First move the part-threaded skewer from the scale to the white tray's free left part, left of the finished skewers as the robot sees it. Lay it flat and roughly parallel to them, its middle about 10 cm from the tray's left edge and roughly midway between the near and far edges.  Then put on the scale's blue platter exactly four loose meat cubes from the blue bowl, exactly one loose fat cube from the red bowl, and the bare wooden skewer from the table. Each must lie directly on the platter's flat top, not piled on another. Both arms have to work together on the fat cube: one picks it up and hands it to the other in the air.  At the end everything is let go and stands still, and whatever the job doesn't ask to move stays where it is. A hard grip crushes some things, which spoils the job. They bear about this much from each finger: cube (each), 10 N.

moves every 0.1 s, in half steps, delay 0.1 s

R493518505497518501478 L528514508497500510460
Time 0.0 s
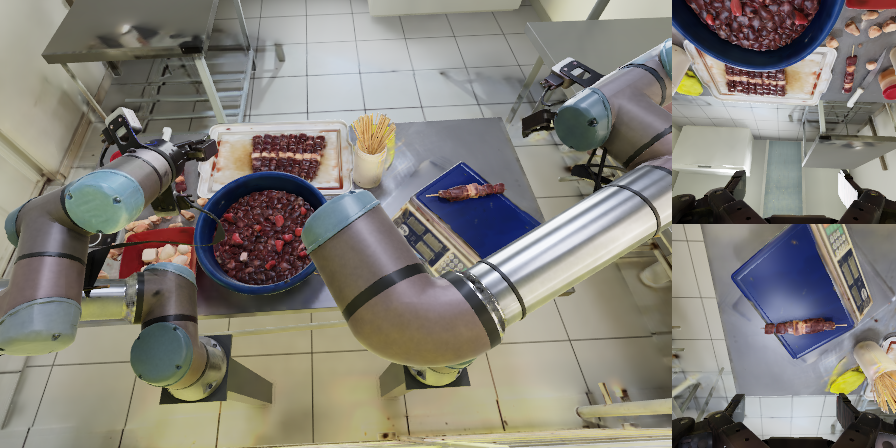C561 R610644387496588547400498494087 L421638376497553585400504494088

R486536511495538504478 L553530514493498519460
R476566524490568506478 L575574530480496539460
R471590534486592509490 L584616541467492555490
R464608540486612511485 L552656547453486564460
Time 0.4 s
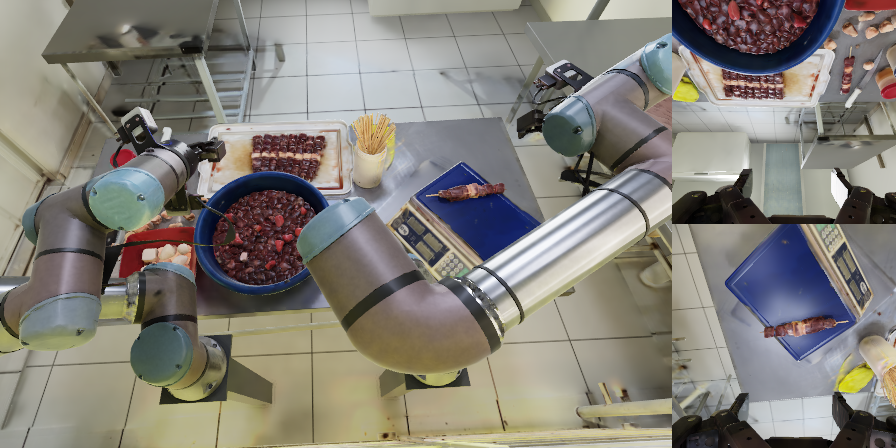C561 R608648388501589545400497508073 L426642378492555583400496493070

R459618544483624511500 L517684549440482568467
R454624541483630511500 L468698540430480561482
R447628538483634511500 L428702530423478553482
R442632533483638511500 L394696513418476541489
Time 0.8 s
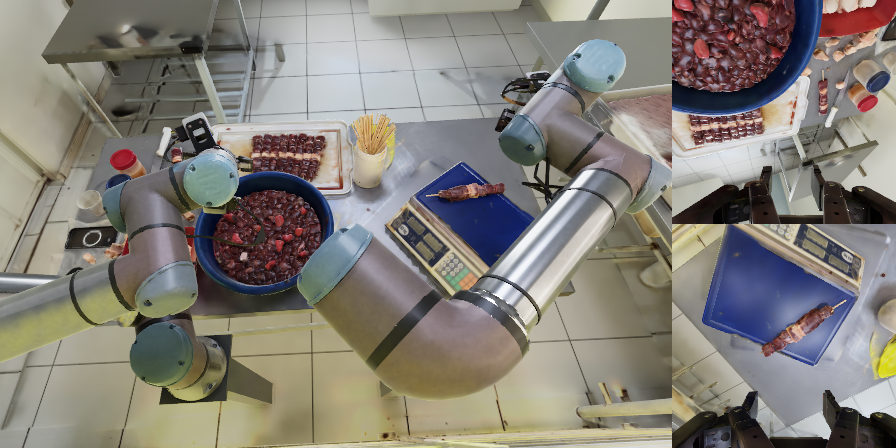C561 R604661393515593535415494552065 L430662383470567568406468491036

R440638530481642510500 L372688499417474529500
R442646524482636509500 L356676482415474517500
R447654520482628509500 L347666466416472506500
R460654516488598505500 L342656445416472493500
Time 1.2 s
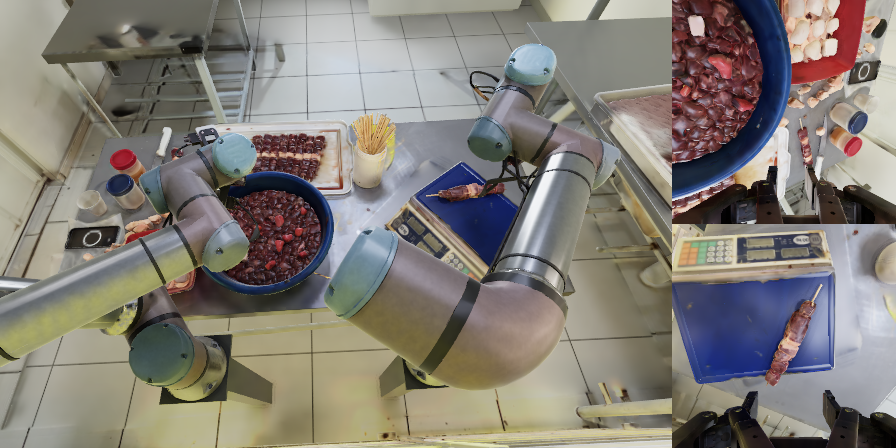C561 R598676396524596517453496588065 L415685384454580538413452495030

R472650510492566503500 L340646431417470482500
R487628507496538500500 L343634412422470468500
R498608504497518501500 L348622401425468457500
R504574502498508499500 L362604393436468445500
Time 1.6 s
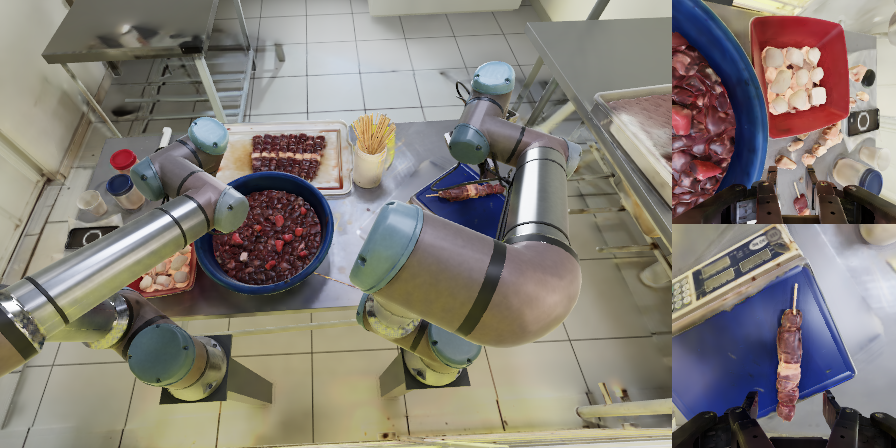C561 R594693398526597505484500599065 L396703376455589503411455501030

R504548502 L373590389445466436500
R502526501 L397568399460470434500
R502514501 L415550408472472436500
R500508500 L436532428485478447500
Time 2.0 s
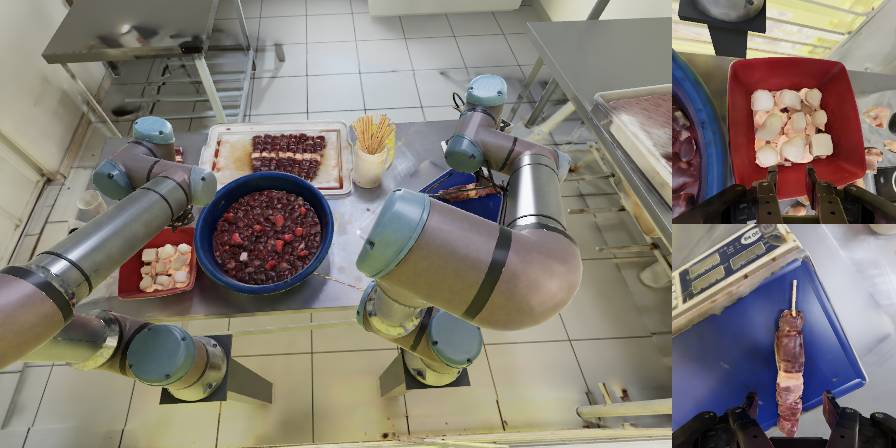C561 R595700398526597504486500599065 L380714363479595475403478497030

R500504500 L452518444492480455500
L469510464498486470500
L482504477498492481500
L490502488498496490500
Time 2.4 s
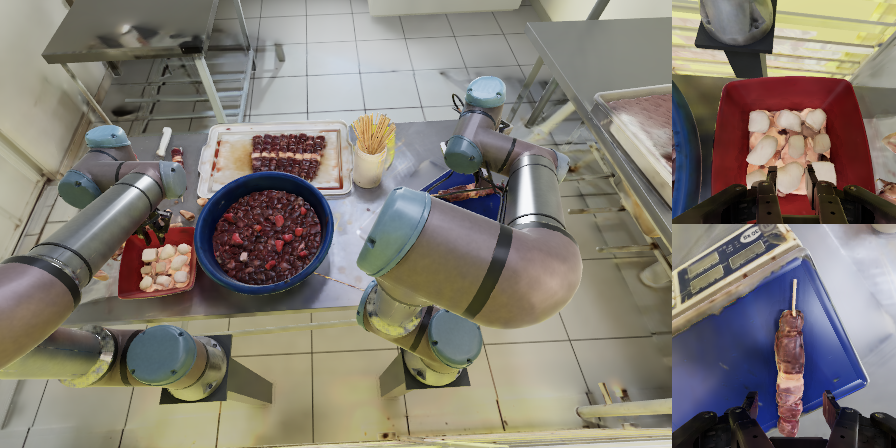C561 R595701398526596503486500599065 L373717355500595469401497489030

L496500495
hold
hold
hold
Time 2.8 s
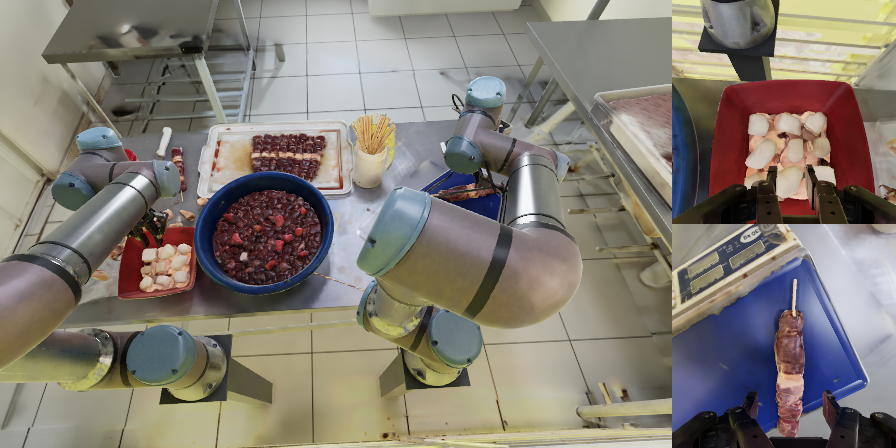C561 R595701398526596503486500599065 L373717354503595469401500488030

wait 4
R510526503 L498524483504502500500
R520554506500498500500 L492546467506504501500
R526576507 L491572452511506501500
R529592506 L487592442512506502500
R527586505 L490594450511506501500
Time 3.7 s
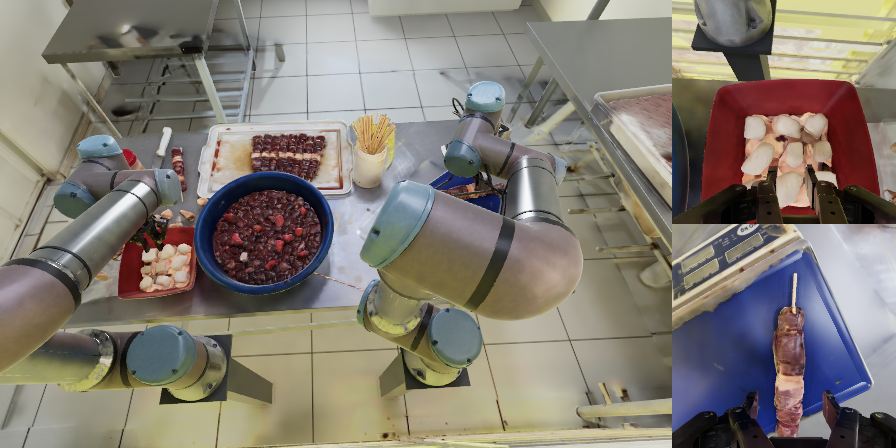C561 R596705399526596504486500599065 L372722352503596471401500489030

R523578503 L491592461506504501500
R515556501 L495578475
R509536500 L497568485
R504522500 L498546490
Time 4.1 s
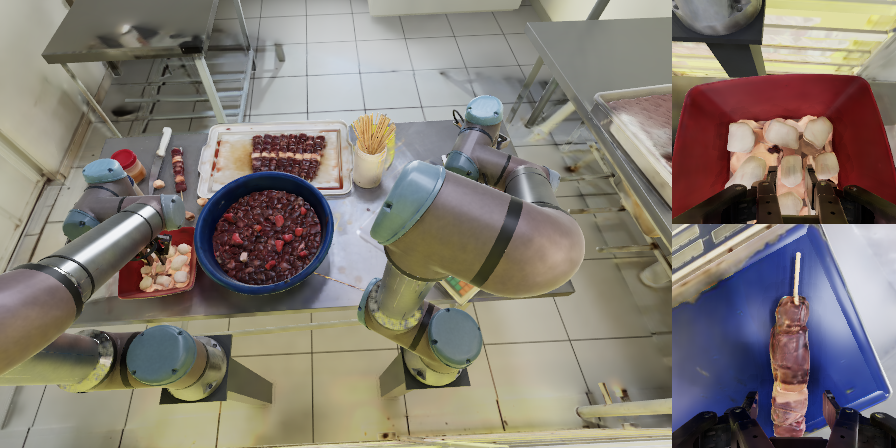C561 R599714400526596504485500599065 L371732347502597474400500491030

R503512499 L498530495
R503508499 L499516497
R501504498 L499508497
L499504497
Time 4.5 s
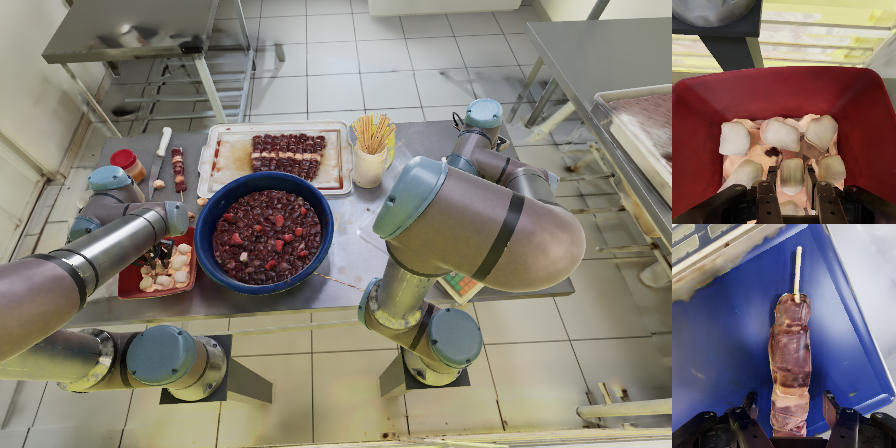C561 R600716400526596504485500599065 L371737346502597474400500491030

L499504497
hold
hold
hold
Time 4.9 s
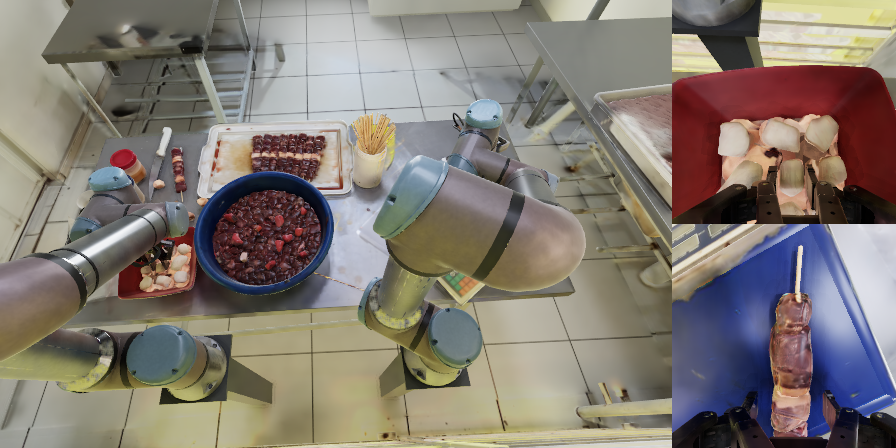C561 R600716400526596503485500599065 L371737346502597474400500491030

hold
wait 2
R500500500500500500460
R499500502502500501460
R499500502502500501460
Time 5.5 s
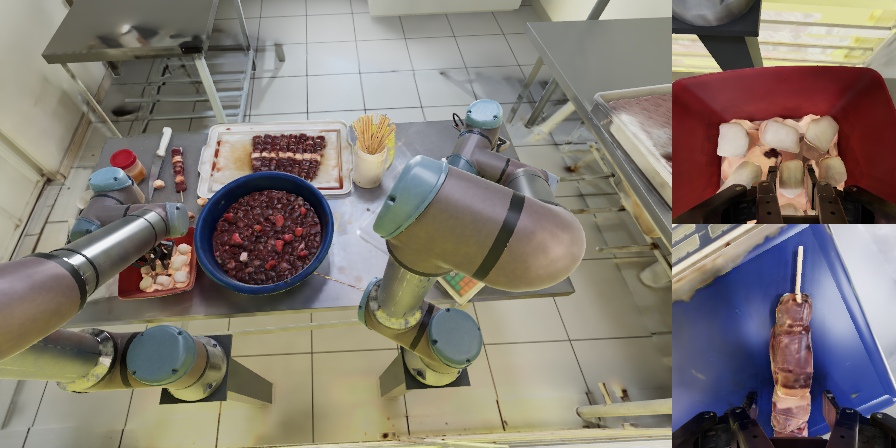C561 R600717399526597503485500599065 L371737346502597474400500491030

L500502500
R500500500500500500460
R500500500500500500460
R500500500500500500471
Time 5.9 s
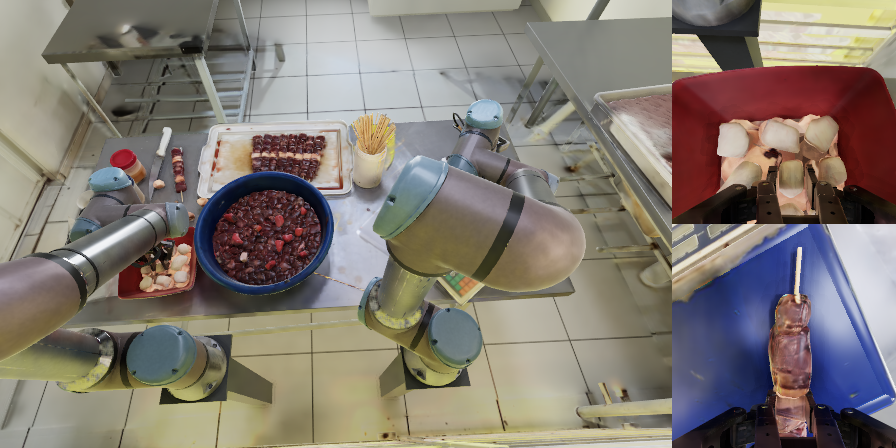C561 R600716400526597504485500599029 L371737346502597474400500491030

R500500500500500500471 L500504500
R500500500500500500471
hold
hold
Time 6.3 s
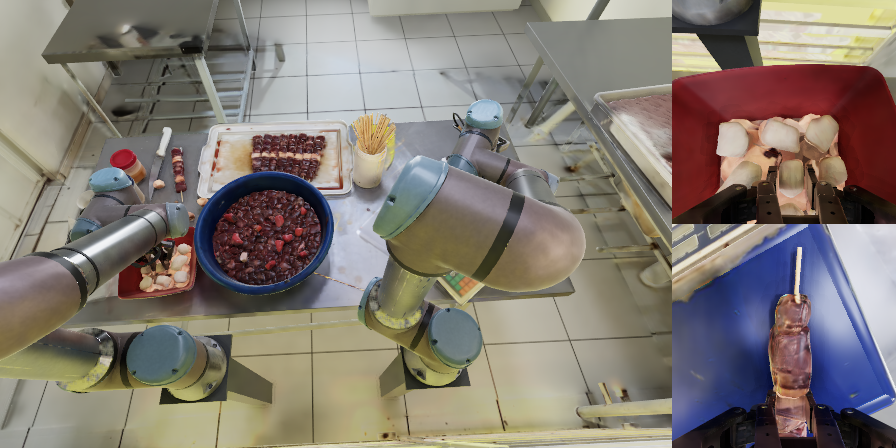C561 R600716400526597504485500599029 L371738346502597474400500491030

L500502500
hold
L500502500
hold
L500502500
L500502500
L500504500
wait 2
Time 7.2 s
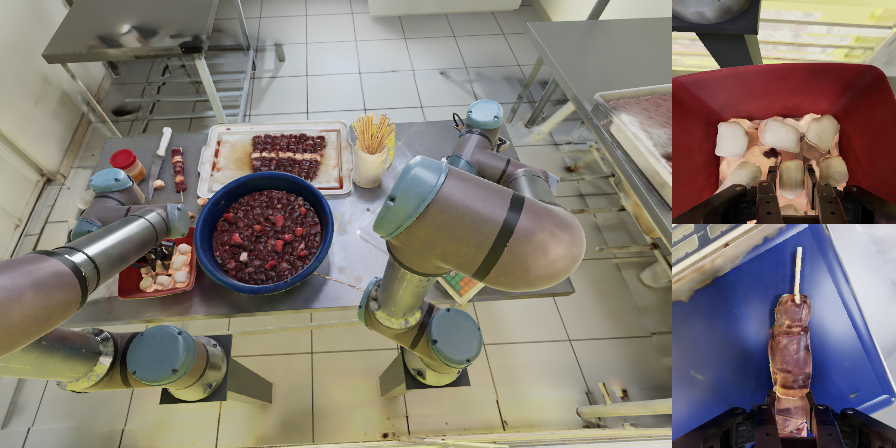C561 R600716400526597504485500599029 L371739346502597474400500491030

hold
L500502500
hold
L500502500
L500504500
hold
L500500500
hold
L500498500
L501496498
L501494498
L501492498
L501492498
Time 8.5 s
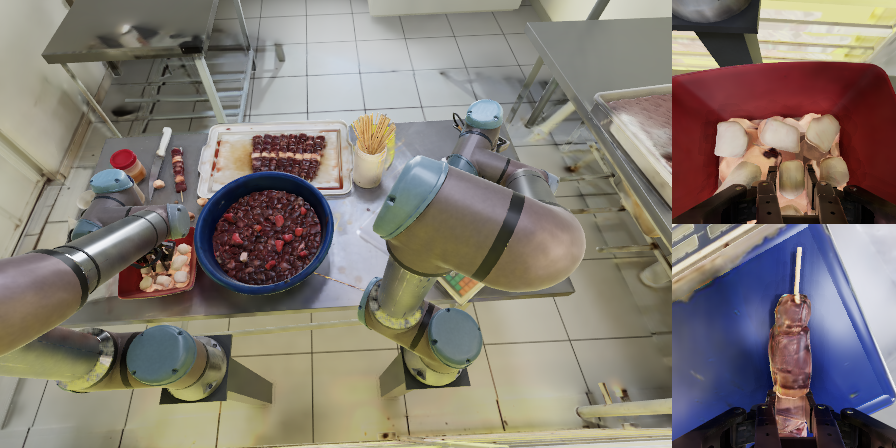C561 R600716400526597504485500599029 L371739346502597474400500491030

L500494500
L499496502
L499496502
L499496502
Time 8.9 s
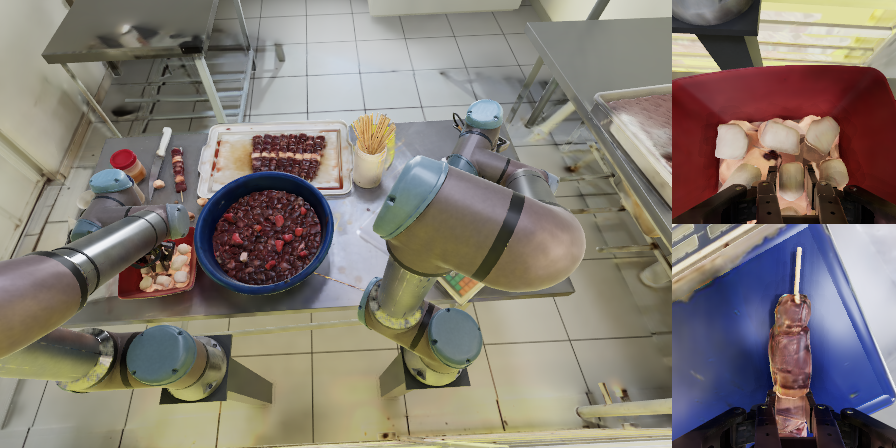C561 R600717400526597504485500599029 L371738345502596474400500491030

hold
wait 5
R497468501 L502504501
R495436502 L501506503
R460392508500494500490 L501506503
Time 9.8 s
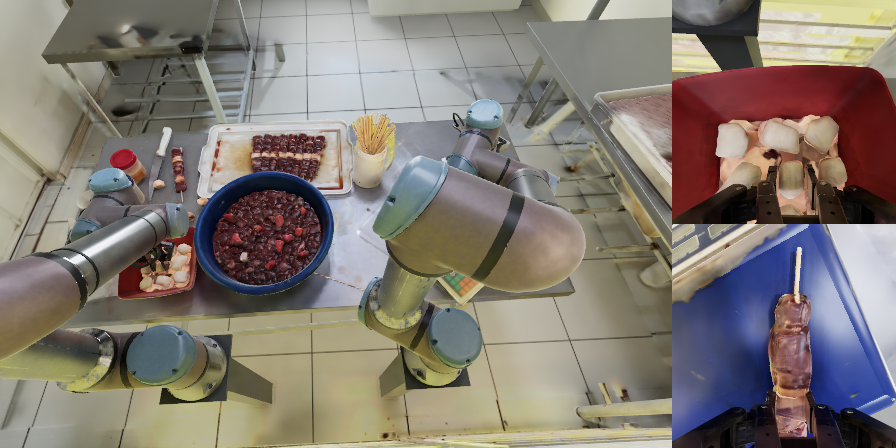C561 R599716399525597504485500599029 L371738346502597474400500491030

R426358518500486500490 L502506501
R373360527500474500490 L502504501
R333372535500462500490
R301392541500452500490
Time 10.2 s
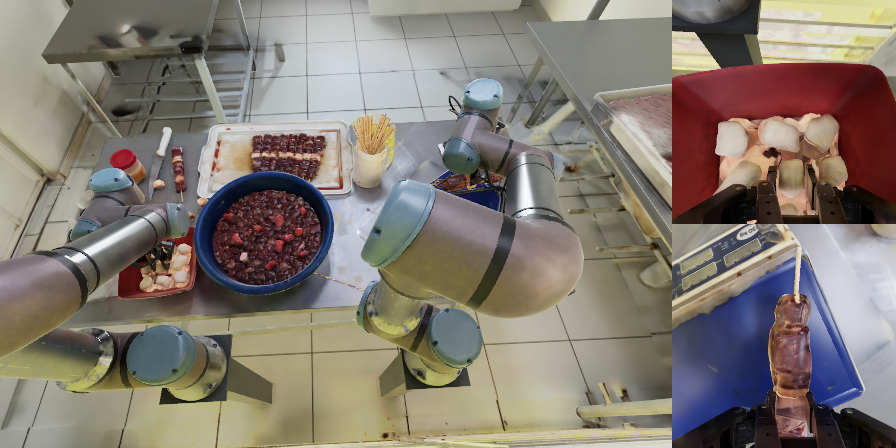C561 R592702401525597505480500598029 L371738346502597474400500491030

R283406545501448498490
R273414547501444498490
R270416548501444498490
R269416550500444500490
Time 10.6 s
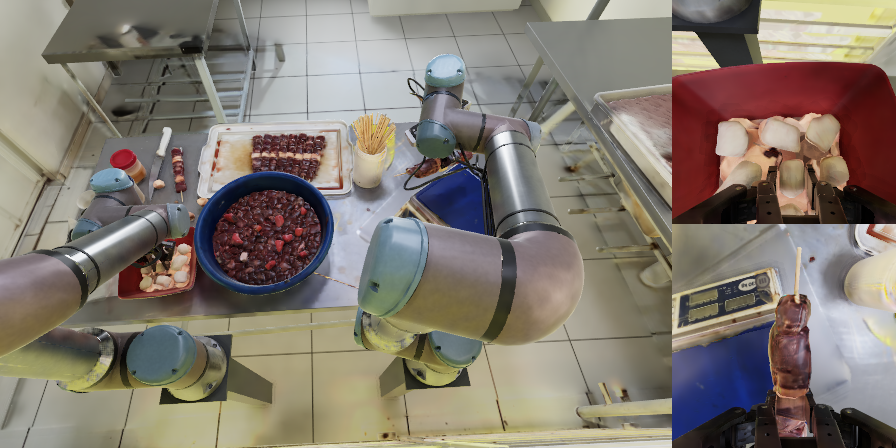C561 R567690407524597510460500592029 L371739346502597474400500491030

R268416551500444500490
R267420555500444500490
R264424556500444500490
R262442559500444500490
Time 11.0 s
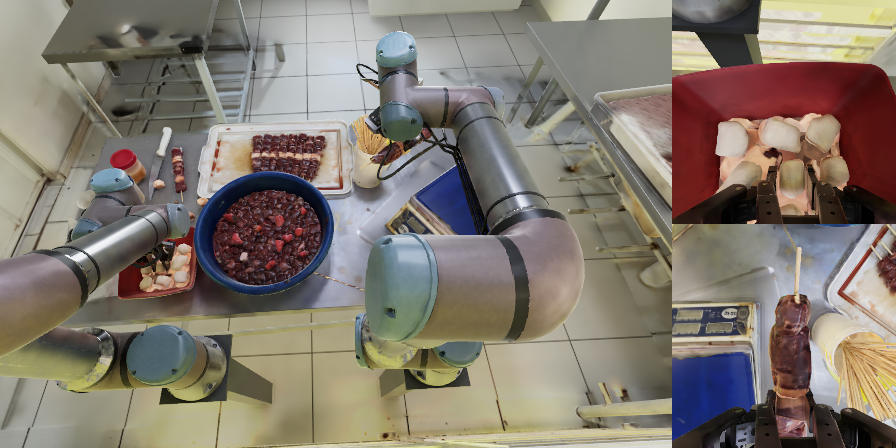C561 R540680413521597515440500580029 L371739346502597474400500491030

R259456562500444500490
R259488565500444500490
R260514567500444500490
R266544570500444500490
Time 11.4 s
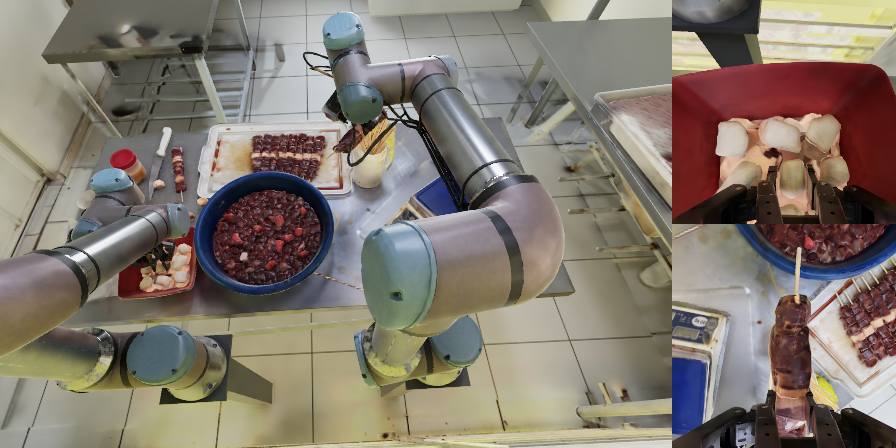C561 R511674421517597520423500564029 L371739346502597474400500491030

R269568572500444500490
R273584574500444500490
R274592575500444500490
R274590576500444500490
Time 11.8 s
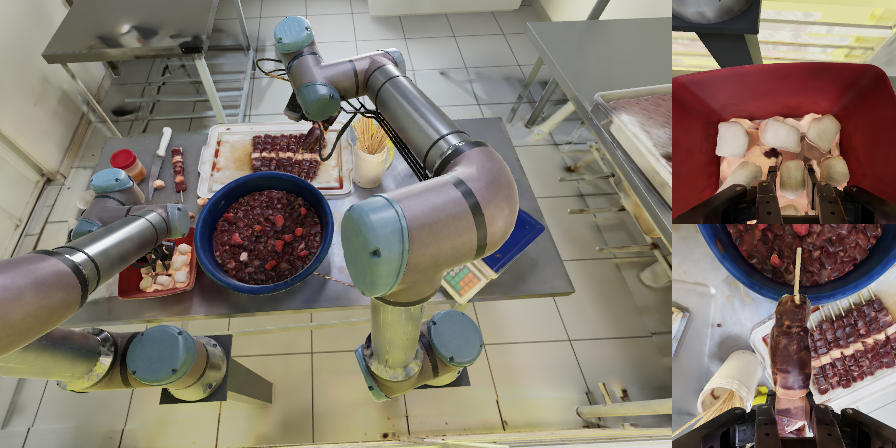C561 R484681430512597523411500545029 L371739346502597474400500491030

R271584577500442500490
R269578576500442500490
R268572578500442500490
R270578575500442500490
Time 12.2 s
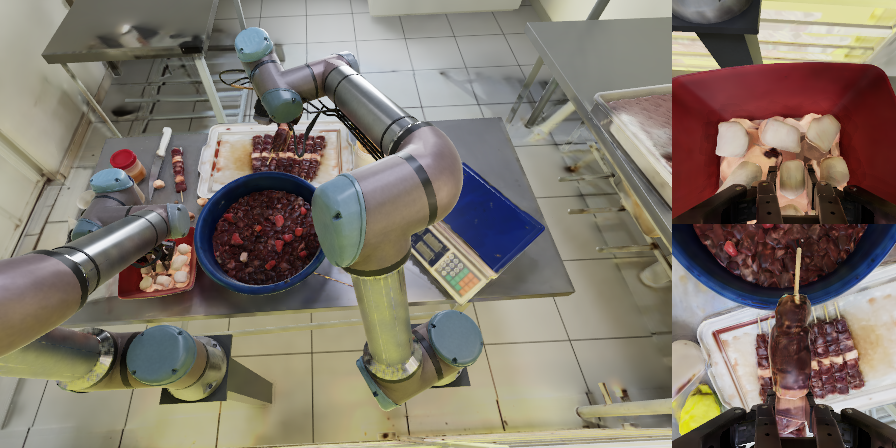C561 R457691439506597525403500523029 L371739346502597474400500491030

R271584573500442500490
R283608566500456500490
R293628560500470500490
R320658548500484500490
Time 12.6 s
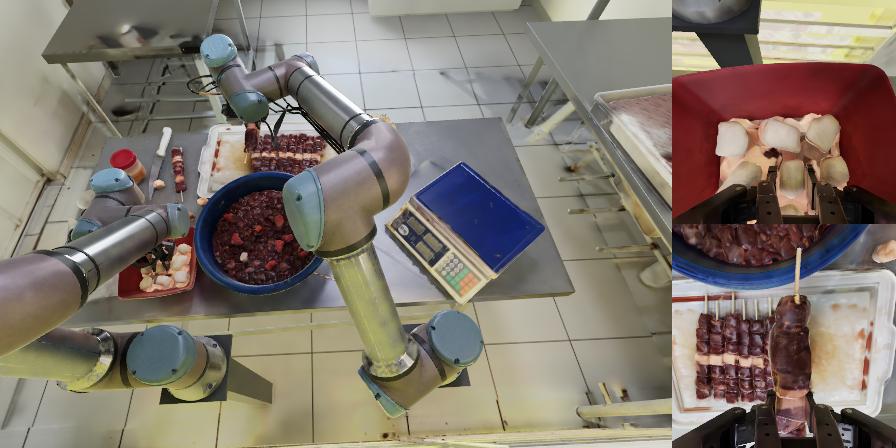C561 R430701449501597526400500500029 L371739346502597474400500491030

R342682540500492500490
R375686528
R401682521
R430658513
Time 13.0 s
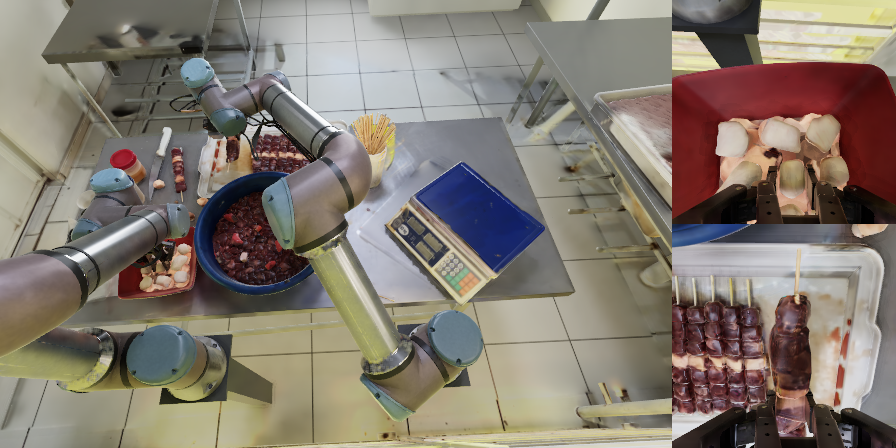C561 R411721454499597526400500495029 L371739346502597474400500491030

R451636508
R468606506
R480586503
R488558501
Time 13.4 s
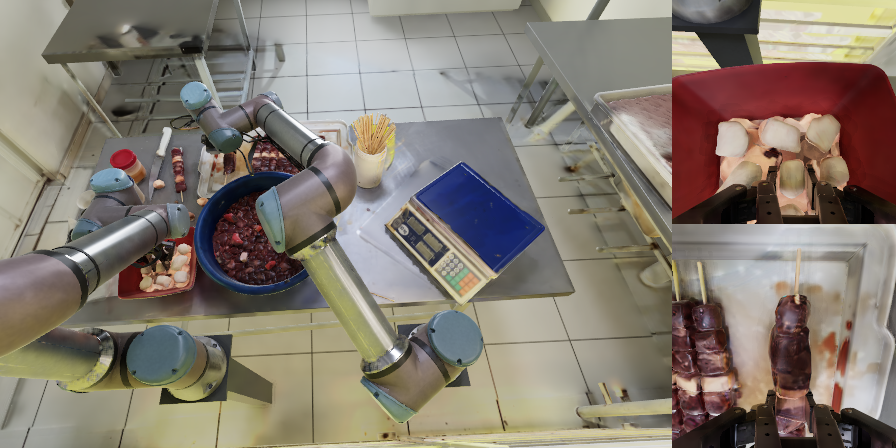C561 R404738455499597526400500495029 L371739346502597474400500491030

R493536501
R496520500
R496512498
R496508498
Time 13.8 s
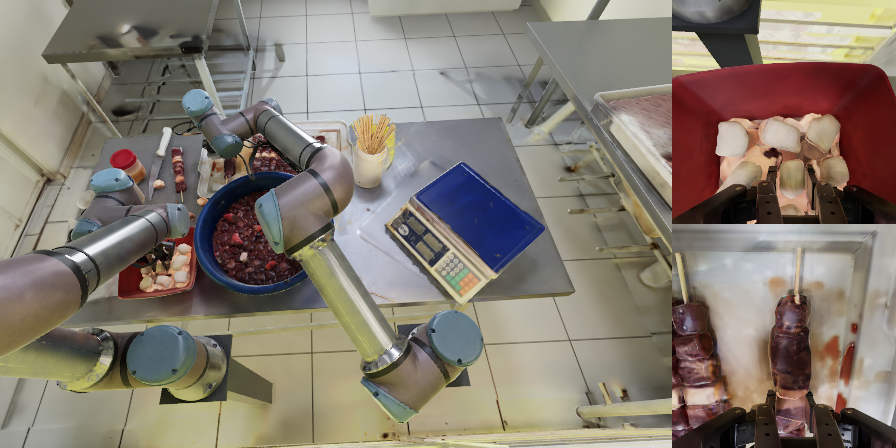C561 R403742456499597526400500495029 L371739346502597474400500491030

R496506498
R499506497
R499504497
hold
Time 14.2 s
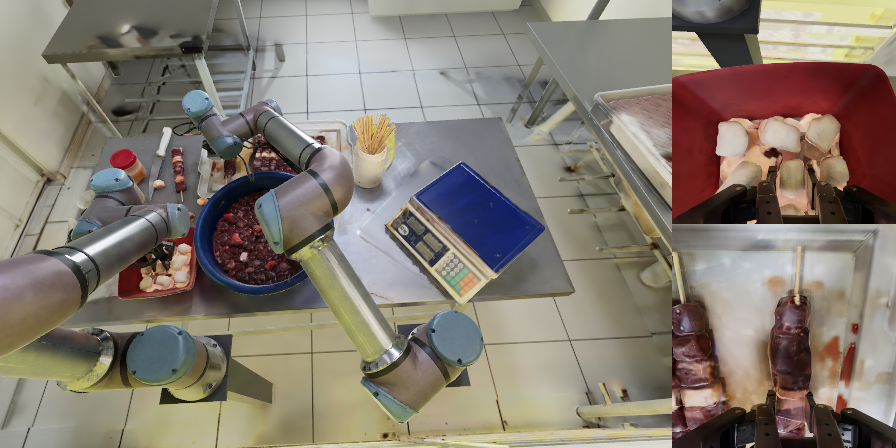C561 R403743456499597526400500495029 L371739346502597474400500491030

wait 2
R501502498500500500517 L500500500500500500489
R501502498500500500517 L500500500500500500489
R501472498500500500517 L500500500500500500489
R501440498500500500517
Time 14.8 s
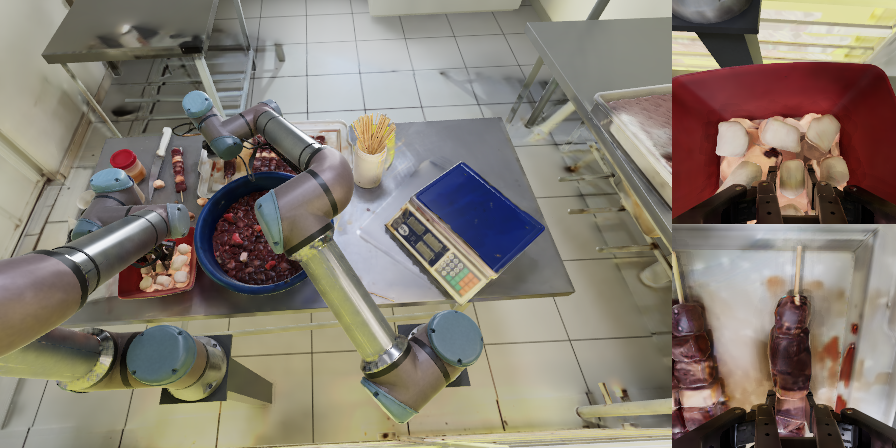C561 R403743456499597526400500495029 L371739346502597474400500491026

R506390492500500500517
R509338491
R531318466507488508500 L500480500
R551312445516474513500 L500458500
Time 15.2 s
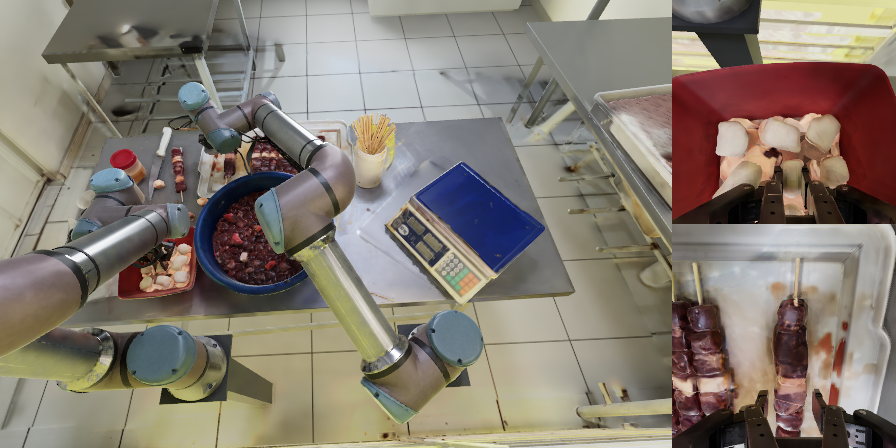C561 R404734455499597526400500495046 L371739346502597474400500491019

R579334413527456523500 L502414510498506490500
R604356391536442530500 L505378521496510478500
R619378370544432536500 L527354543492520455500
R631394356548426538500 L546342564489528438500
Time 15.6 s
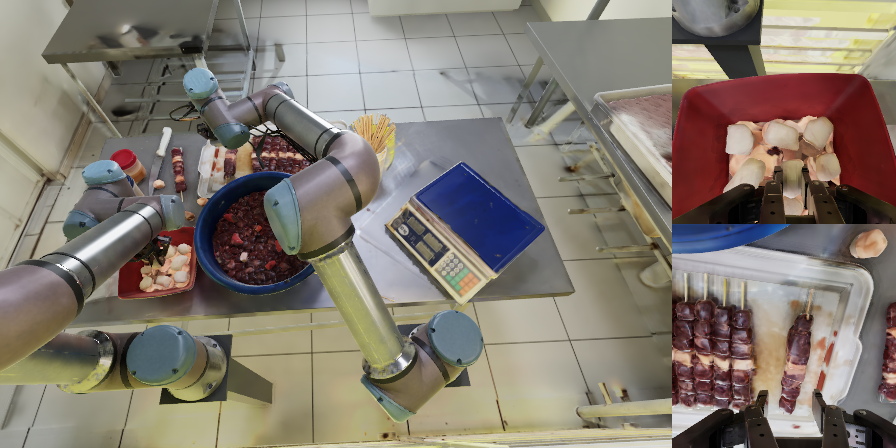C561 R411714447487593533402493479046 L371730347505596473400503493019

R637402348551422540500 L586358583486536423500
R640406343553420541500 L618380595486540414500
R639408340553420541500 L645404602484542409500
R639408340553420541500 L664424605483542406500
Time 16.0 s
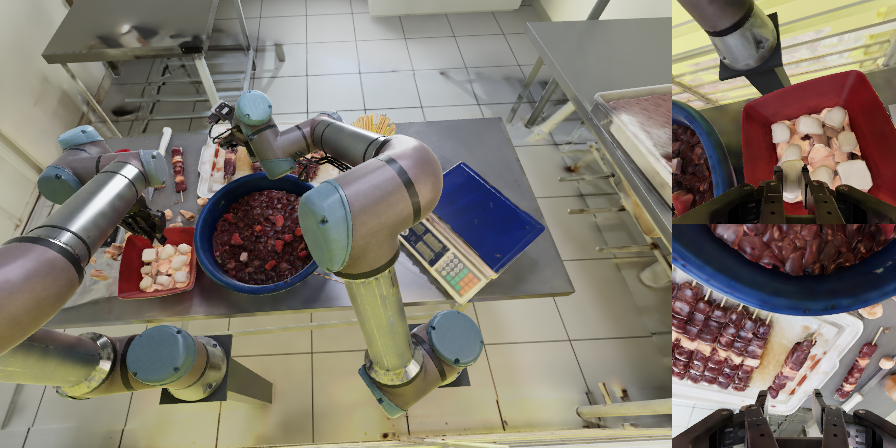C561 R426702430459581542416485448046 L380713356528589465405532506019

R635410336553420541500 L674436608483542406500
R631412334553420541500 L680442609483542406500
R588432325547432536500 L678446608483540410500
R547452317541444530500 L677450605485538416500
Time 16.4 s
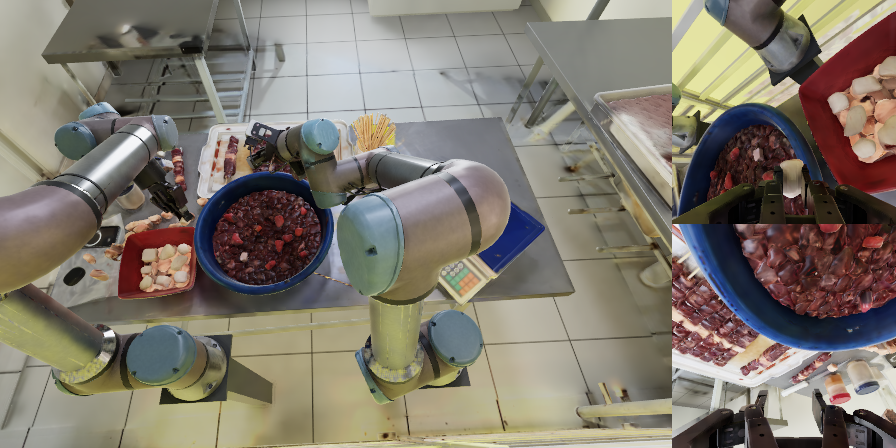C561 R442692411433563539441486420046 L400705369552570452427566518019

R498480339527462521500 L658458595487528437500
R463502364519478512500 L641466584493518458500
R447514398510488507500 L614476570496510478500
R441520422505494503500 L592482557497504487500
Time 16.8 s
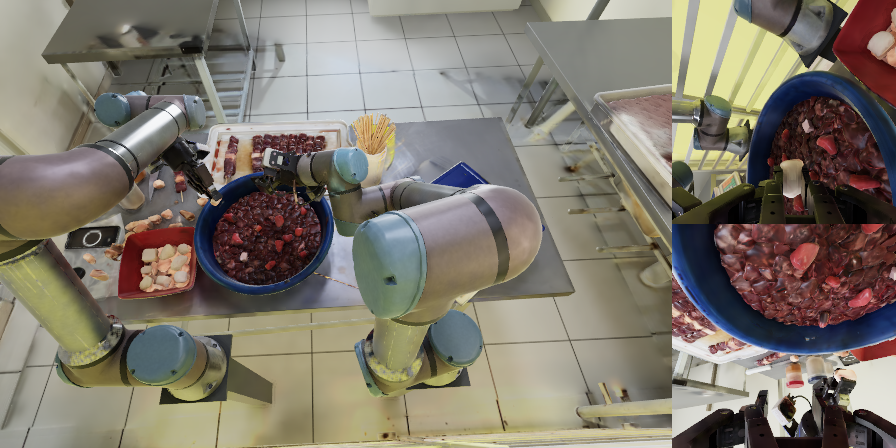C561 R444688391421551533458493410046 L419700380563551441451585522019

R456518450 L564488538
R471512469 L540492523
R484506483 L523496512
R493504492 L512498506
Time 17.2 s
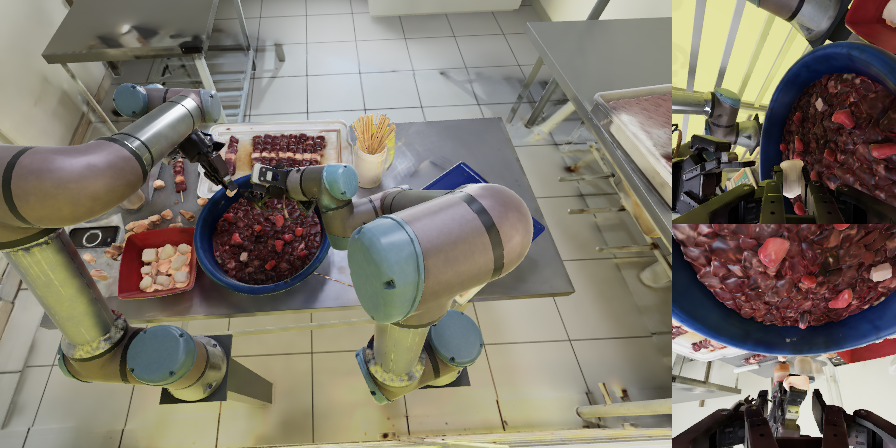C561 R439690384420550532460494409046 L428698386564548440455587522019

R497502496 L505500503
hold
hold
R504498502
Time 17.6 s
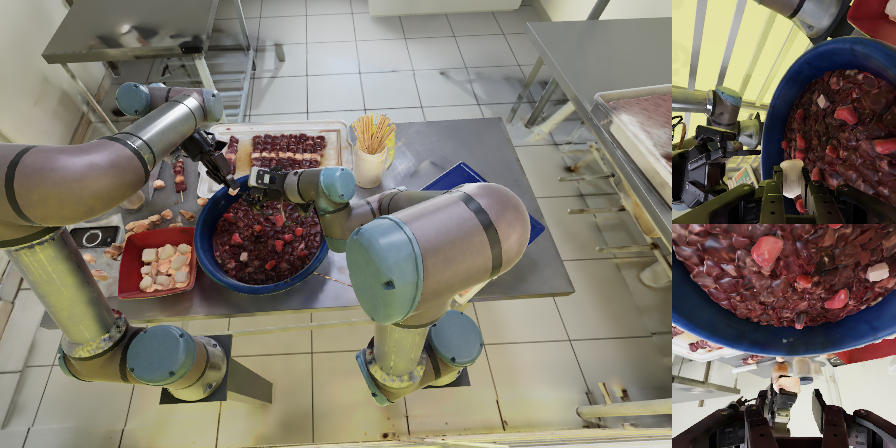C561 R438691383420550532460494409046 L429698386564548440455587521019

R504498502
R504498502
R503498504
R502498501
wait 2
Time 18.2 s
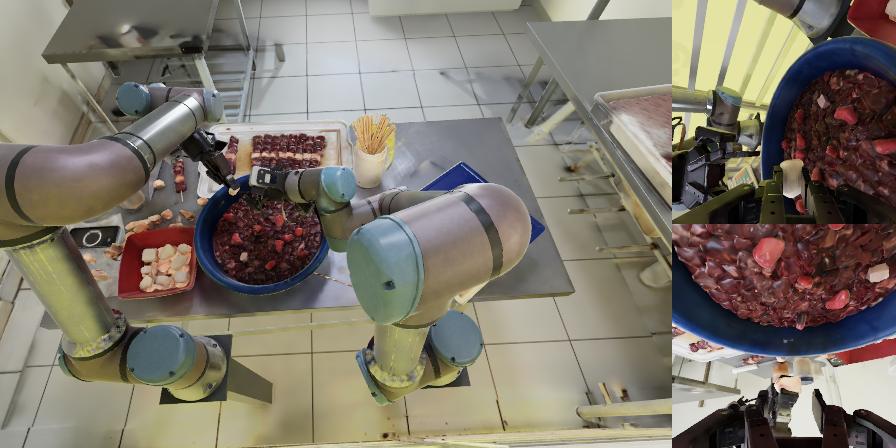C561 R438691383420550532460494409046 L429698386564548440455587521019

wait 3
R478516507
R460532513
R444542521
R435546525
R441542523
R446536522
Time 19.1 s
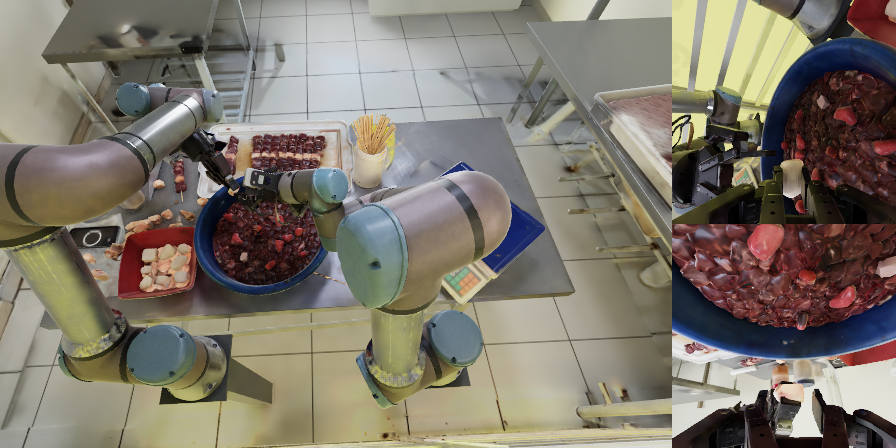C561 R433695385420550532460494409046 L429698386564548440455587521019

R461524514
R475516509
R486508506
R492504503
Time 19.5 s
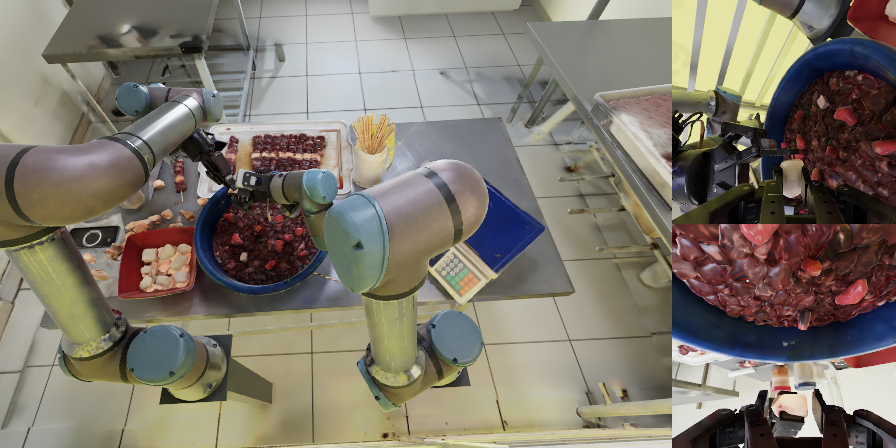C561 R428698387420550532460494409046 L429698386564548440455587521019

R496502503
hold
hold
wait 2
R500500500500500500485
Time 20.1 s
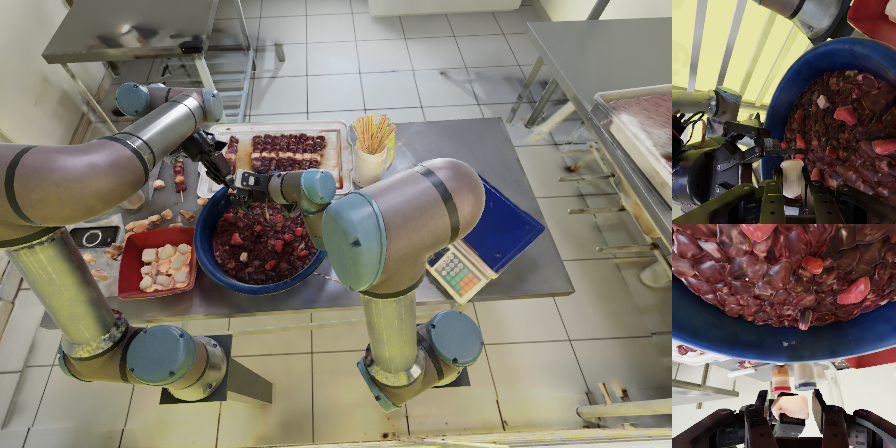C561 R427699388420550532460494409046 L429698386564548440455587521019

R500500500500500500485
R500500500500500500485
hold
R500500500500500500491
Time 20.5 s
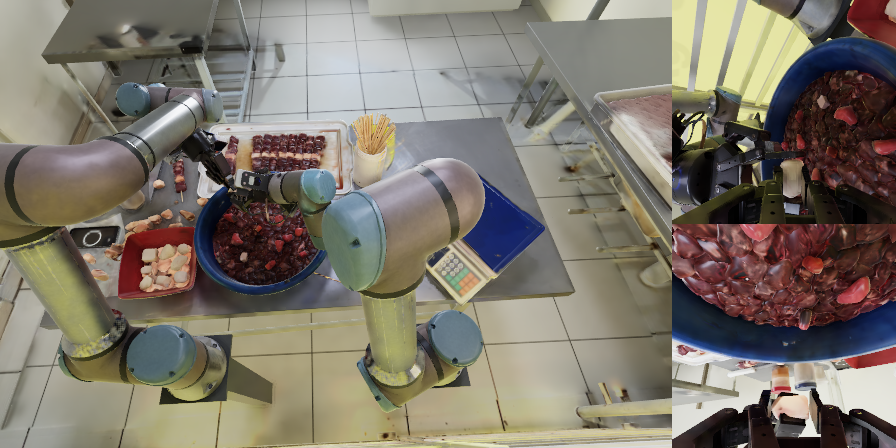C561 R427699388420550532460494409035 L429698386564548440455587521019

hold
hold
L500500500500500500521
L500500500500500500521
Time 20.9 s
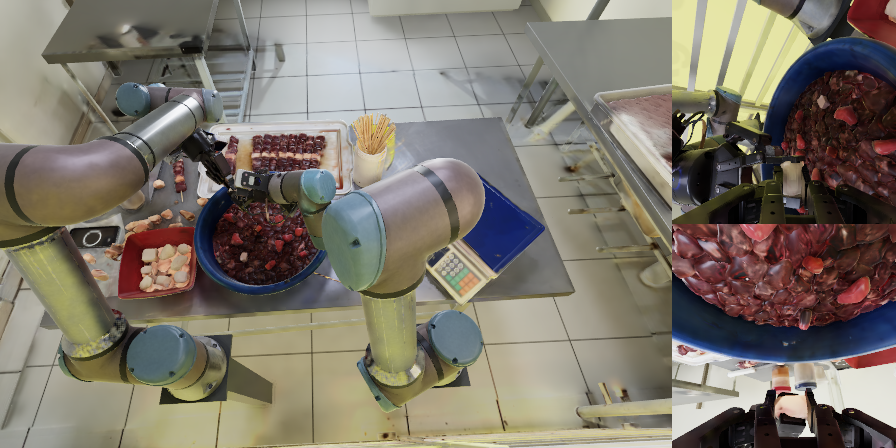C561 R427699388420550532460494409031 L429698386564548440455587521019

L489490512500500500521
L476482524500500500521
L451462547499500502511
L428448566
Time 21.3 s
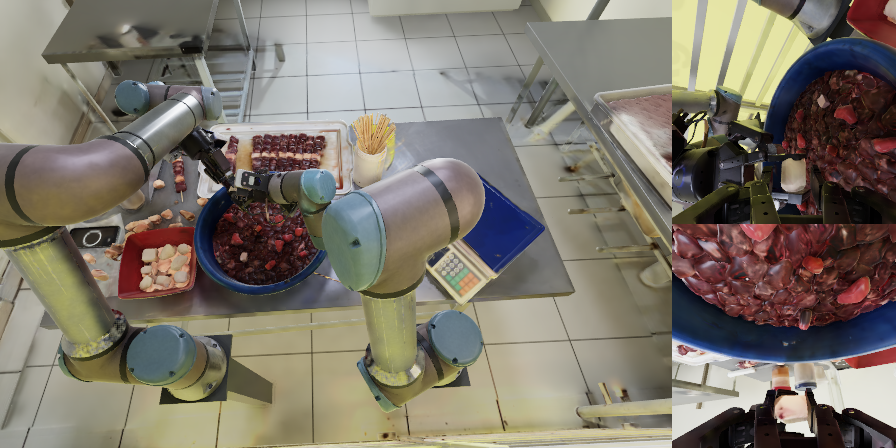C561 R427699388420550532460494409031 L428697388564548440455587522040

L437456557
L451468542
L469482525
L483492511
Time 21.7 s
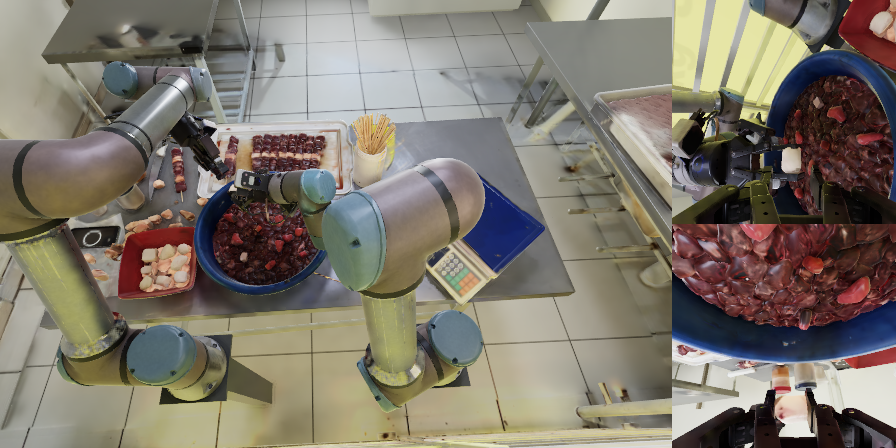C561 R427699388420550532460494409031 L421691394564548440455587521040

L491498504
L495500502
hold
hold
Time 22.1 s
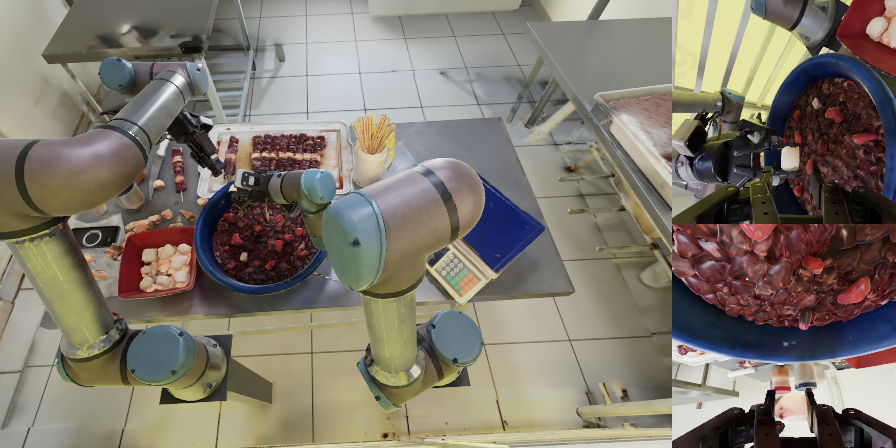C561 R427699388420550532460494409031 L419690396564548440455587521040

hold
L504502497
hold
R520486492499502497500 L470496498
R540472484497502494500 L437490499
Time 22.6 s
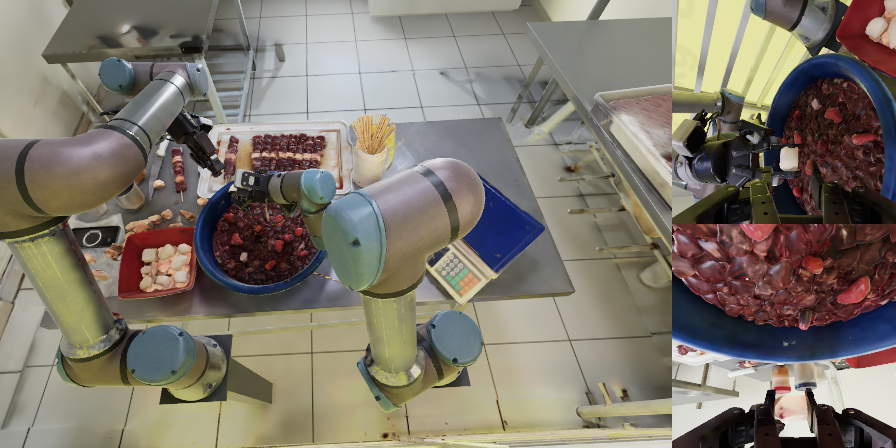C561 R427699388420550532460494409031 L419691395564548440455587521040

R589454472493506487500 L391482498
R631440464490508481500 L356478500
R677450468485510477500 L332474499
R709466475484510474500 L318472498
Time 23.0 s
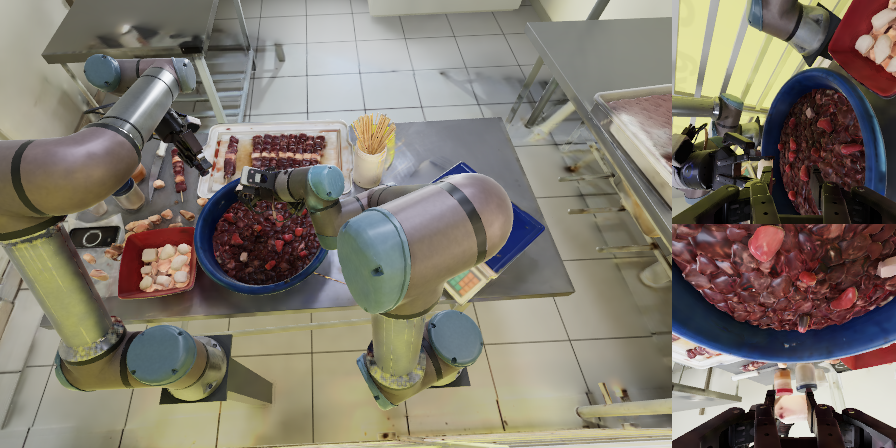C561 R435694385423554532458494410031 L409689395564548440455587521040

R728490494483512471500 L312472497
R738508511482512470500 L309472496
R740518532482512470500 L309470496
R738522549482512470500 L307470495
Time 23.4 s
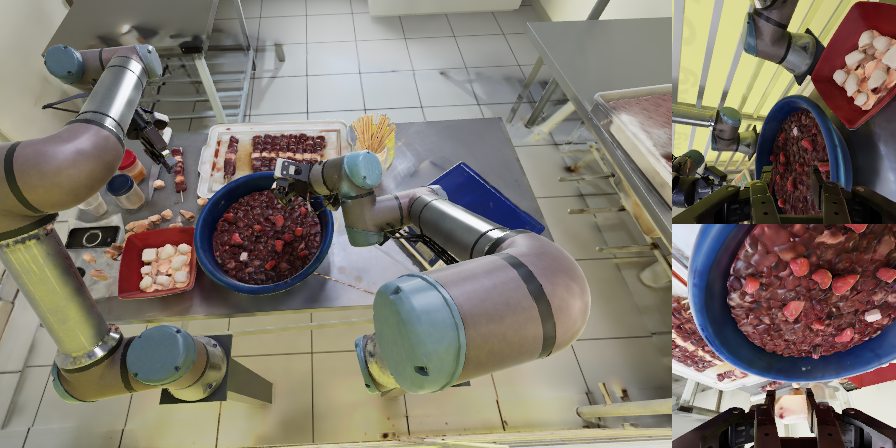C561 R462691385431565532453493412031 L387686395564548440455587521040

R739524561482512470500 L319472497
R738522567482512473500 L331474496
R740520563482512473500 L358478496
R744518554484512474500 L382482497
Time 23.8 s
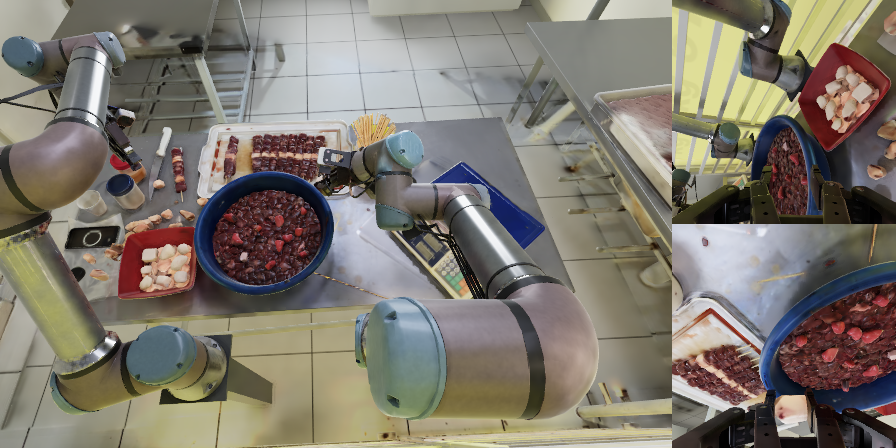C561 R490694392442576530447493415031 L365683395564548440455587521040

R747518536484510474500 L419488496
R748516520484510474500 L447492497
R750516496484510474500 L471496499
R749514476484510474500 L485498499
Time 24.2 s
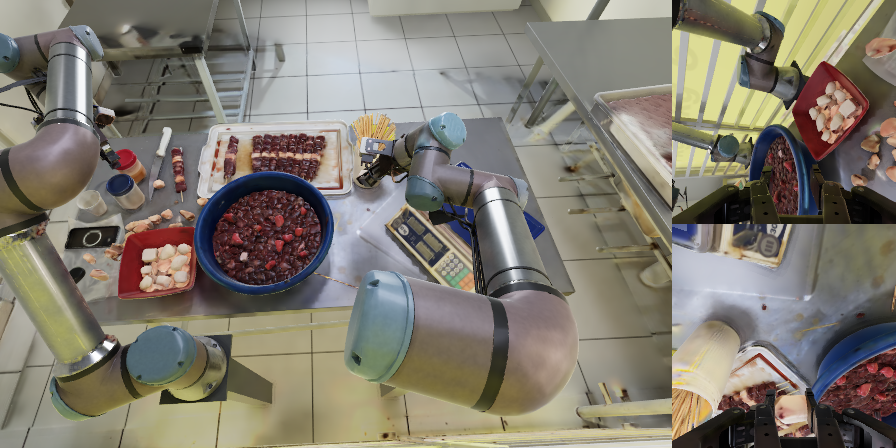C561 R519697397452583527443493418031 L354681395564548440455587521040

R743514448484510474500 L491498500
R739512426484512474500 L496500500
R733512407483512471500
R727510392483512471500
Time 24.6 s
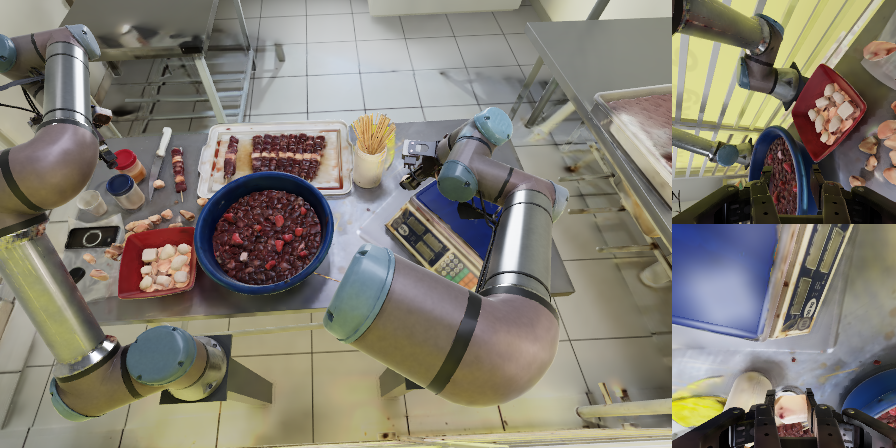C561 R549699393463590523438495421031 L353681394564548440455587521040

R728510395482512470500
R730510400482512470500
R736510417481512468500
R742508432481512468500
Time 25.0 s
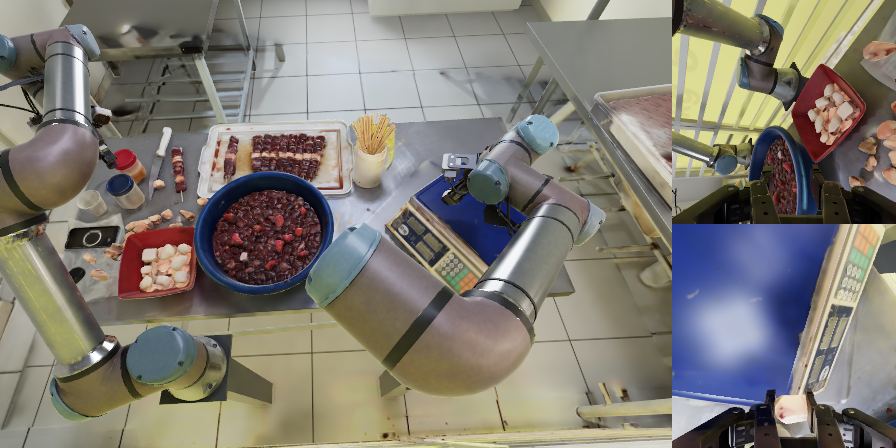C561 R576700381475595518434497425031 L352681394564548440455587521040

R741512447482512470500
R739514460482512470500
R703536470485510477500
R667558478490508481500
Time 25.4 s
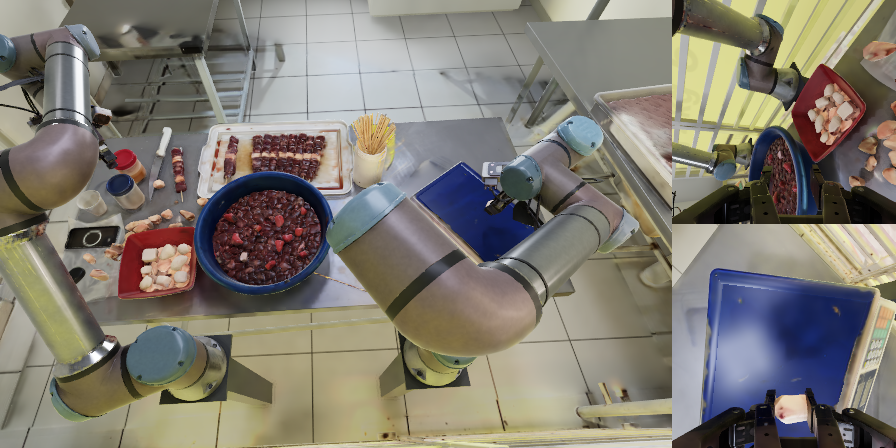C561 R605702375488599512430500428031 L352681394564548440455587521040

R614572485493506487500
R573578490496504491500
R539572493
R519564494
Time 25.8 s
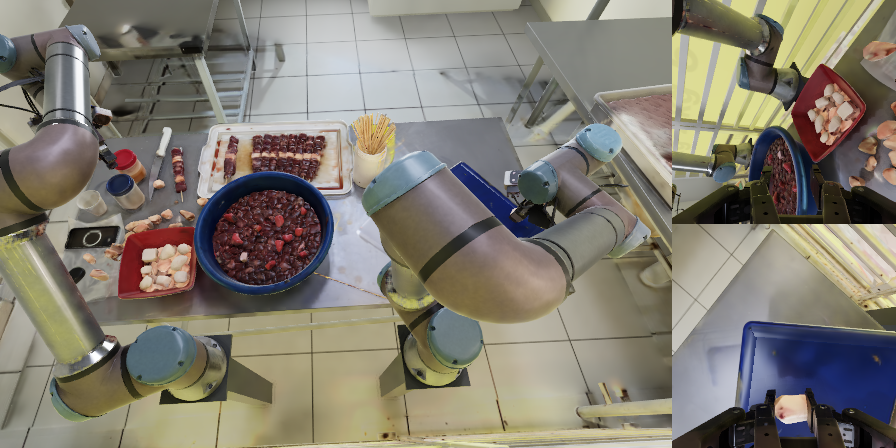C561 R621709373495600509428502430031 L352681394564548440455587521040

R509546496
R505530496
R502518496
R502510496
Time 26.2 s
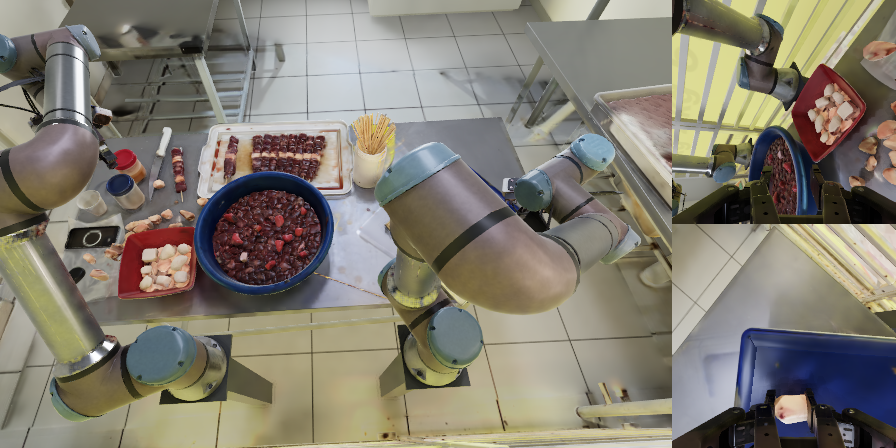C561 R622715373496600508428503430031 L353681394564548440455587521040

R502506496
hold
hold
hold
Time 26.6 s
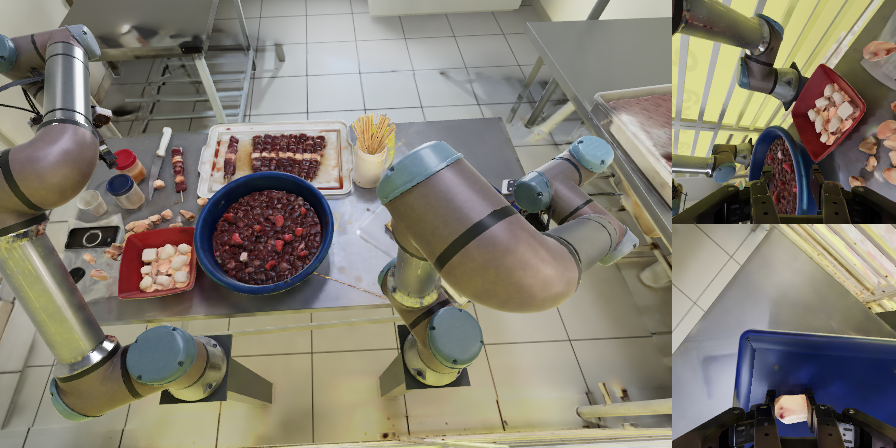C561 R623716372496600508428503431031 L353681394564548440455587521040

hold
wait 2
R499498502499500502513
R499498502500500500513
R499468502500502500513
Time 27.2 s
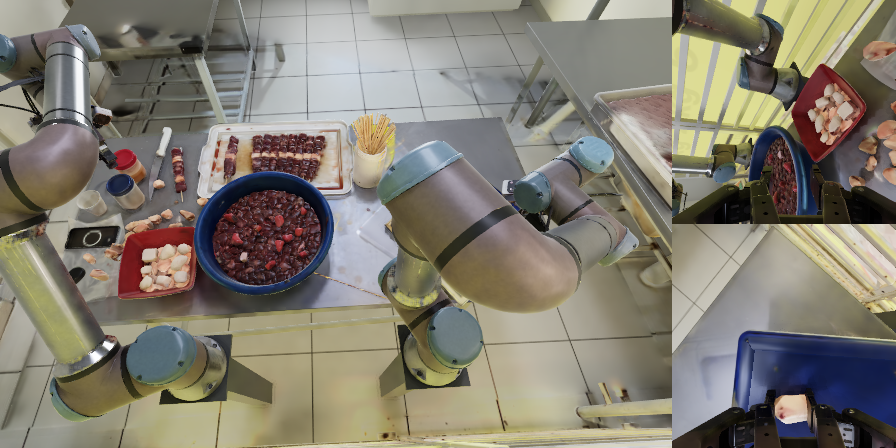C561 R623716372496600508428502431031 L353681394564548440455587521040

R499440502500504500513
R460414508498510499508
R418398514498514499500
R365420522498518499500
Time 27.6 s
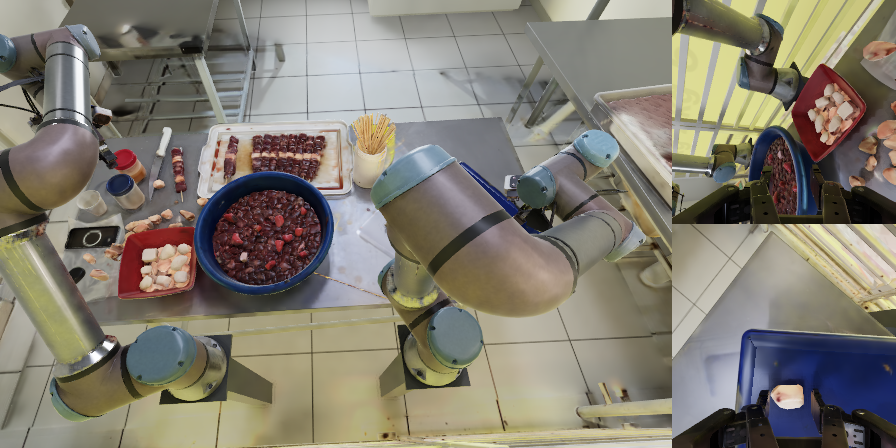C561 R621711372496600507427502432044 L353681394564548440455587521040

R321446529496520498500
R292472536496522498500
R275494539496524500500
R267504541496524500500
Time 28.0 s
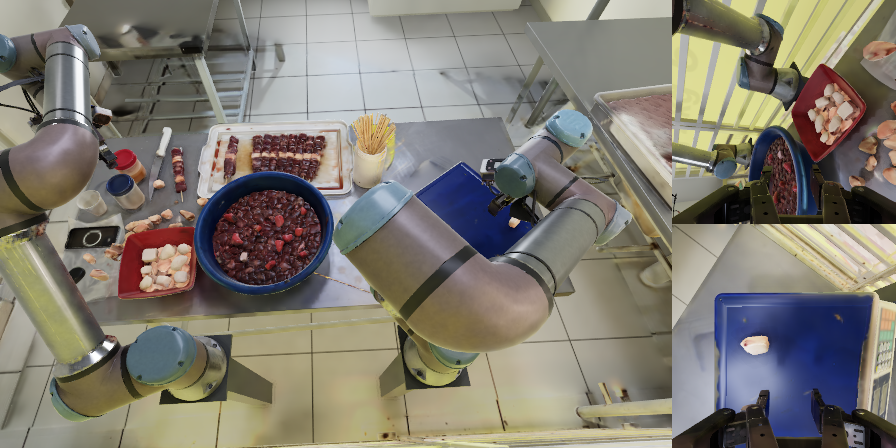C561 R603703376497600507421502438044 L353681394564548440455587521040

R263508544496524500500
R261510540496524498500
R260510538496524498500
R259510531496524498500
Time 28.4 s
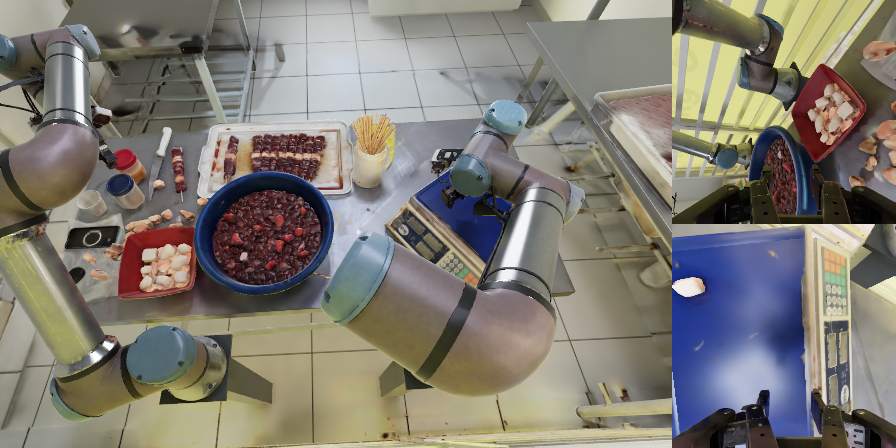C561 R575703382497600505416501446044 L353681394564548440455587521040

R259512526496522498500
R258508523496522498500
R257508521496522498500
R257508521496524498500
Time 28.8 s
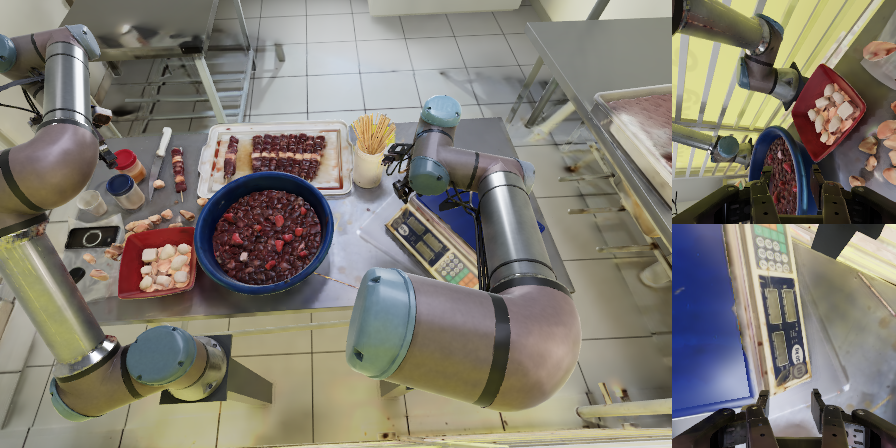C561 R546704386499600503411500455044 L353681394564548440455587521040

R256510523496524498500
R255510524496524498500
R256510527496524498500
R257520530496522498500
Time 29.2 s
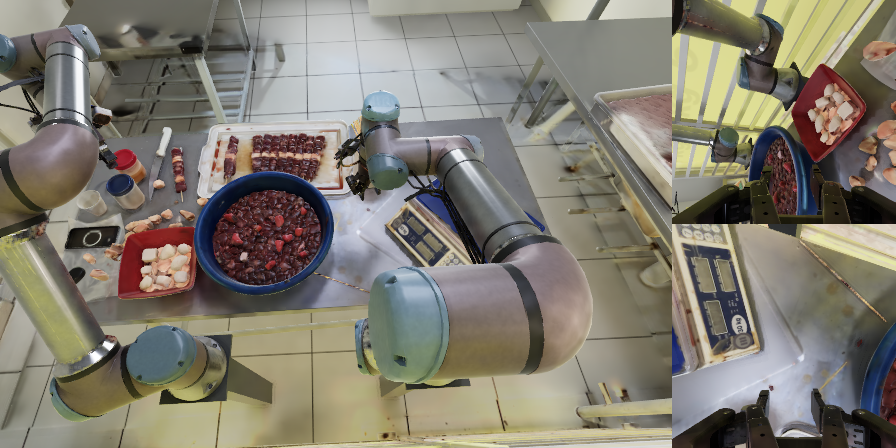C561 R517705389499600502407500464044 L353681394564548440455587521040

R259528531496522498500
R280542528498516499500
R303552524498510499500
R339556520
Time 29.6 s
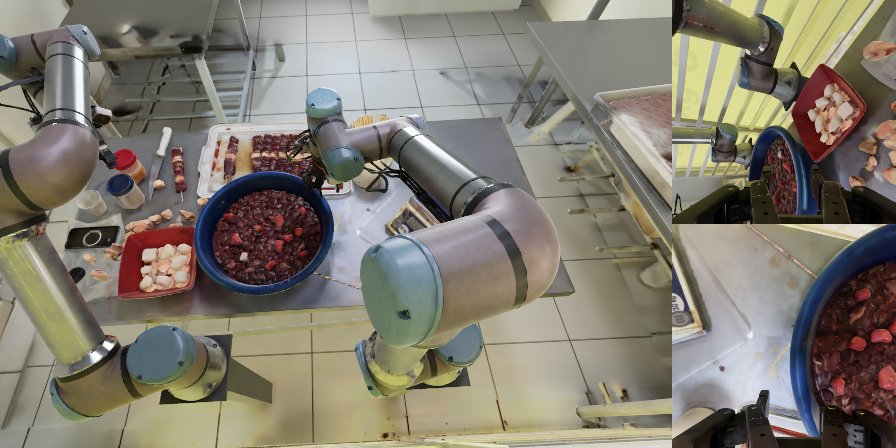C561 R489708392500600500404500472044 L353681394564548440455587521040

R370554516
R411542510
R444528507
R469516504
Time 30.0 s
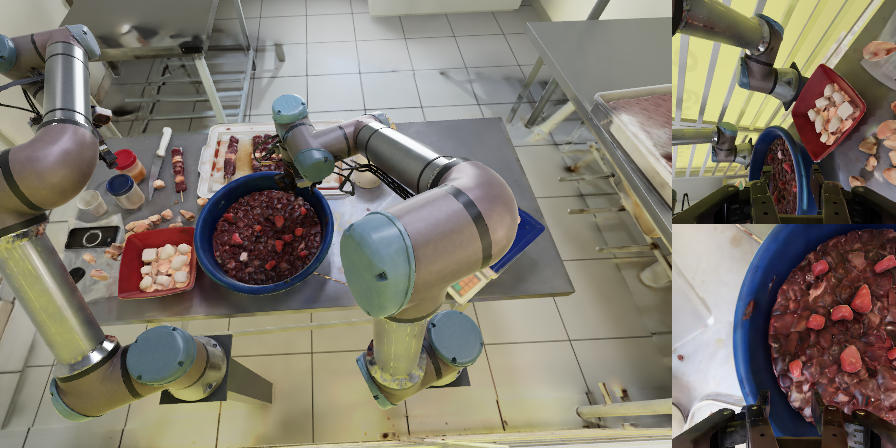C561 R473714395501600500404501474044 L353681394564548440455587521040

R483508502
R491504500
R496502500
hold
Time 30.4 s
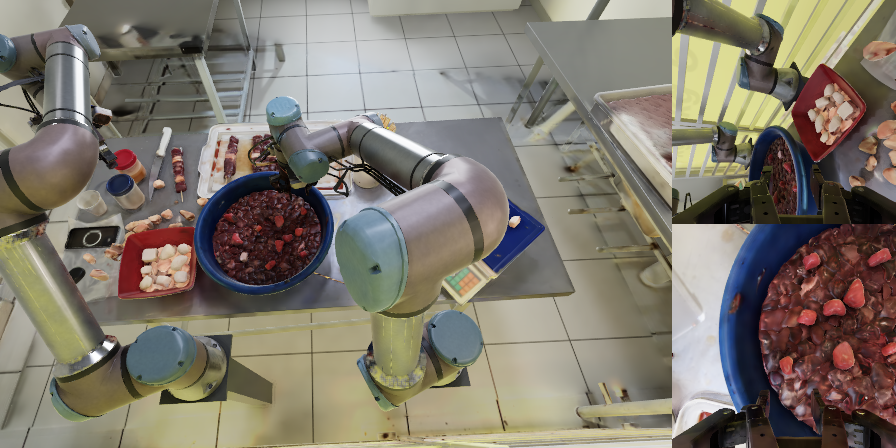C561 R470716395501600500404501474044 L353681394564548440455587521040

hold
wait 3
R497500487500520500490
R495502475500538500490
R490504454500570500490
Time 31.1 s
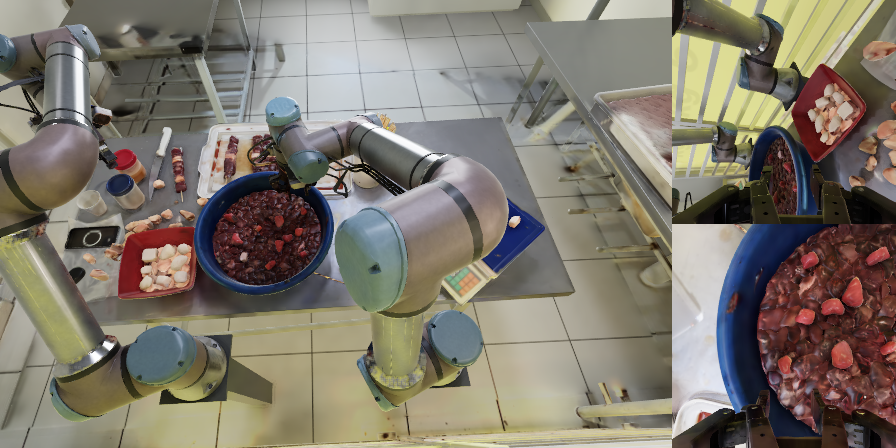C561 R470716395500600500403500476044 L353681394564548440455587521040

R487504437502596501490
R483504424500616500494
R483504415500628500500
R482506409500636500500
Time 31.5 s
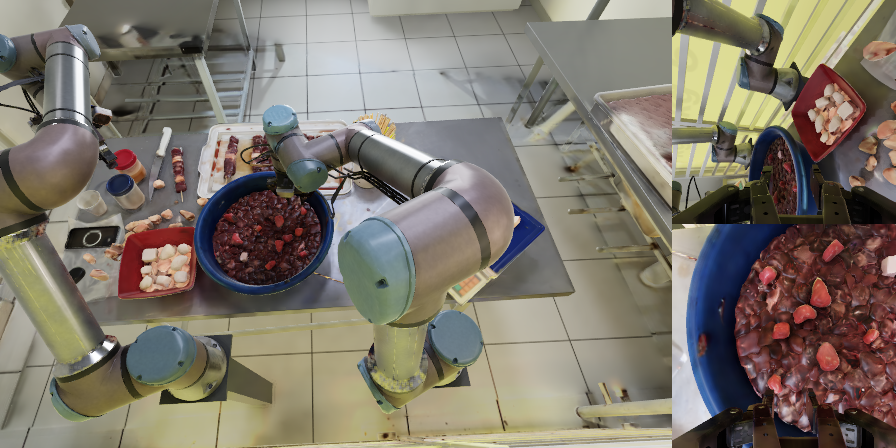C561 R468716388500600500401500511034 L353681394564548440455587521040

R483506408500638500500
R482506409500636500500
R482506412500634500500
R484504422500618500500
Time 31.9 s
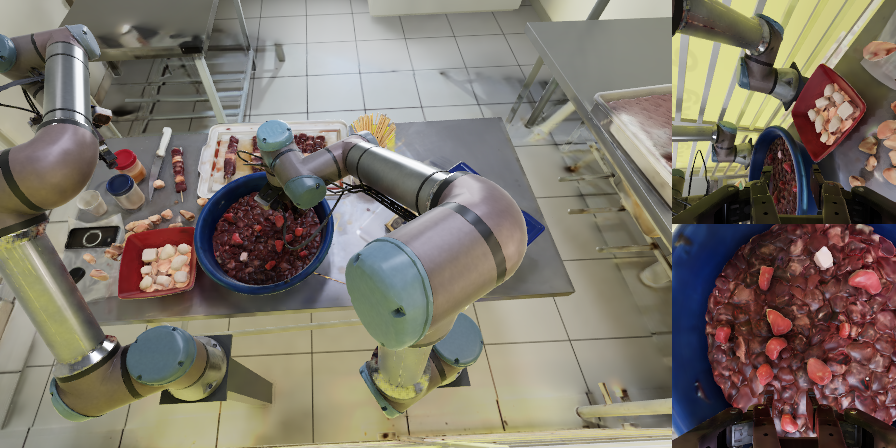C561 R466717377500600500422500563034 L353681394564548440455587521040

R486504432500604500500
R488504444500584500500
R492504455500568500500
R496502469500546500500
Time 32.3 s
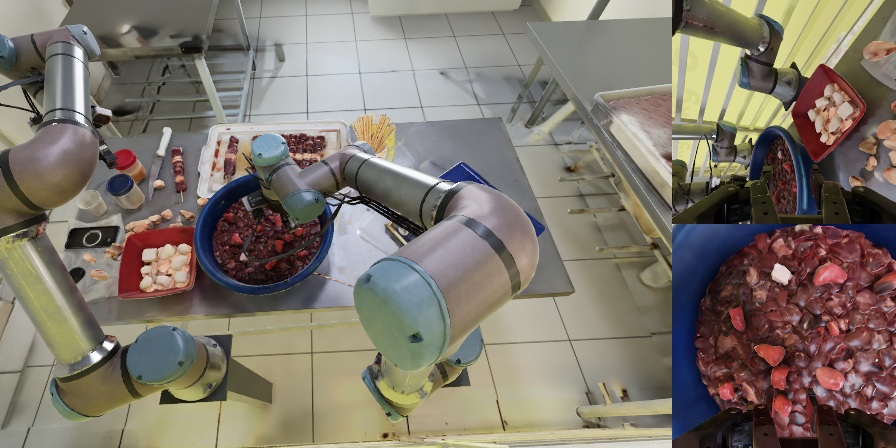C561 R464718369500600500457500590034 L353681394564548440455587521040

R497502480500530500500
R499500488500516500500
R499500493500508500500
hold
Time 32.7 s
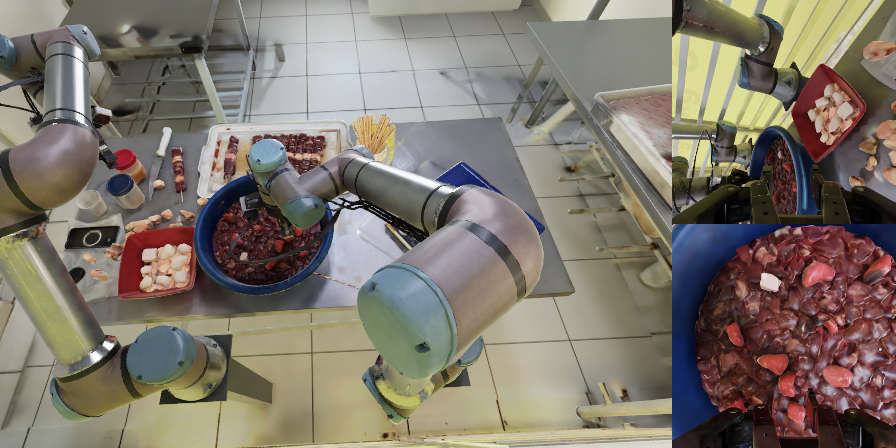C561 R463718366500600500472500596034 L353681394564548440455587521040

hold
hold
hold
hold
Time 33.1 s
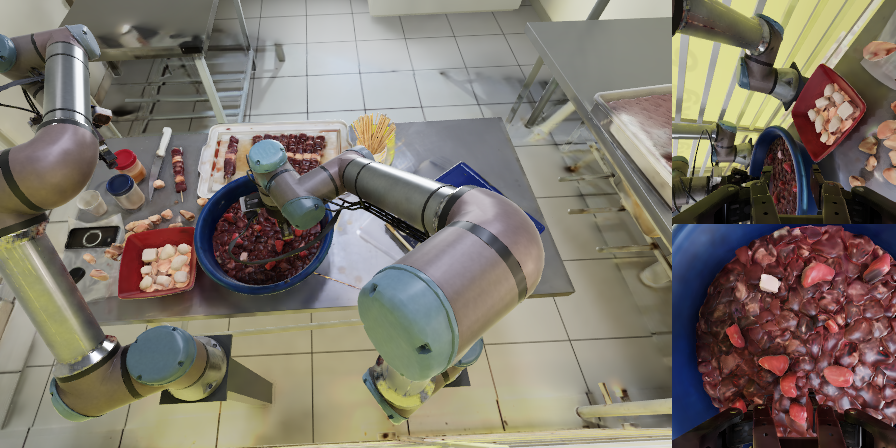C561 R463718366500600500473500596034 L353681394564548440455587521040

hold
R502508501
R502514501
R502522501
R501528503
R501532503
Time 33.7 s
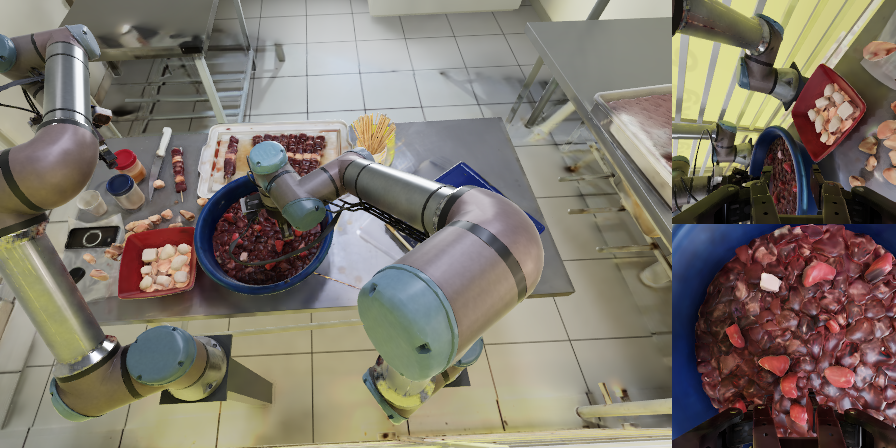C561 R463719366500600500473500596034 L353681394564548440455587521040

R501532503
R502526501
R502524501
R502524501
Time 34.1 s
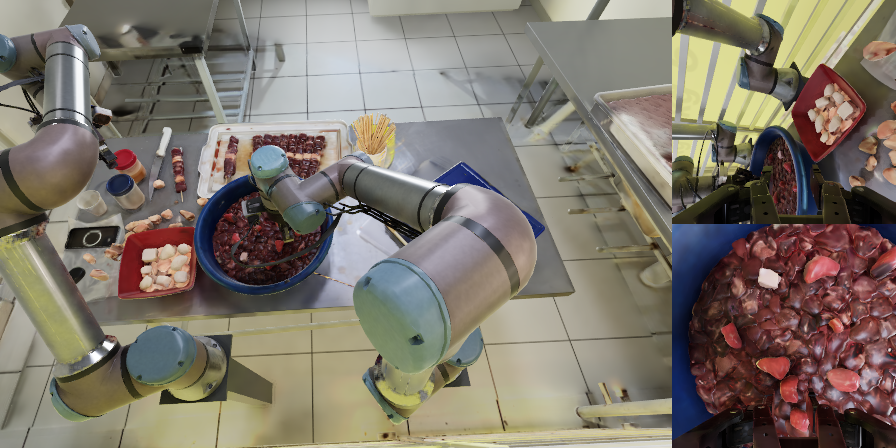C561 R463722366500600500473500596034 L353681394564548440455587521040

R502522501
R501522503
R499520502
R499520502
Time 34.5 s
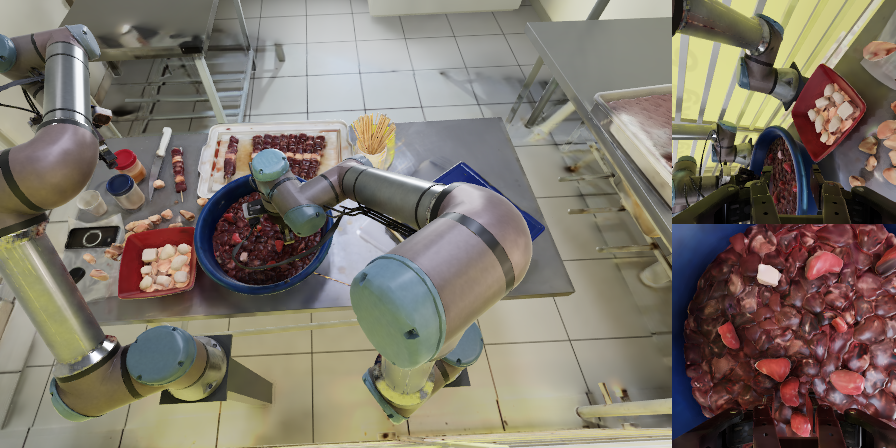C561 R463725366500600500473500596034 L353681394564548440455587521040

R502518501
R502514501
R502512501
R502512501
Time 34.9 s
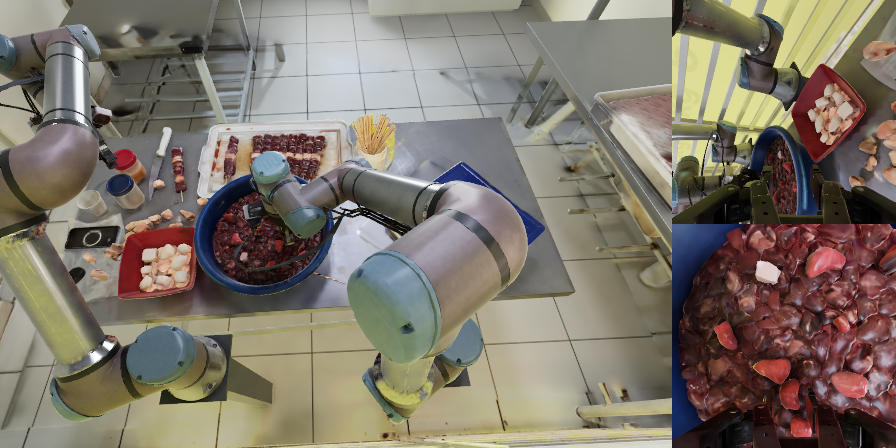C561 R463726366500600500473500596034 L353681394564548440455587521040

R502512501
R502512501
R502512501
R502510501
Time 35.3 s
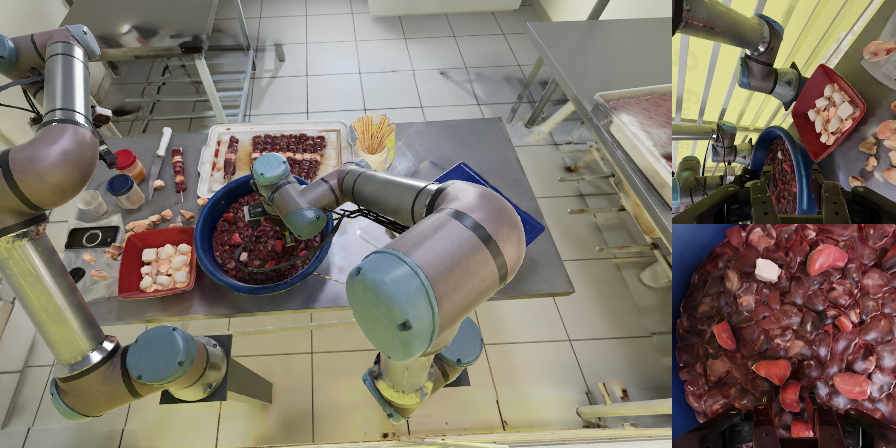C561 R463728366500600500473500596034 L353681394564548440455587521040

R499510502
R499508502
R501508503
R502506501
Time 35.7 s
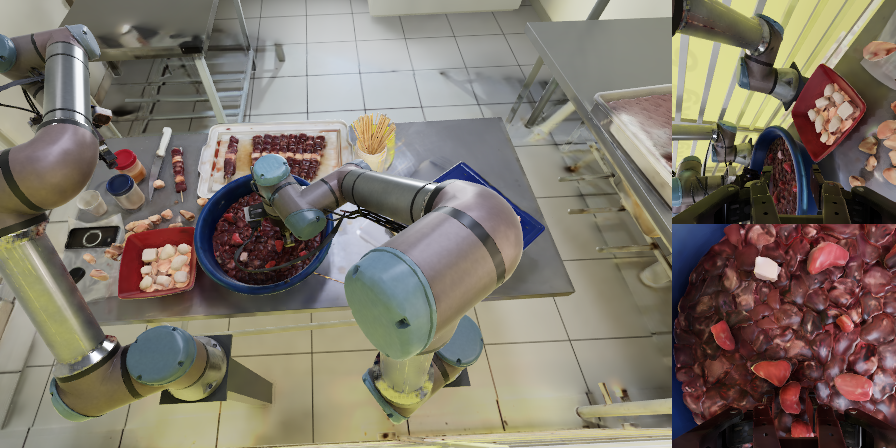C561 R463729366500600500473500596034 L353681394564548440455587521040

R502506501
R502504501
R502504501
R502504501
R502504501
hold
R500504500
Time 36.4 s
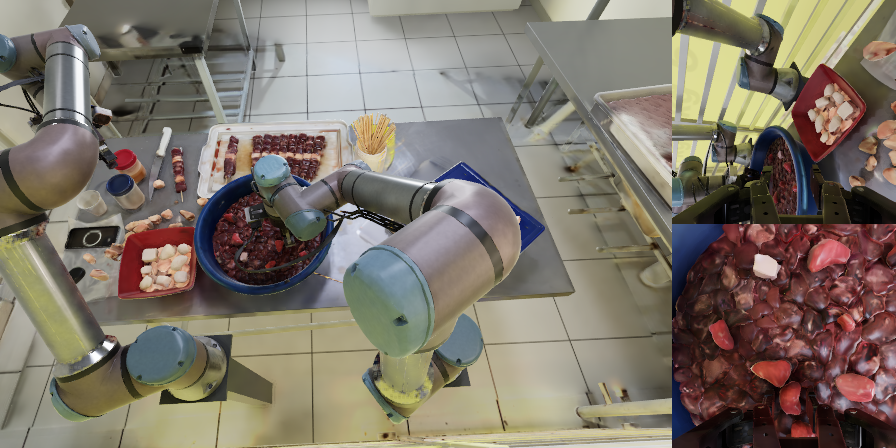C561 R463729366500600500473500596034 L353681394564548440455587521040

hold
hold
hold
R498502499
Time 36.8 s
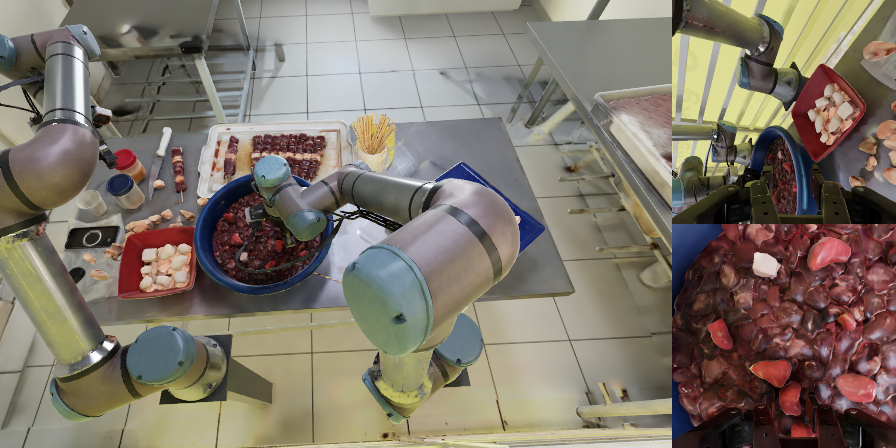C561 R463730366500600500473500596034 L353681394564548440455587521040

hold
hold
R500502500
hold
hold
R500504500
hold
R500500500
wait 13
R501498498
R501494498
R501494498
R501494498
R498494499
R498494499
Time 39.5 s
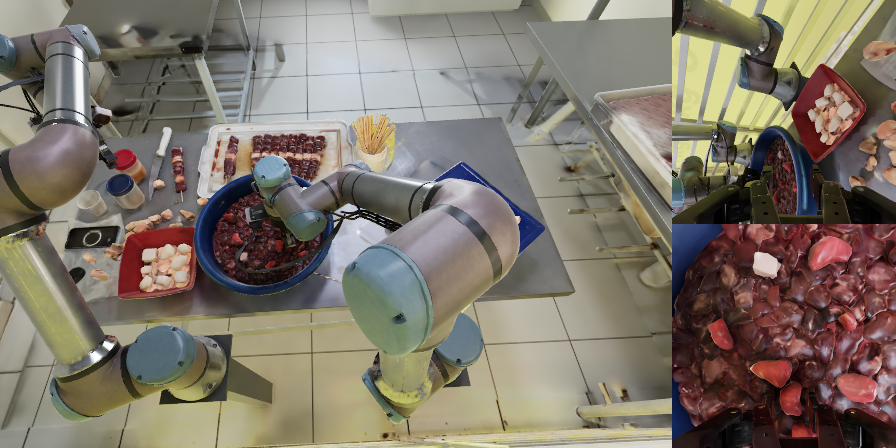C561 R464730366500600499473501596034 L353681394564548440455587521040

R497496501
hold
hold
hold
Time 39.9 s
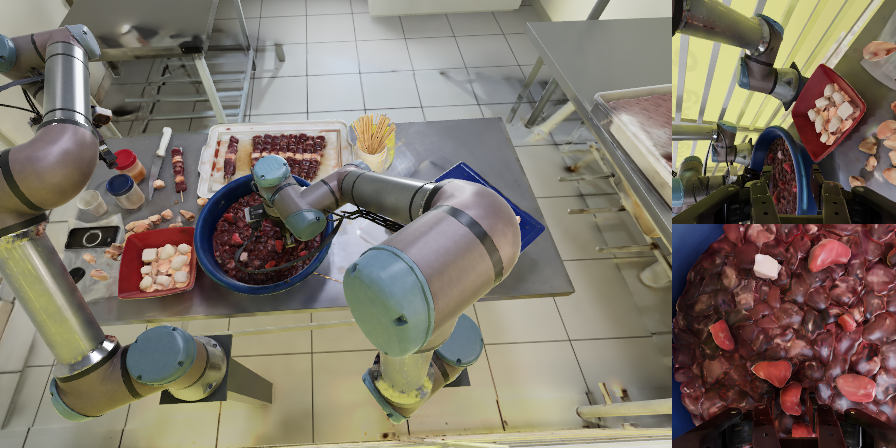C561 R463729366500600500473500596034 L353681394564548440455587521040

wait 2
R500500500500500500482
R500500500500500500482
R500500500500500500482
hold
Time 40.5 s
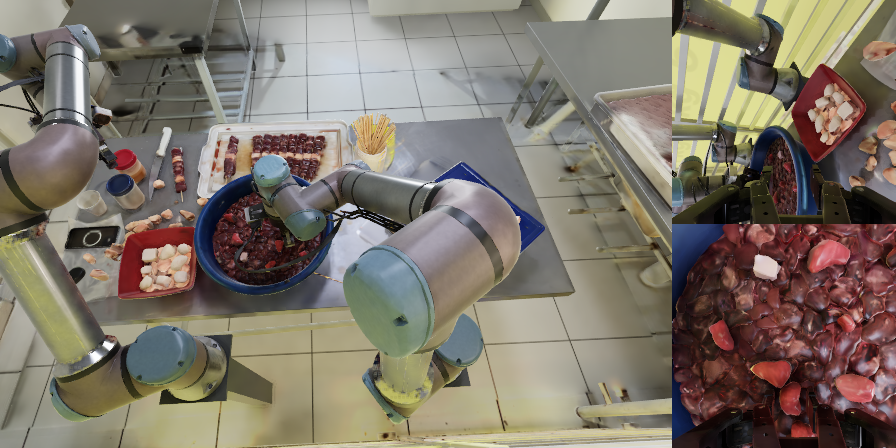C561 R463729366500600500473500596031 L353681394564548440455587521040

R500500500500500500489
hold
R500490500
R500478500
R502456501
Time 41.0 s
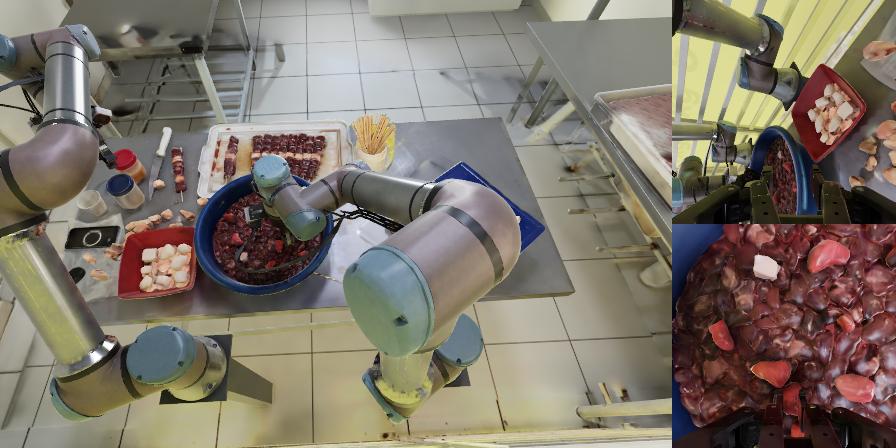C561 R463729366500600500473500596016 L353681394564548440455587521040

R502438501
R502414501
R502396501
R500416500
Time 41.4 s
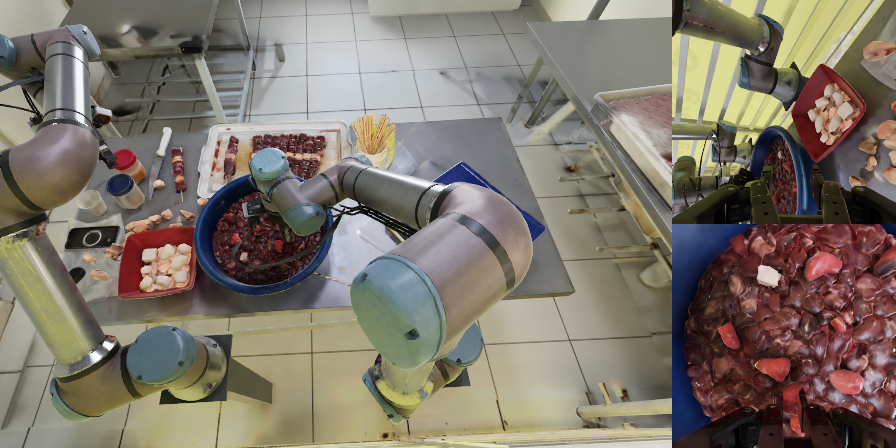C561 R463722366500600500473500596016 L353681394564548440455587521040

R503438499
R503464499
R503482499
R500490500
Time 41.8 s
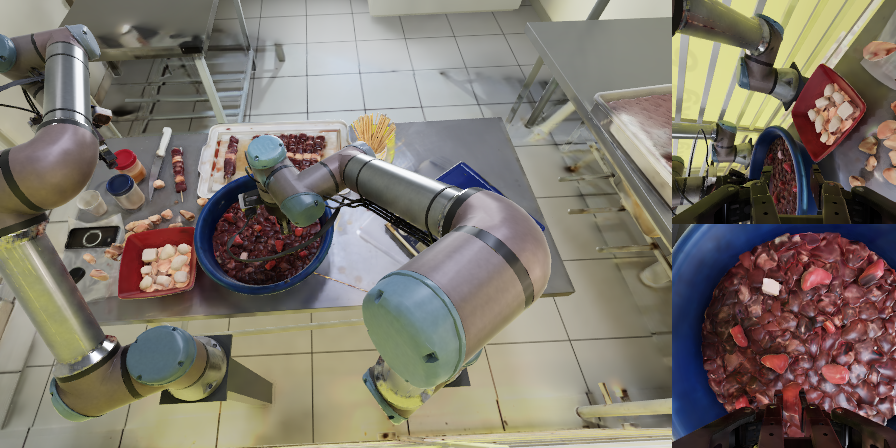C561 R463714366500600500473500596016 L353681394564548440455587521040

R500496500
hold
hold
hold
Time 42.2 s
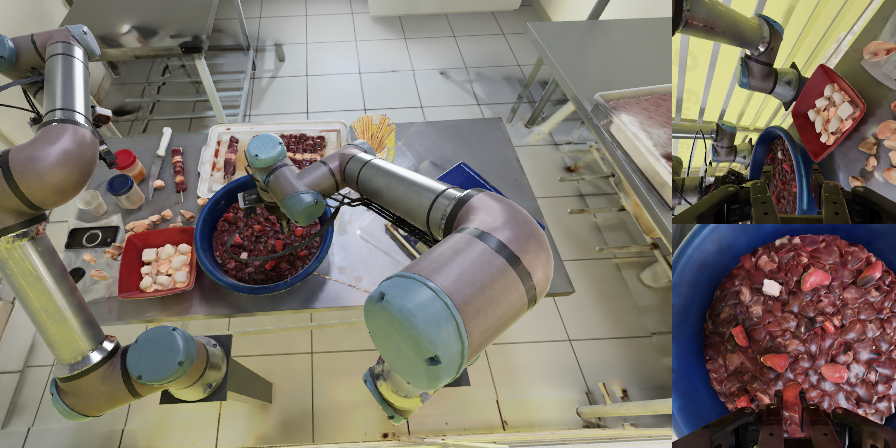C561 R463713366500600500473500596016 L353681394564548440455587521040

hold
R529490506
R558480510
R614468519
R659460524
R697462532499500497500
R720468535
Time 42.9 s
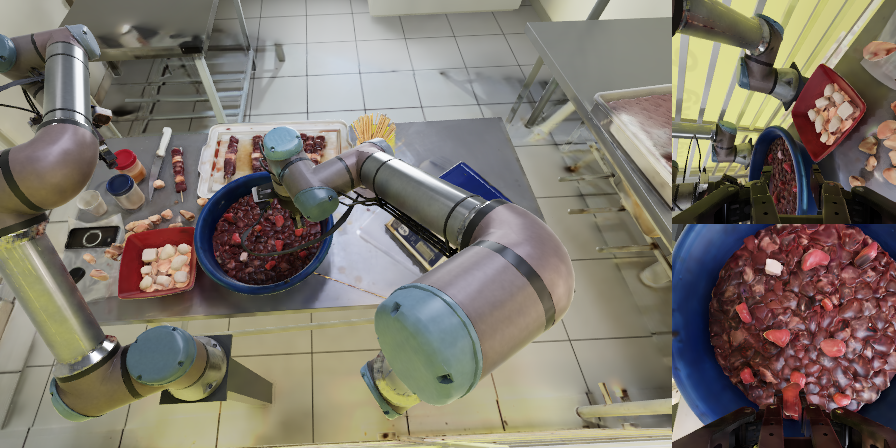C561 R475709368500600500473500596016 L353681394564548440455587521040

R735478538
R743486540
R746492542497500496500
R748496543
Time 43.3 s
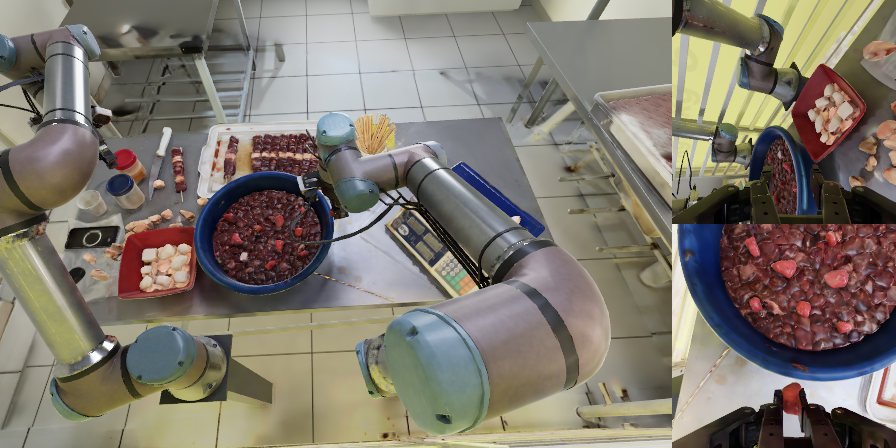C561 R502706373501600500473500596016 L353681394564548440455587521040

R748496543
R749496541
R749496537497500496500
R749496532
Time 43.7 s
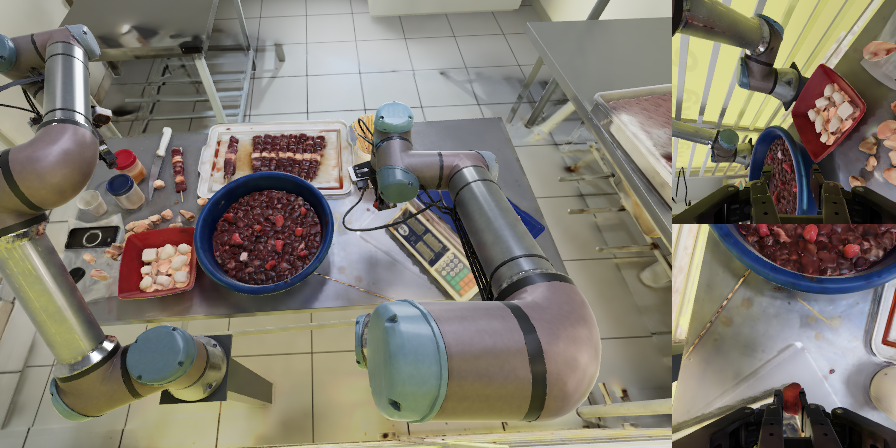C561 R532705379502600499473501596016 L353681394564548440455587521040

R751496529
R752496527
R752496527499500497500
R753494530
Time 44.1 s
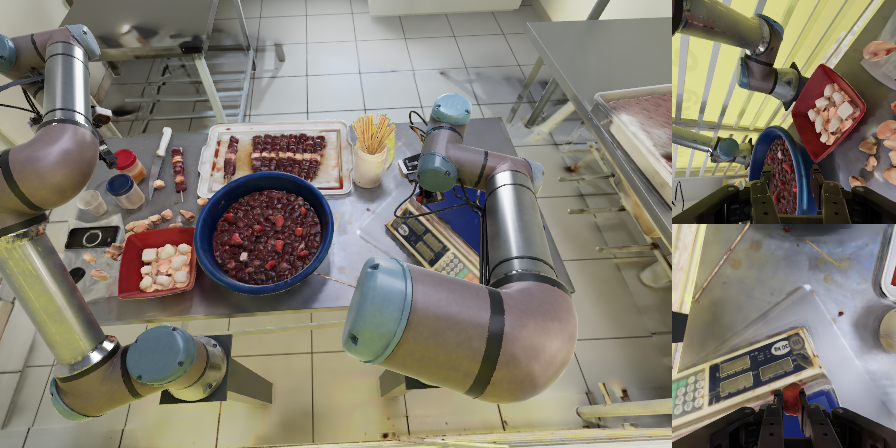C561 R562704384503600498473502596016 L353681394564548440455587521040

R747496531
R745498532499500497500
R708524529
R673548522
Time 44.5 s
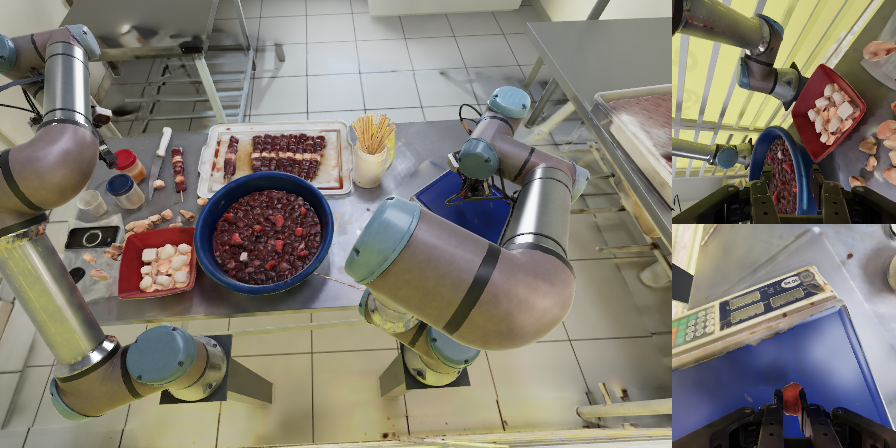C561 R591704388504600498473503596016 L353681394564548440455587521040

R619566514
R577578508
R543572504
R520568501
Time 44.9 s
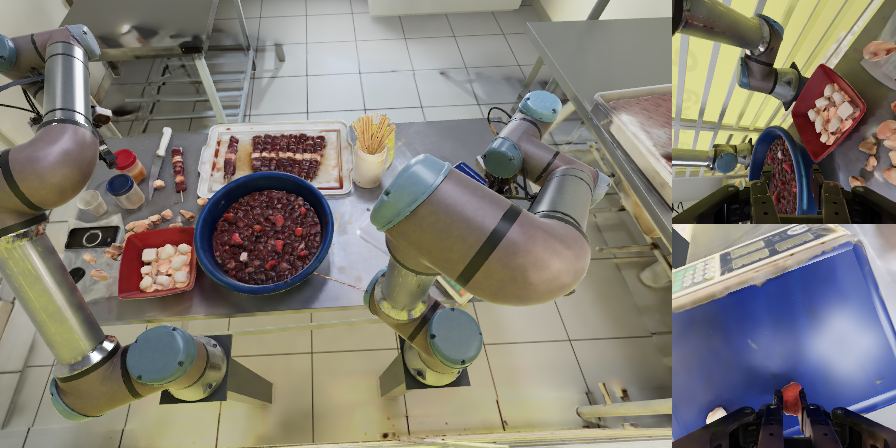C561 R608710390505600498473503596016 L353681394564548440455587521040

R509548500
R503532499
R501520498
R501512498
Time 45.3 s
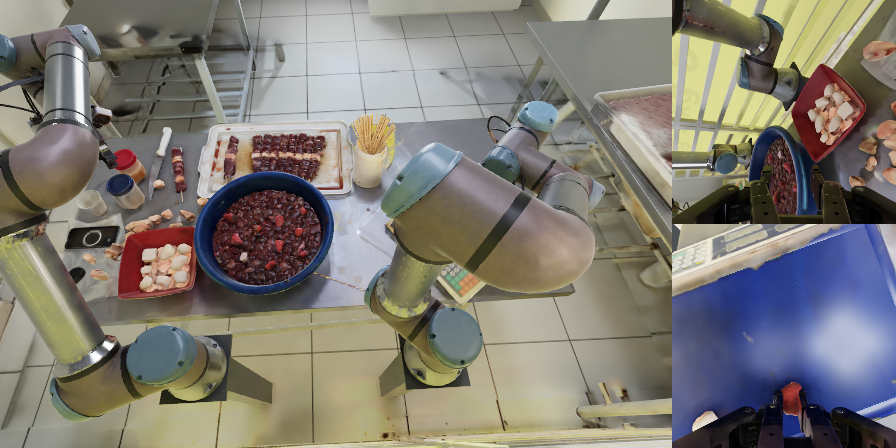C561 R610716390505600498473503596016 L353681394564548440455587521040

R499508497
R499504497
hold
hold
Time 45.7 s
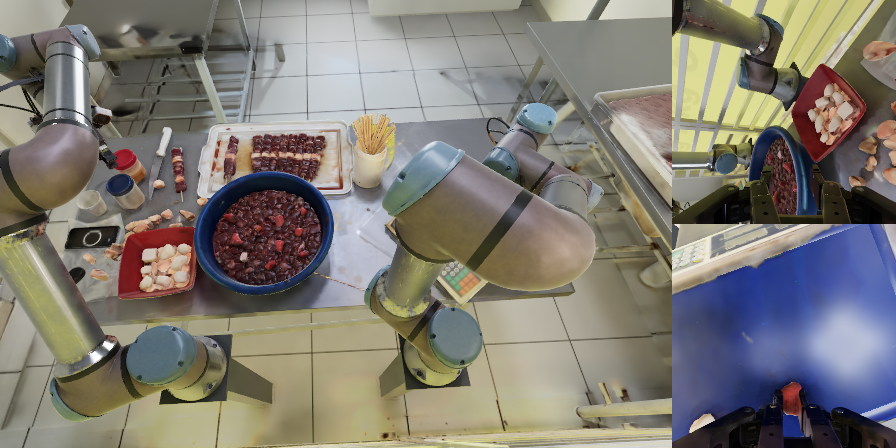C561 R610717390505600498473503596016 L353681394564548440455587521040

hold
hold
R500498500500500500528
R499498502500500500528
R500468500500498500528
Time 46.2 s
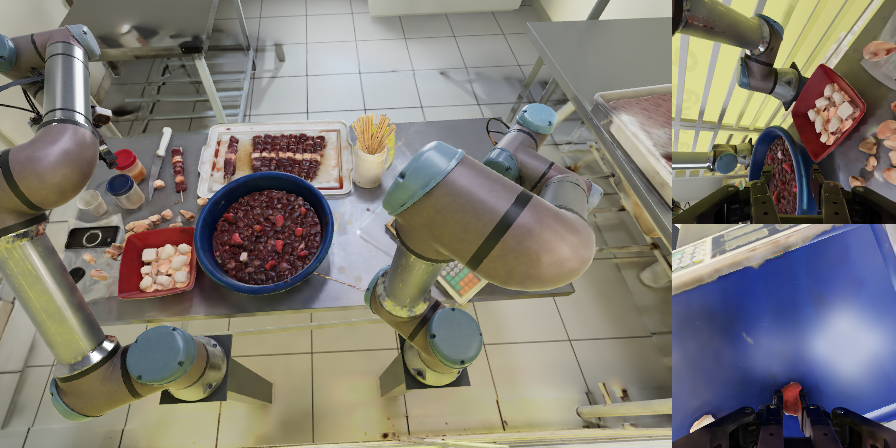C561 R609717390504600498473503596016 L353681394564548440455587521040

R500438500500496500528
R460412490500492500521
R418398480500488500505
R361420469502484501500
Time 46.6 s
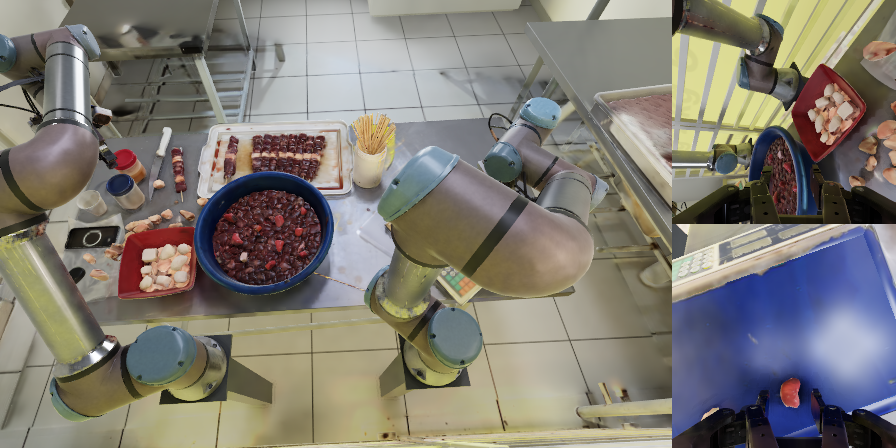C561 R608712389504600498472503596044 L353681394564548440455587521040

R317446457502482501500
R286472457501482503500
R268492456501482503500
R259502465501482503500
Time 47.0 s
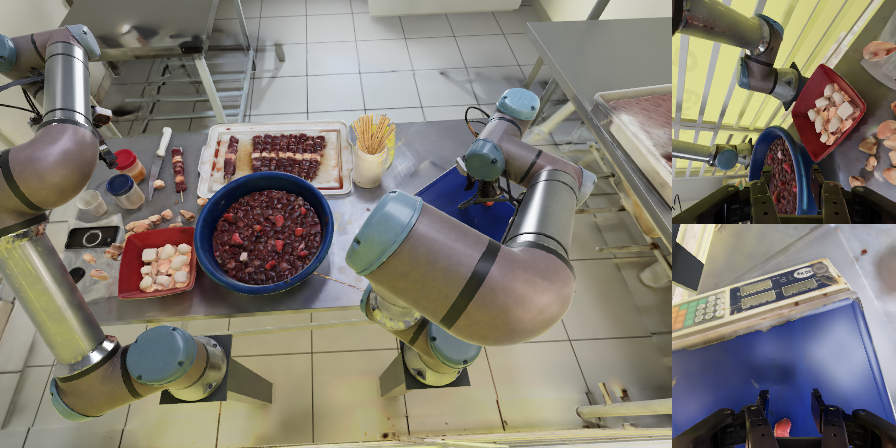C561 R589704385504600498465503594044 L353681394564548440455587521040

R254506474501482503500
R253508478501482503500
R252508480501480503500
R251508472501480503500
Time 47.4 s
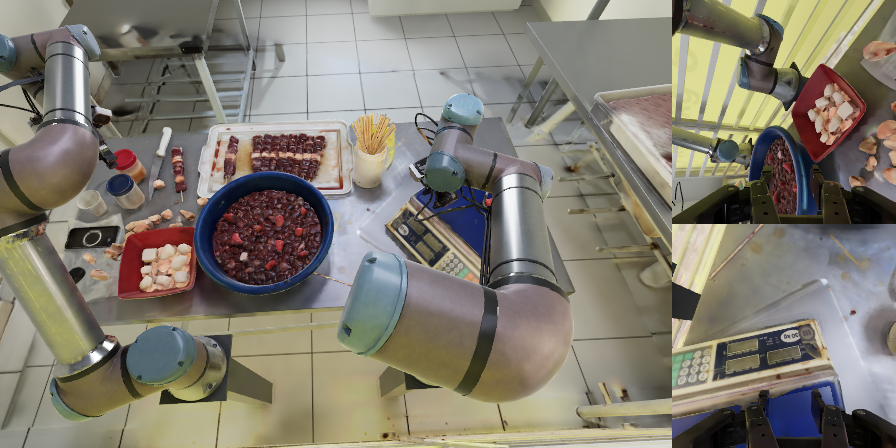C561 R560704382503600499458502591044 L353681394564548440455587521040

R253508464501480503500
R252508457501482503500
R254506454501482503500
R256506446501482503500
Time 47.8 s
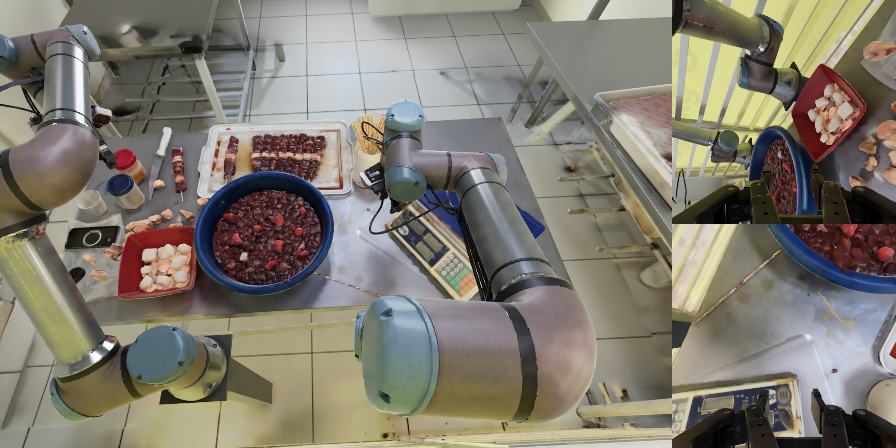C561 R530705379502600499451502587044 L353681394564548440455587521040

R257506439501482503500
R260506423501482503500
R265506410501482503500
R273516394501482503500
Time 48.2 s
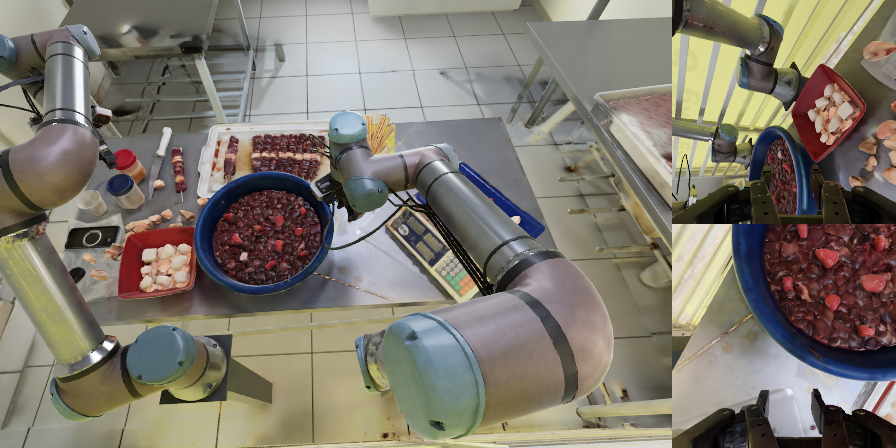C561 R501706372501600500444501583044 L353681394564548440455587521040

R280524382501482503500
R306538384501486503500
R326548388499492502500
R357552410
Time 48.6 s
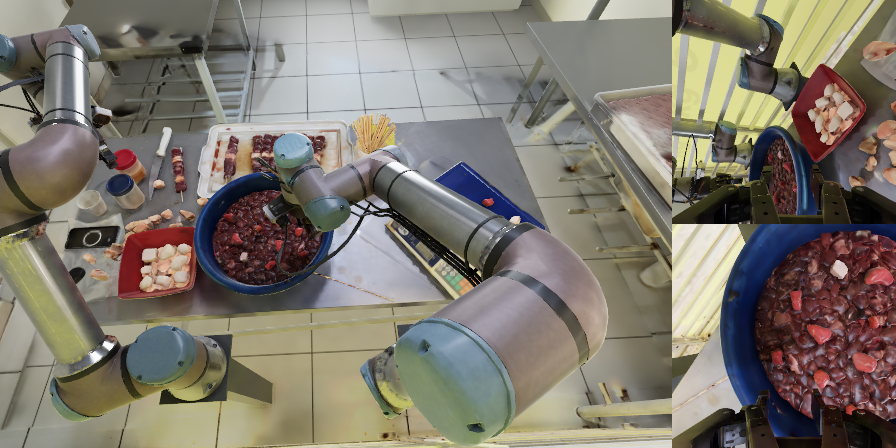C561 R476708359501600500439500579044 L353681394564548440455587521040

R382552432
R417540457
R446526474
R469516486
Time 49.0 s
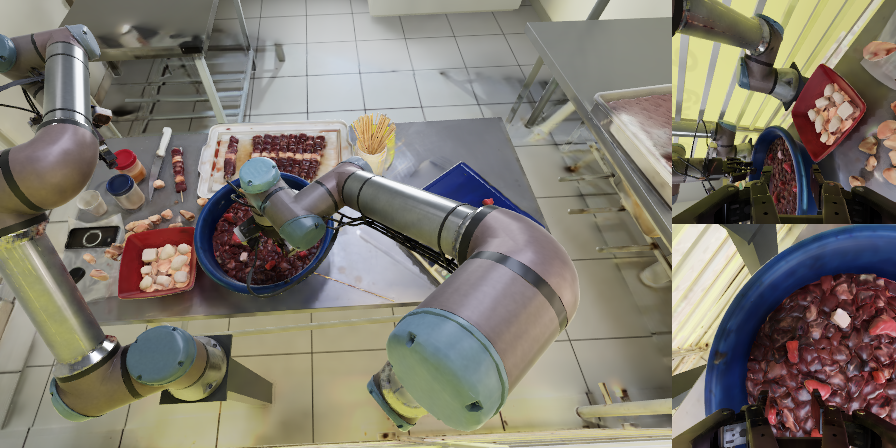C561 R461714350500600500438501578044 L353681394564548440455587521040

R483508494
R490504497
R494502499
hold
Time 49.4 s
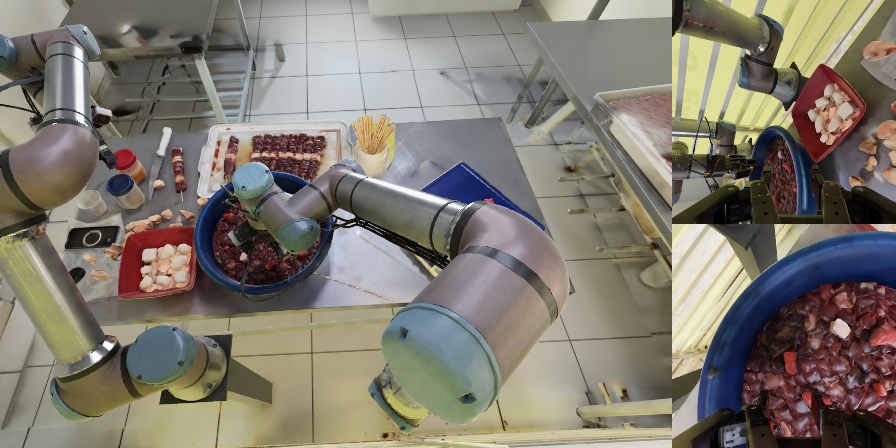C561 R458716349500600500438501578044 L353681394564548440455587521040

hold
hold
hold
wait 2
R487512486500496500486
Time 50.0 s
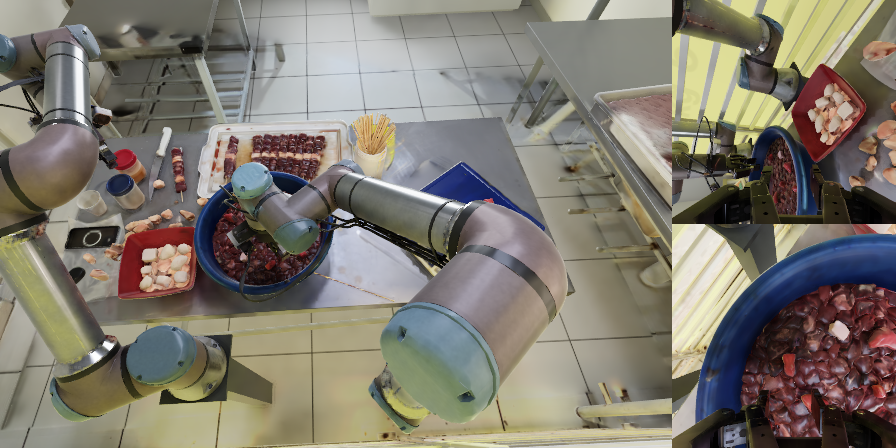C561 R458716349500600500438500578044 L353681394564548440455587521040

R471526474500492500486
R466546469500490500486
R465562468500490500490
R474566475500494500491
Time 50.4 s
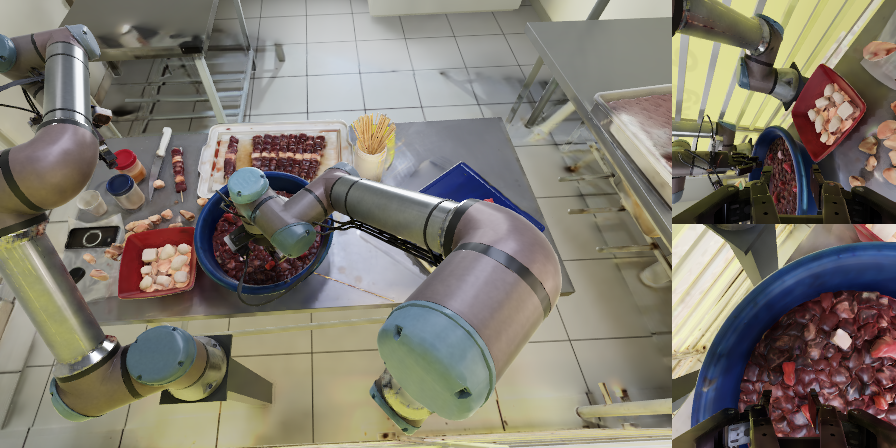C561 R455718347500600500436500577034 L353681394564548440455587521040

R484566483
R492558489
R497550494
R500536496
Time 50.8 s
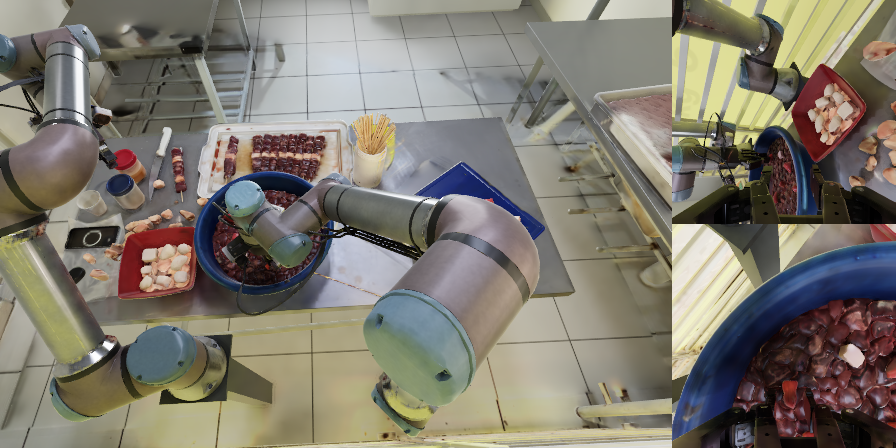C561 R453726345500600500434500575030 L353681394564548440455587521040

R501524498
R501514498
R501508498
R502506496
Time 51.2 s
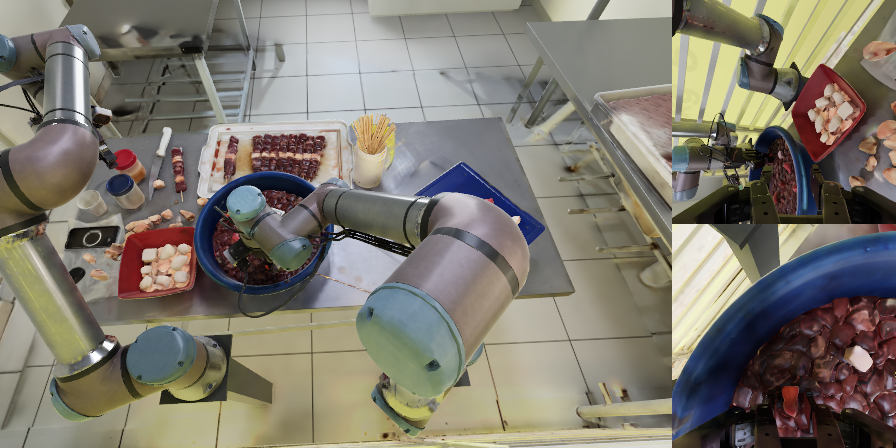C561 R452729345500600500434500575030 L353681394564548440455587521040

R502504496
R502502496
R501502498
hold
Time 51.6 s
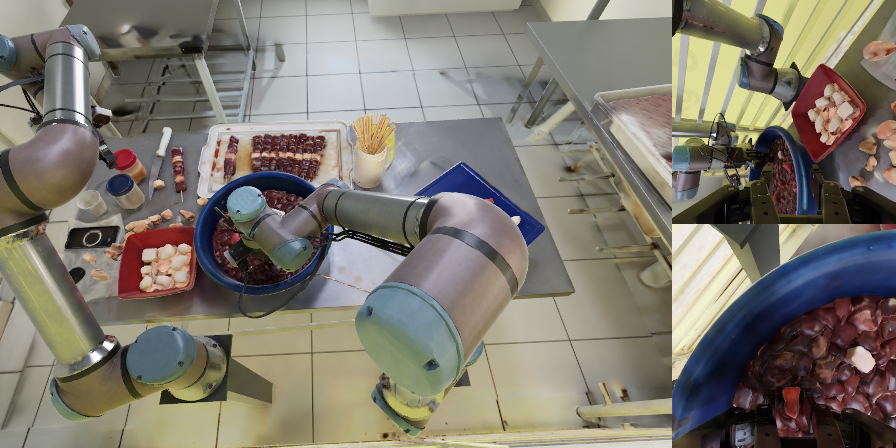C561 R453729344500600500434500575030 L353681394564548440455587521040

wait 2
R499500502500500500481
R499498502500500500481
R499498502500500500481
R500498500
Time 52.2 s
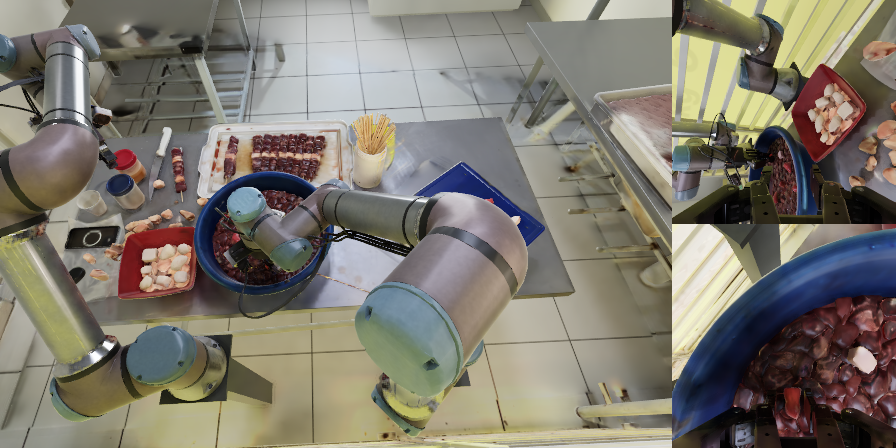C561 R453729344500600500434500575026 L353681394564548440455587521040

R499498502500500500488
hold
R499488502
R500478500
R502456501
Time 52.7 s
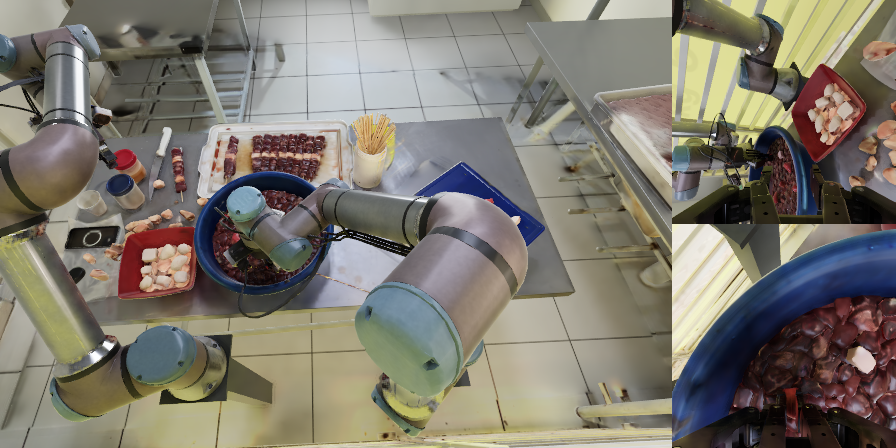C561 R453729344500600500434500575011 L353681394564548440455587521040

R502436501
R502414501
R502396501
R500416500
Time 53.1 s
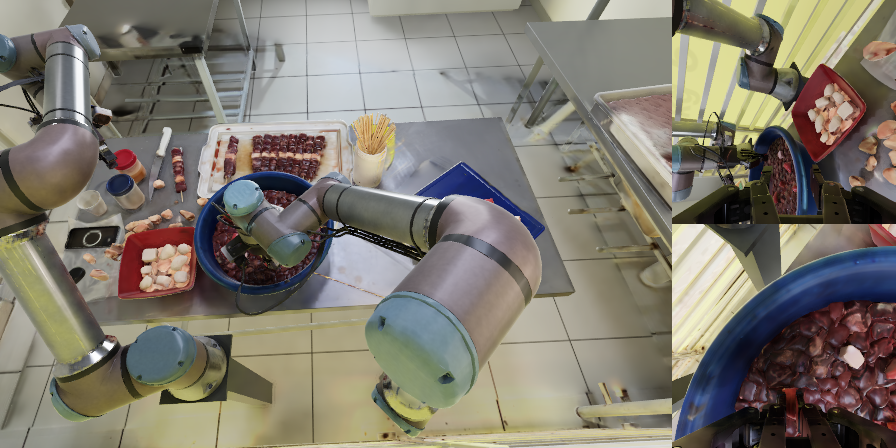C561 R453722344500600500434500575011 L353681394564548440455587521040

R500438500
R500464500
R500482500
R500490500
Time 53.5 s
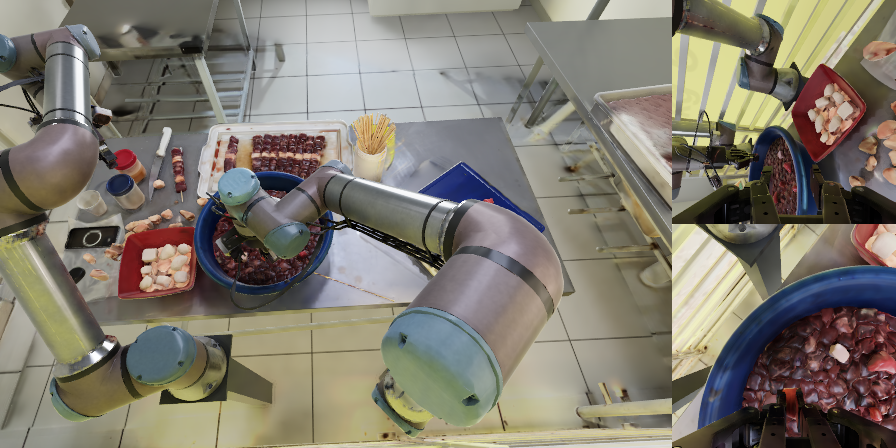C561 R453714345500600500434500575011 L353681394564548440455587521040

R500496500
hold
hold
hold
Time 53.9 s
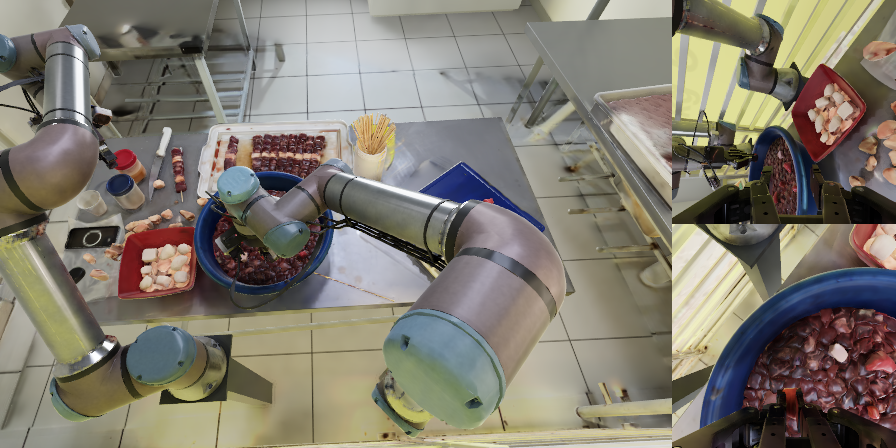C561 R453713345500600500434500575011 L353681394564548440455587521040

hold
R529490508
R557480516
R599468551
R635460583
R664464610499500497500
R684470627
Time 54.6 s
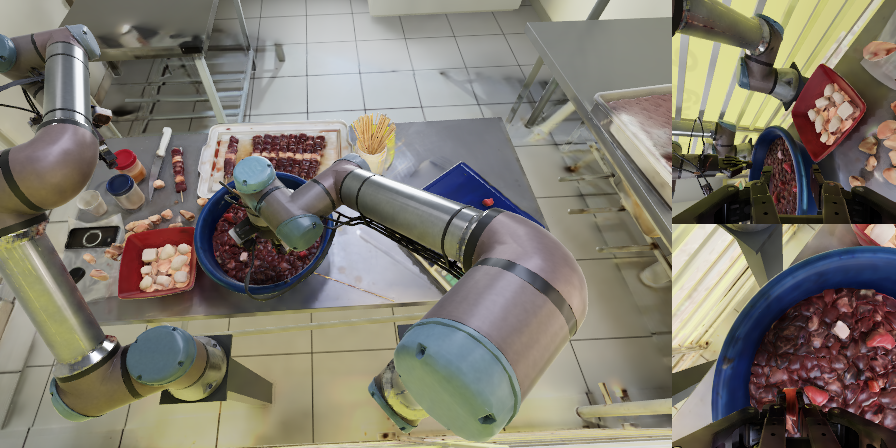C561 R462709350500600500434500575011 L353681394564548440455587521040

R701478624
R715486620
R727490602497500496500
R737494587
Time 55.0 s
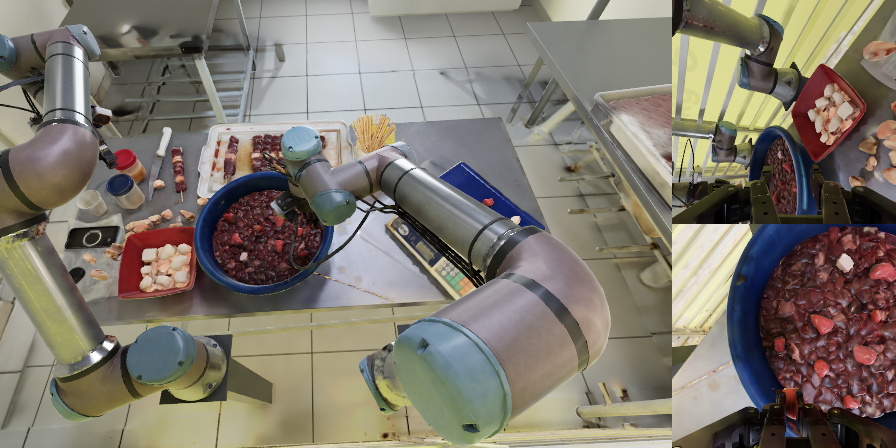C561 R485706366501600500434501576011 L353681394564548440455587521040

R741496573
R746496564
R747496558
R747496554499500497500
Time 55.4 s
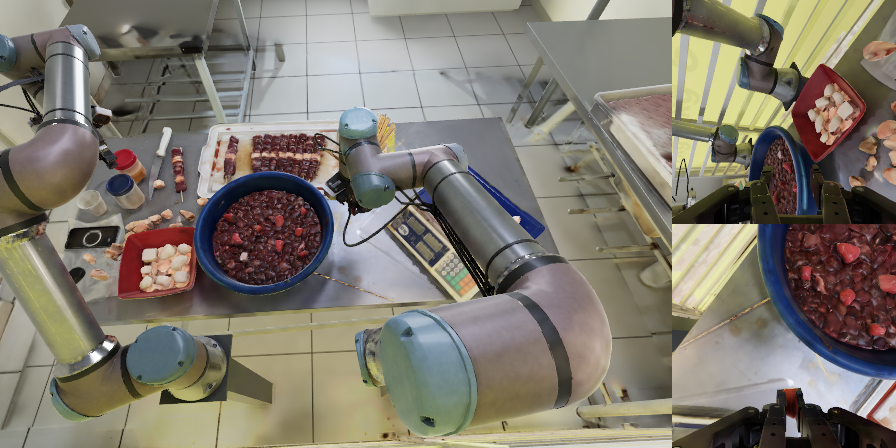C561 R514705376502600499434502576011 L353681394564548440455587521040

R750496539
R750498526
R750498499497500496500
R751496477
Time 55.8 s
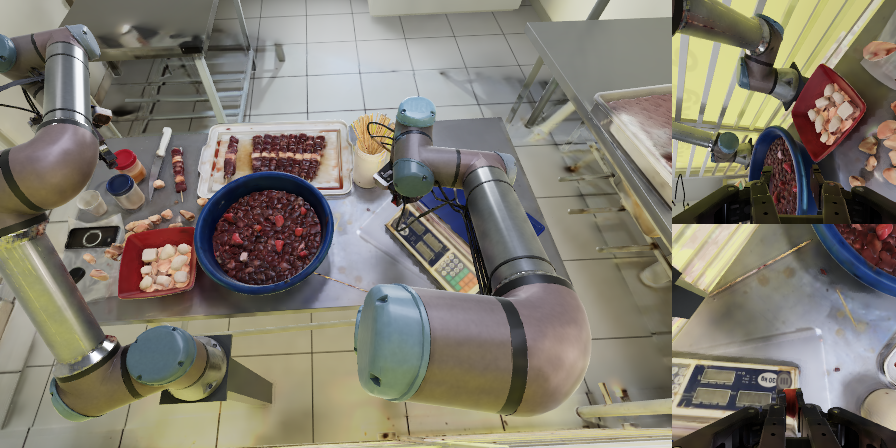C561 R543704382502600499435502576011 L353681394564548440455587521040

R749496458
R748496444
R743498448499498497500
R740500453
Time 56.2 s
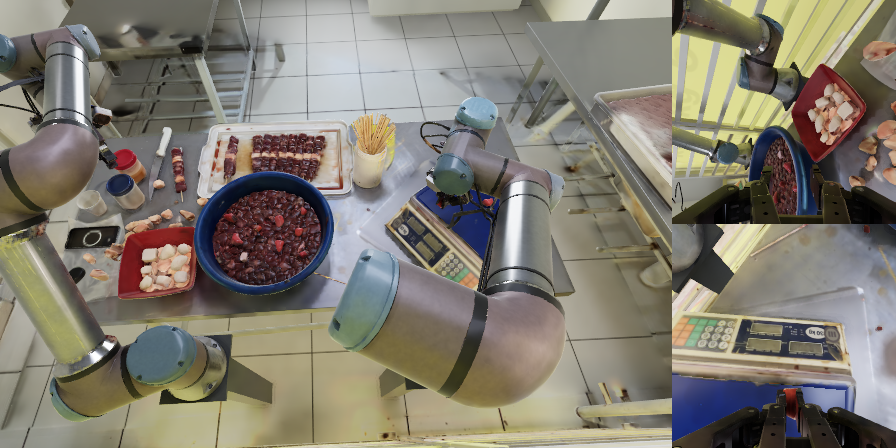C561 R574704379504600499435503576011 L353681394564548440455587521040

R704524466
R671548478
R619564487
R576576492
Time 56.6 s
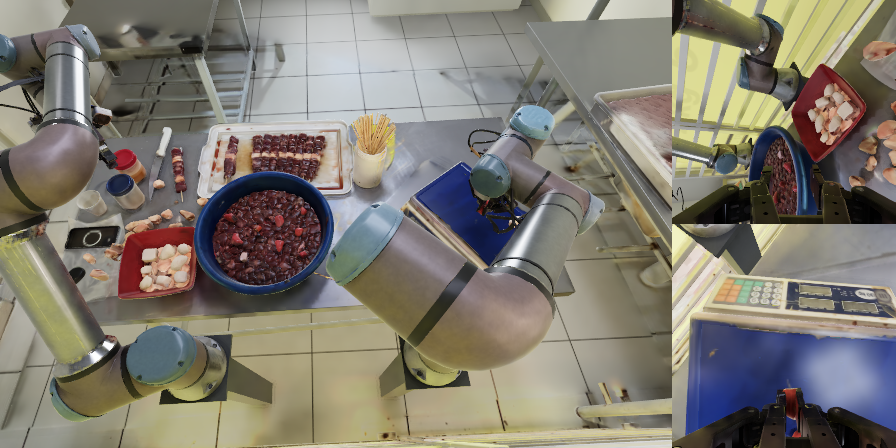C561 R599706375504600499434504575011 L353681394564548440455587521040

R540574492
R521566495
R509548496
R504532497
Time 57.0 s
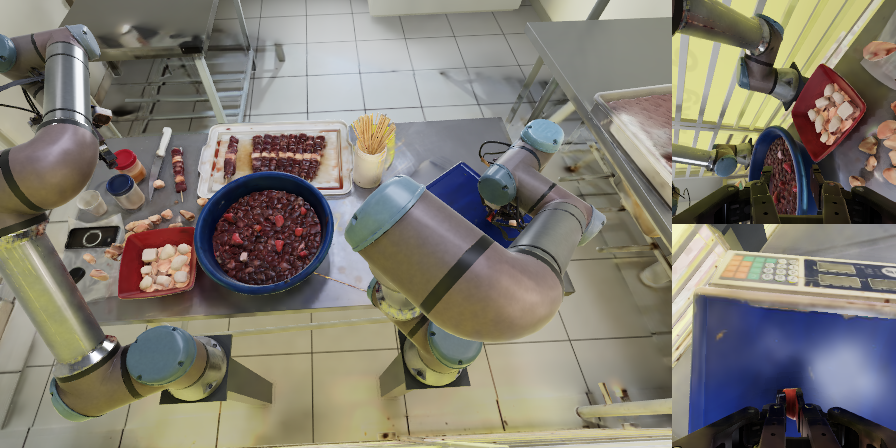C561 R606714374505600499434504575011 L353681394564548440455587521040

R502520496
R501512498
R499506497
hold
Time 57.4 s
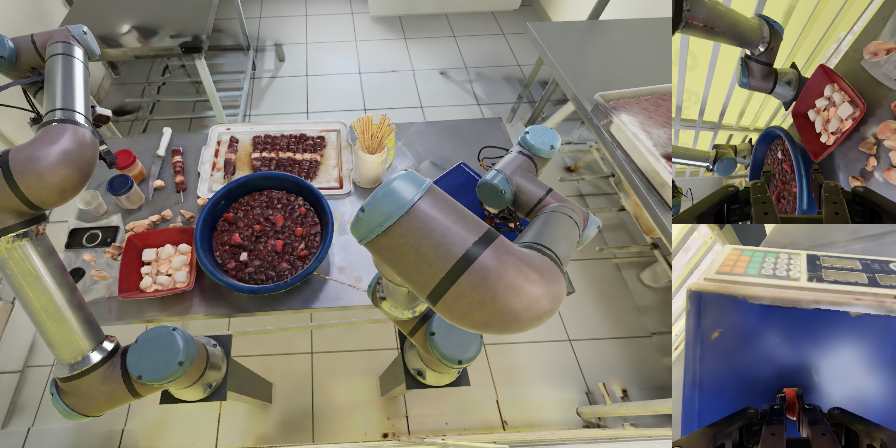C561 R606717374505600499434504575011 L353681394564548440455587521040

hold
hold
hold
hold
R502496501
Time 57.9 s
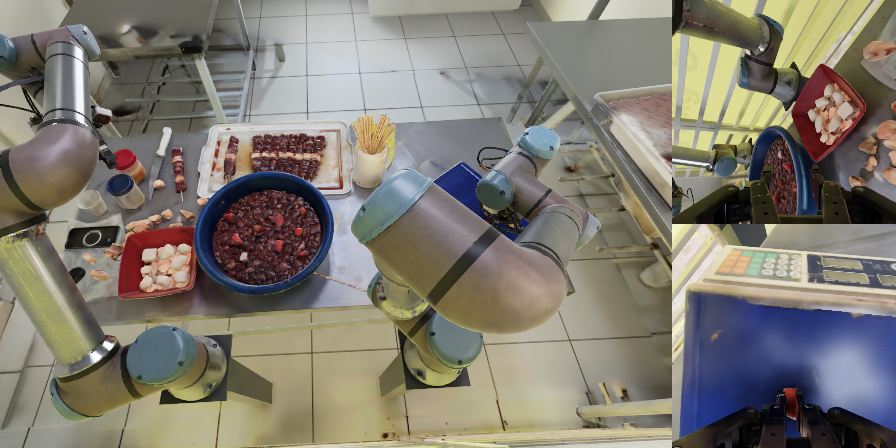C561 R606717373504600498434504575011 L353681394564548440455587521040

hold
hold
hold
hold
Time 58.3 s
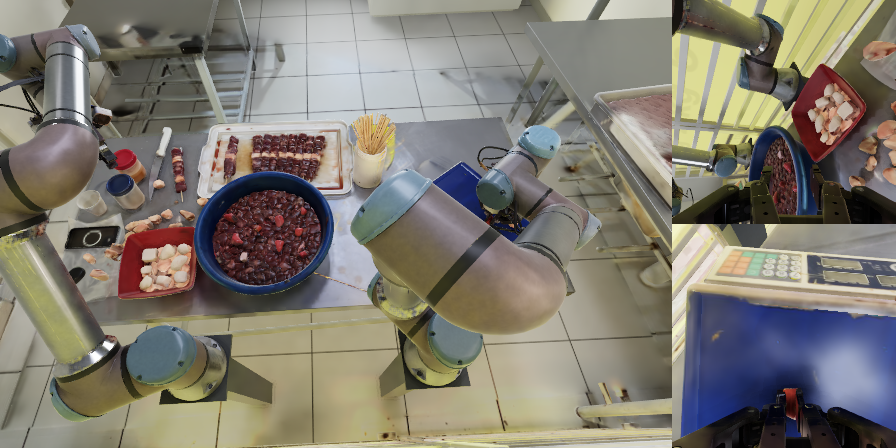C561 R606717374504600498434504575011 L353681394564548440455587521040

hold
hold
R500502500498500499533
R497502501498500499533
R497470501498500499533
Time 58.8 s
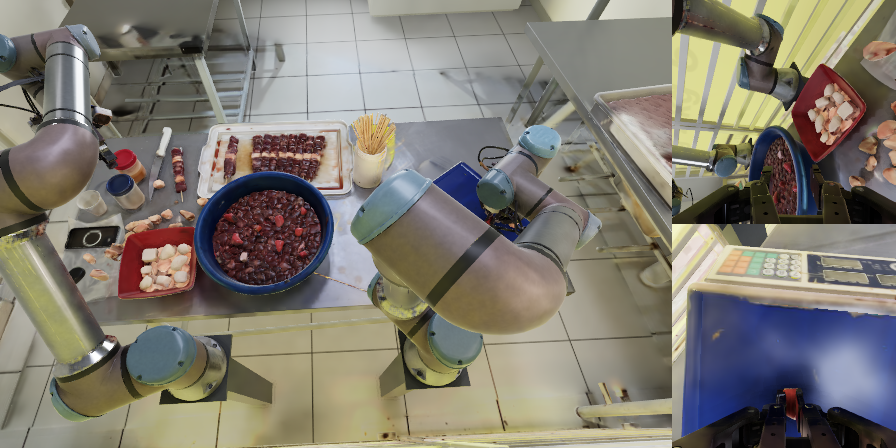C561 R606717374505600498434504575011 L353681394564548440455587521040

R497440501500500500533
R453414505500498500525
R410400508501498503510
R352422516501496503500
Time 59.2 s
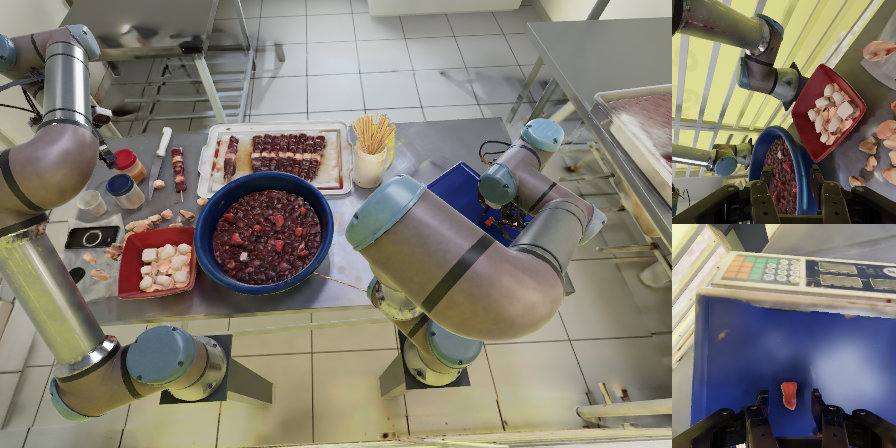C561 R605711374505600498434505575044 L353681394564548440455587521040

R309448525
R280472533501494503500
R264490538501494503500
R256498536501494503500
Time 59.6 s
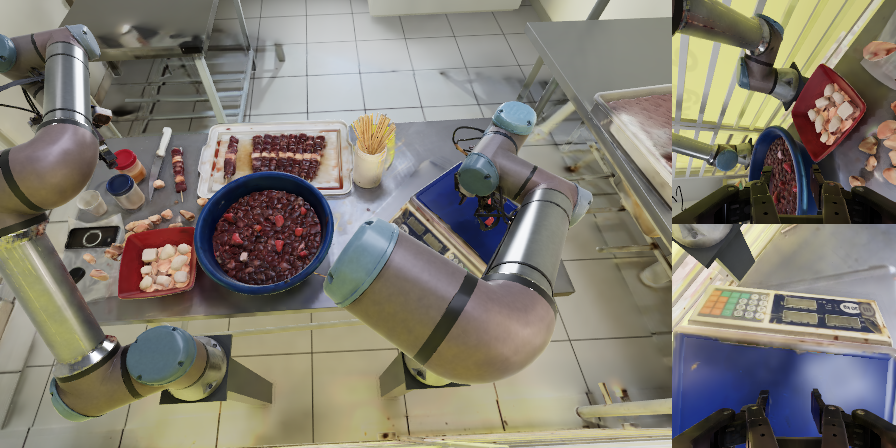C561 R585704377504600498433504574044 L353681394564548440455587521040

R251502529501494503500
R250506513
R247506497501496503500
R247508484501496503500
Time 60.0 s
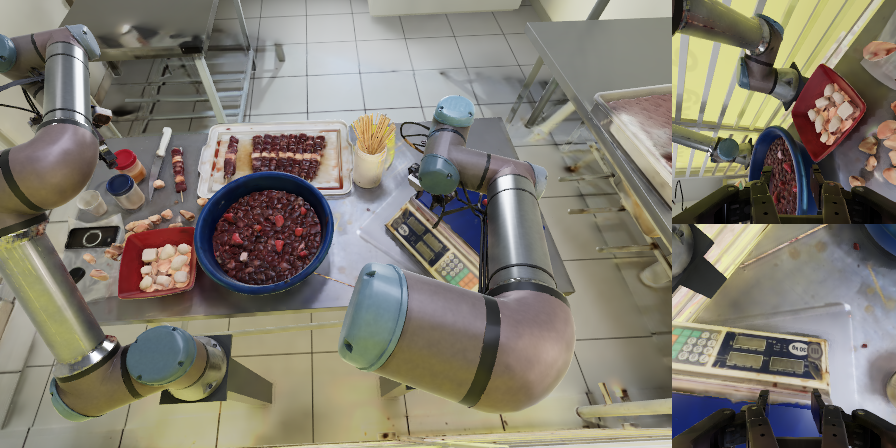C561 R555704381503600499431503572044 L353681394564548440455587521040

R247508475501494503500
R248508473501494503500
R249508476501494503500
R248506482501494503500
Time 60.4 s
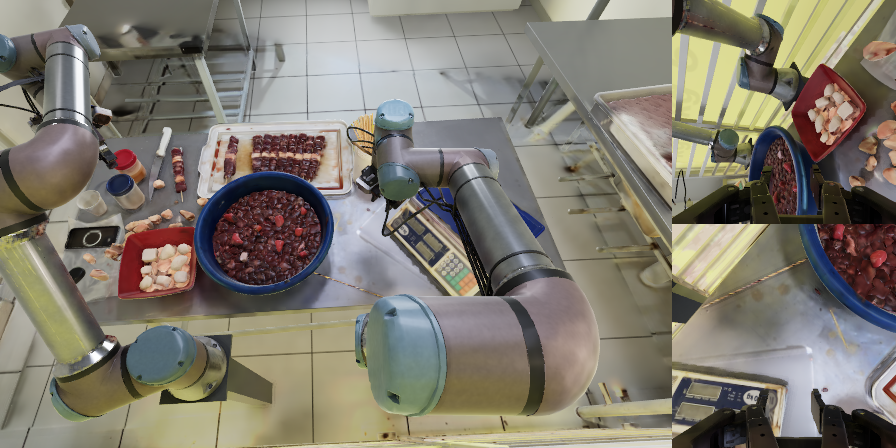C561 R525705379502600499429502571044 L353681394564548440455587521040

R247508488501494503500
R246508495501494503500
R244508498
R245516501501496503500
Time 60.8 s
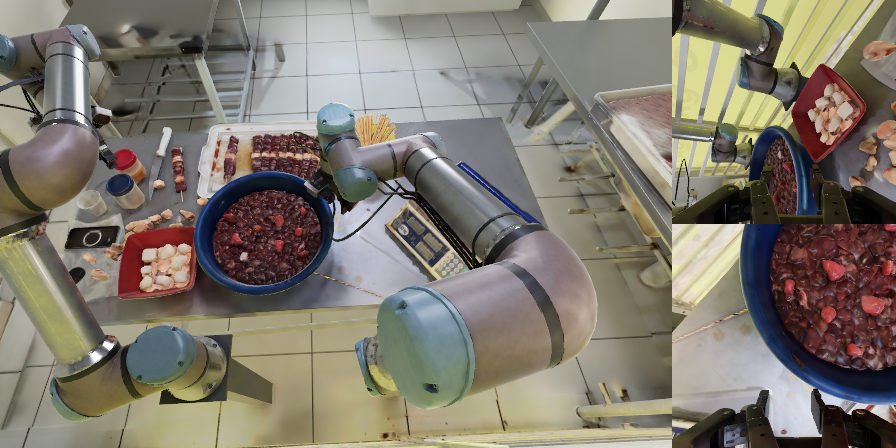C561 R495706379501600500428501569044 L353681394564548440455587521040

R247524502501496503500
R269540502
R291550500
R329556499
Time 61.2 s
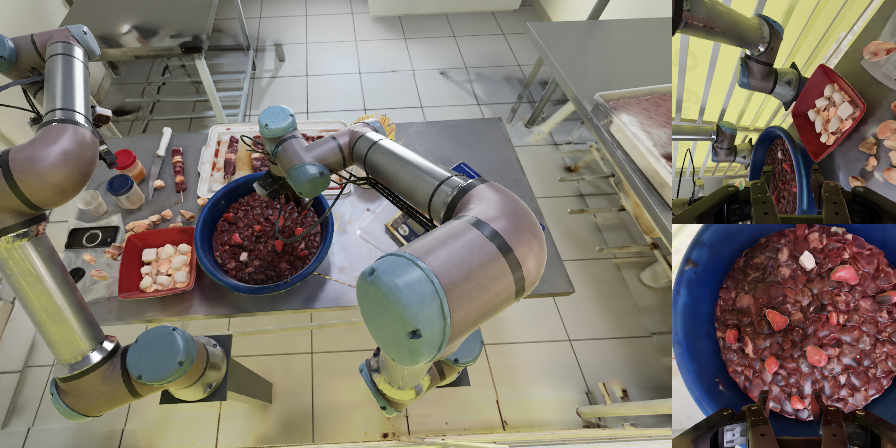C561 R466708379501600500427500568044 L353681394564548440455587521040

R360556500
R406542499
R440528498
R467516499
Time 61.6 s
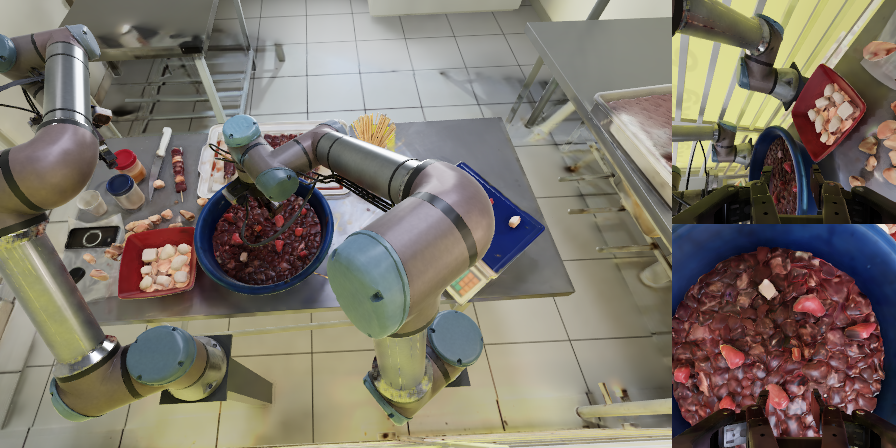C561 R448714380500600500426500568044 L353681394564548440455587521040

R485508499
R492504498
R496502498
hold
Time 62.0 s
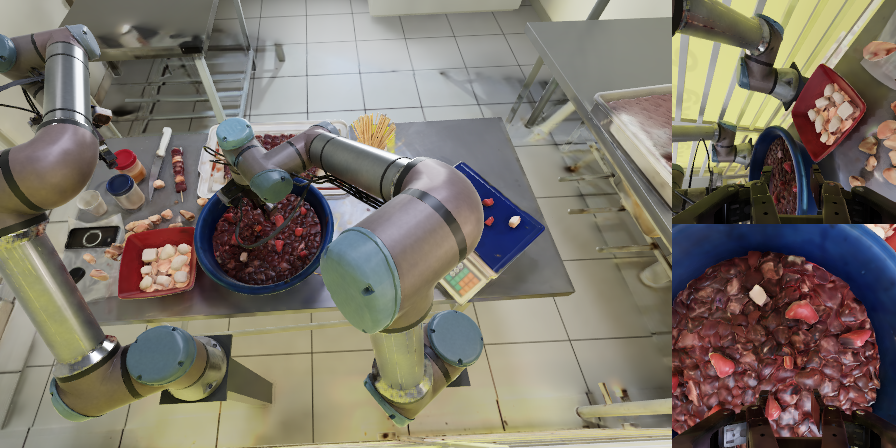C561 R445716379500600500426500568044 L353681394564548440455587521040

hold
hold
hold
R488512485500492500481
R474526471500482500481
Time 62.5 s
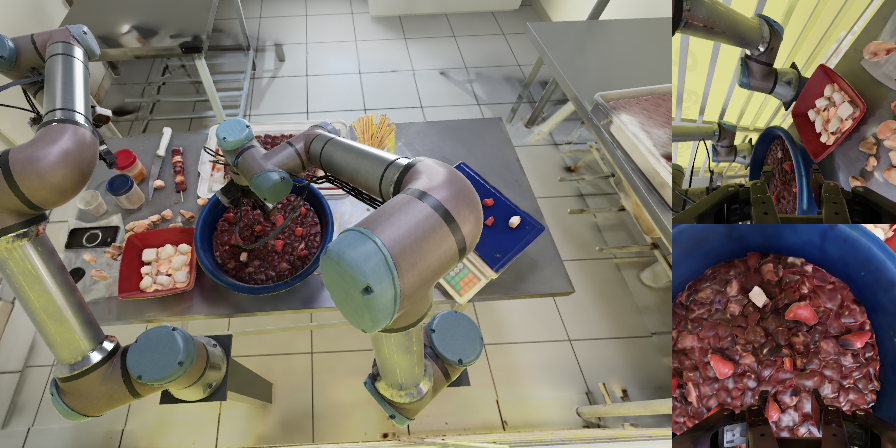C561 R445716379500600500426500568044 L353681394564548440455587521040

R468546466500480500481
R469562464500480500490
R478566473500486500488
R487566482500492500500
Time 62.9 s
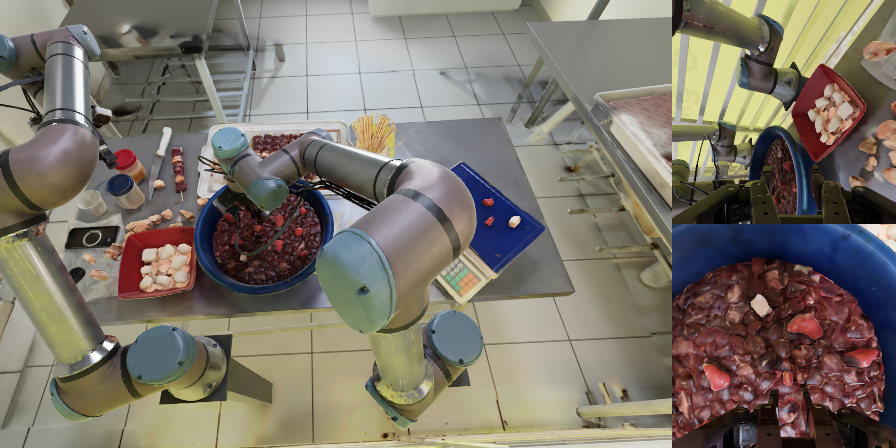C561 R442720376500600500422500562024 L353681394564548440455587521040

R493558487
R497550494
R500536496
R501524498
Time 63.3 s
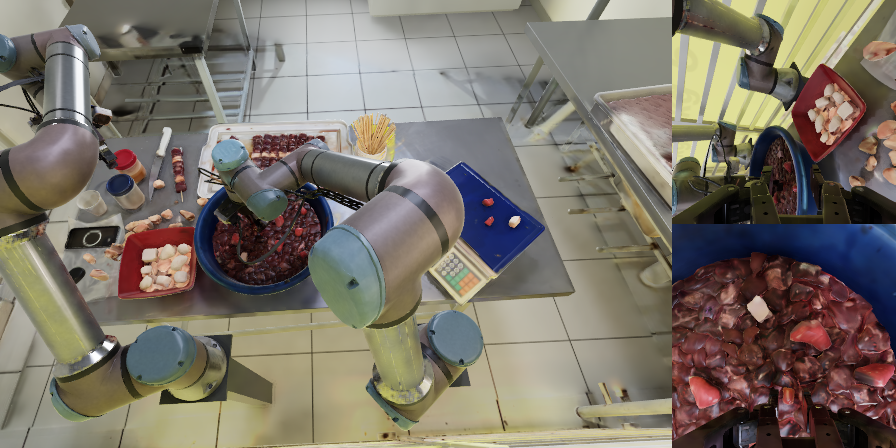C561 R440727374500600500420500560025 L353681394564548440455587521040

R501514498
R501508498
R501504498
R501504498
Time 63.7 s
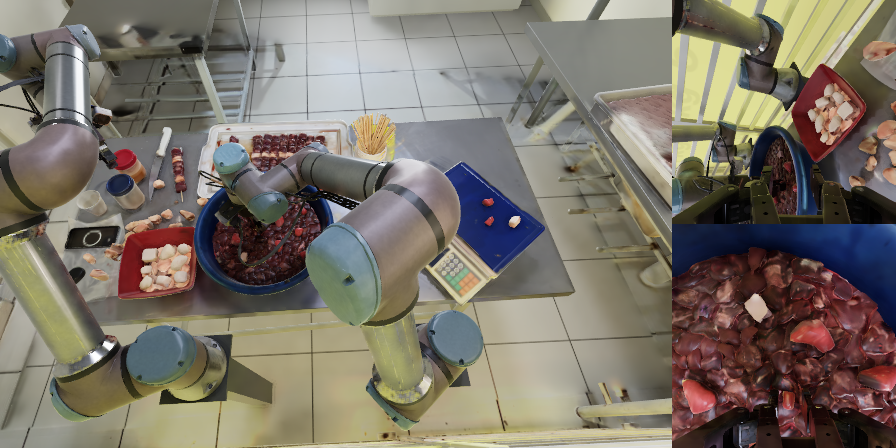C561 R440729374500600500420500560025 L353681394564548440455587521040

hold
hold
hold
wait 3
R500498500500500500482
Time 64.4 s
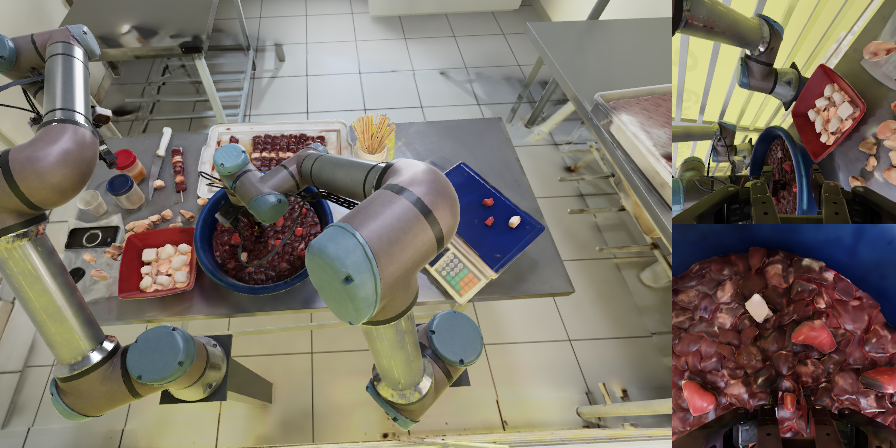C561 R440729374500600500420500560025 L353681394564548440455587521040

R500498500500500500482
R500498500500500500482
hold
R500498500500500500488
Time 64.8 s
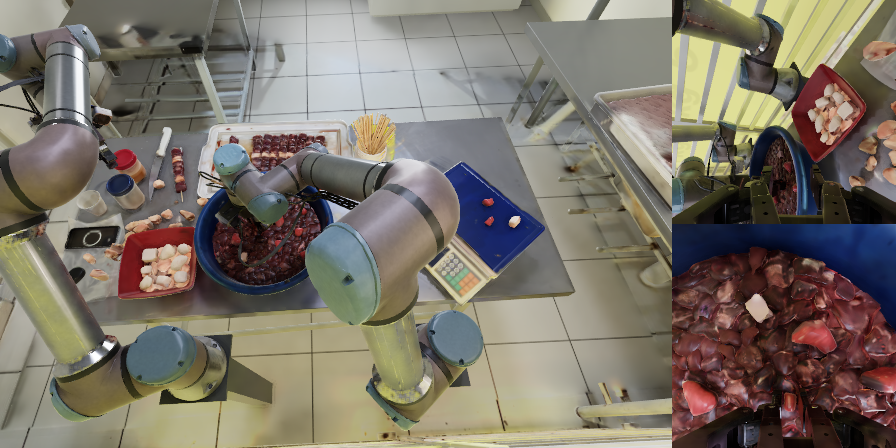C561 R440730374500600500420500560013 L353681394564548440455587521040

hold
R499488502
R500476500
R499454502
R499436502
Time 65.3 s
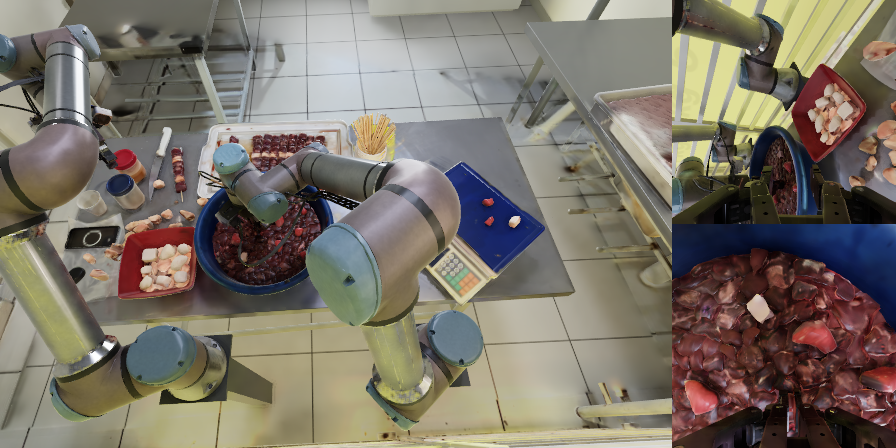C561 R440728374500600500420500560007 L353681394564548440455587521040

R499414502
R499396502
R500414500
R500438500
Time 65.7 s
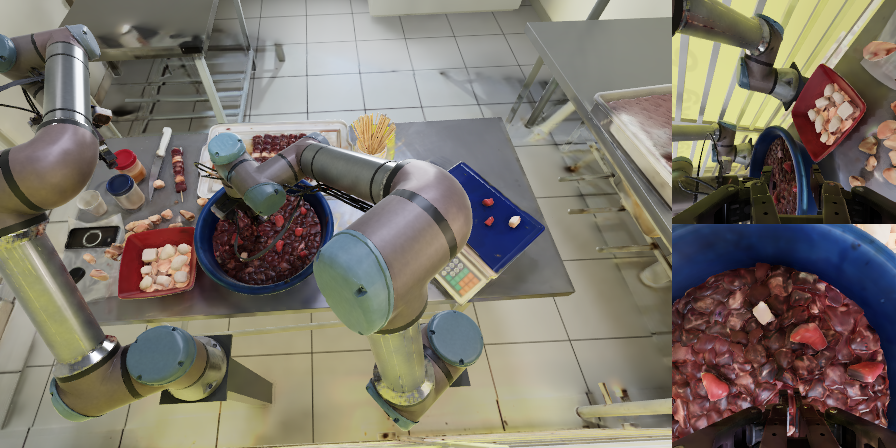C561 R440719374500600500420500560007 L353681394564548440455587521040

R500464500
R500482500
R500492500
R499496502
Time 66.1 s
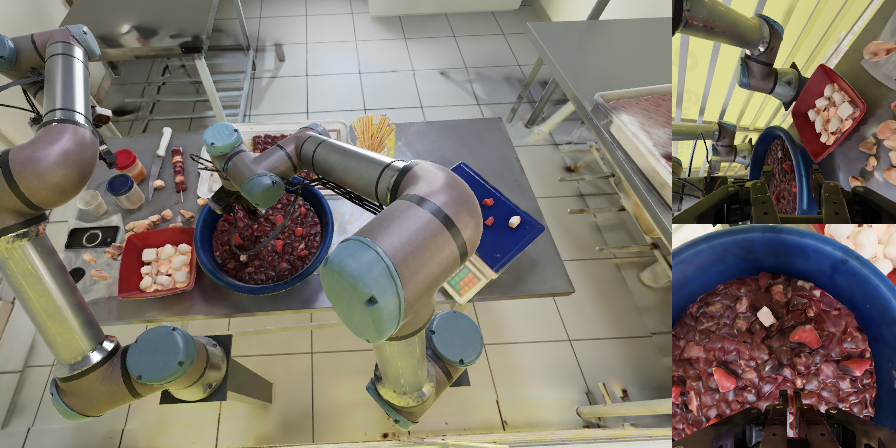C561 R440714374500600500420500560007 L353681394564548440455587521040

hold
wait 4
R529494506
R557484512
R611470524
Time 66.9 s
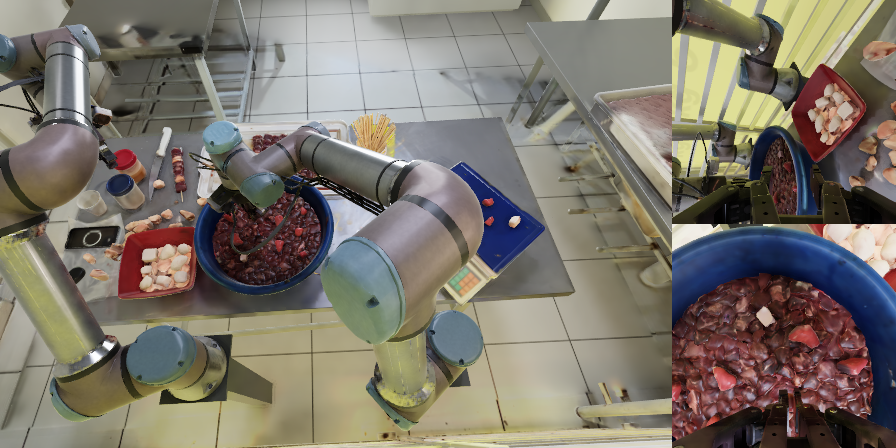C561 R441713374500600500420500560007 L353681394564548440455587521040

R654458533498500499500
R694460539
R716466544
R731478545497500496500
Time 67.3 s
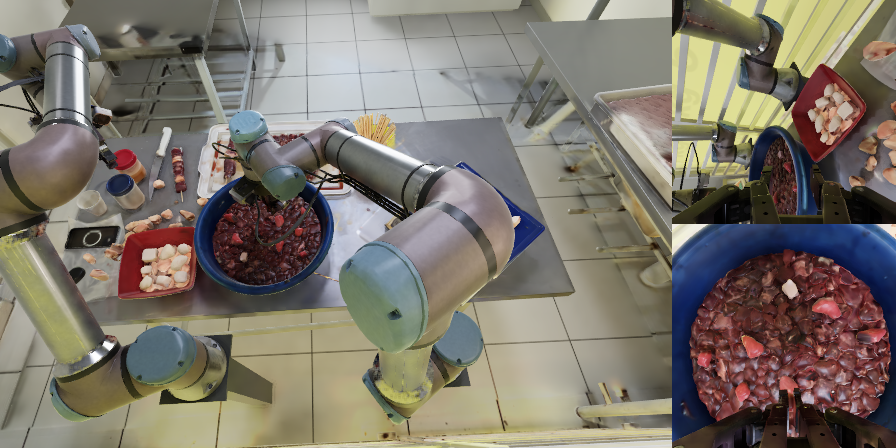C561 R457709378500600500420500560007 L353681394564548440455587521040

R737486546
R742492546
R744494547
R744496547
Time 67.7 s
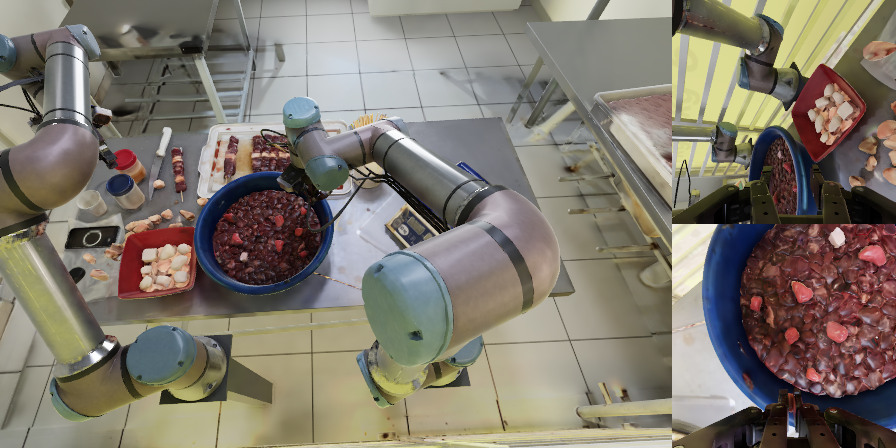C561 R485706385501600499420501560007 L353681394564548440455587521040

R744496547499500497500
R744496547
R744496547
R744496545497500496500
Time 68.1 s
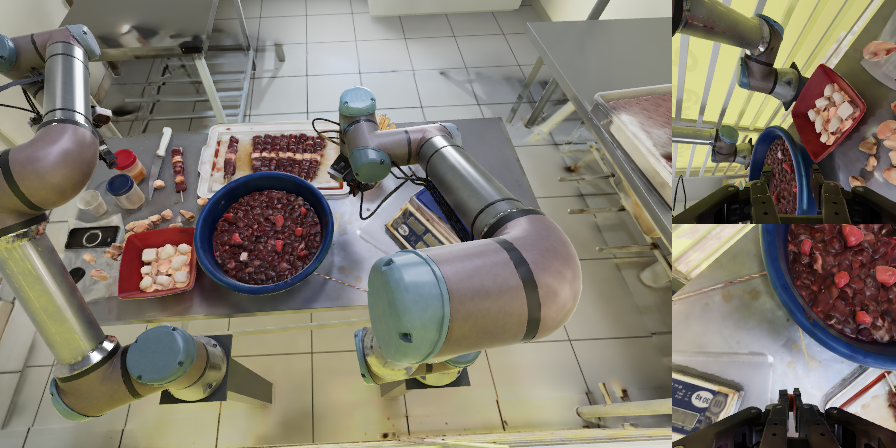C561 R514706391502600499420502560007 L353681394564548440455587521040

R744496545
R744496545
R744496545
R744496547
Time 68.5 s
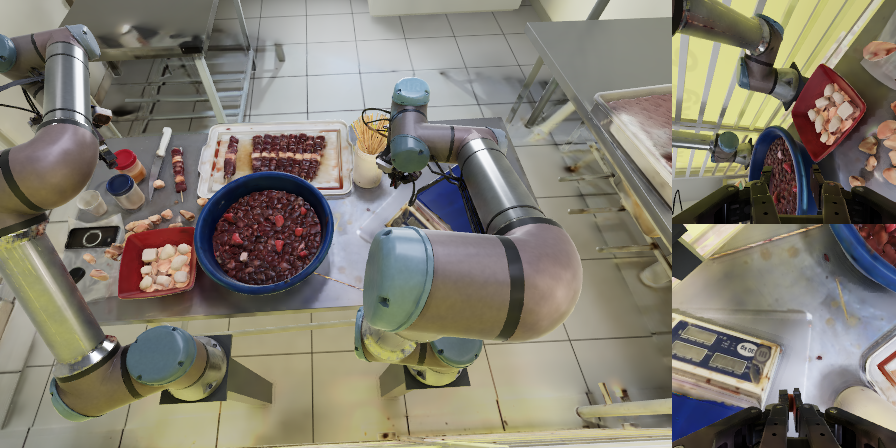C561 R543705397503600499420503560007 L353681394564548440455587521040

R745496548499500497500
R741498548
R736502548
R698526539
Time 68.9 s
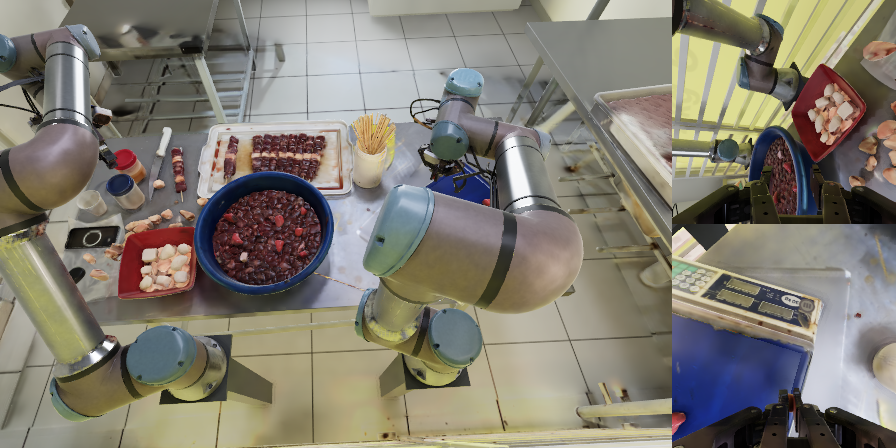C561 R572705403504600498420504560007 L353681394564548440455587521040

R662550530
R612566519
R571574512
R539568507
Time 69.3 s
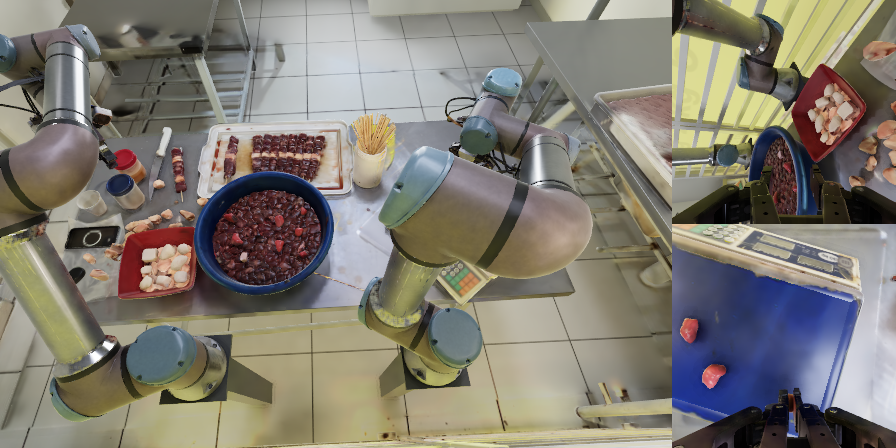C561 R593709408504600498420505560007 L353681394564548440455587521040

R520564501
R510546498
R504530497
R502518496
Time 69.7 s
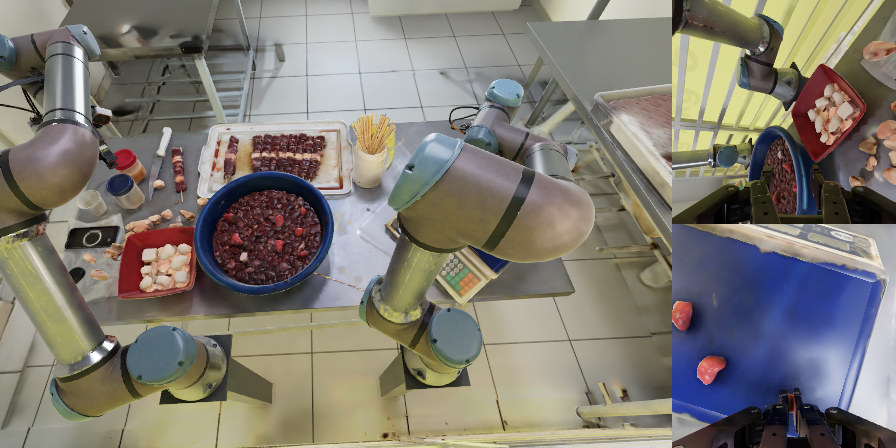C561 R596717409504600498420505560007 L353681394564548440455587521040

R501510498
R501506498
R499502497
R499502497
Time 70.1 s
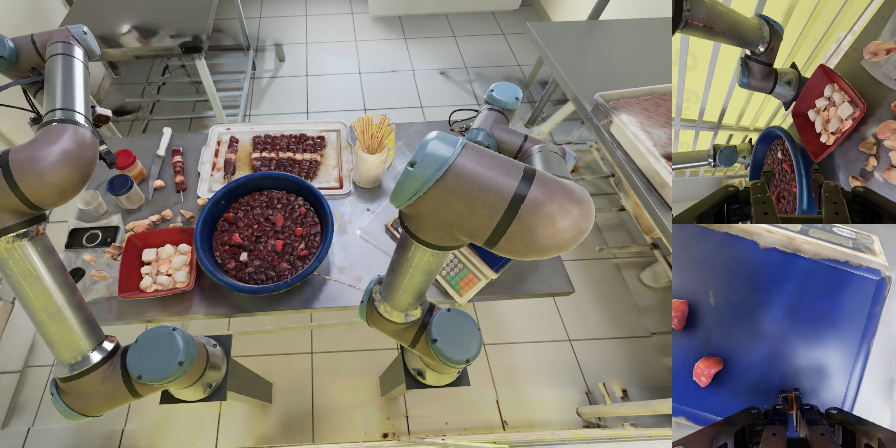C561 R596718409504600498420505560007 L353681394564548440455587521040

hold
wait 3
R500498500498500499537
R500498500499500497537
R499466502500490500537
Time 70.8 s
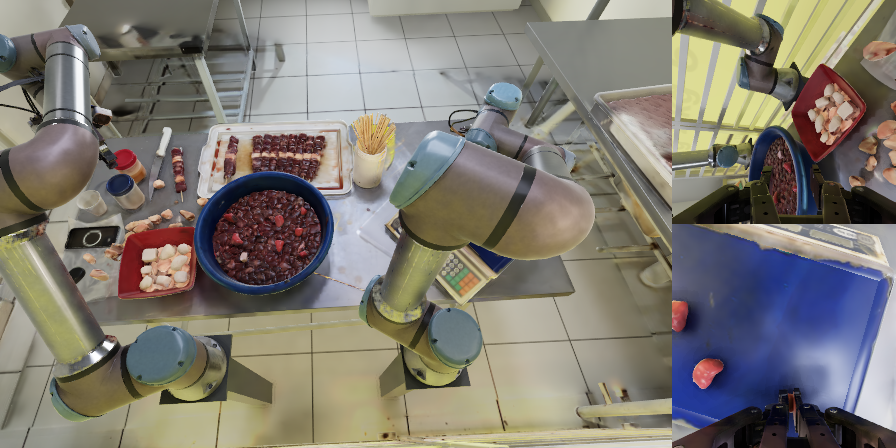C561 R596719408504600498420505560007 L353681394564548440455587521040

R499432502500480500537
R450410497500464500530
R402398490500450500514
R342420483499438502500
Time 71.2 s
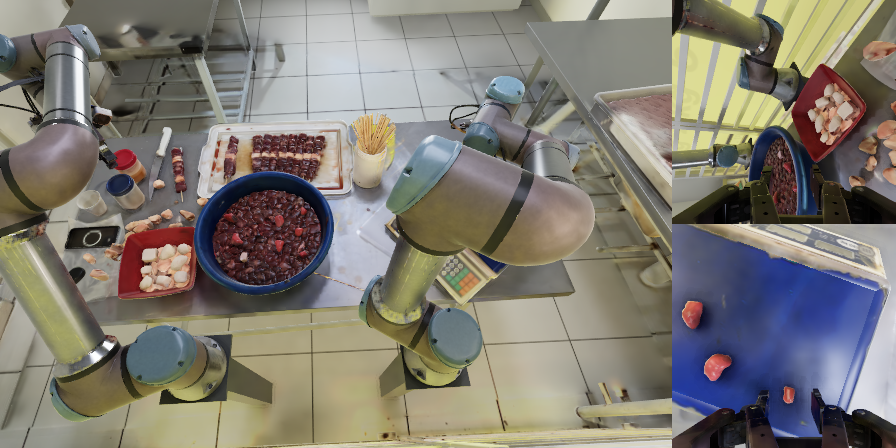C561 R595713408505600498416505554044 L353681394564548440455587521040

R298446477499430502500
R269470473501426503500
R252490466498424504500
R244498464500424504500
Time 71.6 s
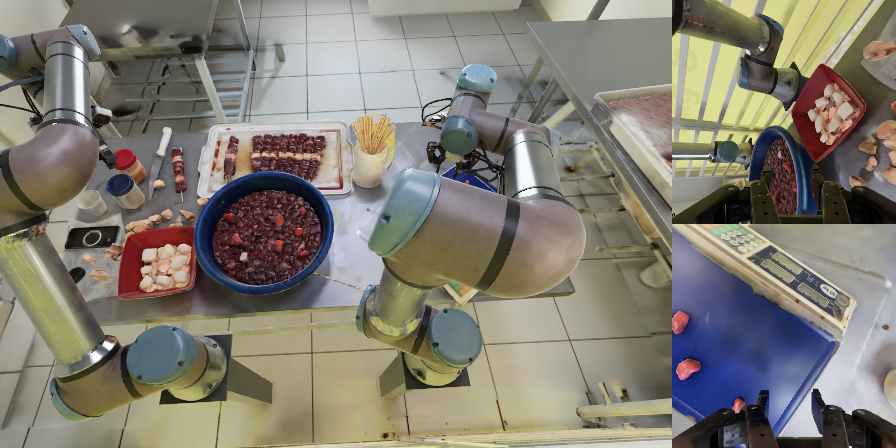C561 R573705406505600499404505529044 L353681394564548440455587521040

R242502463498424504500
R239504464498424504500
R239504464499424502500
R238506463499424502500
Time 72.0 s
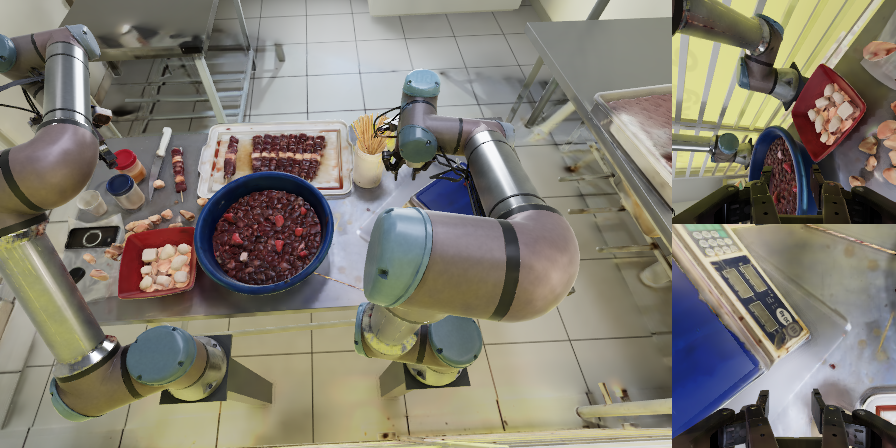C561 R542705402504600499400504498044 L353681394564548440455587521040

R238504466499424502500
R237504465500424504500
R237504465500422504500
R237504465498422504500
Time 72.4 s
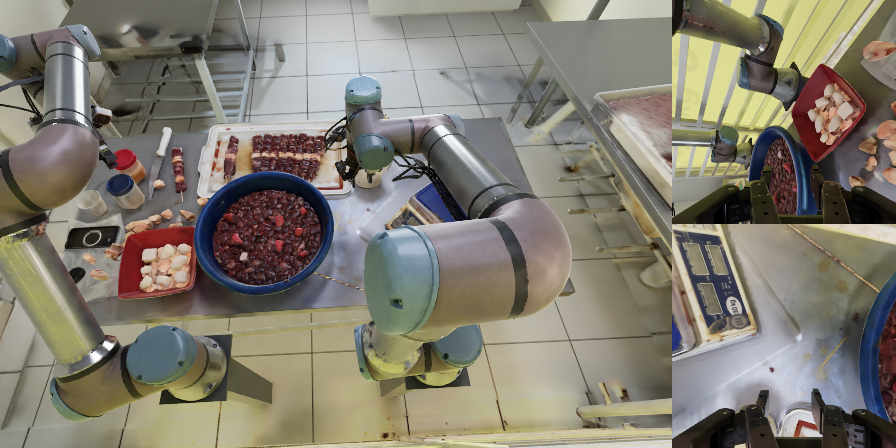C561 R511705398503600500406503467044 L353681394564548440455587521040

R237506465498422504500
R237506465498424504500
R236506462498424504500
R236506462498424504500
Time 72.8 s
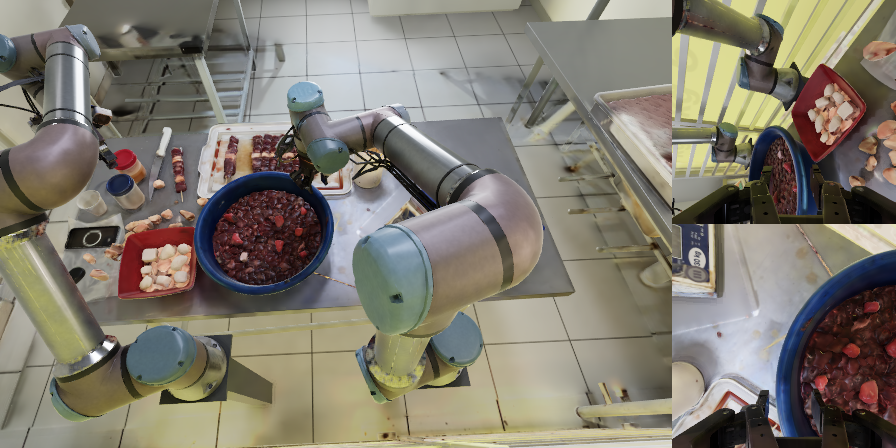C561 R480706394502600500421502439044 L353681394564548440455587521040

R236506462499424502500
R236514462499422502500
R238520463499422502500
R259536465499440502500
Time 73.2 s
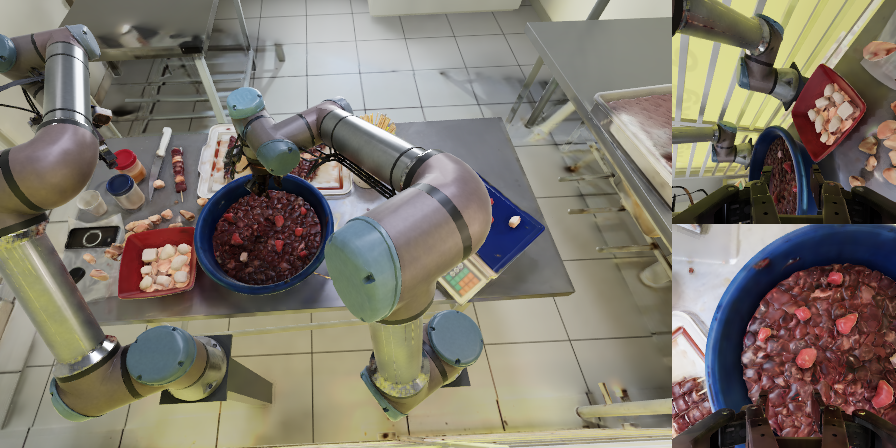C561 R449706391501600500444501417044 L353681394564548440455587521040

R278548468499458502500
R318556473499476502500
R352558477499488502500
R400544484
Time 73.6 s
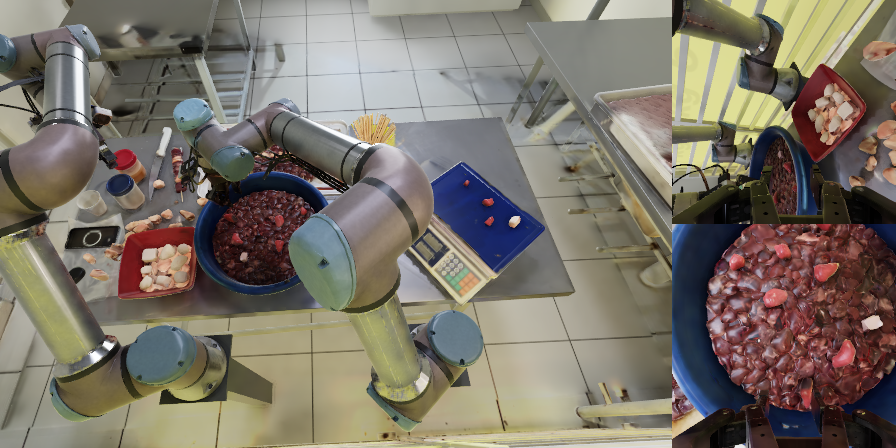C561 R422711387500600500462500407044 L353681394564548440455587521040

R436530489
R465518493
R481510497
R490506497
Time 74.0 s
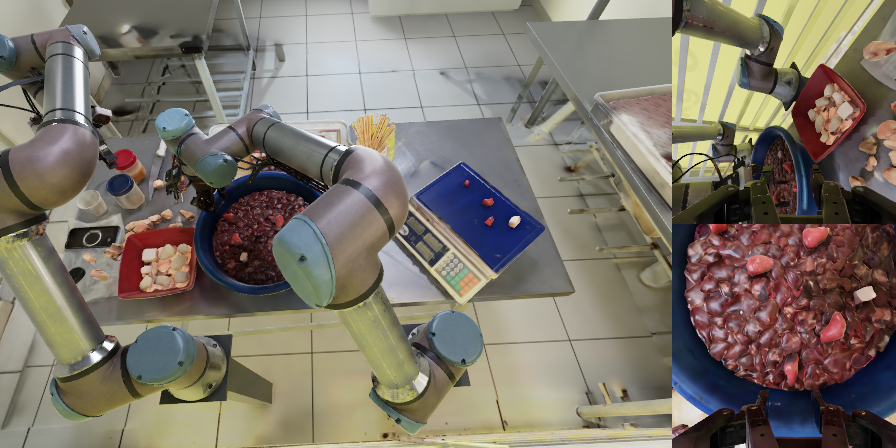C561 R413715386500600500463500407044 L353681394564548440455587521040

R494502499
R496502500
hold
hold
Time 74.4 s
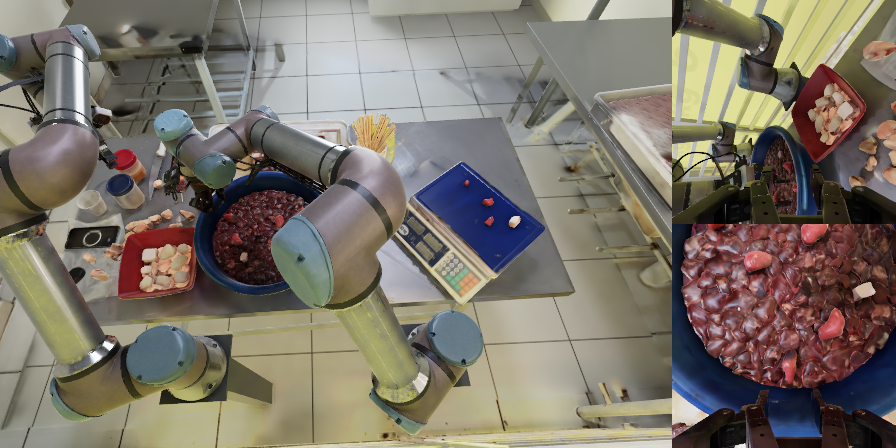C561 R412716385500600500464500407044 L353681394564548440455587521040

hold
hold
hold
R520512492500504500488
R538526484500508500488
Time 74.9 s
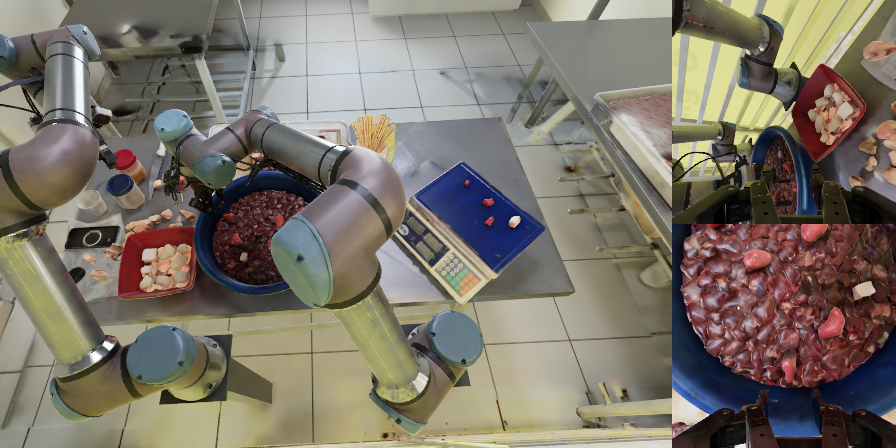C561 R412716385500600500464500407044 L353681394564548440455587521040

R546546481500510500488
R548558482500510500490
R534562486500508500493
R522562491
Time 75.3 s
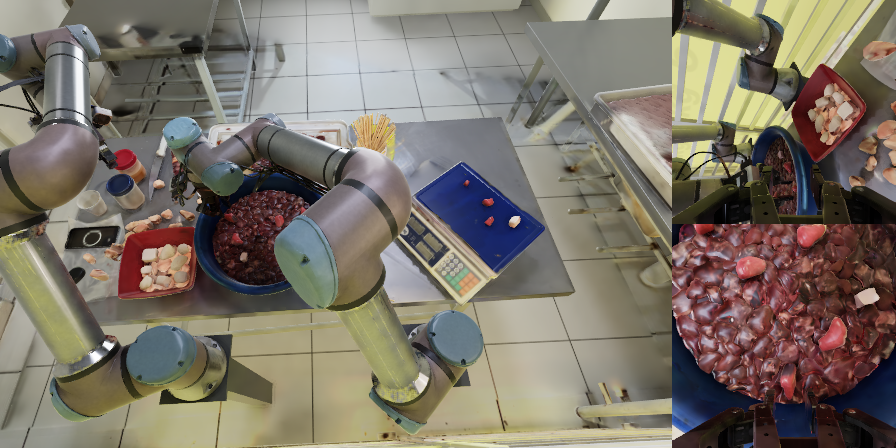C561 R416721383500600500461500408032 L353681394564548440455587521040

R513552496
R508546497
R505536498
R504524500
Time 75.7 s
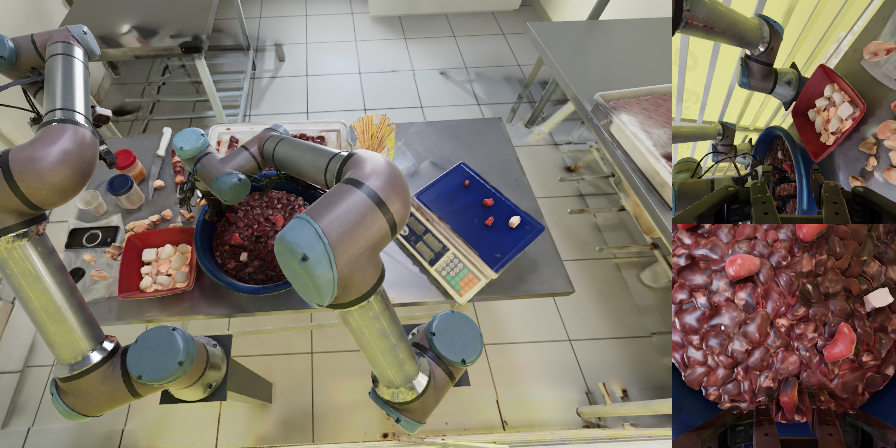C561 R418727383500600500459500409032 L353681394564548440455587521040

R504514500
R504508502
R502504501
hold
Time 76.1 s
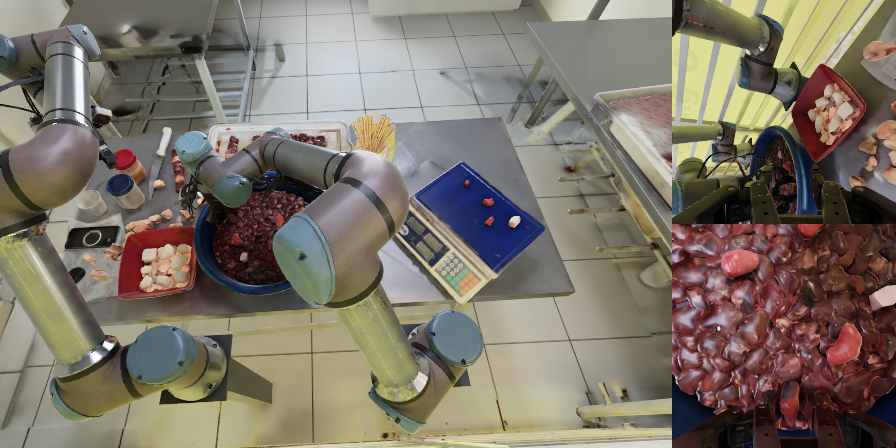C561 R418729383500600500459500409032 L353681394564548440455587521040

hold
hold
hold
R500496500500500500482
R500496500500500500482
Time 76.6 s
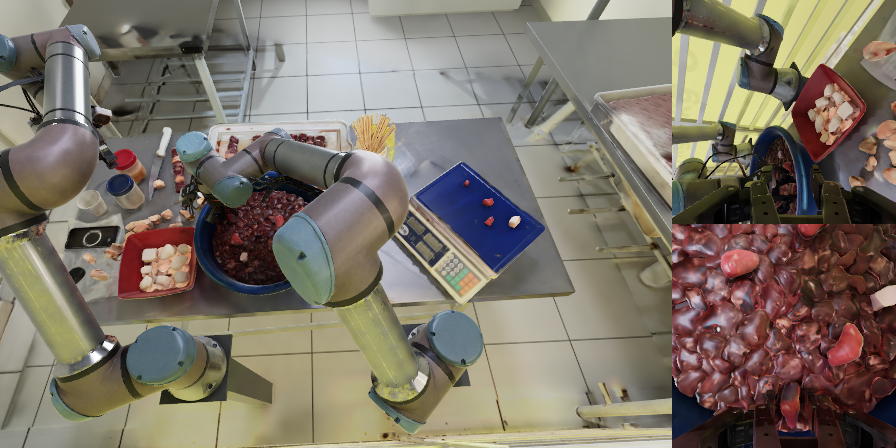C561 R418730383500600500459500409032 L353681394564548440455587521040

R500496500500500500482
R500496500
R500496500500500500488
hold
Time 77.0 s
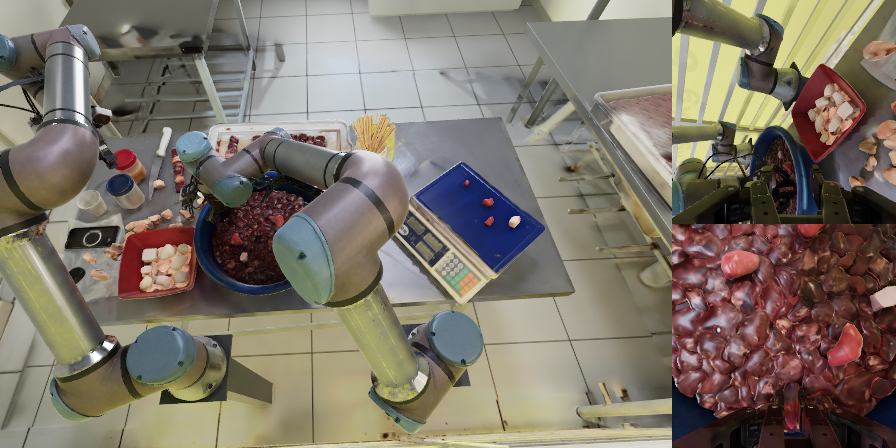C561 R419730383500600499459499409014 L353681394564548440455587521040

R500486500
R500476500
R500454500
R500438500
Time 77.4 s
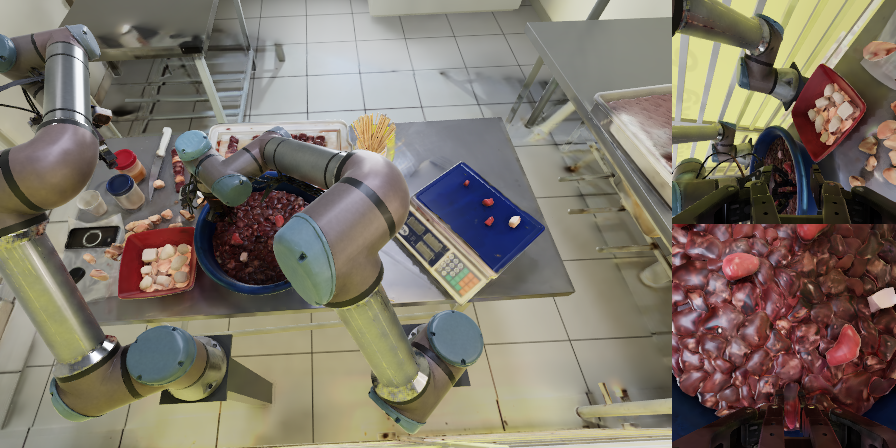C561 R419728382500600499459499409014 L353681394564548440455587521040

R500414500
R500398500
R500416500
R500440500
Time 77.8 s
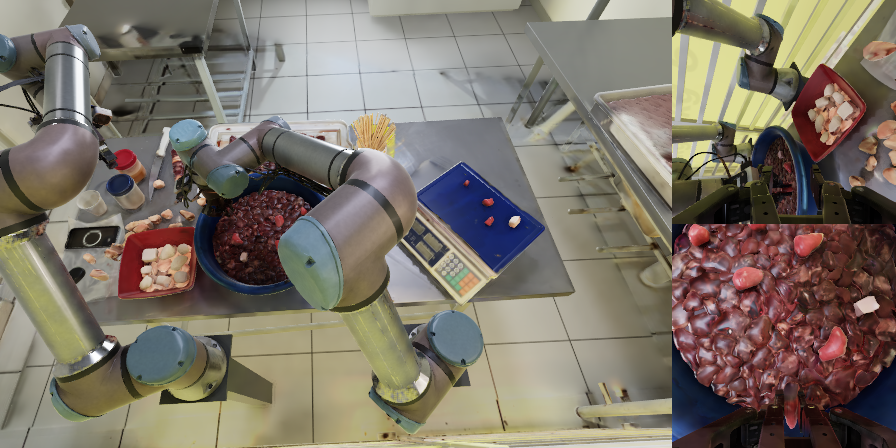C561 R419719383500600499459499409014 L353681394564548440455587521040

R500466500
R500484500
R500494500
hold
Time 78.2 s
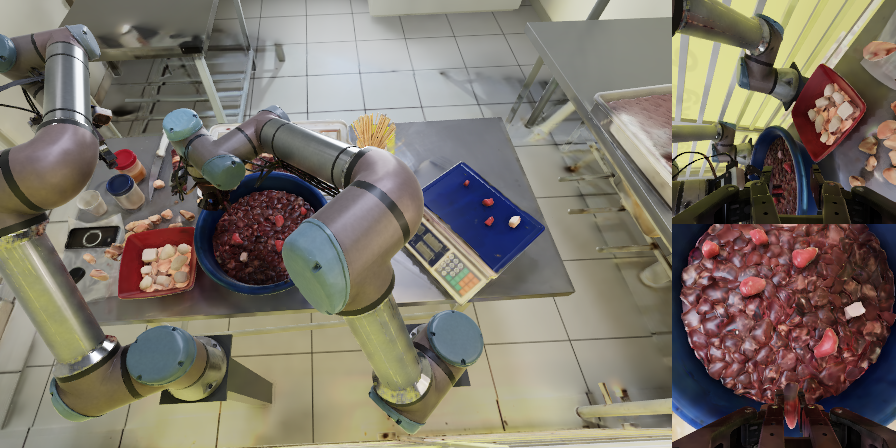C561 R419713382500600499459499409014 L353681394564548440455587521040

R500504500
R500506500
R499506502
R500506500
R500506500
R501508498
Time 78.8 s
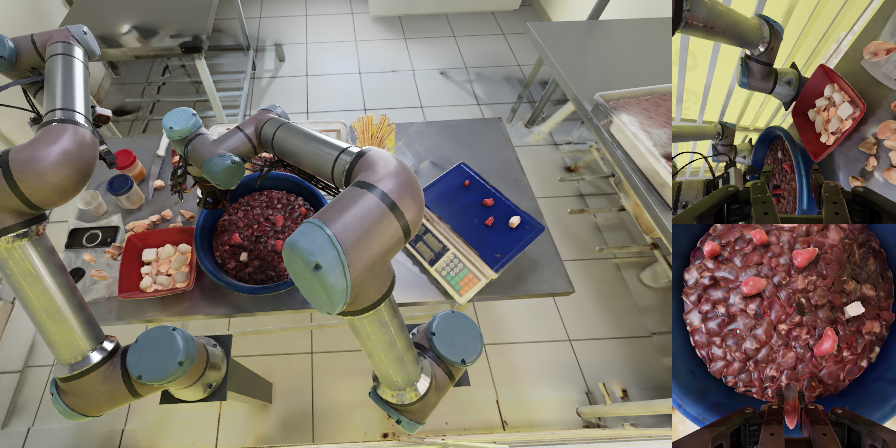C561 R418712383500600500459500409014 L353681394564548440455587521040

R501506498
hold
hold
hold
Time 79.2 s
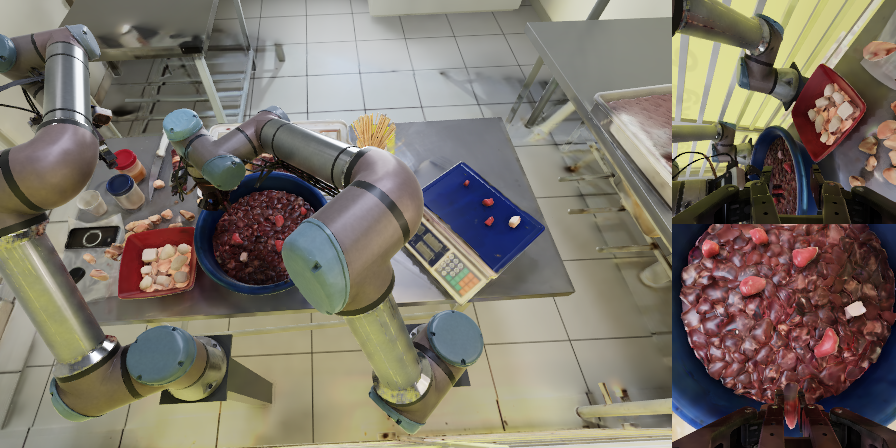C561 R419713383500600499459500409014 L353681394564548440455587521040

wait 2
R529488501
R556478504
R611464508
R656454511
R694458513
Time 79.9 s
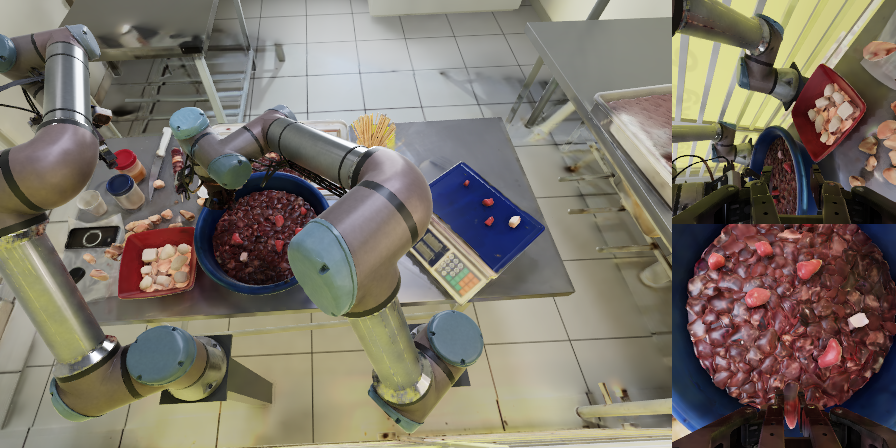C561 R425712383500600499459499409014 L353681394564548440455587521040

R719464512501500498500
R735474511
R741482512
R746488512
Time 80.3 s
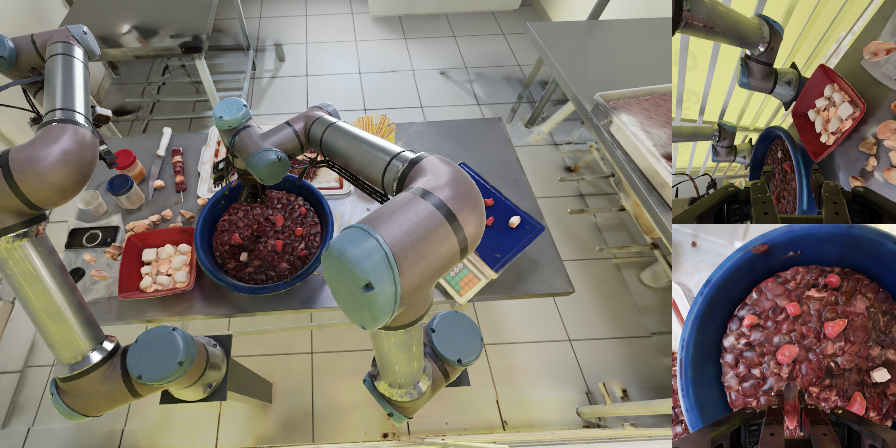C561 R450707384501600499459500409014 L353681394564548440455587521040

R747492511499500497500
R747494511
R747494511
R747494511
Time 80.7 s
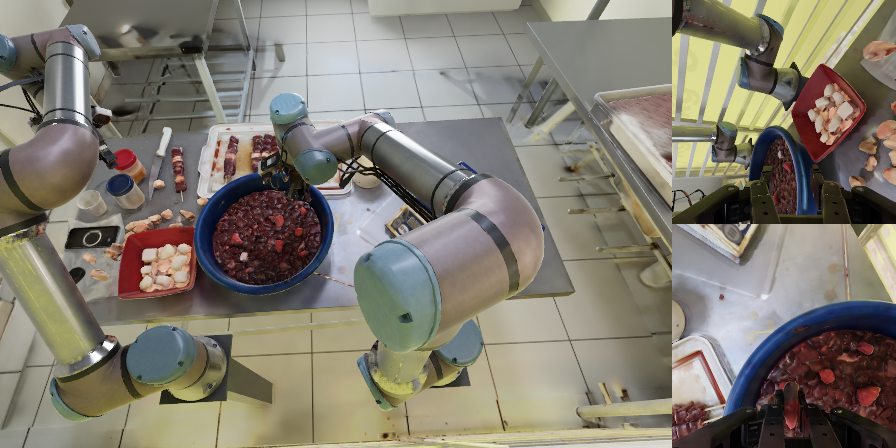C561 R479706386502600499459500409014 L353681394564548440455587521040

R748494509
R748494509499500497500
R748496509
R748496509
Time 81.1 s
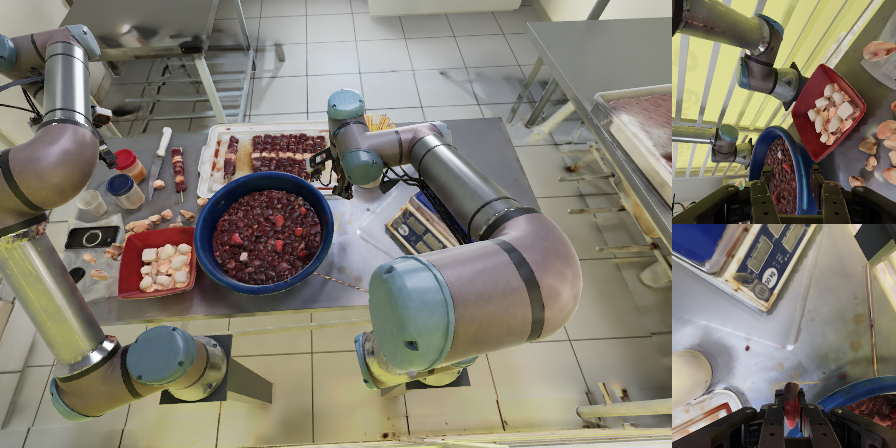C561 R509705388502600499459500409014 L353681394564548440455587521040

R748496509
R749496510
R749494510499500497500
R750494508
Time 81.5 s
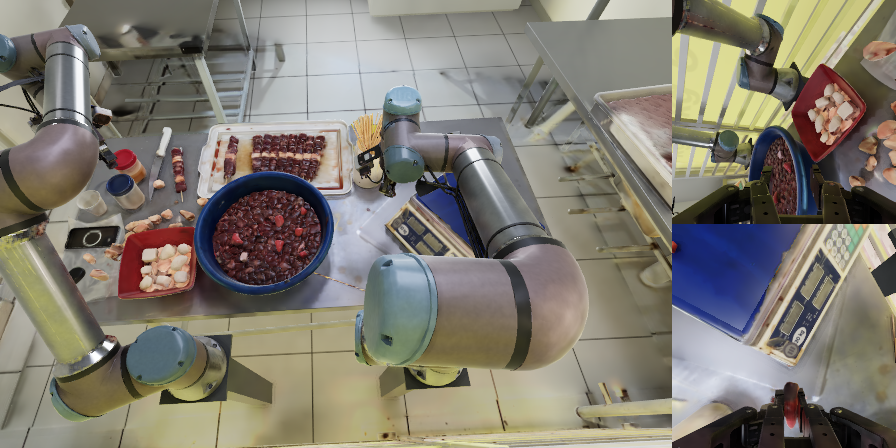C561 R539705389503600498459499409014 L353681394564548440455587521040

R750494508
R744498507
R740500507
R703524508501500498500
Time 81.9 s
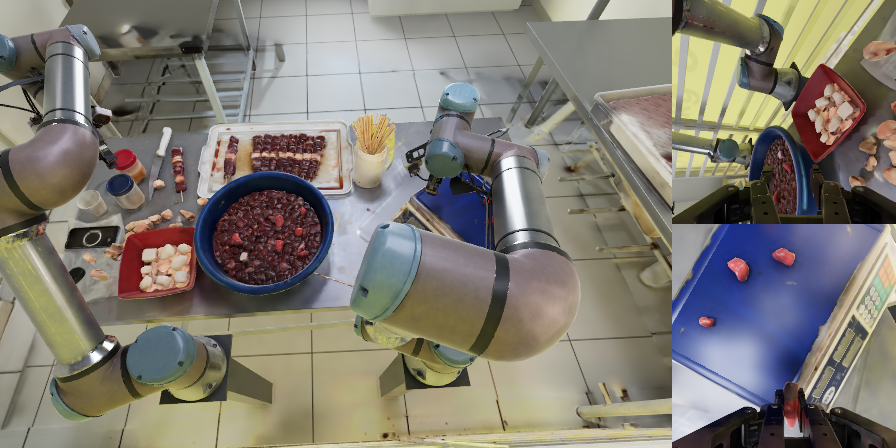C561 R568705391504600498459499409014 L353681394564548440455587521040

R667546508
R614564505
R573574502
R540570501
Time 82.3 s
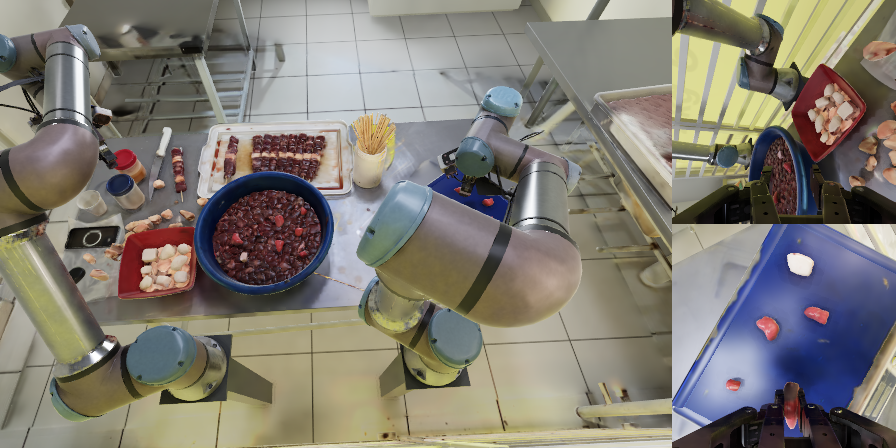C561 R589709392504600498459500409014 L353681394564548440455587521040

R521562499
R510542498
R505528498
R503514499
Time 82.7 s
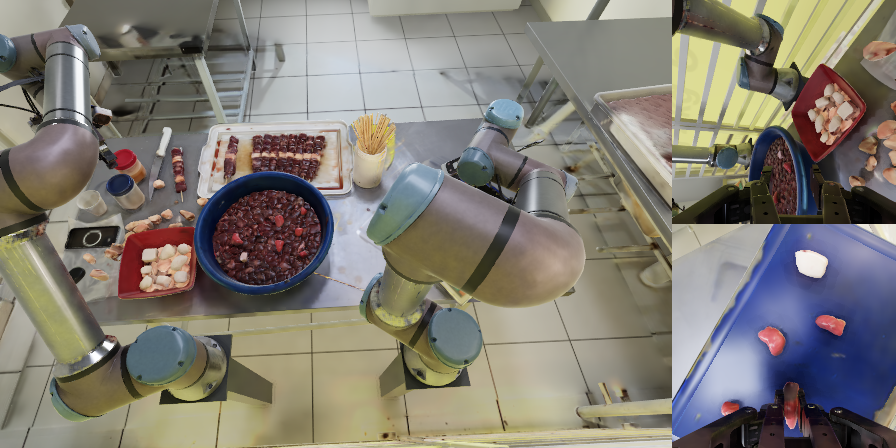C561 R592716392504600498459500409014 L353681394564548440455587521040

R503508499
hold
hold
hold
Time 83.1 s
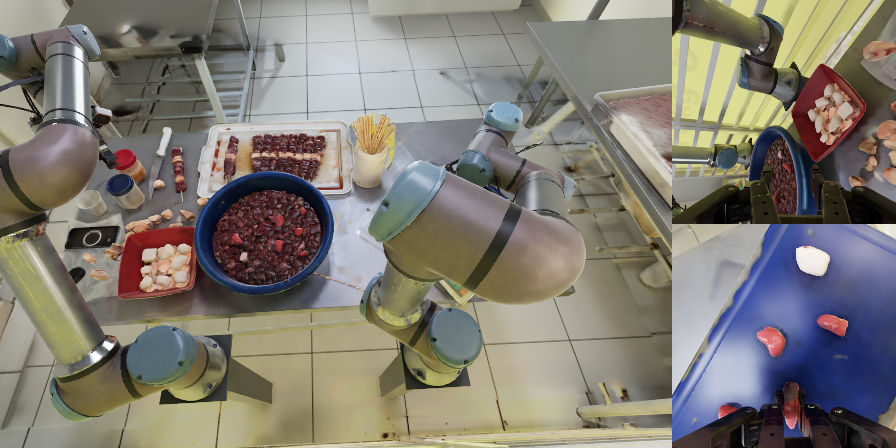C561 R593718392504600498459500409014 L353681394564548440455587521040

hold
hold
hold
R500498500500500500522
R499498502500500500522
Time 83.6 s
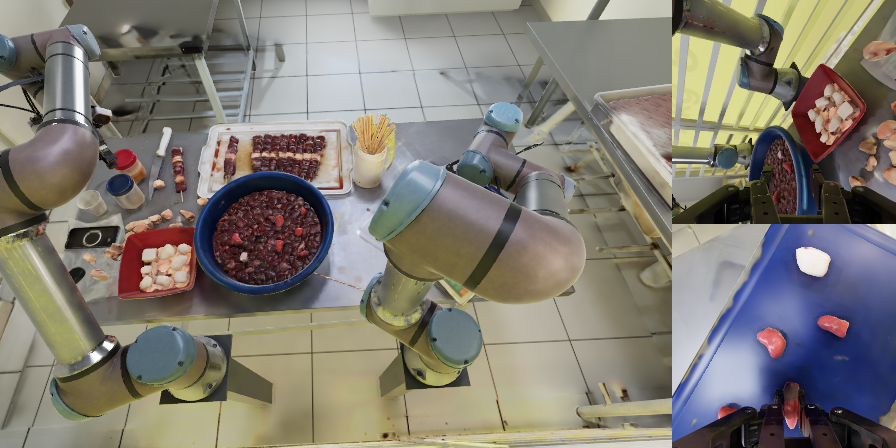C561 R593718392504600498459500409014 L353681394564548440455587521040

R499470502500500500522
R500442500500500500522
R473418479497506494515
R446406456492512489500
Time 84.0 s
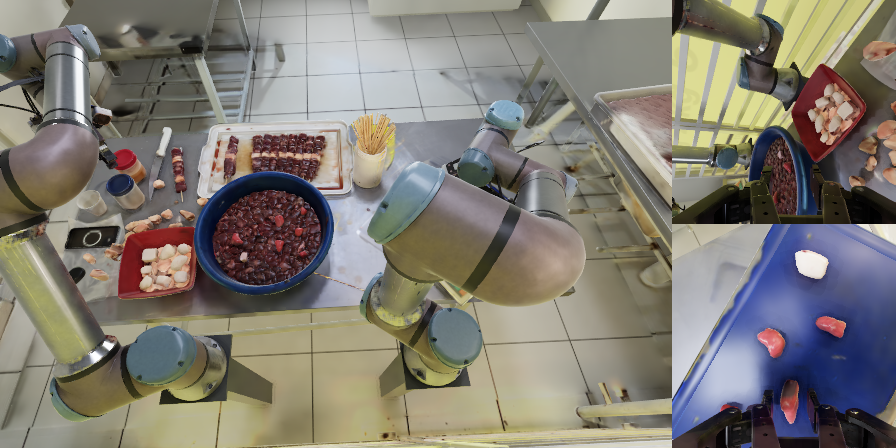C561 R593716391504600498459500409036 L353681394564548440455587521040

R408428425488520480500
R378454401482528473500
R360480383480532469500
R349500370477536466500
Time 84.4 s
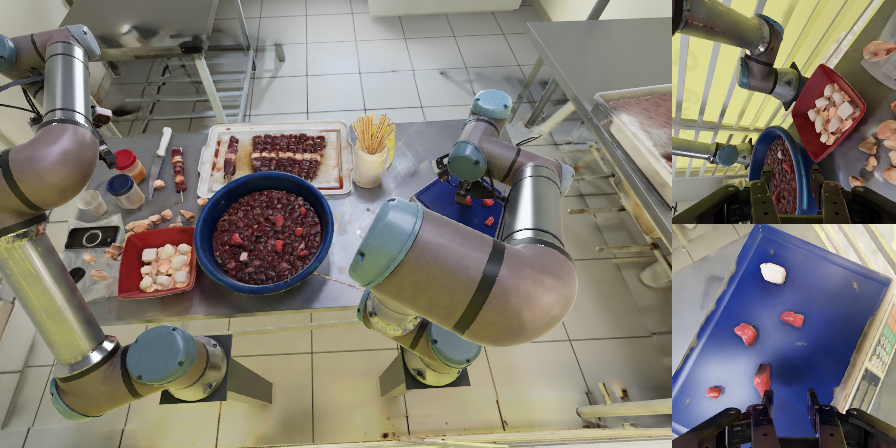C561 R584707384511599492452498412036 L353681394564548440455587521040

R344510365475538465500
R342516362475538465500
R345530361476538463500
R349544361476538463500
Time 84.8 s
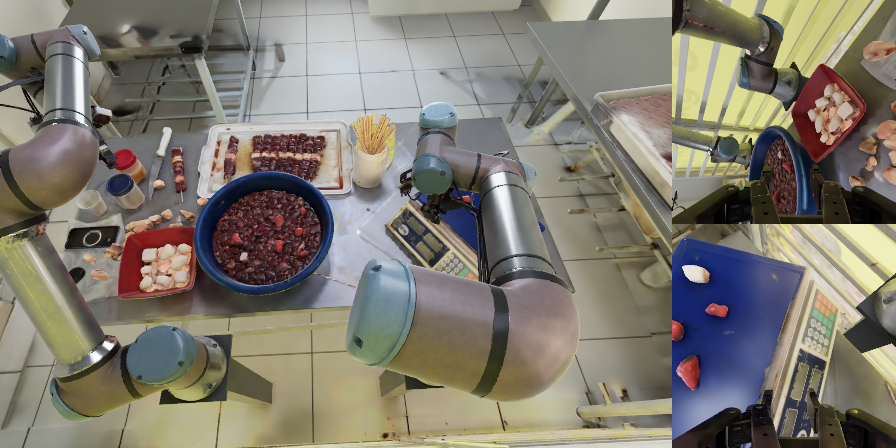C561 R565707369522595480439497421036 L353681394564548440455587521040

R362570366481528472500
R375594372488520480500
R398608389493510487500
R416616402497506494500
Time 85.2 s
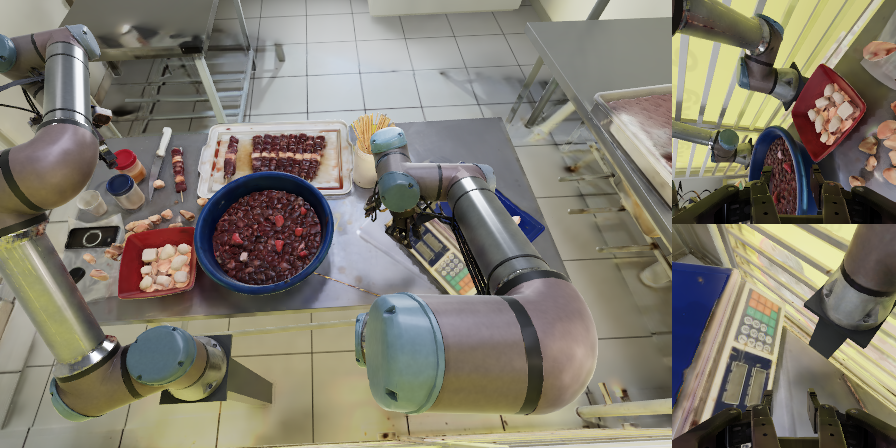C561 R548715353530590469429499430036 L353681394564548440455587521040

R437606422
R450594436
R467568456
R479544471
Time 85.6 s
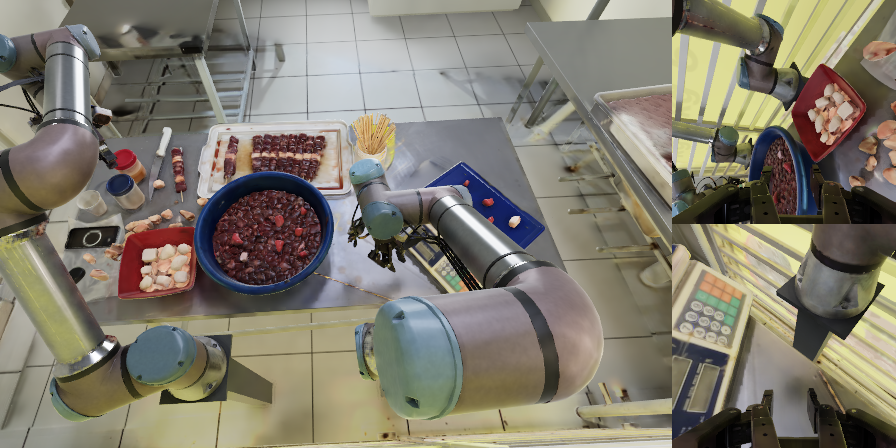C561 R539728343531589467427500431036 L353681394564548440455587521040

R488524485
R493512492
R496506495
hold
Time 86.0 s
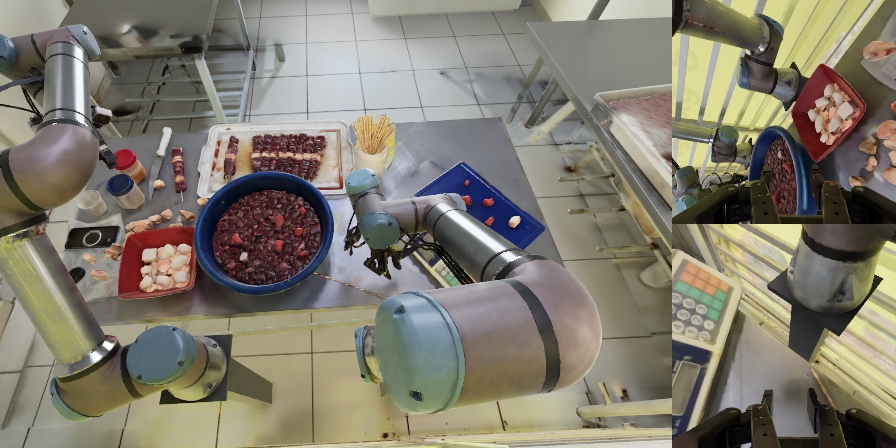C561 R537732340531589467427500431036 L353681394564548440455587521040

hold
hold
hold
hold
R493512487500486500479
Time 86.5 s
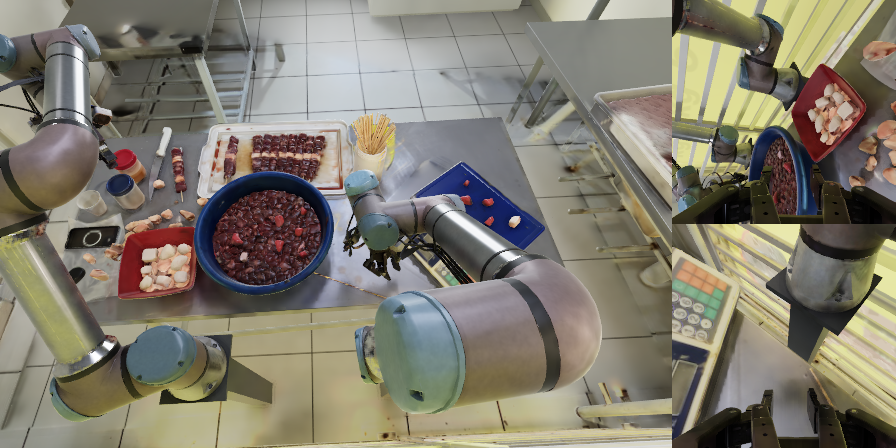C561 R537732340531589467427500431036 L353681394564548440455587521040

R482524473500474500479
R469542455500456500479
R459556440500444500490
R459560440500442500486
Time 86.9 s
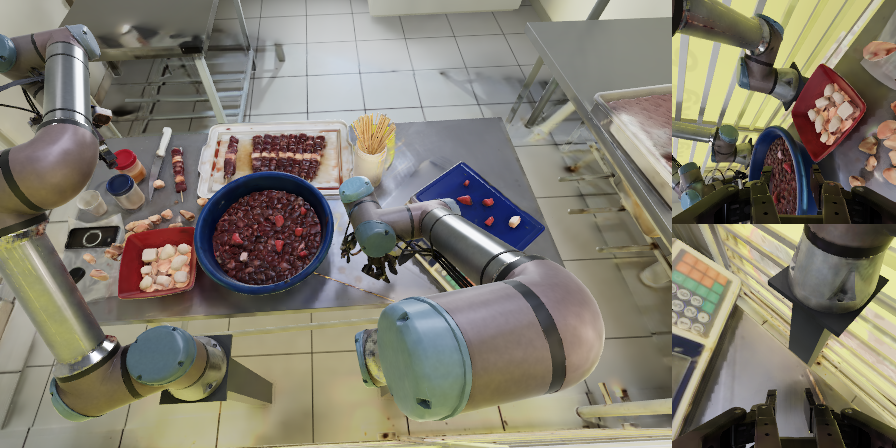C561 R535735337534589470434500425022 L353681394564548440455587521040

R463560445500444500500
R474552459500452500500
R482544470500460500500
R490534481500468500500
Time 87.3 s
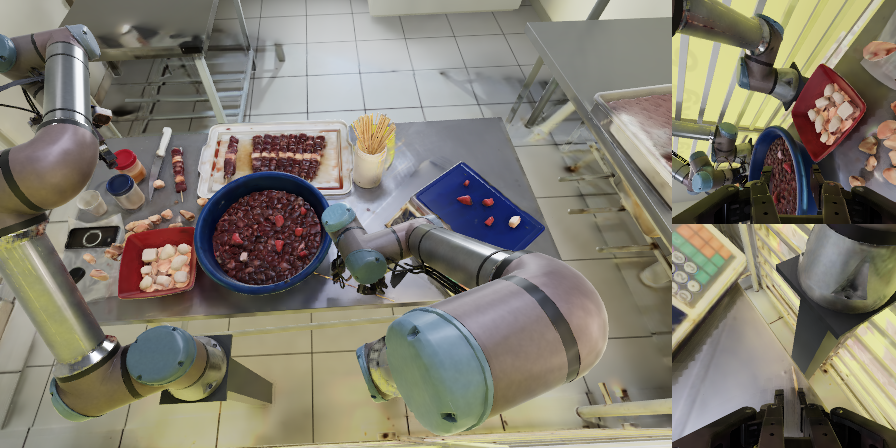C561 R530742331540589479453500412015 L353681394564548440455587521040

R493528487500474500500
R497518492500482500500
R498512495500488500500
R499506497
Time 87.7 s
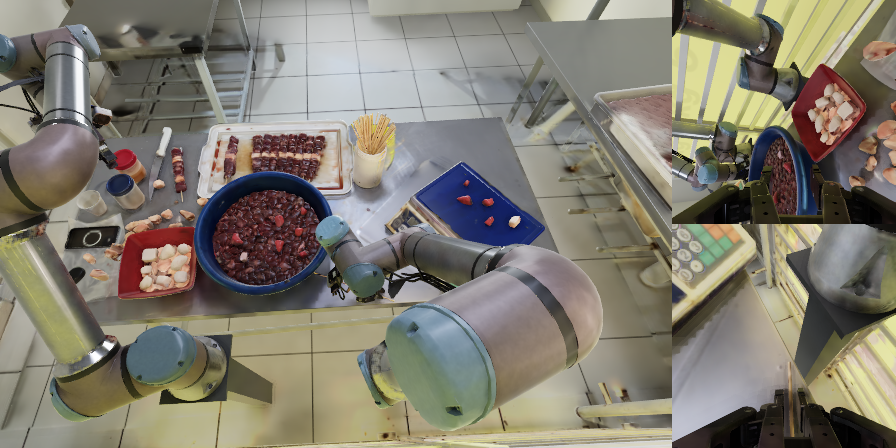C561 R529745329542589483463500407015 L353681394564548440455587521040

hold
hold
hold
hold
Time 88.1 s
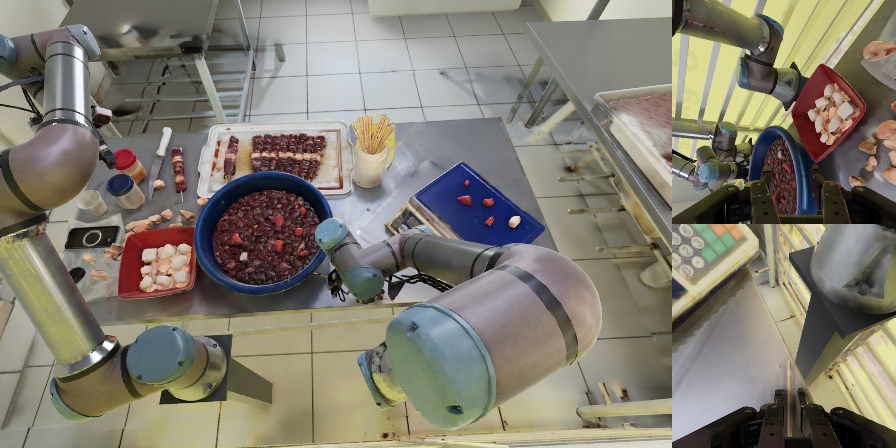C561 R529746329542589484465500406015 L353681394564548440455587521040

hold
R500502500
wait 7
R500500500500502500485
R500500500500502500485
R500500500500500500485
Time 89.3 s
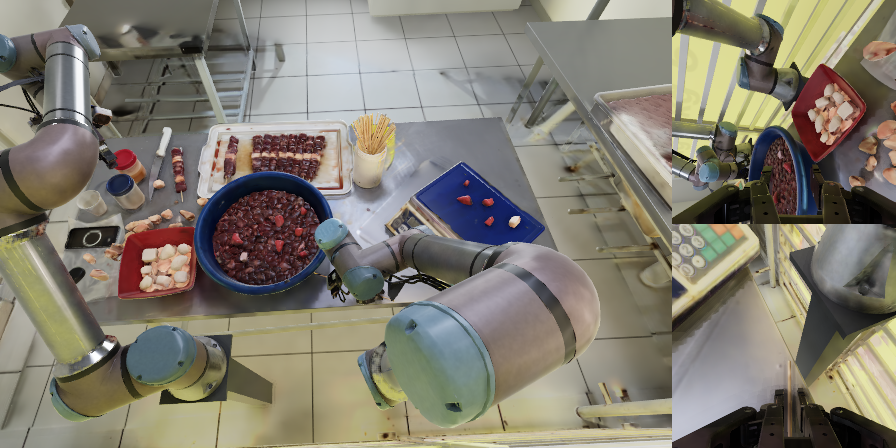C561 R529746329542589484465500406015 L353681394564548440455587521040

hold
R500500500500500500490
hold
hold
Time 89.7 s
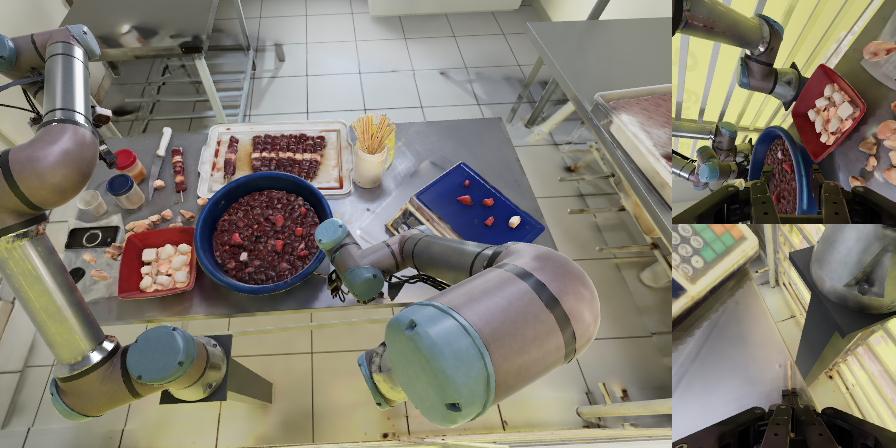C561 R529746328542589484465500406001 L353681394564548440455587521040

R503490504500508500500
R503480506500518500499
R518456527500538500499
R529436544500556500499
R545420566500572500499
R555412580500582500499
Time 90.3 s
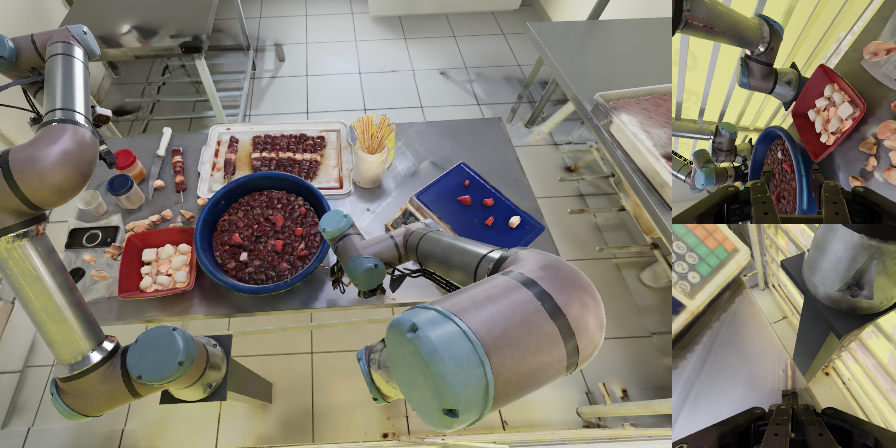C561 R531742331540589478453499412001 L353681394564548440455587521040

R545430566500566500499
R534450547500546500499
R519470528500526500499
R511484514501514498499
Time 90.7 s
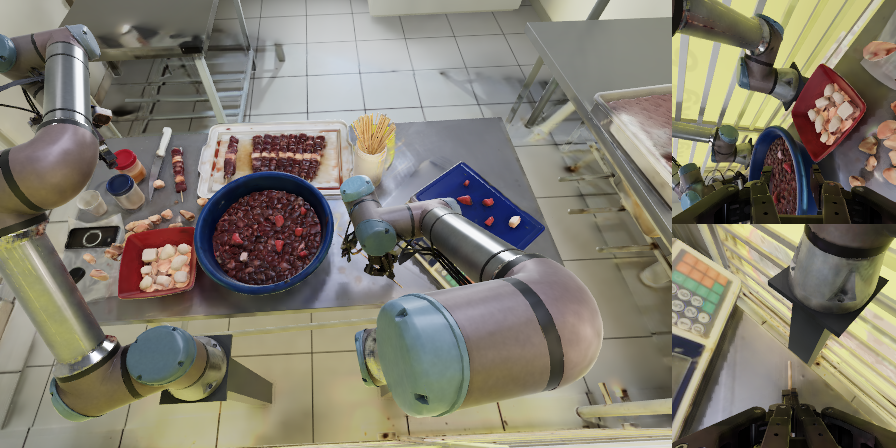C561 R536733339532589468431499428001 L353681394564548440455587521040

R505492507503506499499
R502496505
hold
hold
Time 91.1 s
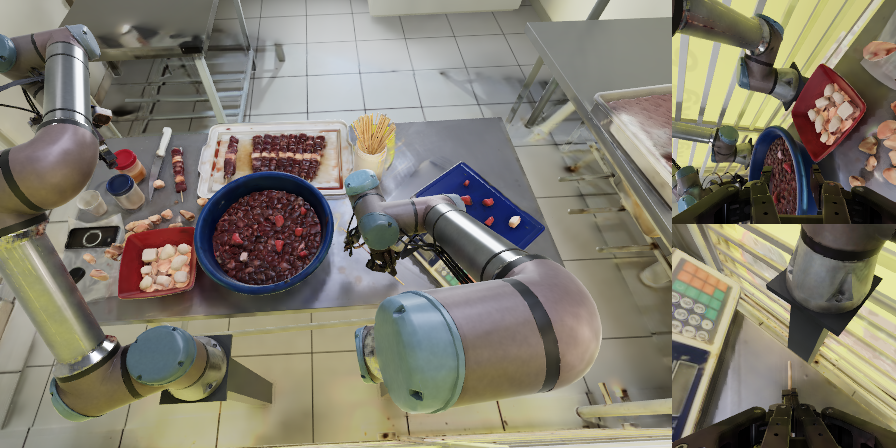C561 R537732340531589467427500431001 L353681394564548440455587521040

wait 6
R511476510497502501499
R520452522497504501499
R542412544497508501499
R560378563500512500499
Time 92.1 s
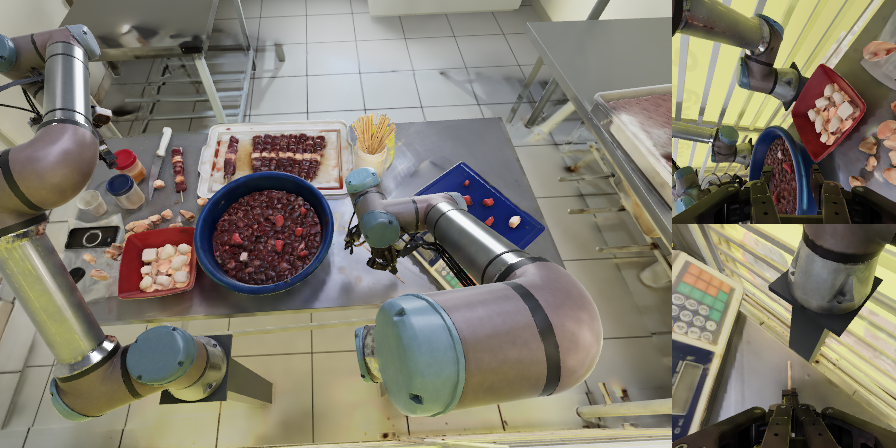C561 R538730341531589467427500431001 L353681394564548440455587521040

R591366572500514500499
R615362573501514498499
R649384564499514497499
R673406553498512495499
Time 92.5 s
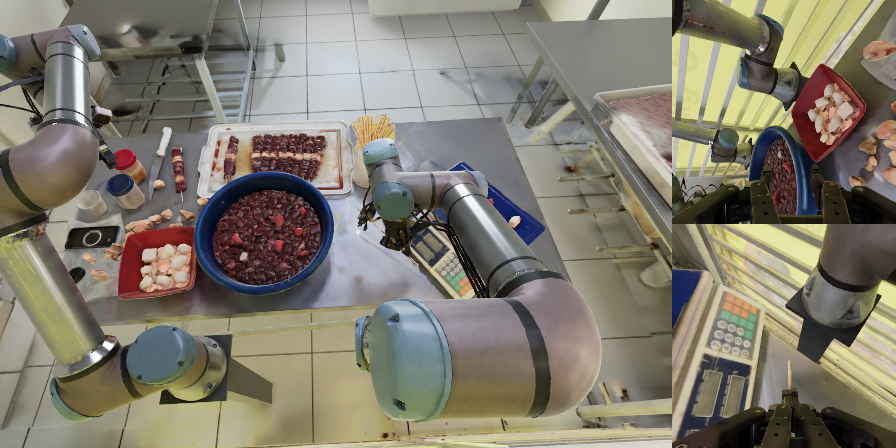C561 R547715349529589465424500435001 L353681394564548440455587521040

R693432541498510495499
R704452532498508495499
R710468525498508495499
R712478522497508492499
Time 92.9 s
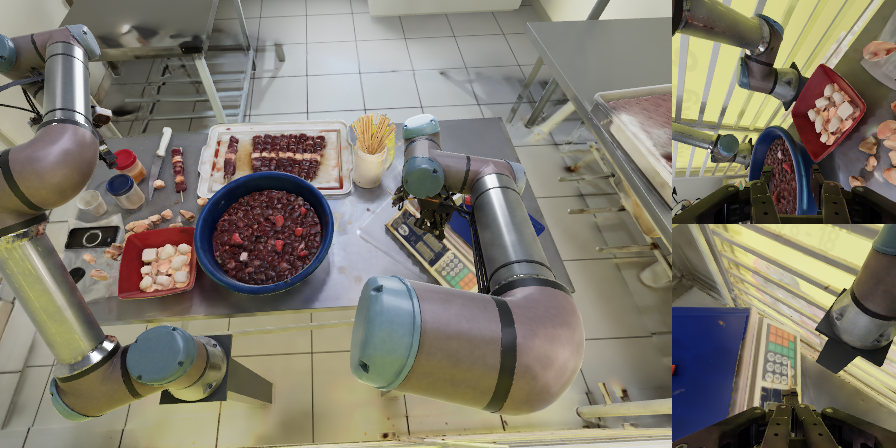C561 R569706355530588463421501438001 L353681394564548440455587521040

R683508516498506495499
R656534508498506495499
R611554503
R575566498
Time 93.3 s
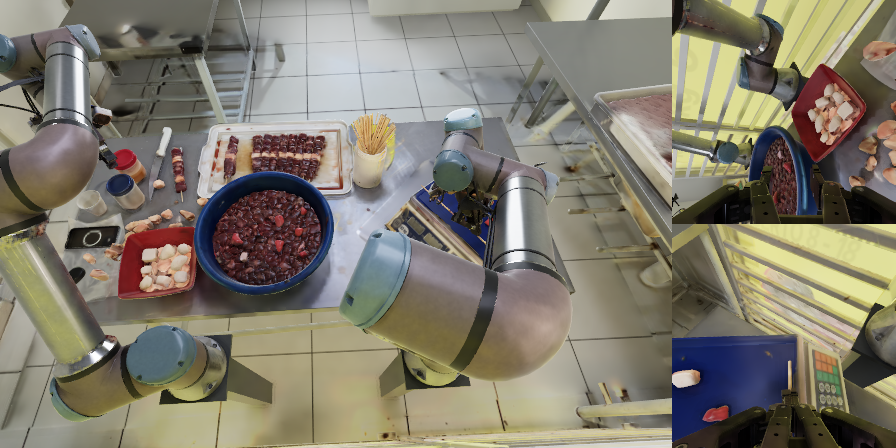C561 R591706358531587462420502440001 L353681394564548440455587521040

R545564496
R527558496
R516542495
R509526496
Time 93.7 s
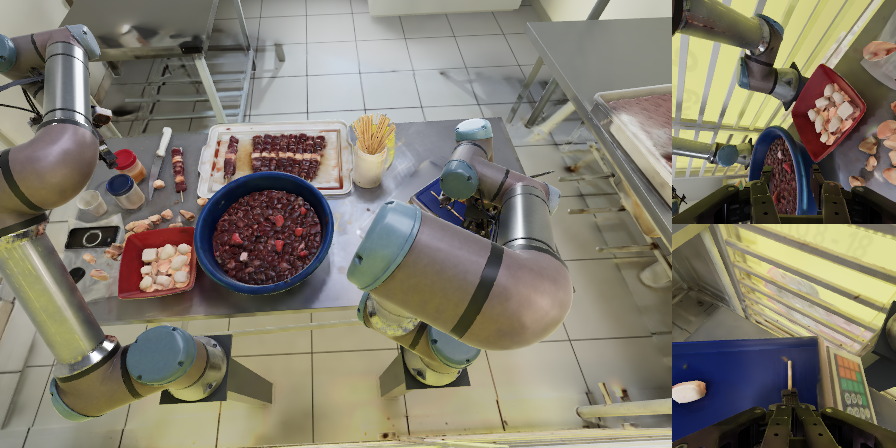C561 R598713358531587462420503441001 L353681394564548440455587521040

R505514496
R504508497
R501504498
hold
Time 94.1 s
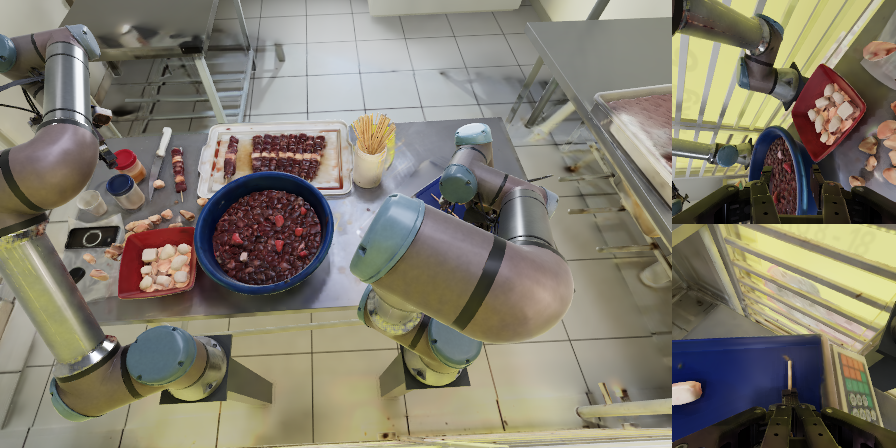C561 R599716357531587462420503441001 L353681394564548440455587521040

hold
hold
hold
R500500500500500500529
R500500500500500500529
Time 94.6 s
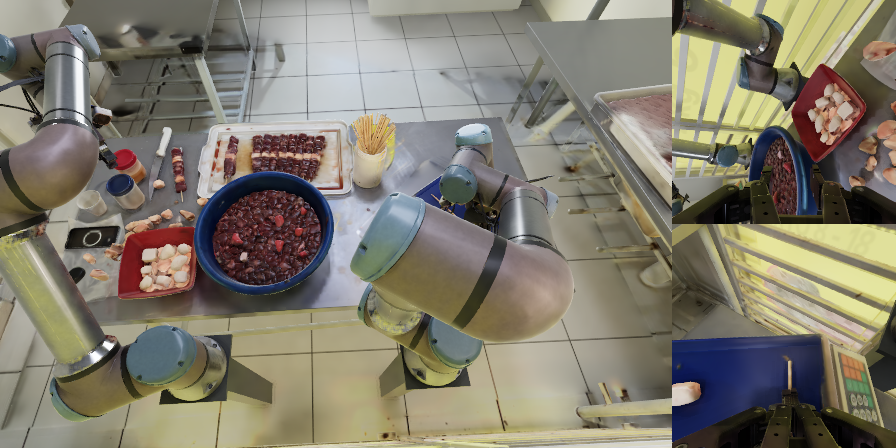C561 R599716357531587461419503441001 L353681394564548440455587521040

R499468502500500500529
R499436502500500500529
R490392533508500506523
R481360562516498513506
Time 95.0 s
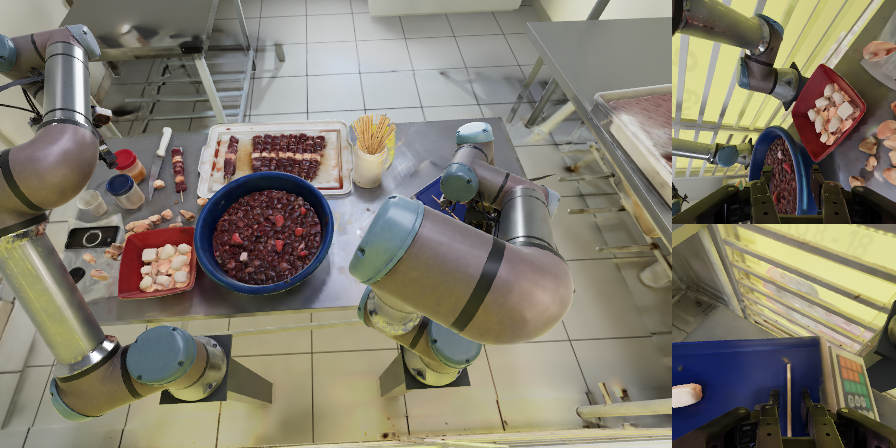C561 R599713357531587461419502441027 L353681394564548440455587521040

R464358608528498524500
R451364643540498532500
R440378667546498537500
R436386681551498540500
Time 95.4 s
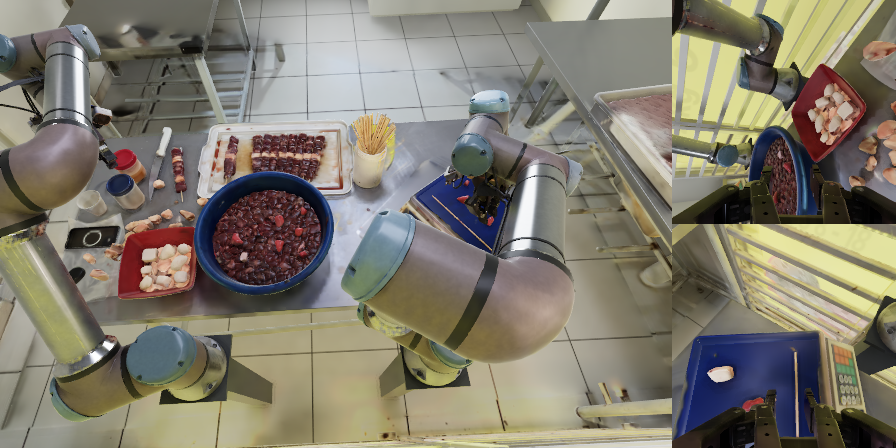C561 R596698368524592470419502441030 L353681394564548440455587521040

R439402669548498538500
R444414656542498535500
R454430627534498529500
R462444604528498524500
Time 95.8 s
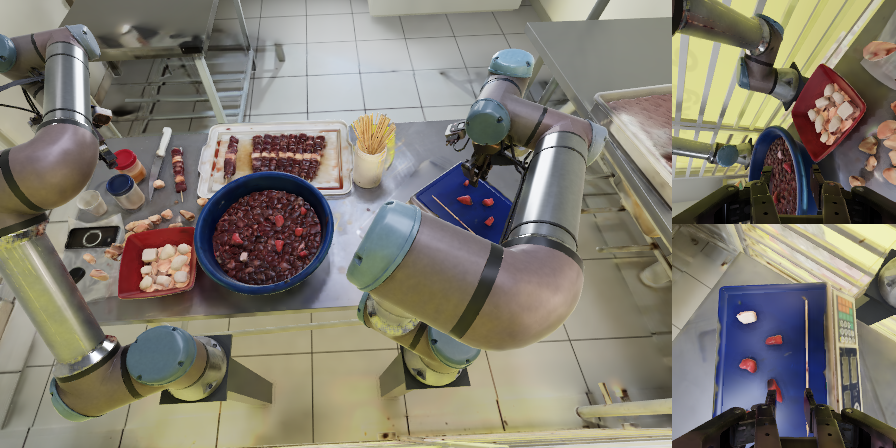C561 R589686388508599489419500441029 L353681394564548440455587521040

R475460570521498516500
R484474544513500509500
R492484525509500505500
R495492513
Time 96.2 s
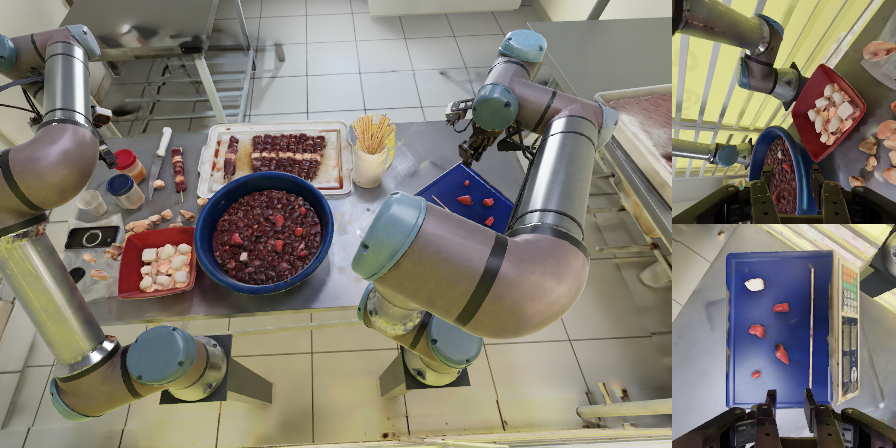C561 R585681398501600498419500441029 L353681394564548440455587521040

R498494508
R500496504
R499496502
R499498502
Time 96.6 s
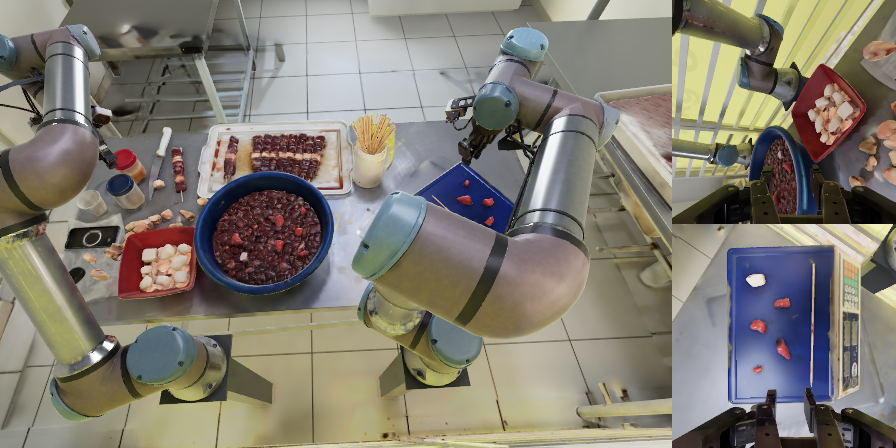C561 R585680399500600500419500441029 L353681394564548440455587521040

hold
hold
hold
hold
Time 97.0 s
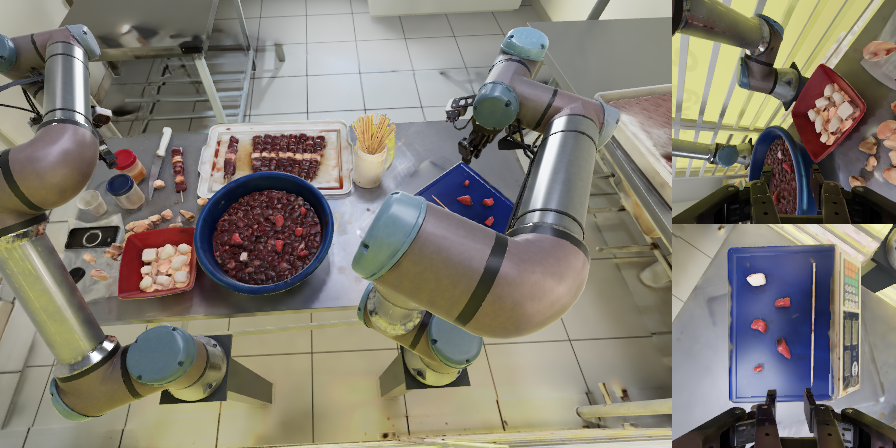C561 R585680399500600500419500441029 L353681394564548440455587521040

hold
hold
hold
hold
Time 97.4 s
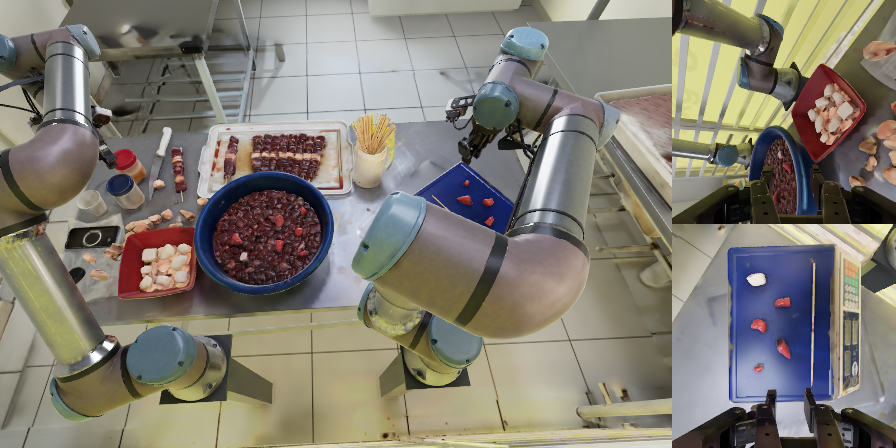C561 R585680399500600500419500441029 L353681394564548440455587521040

hold
hold
hold
hold
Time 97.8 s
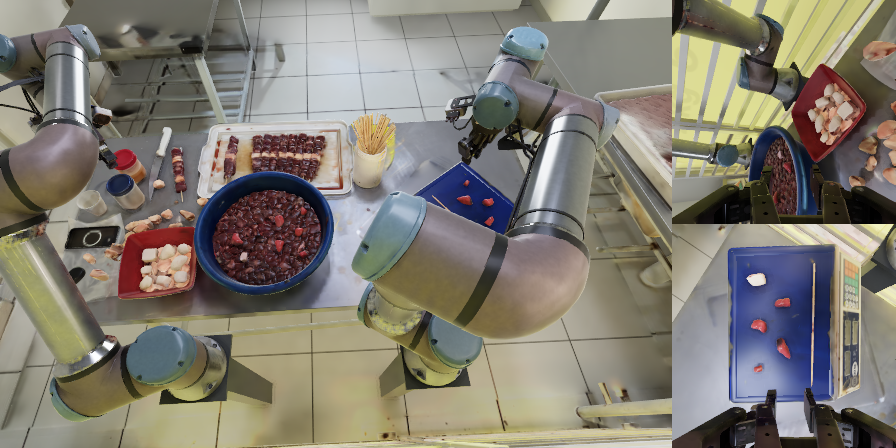C561 R585680399500600500419500441029 L353681394564548440455587521040

done
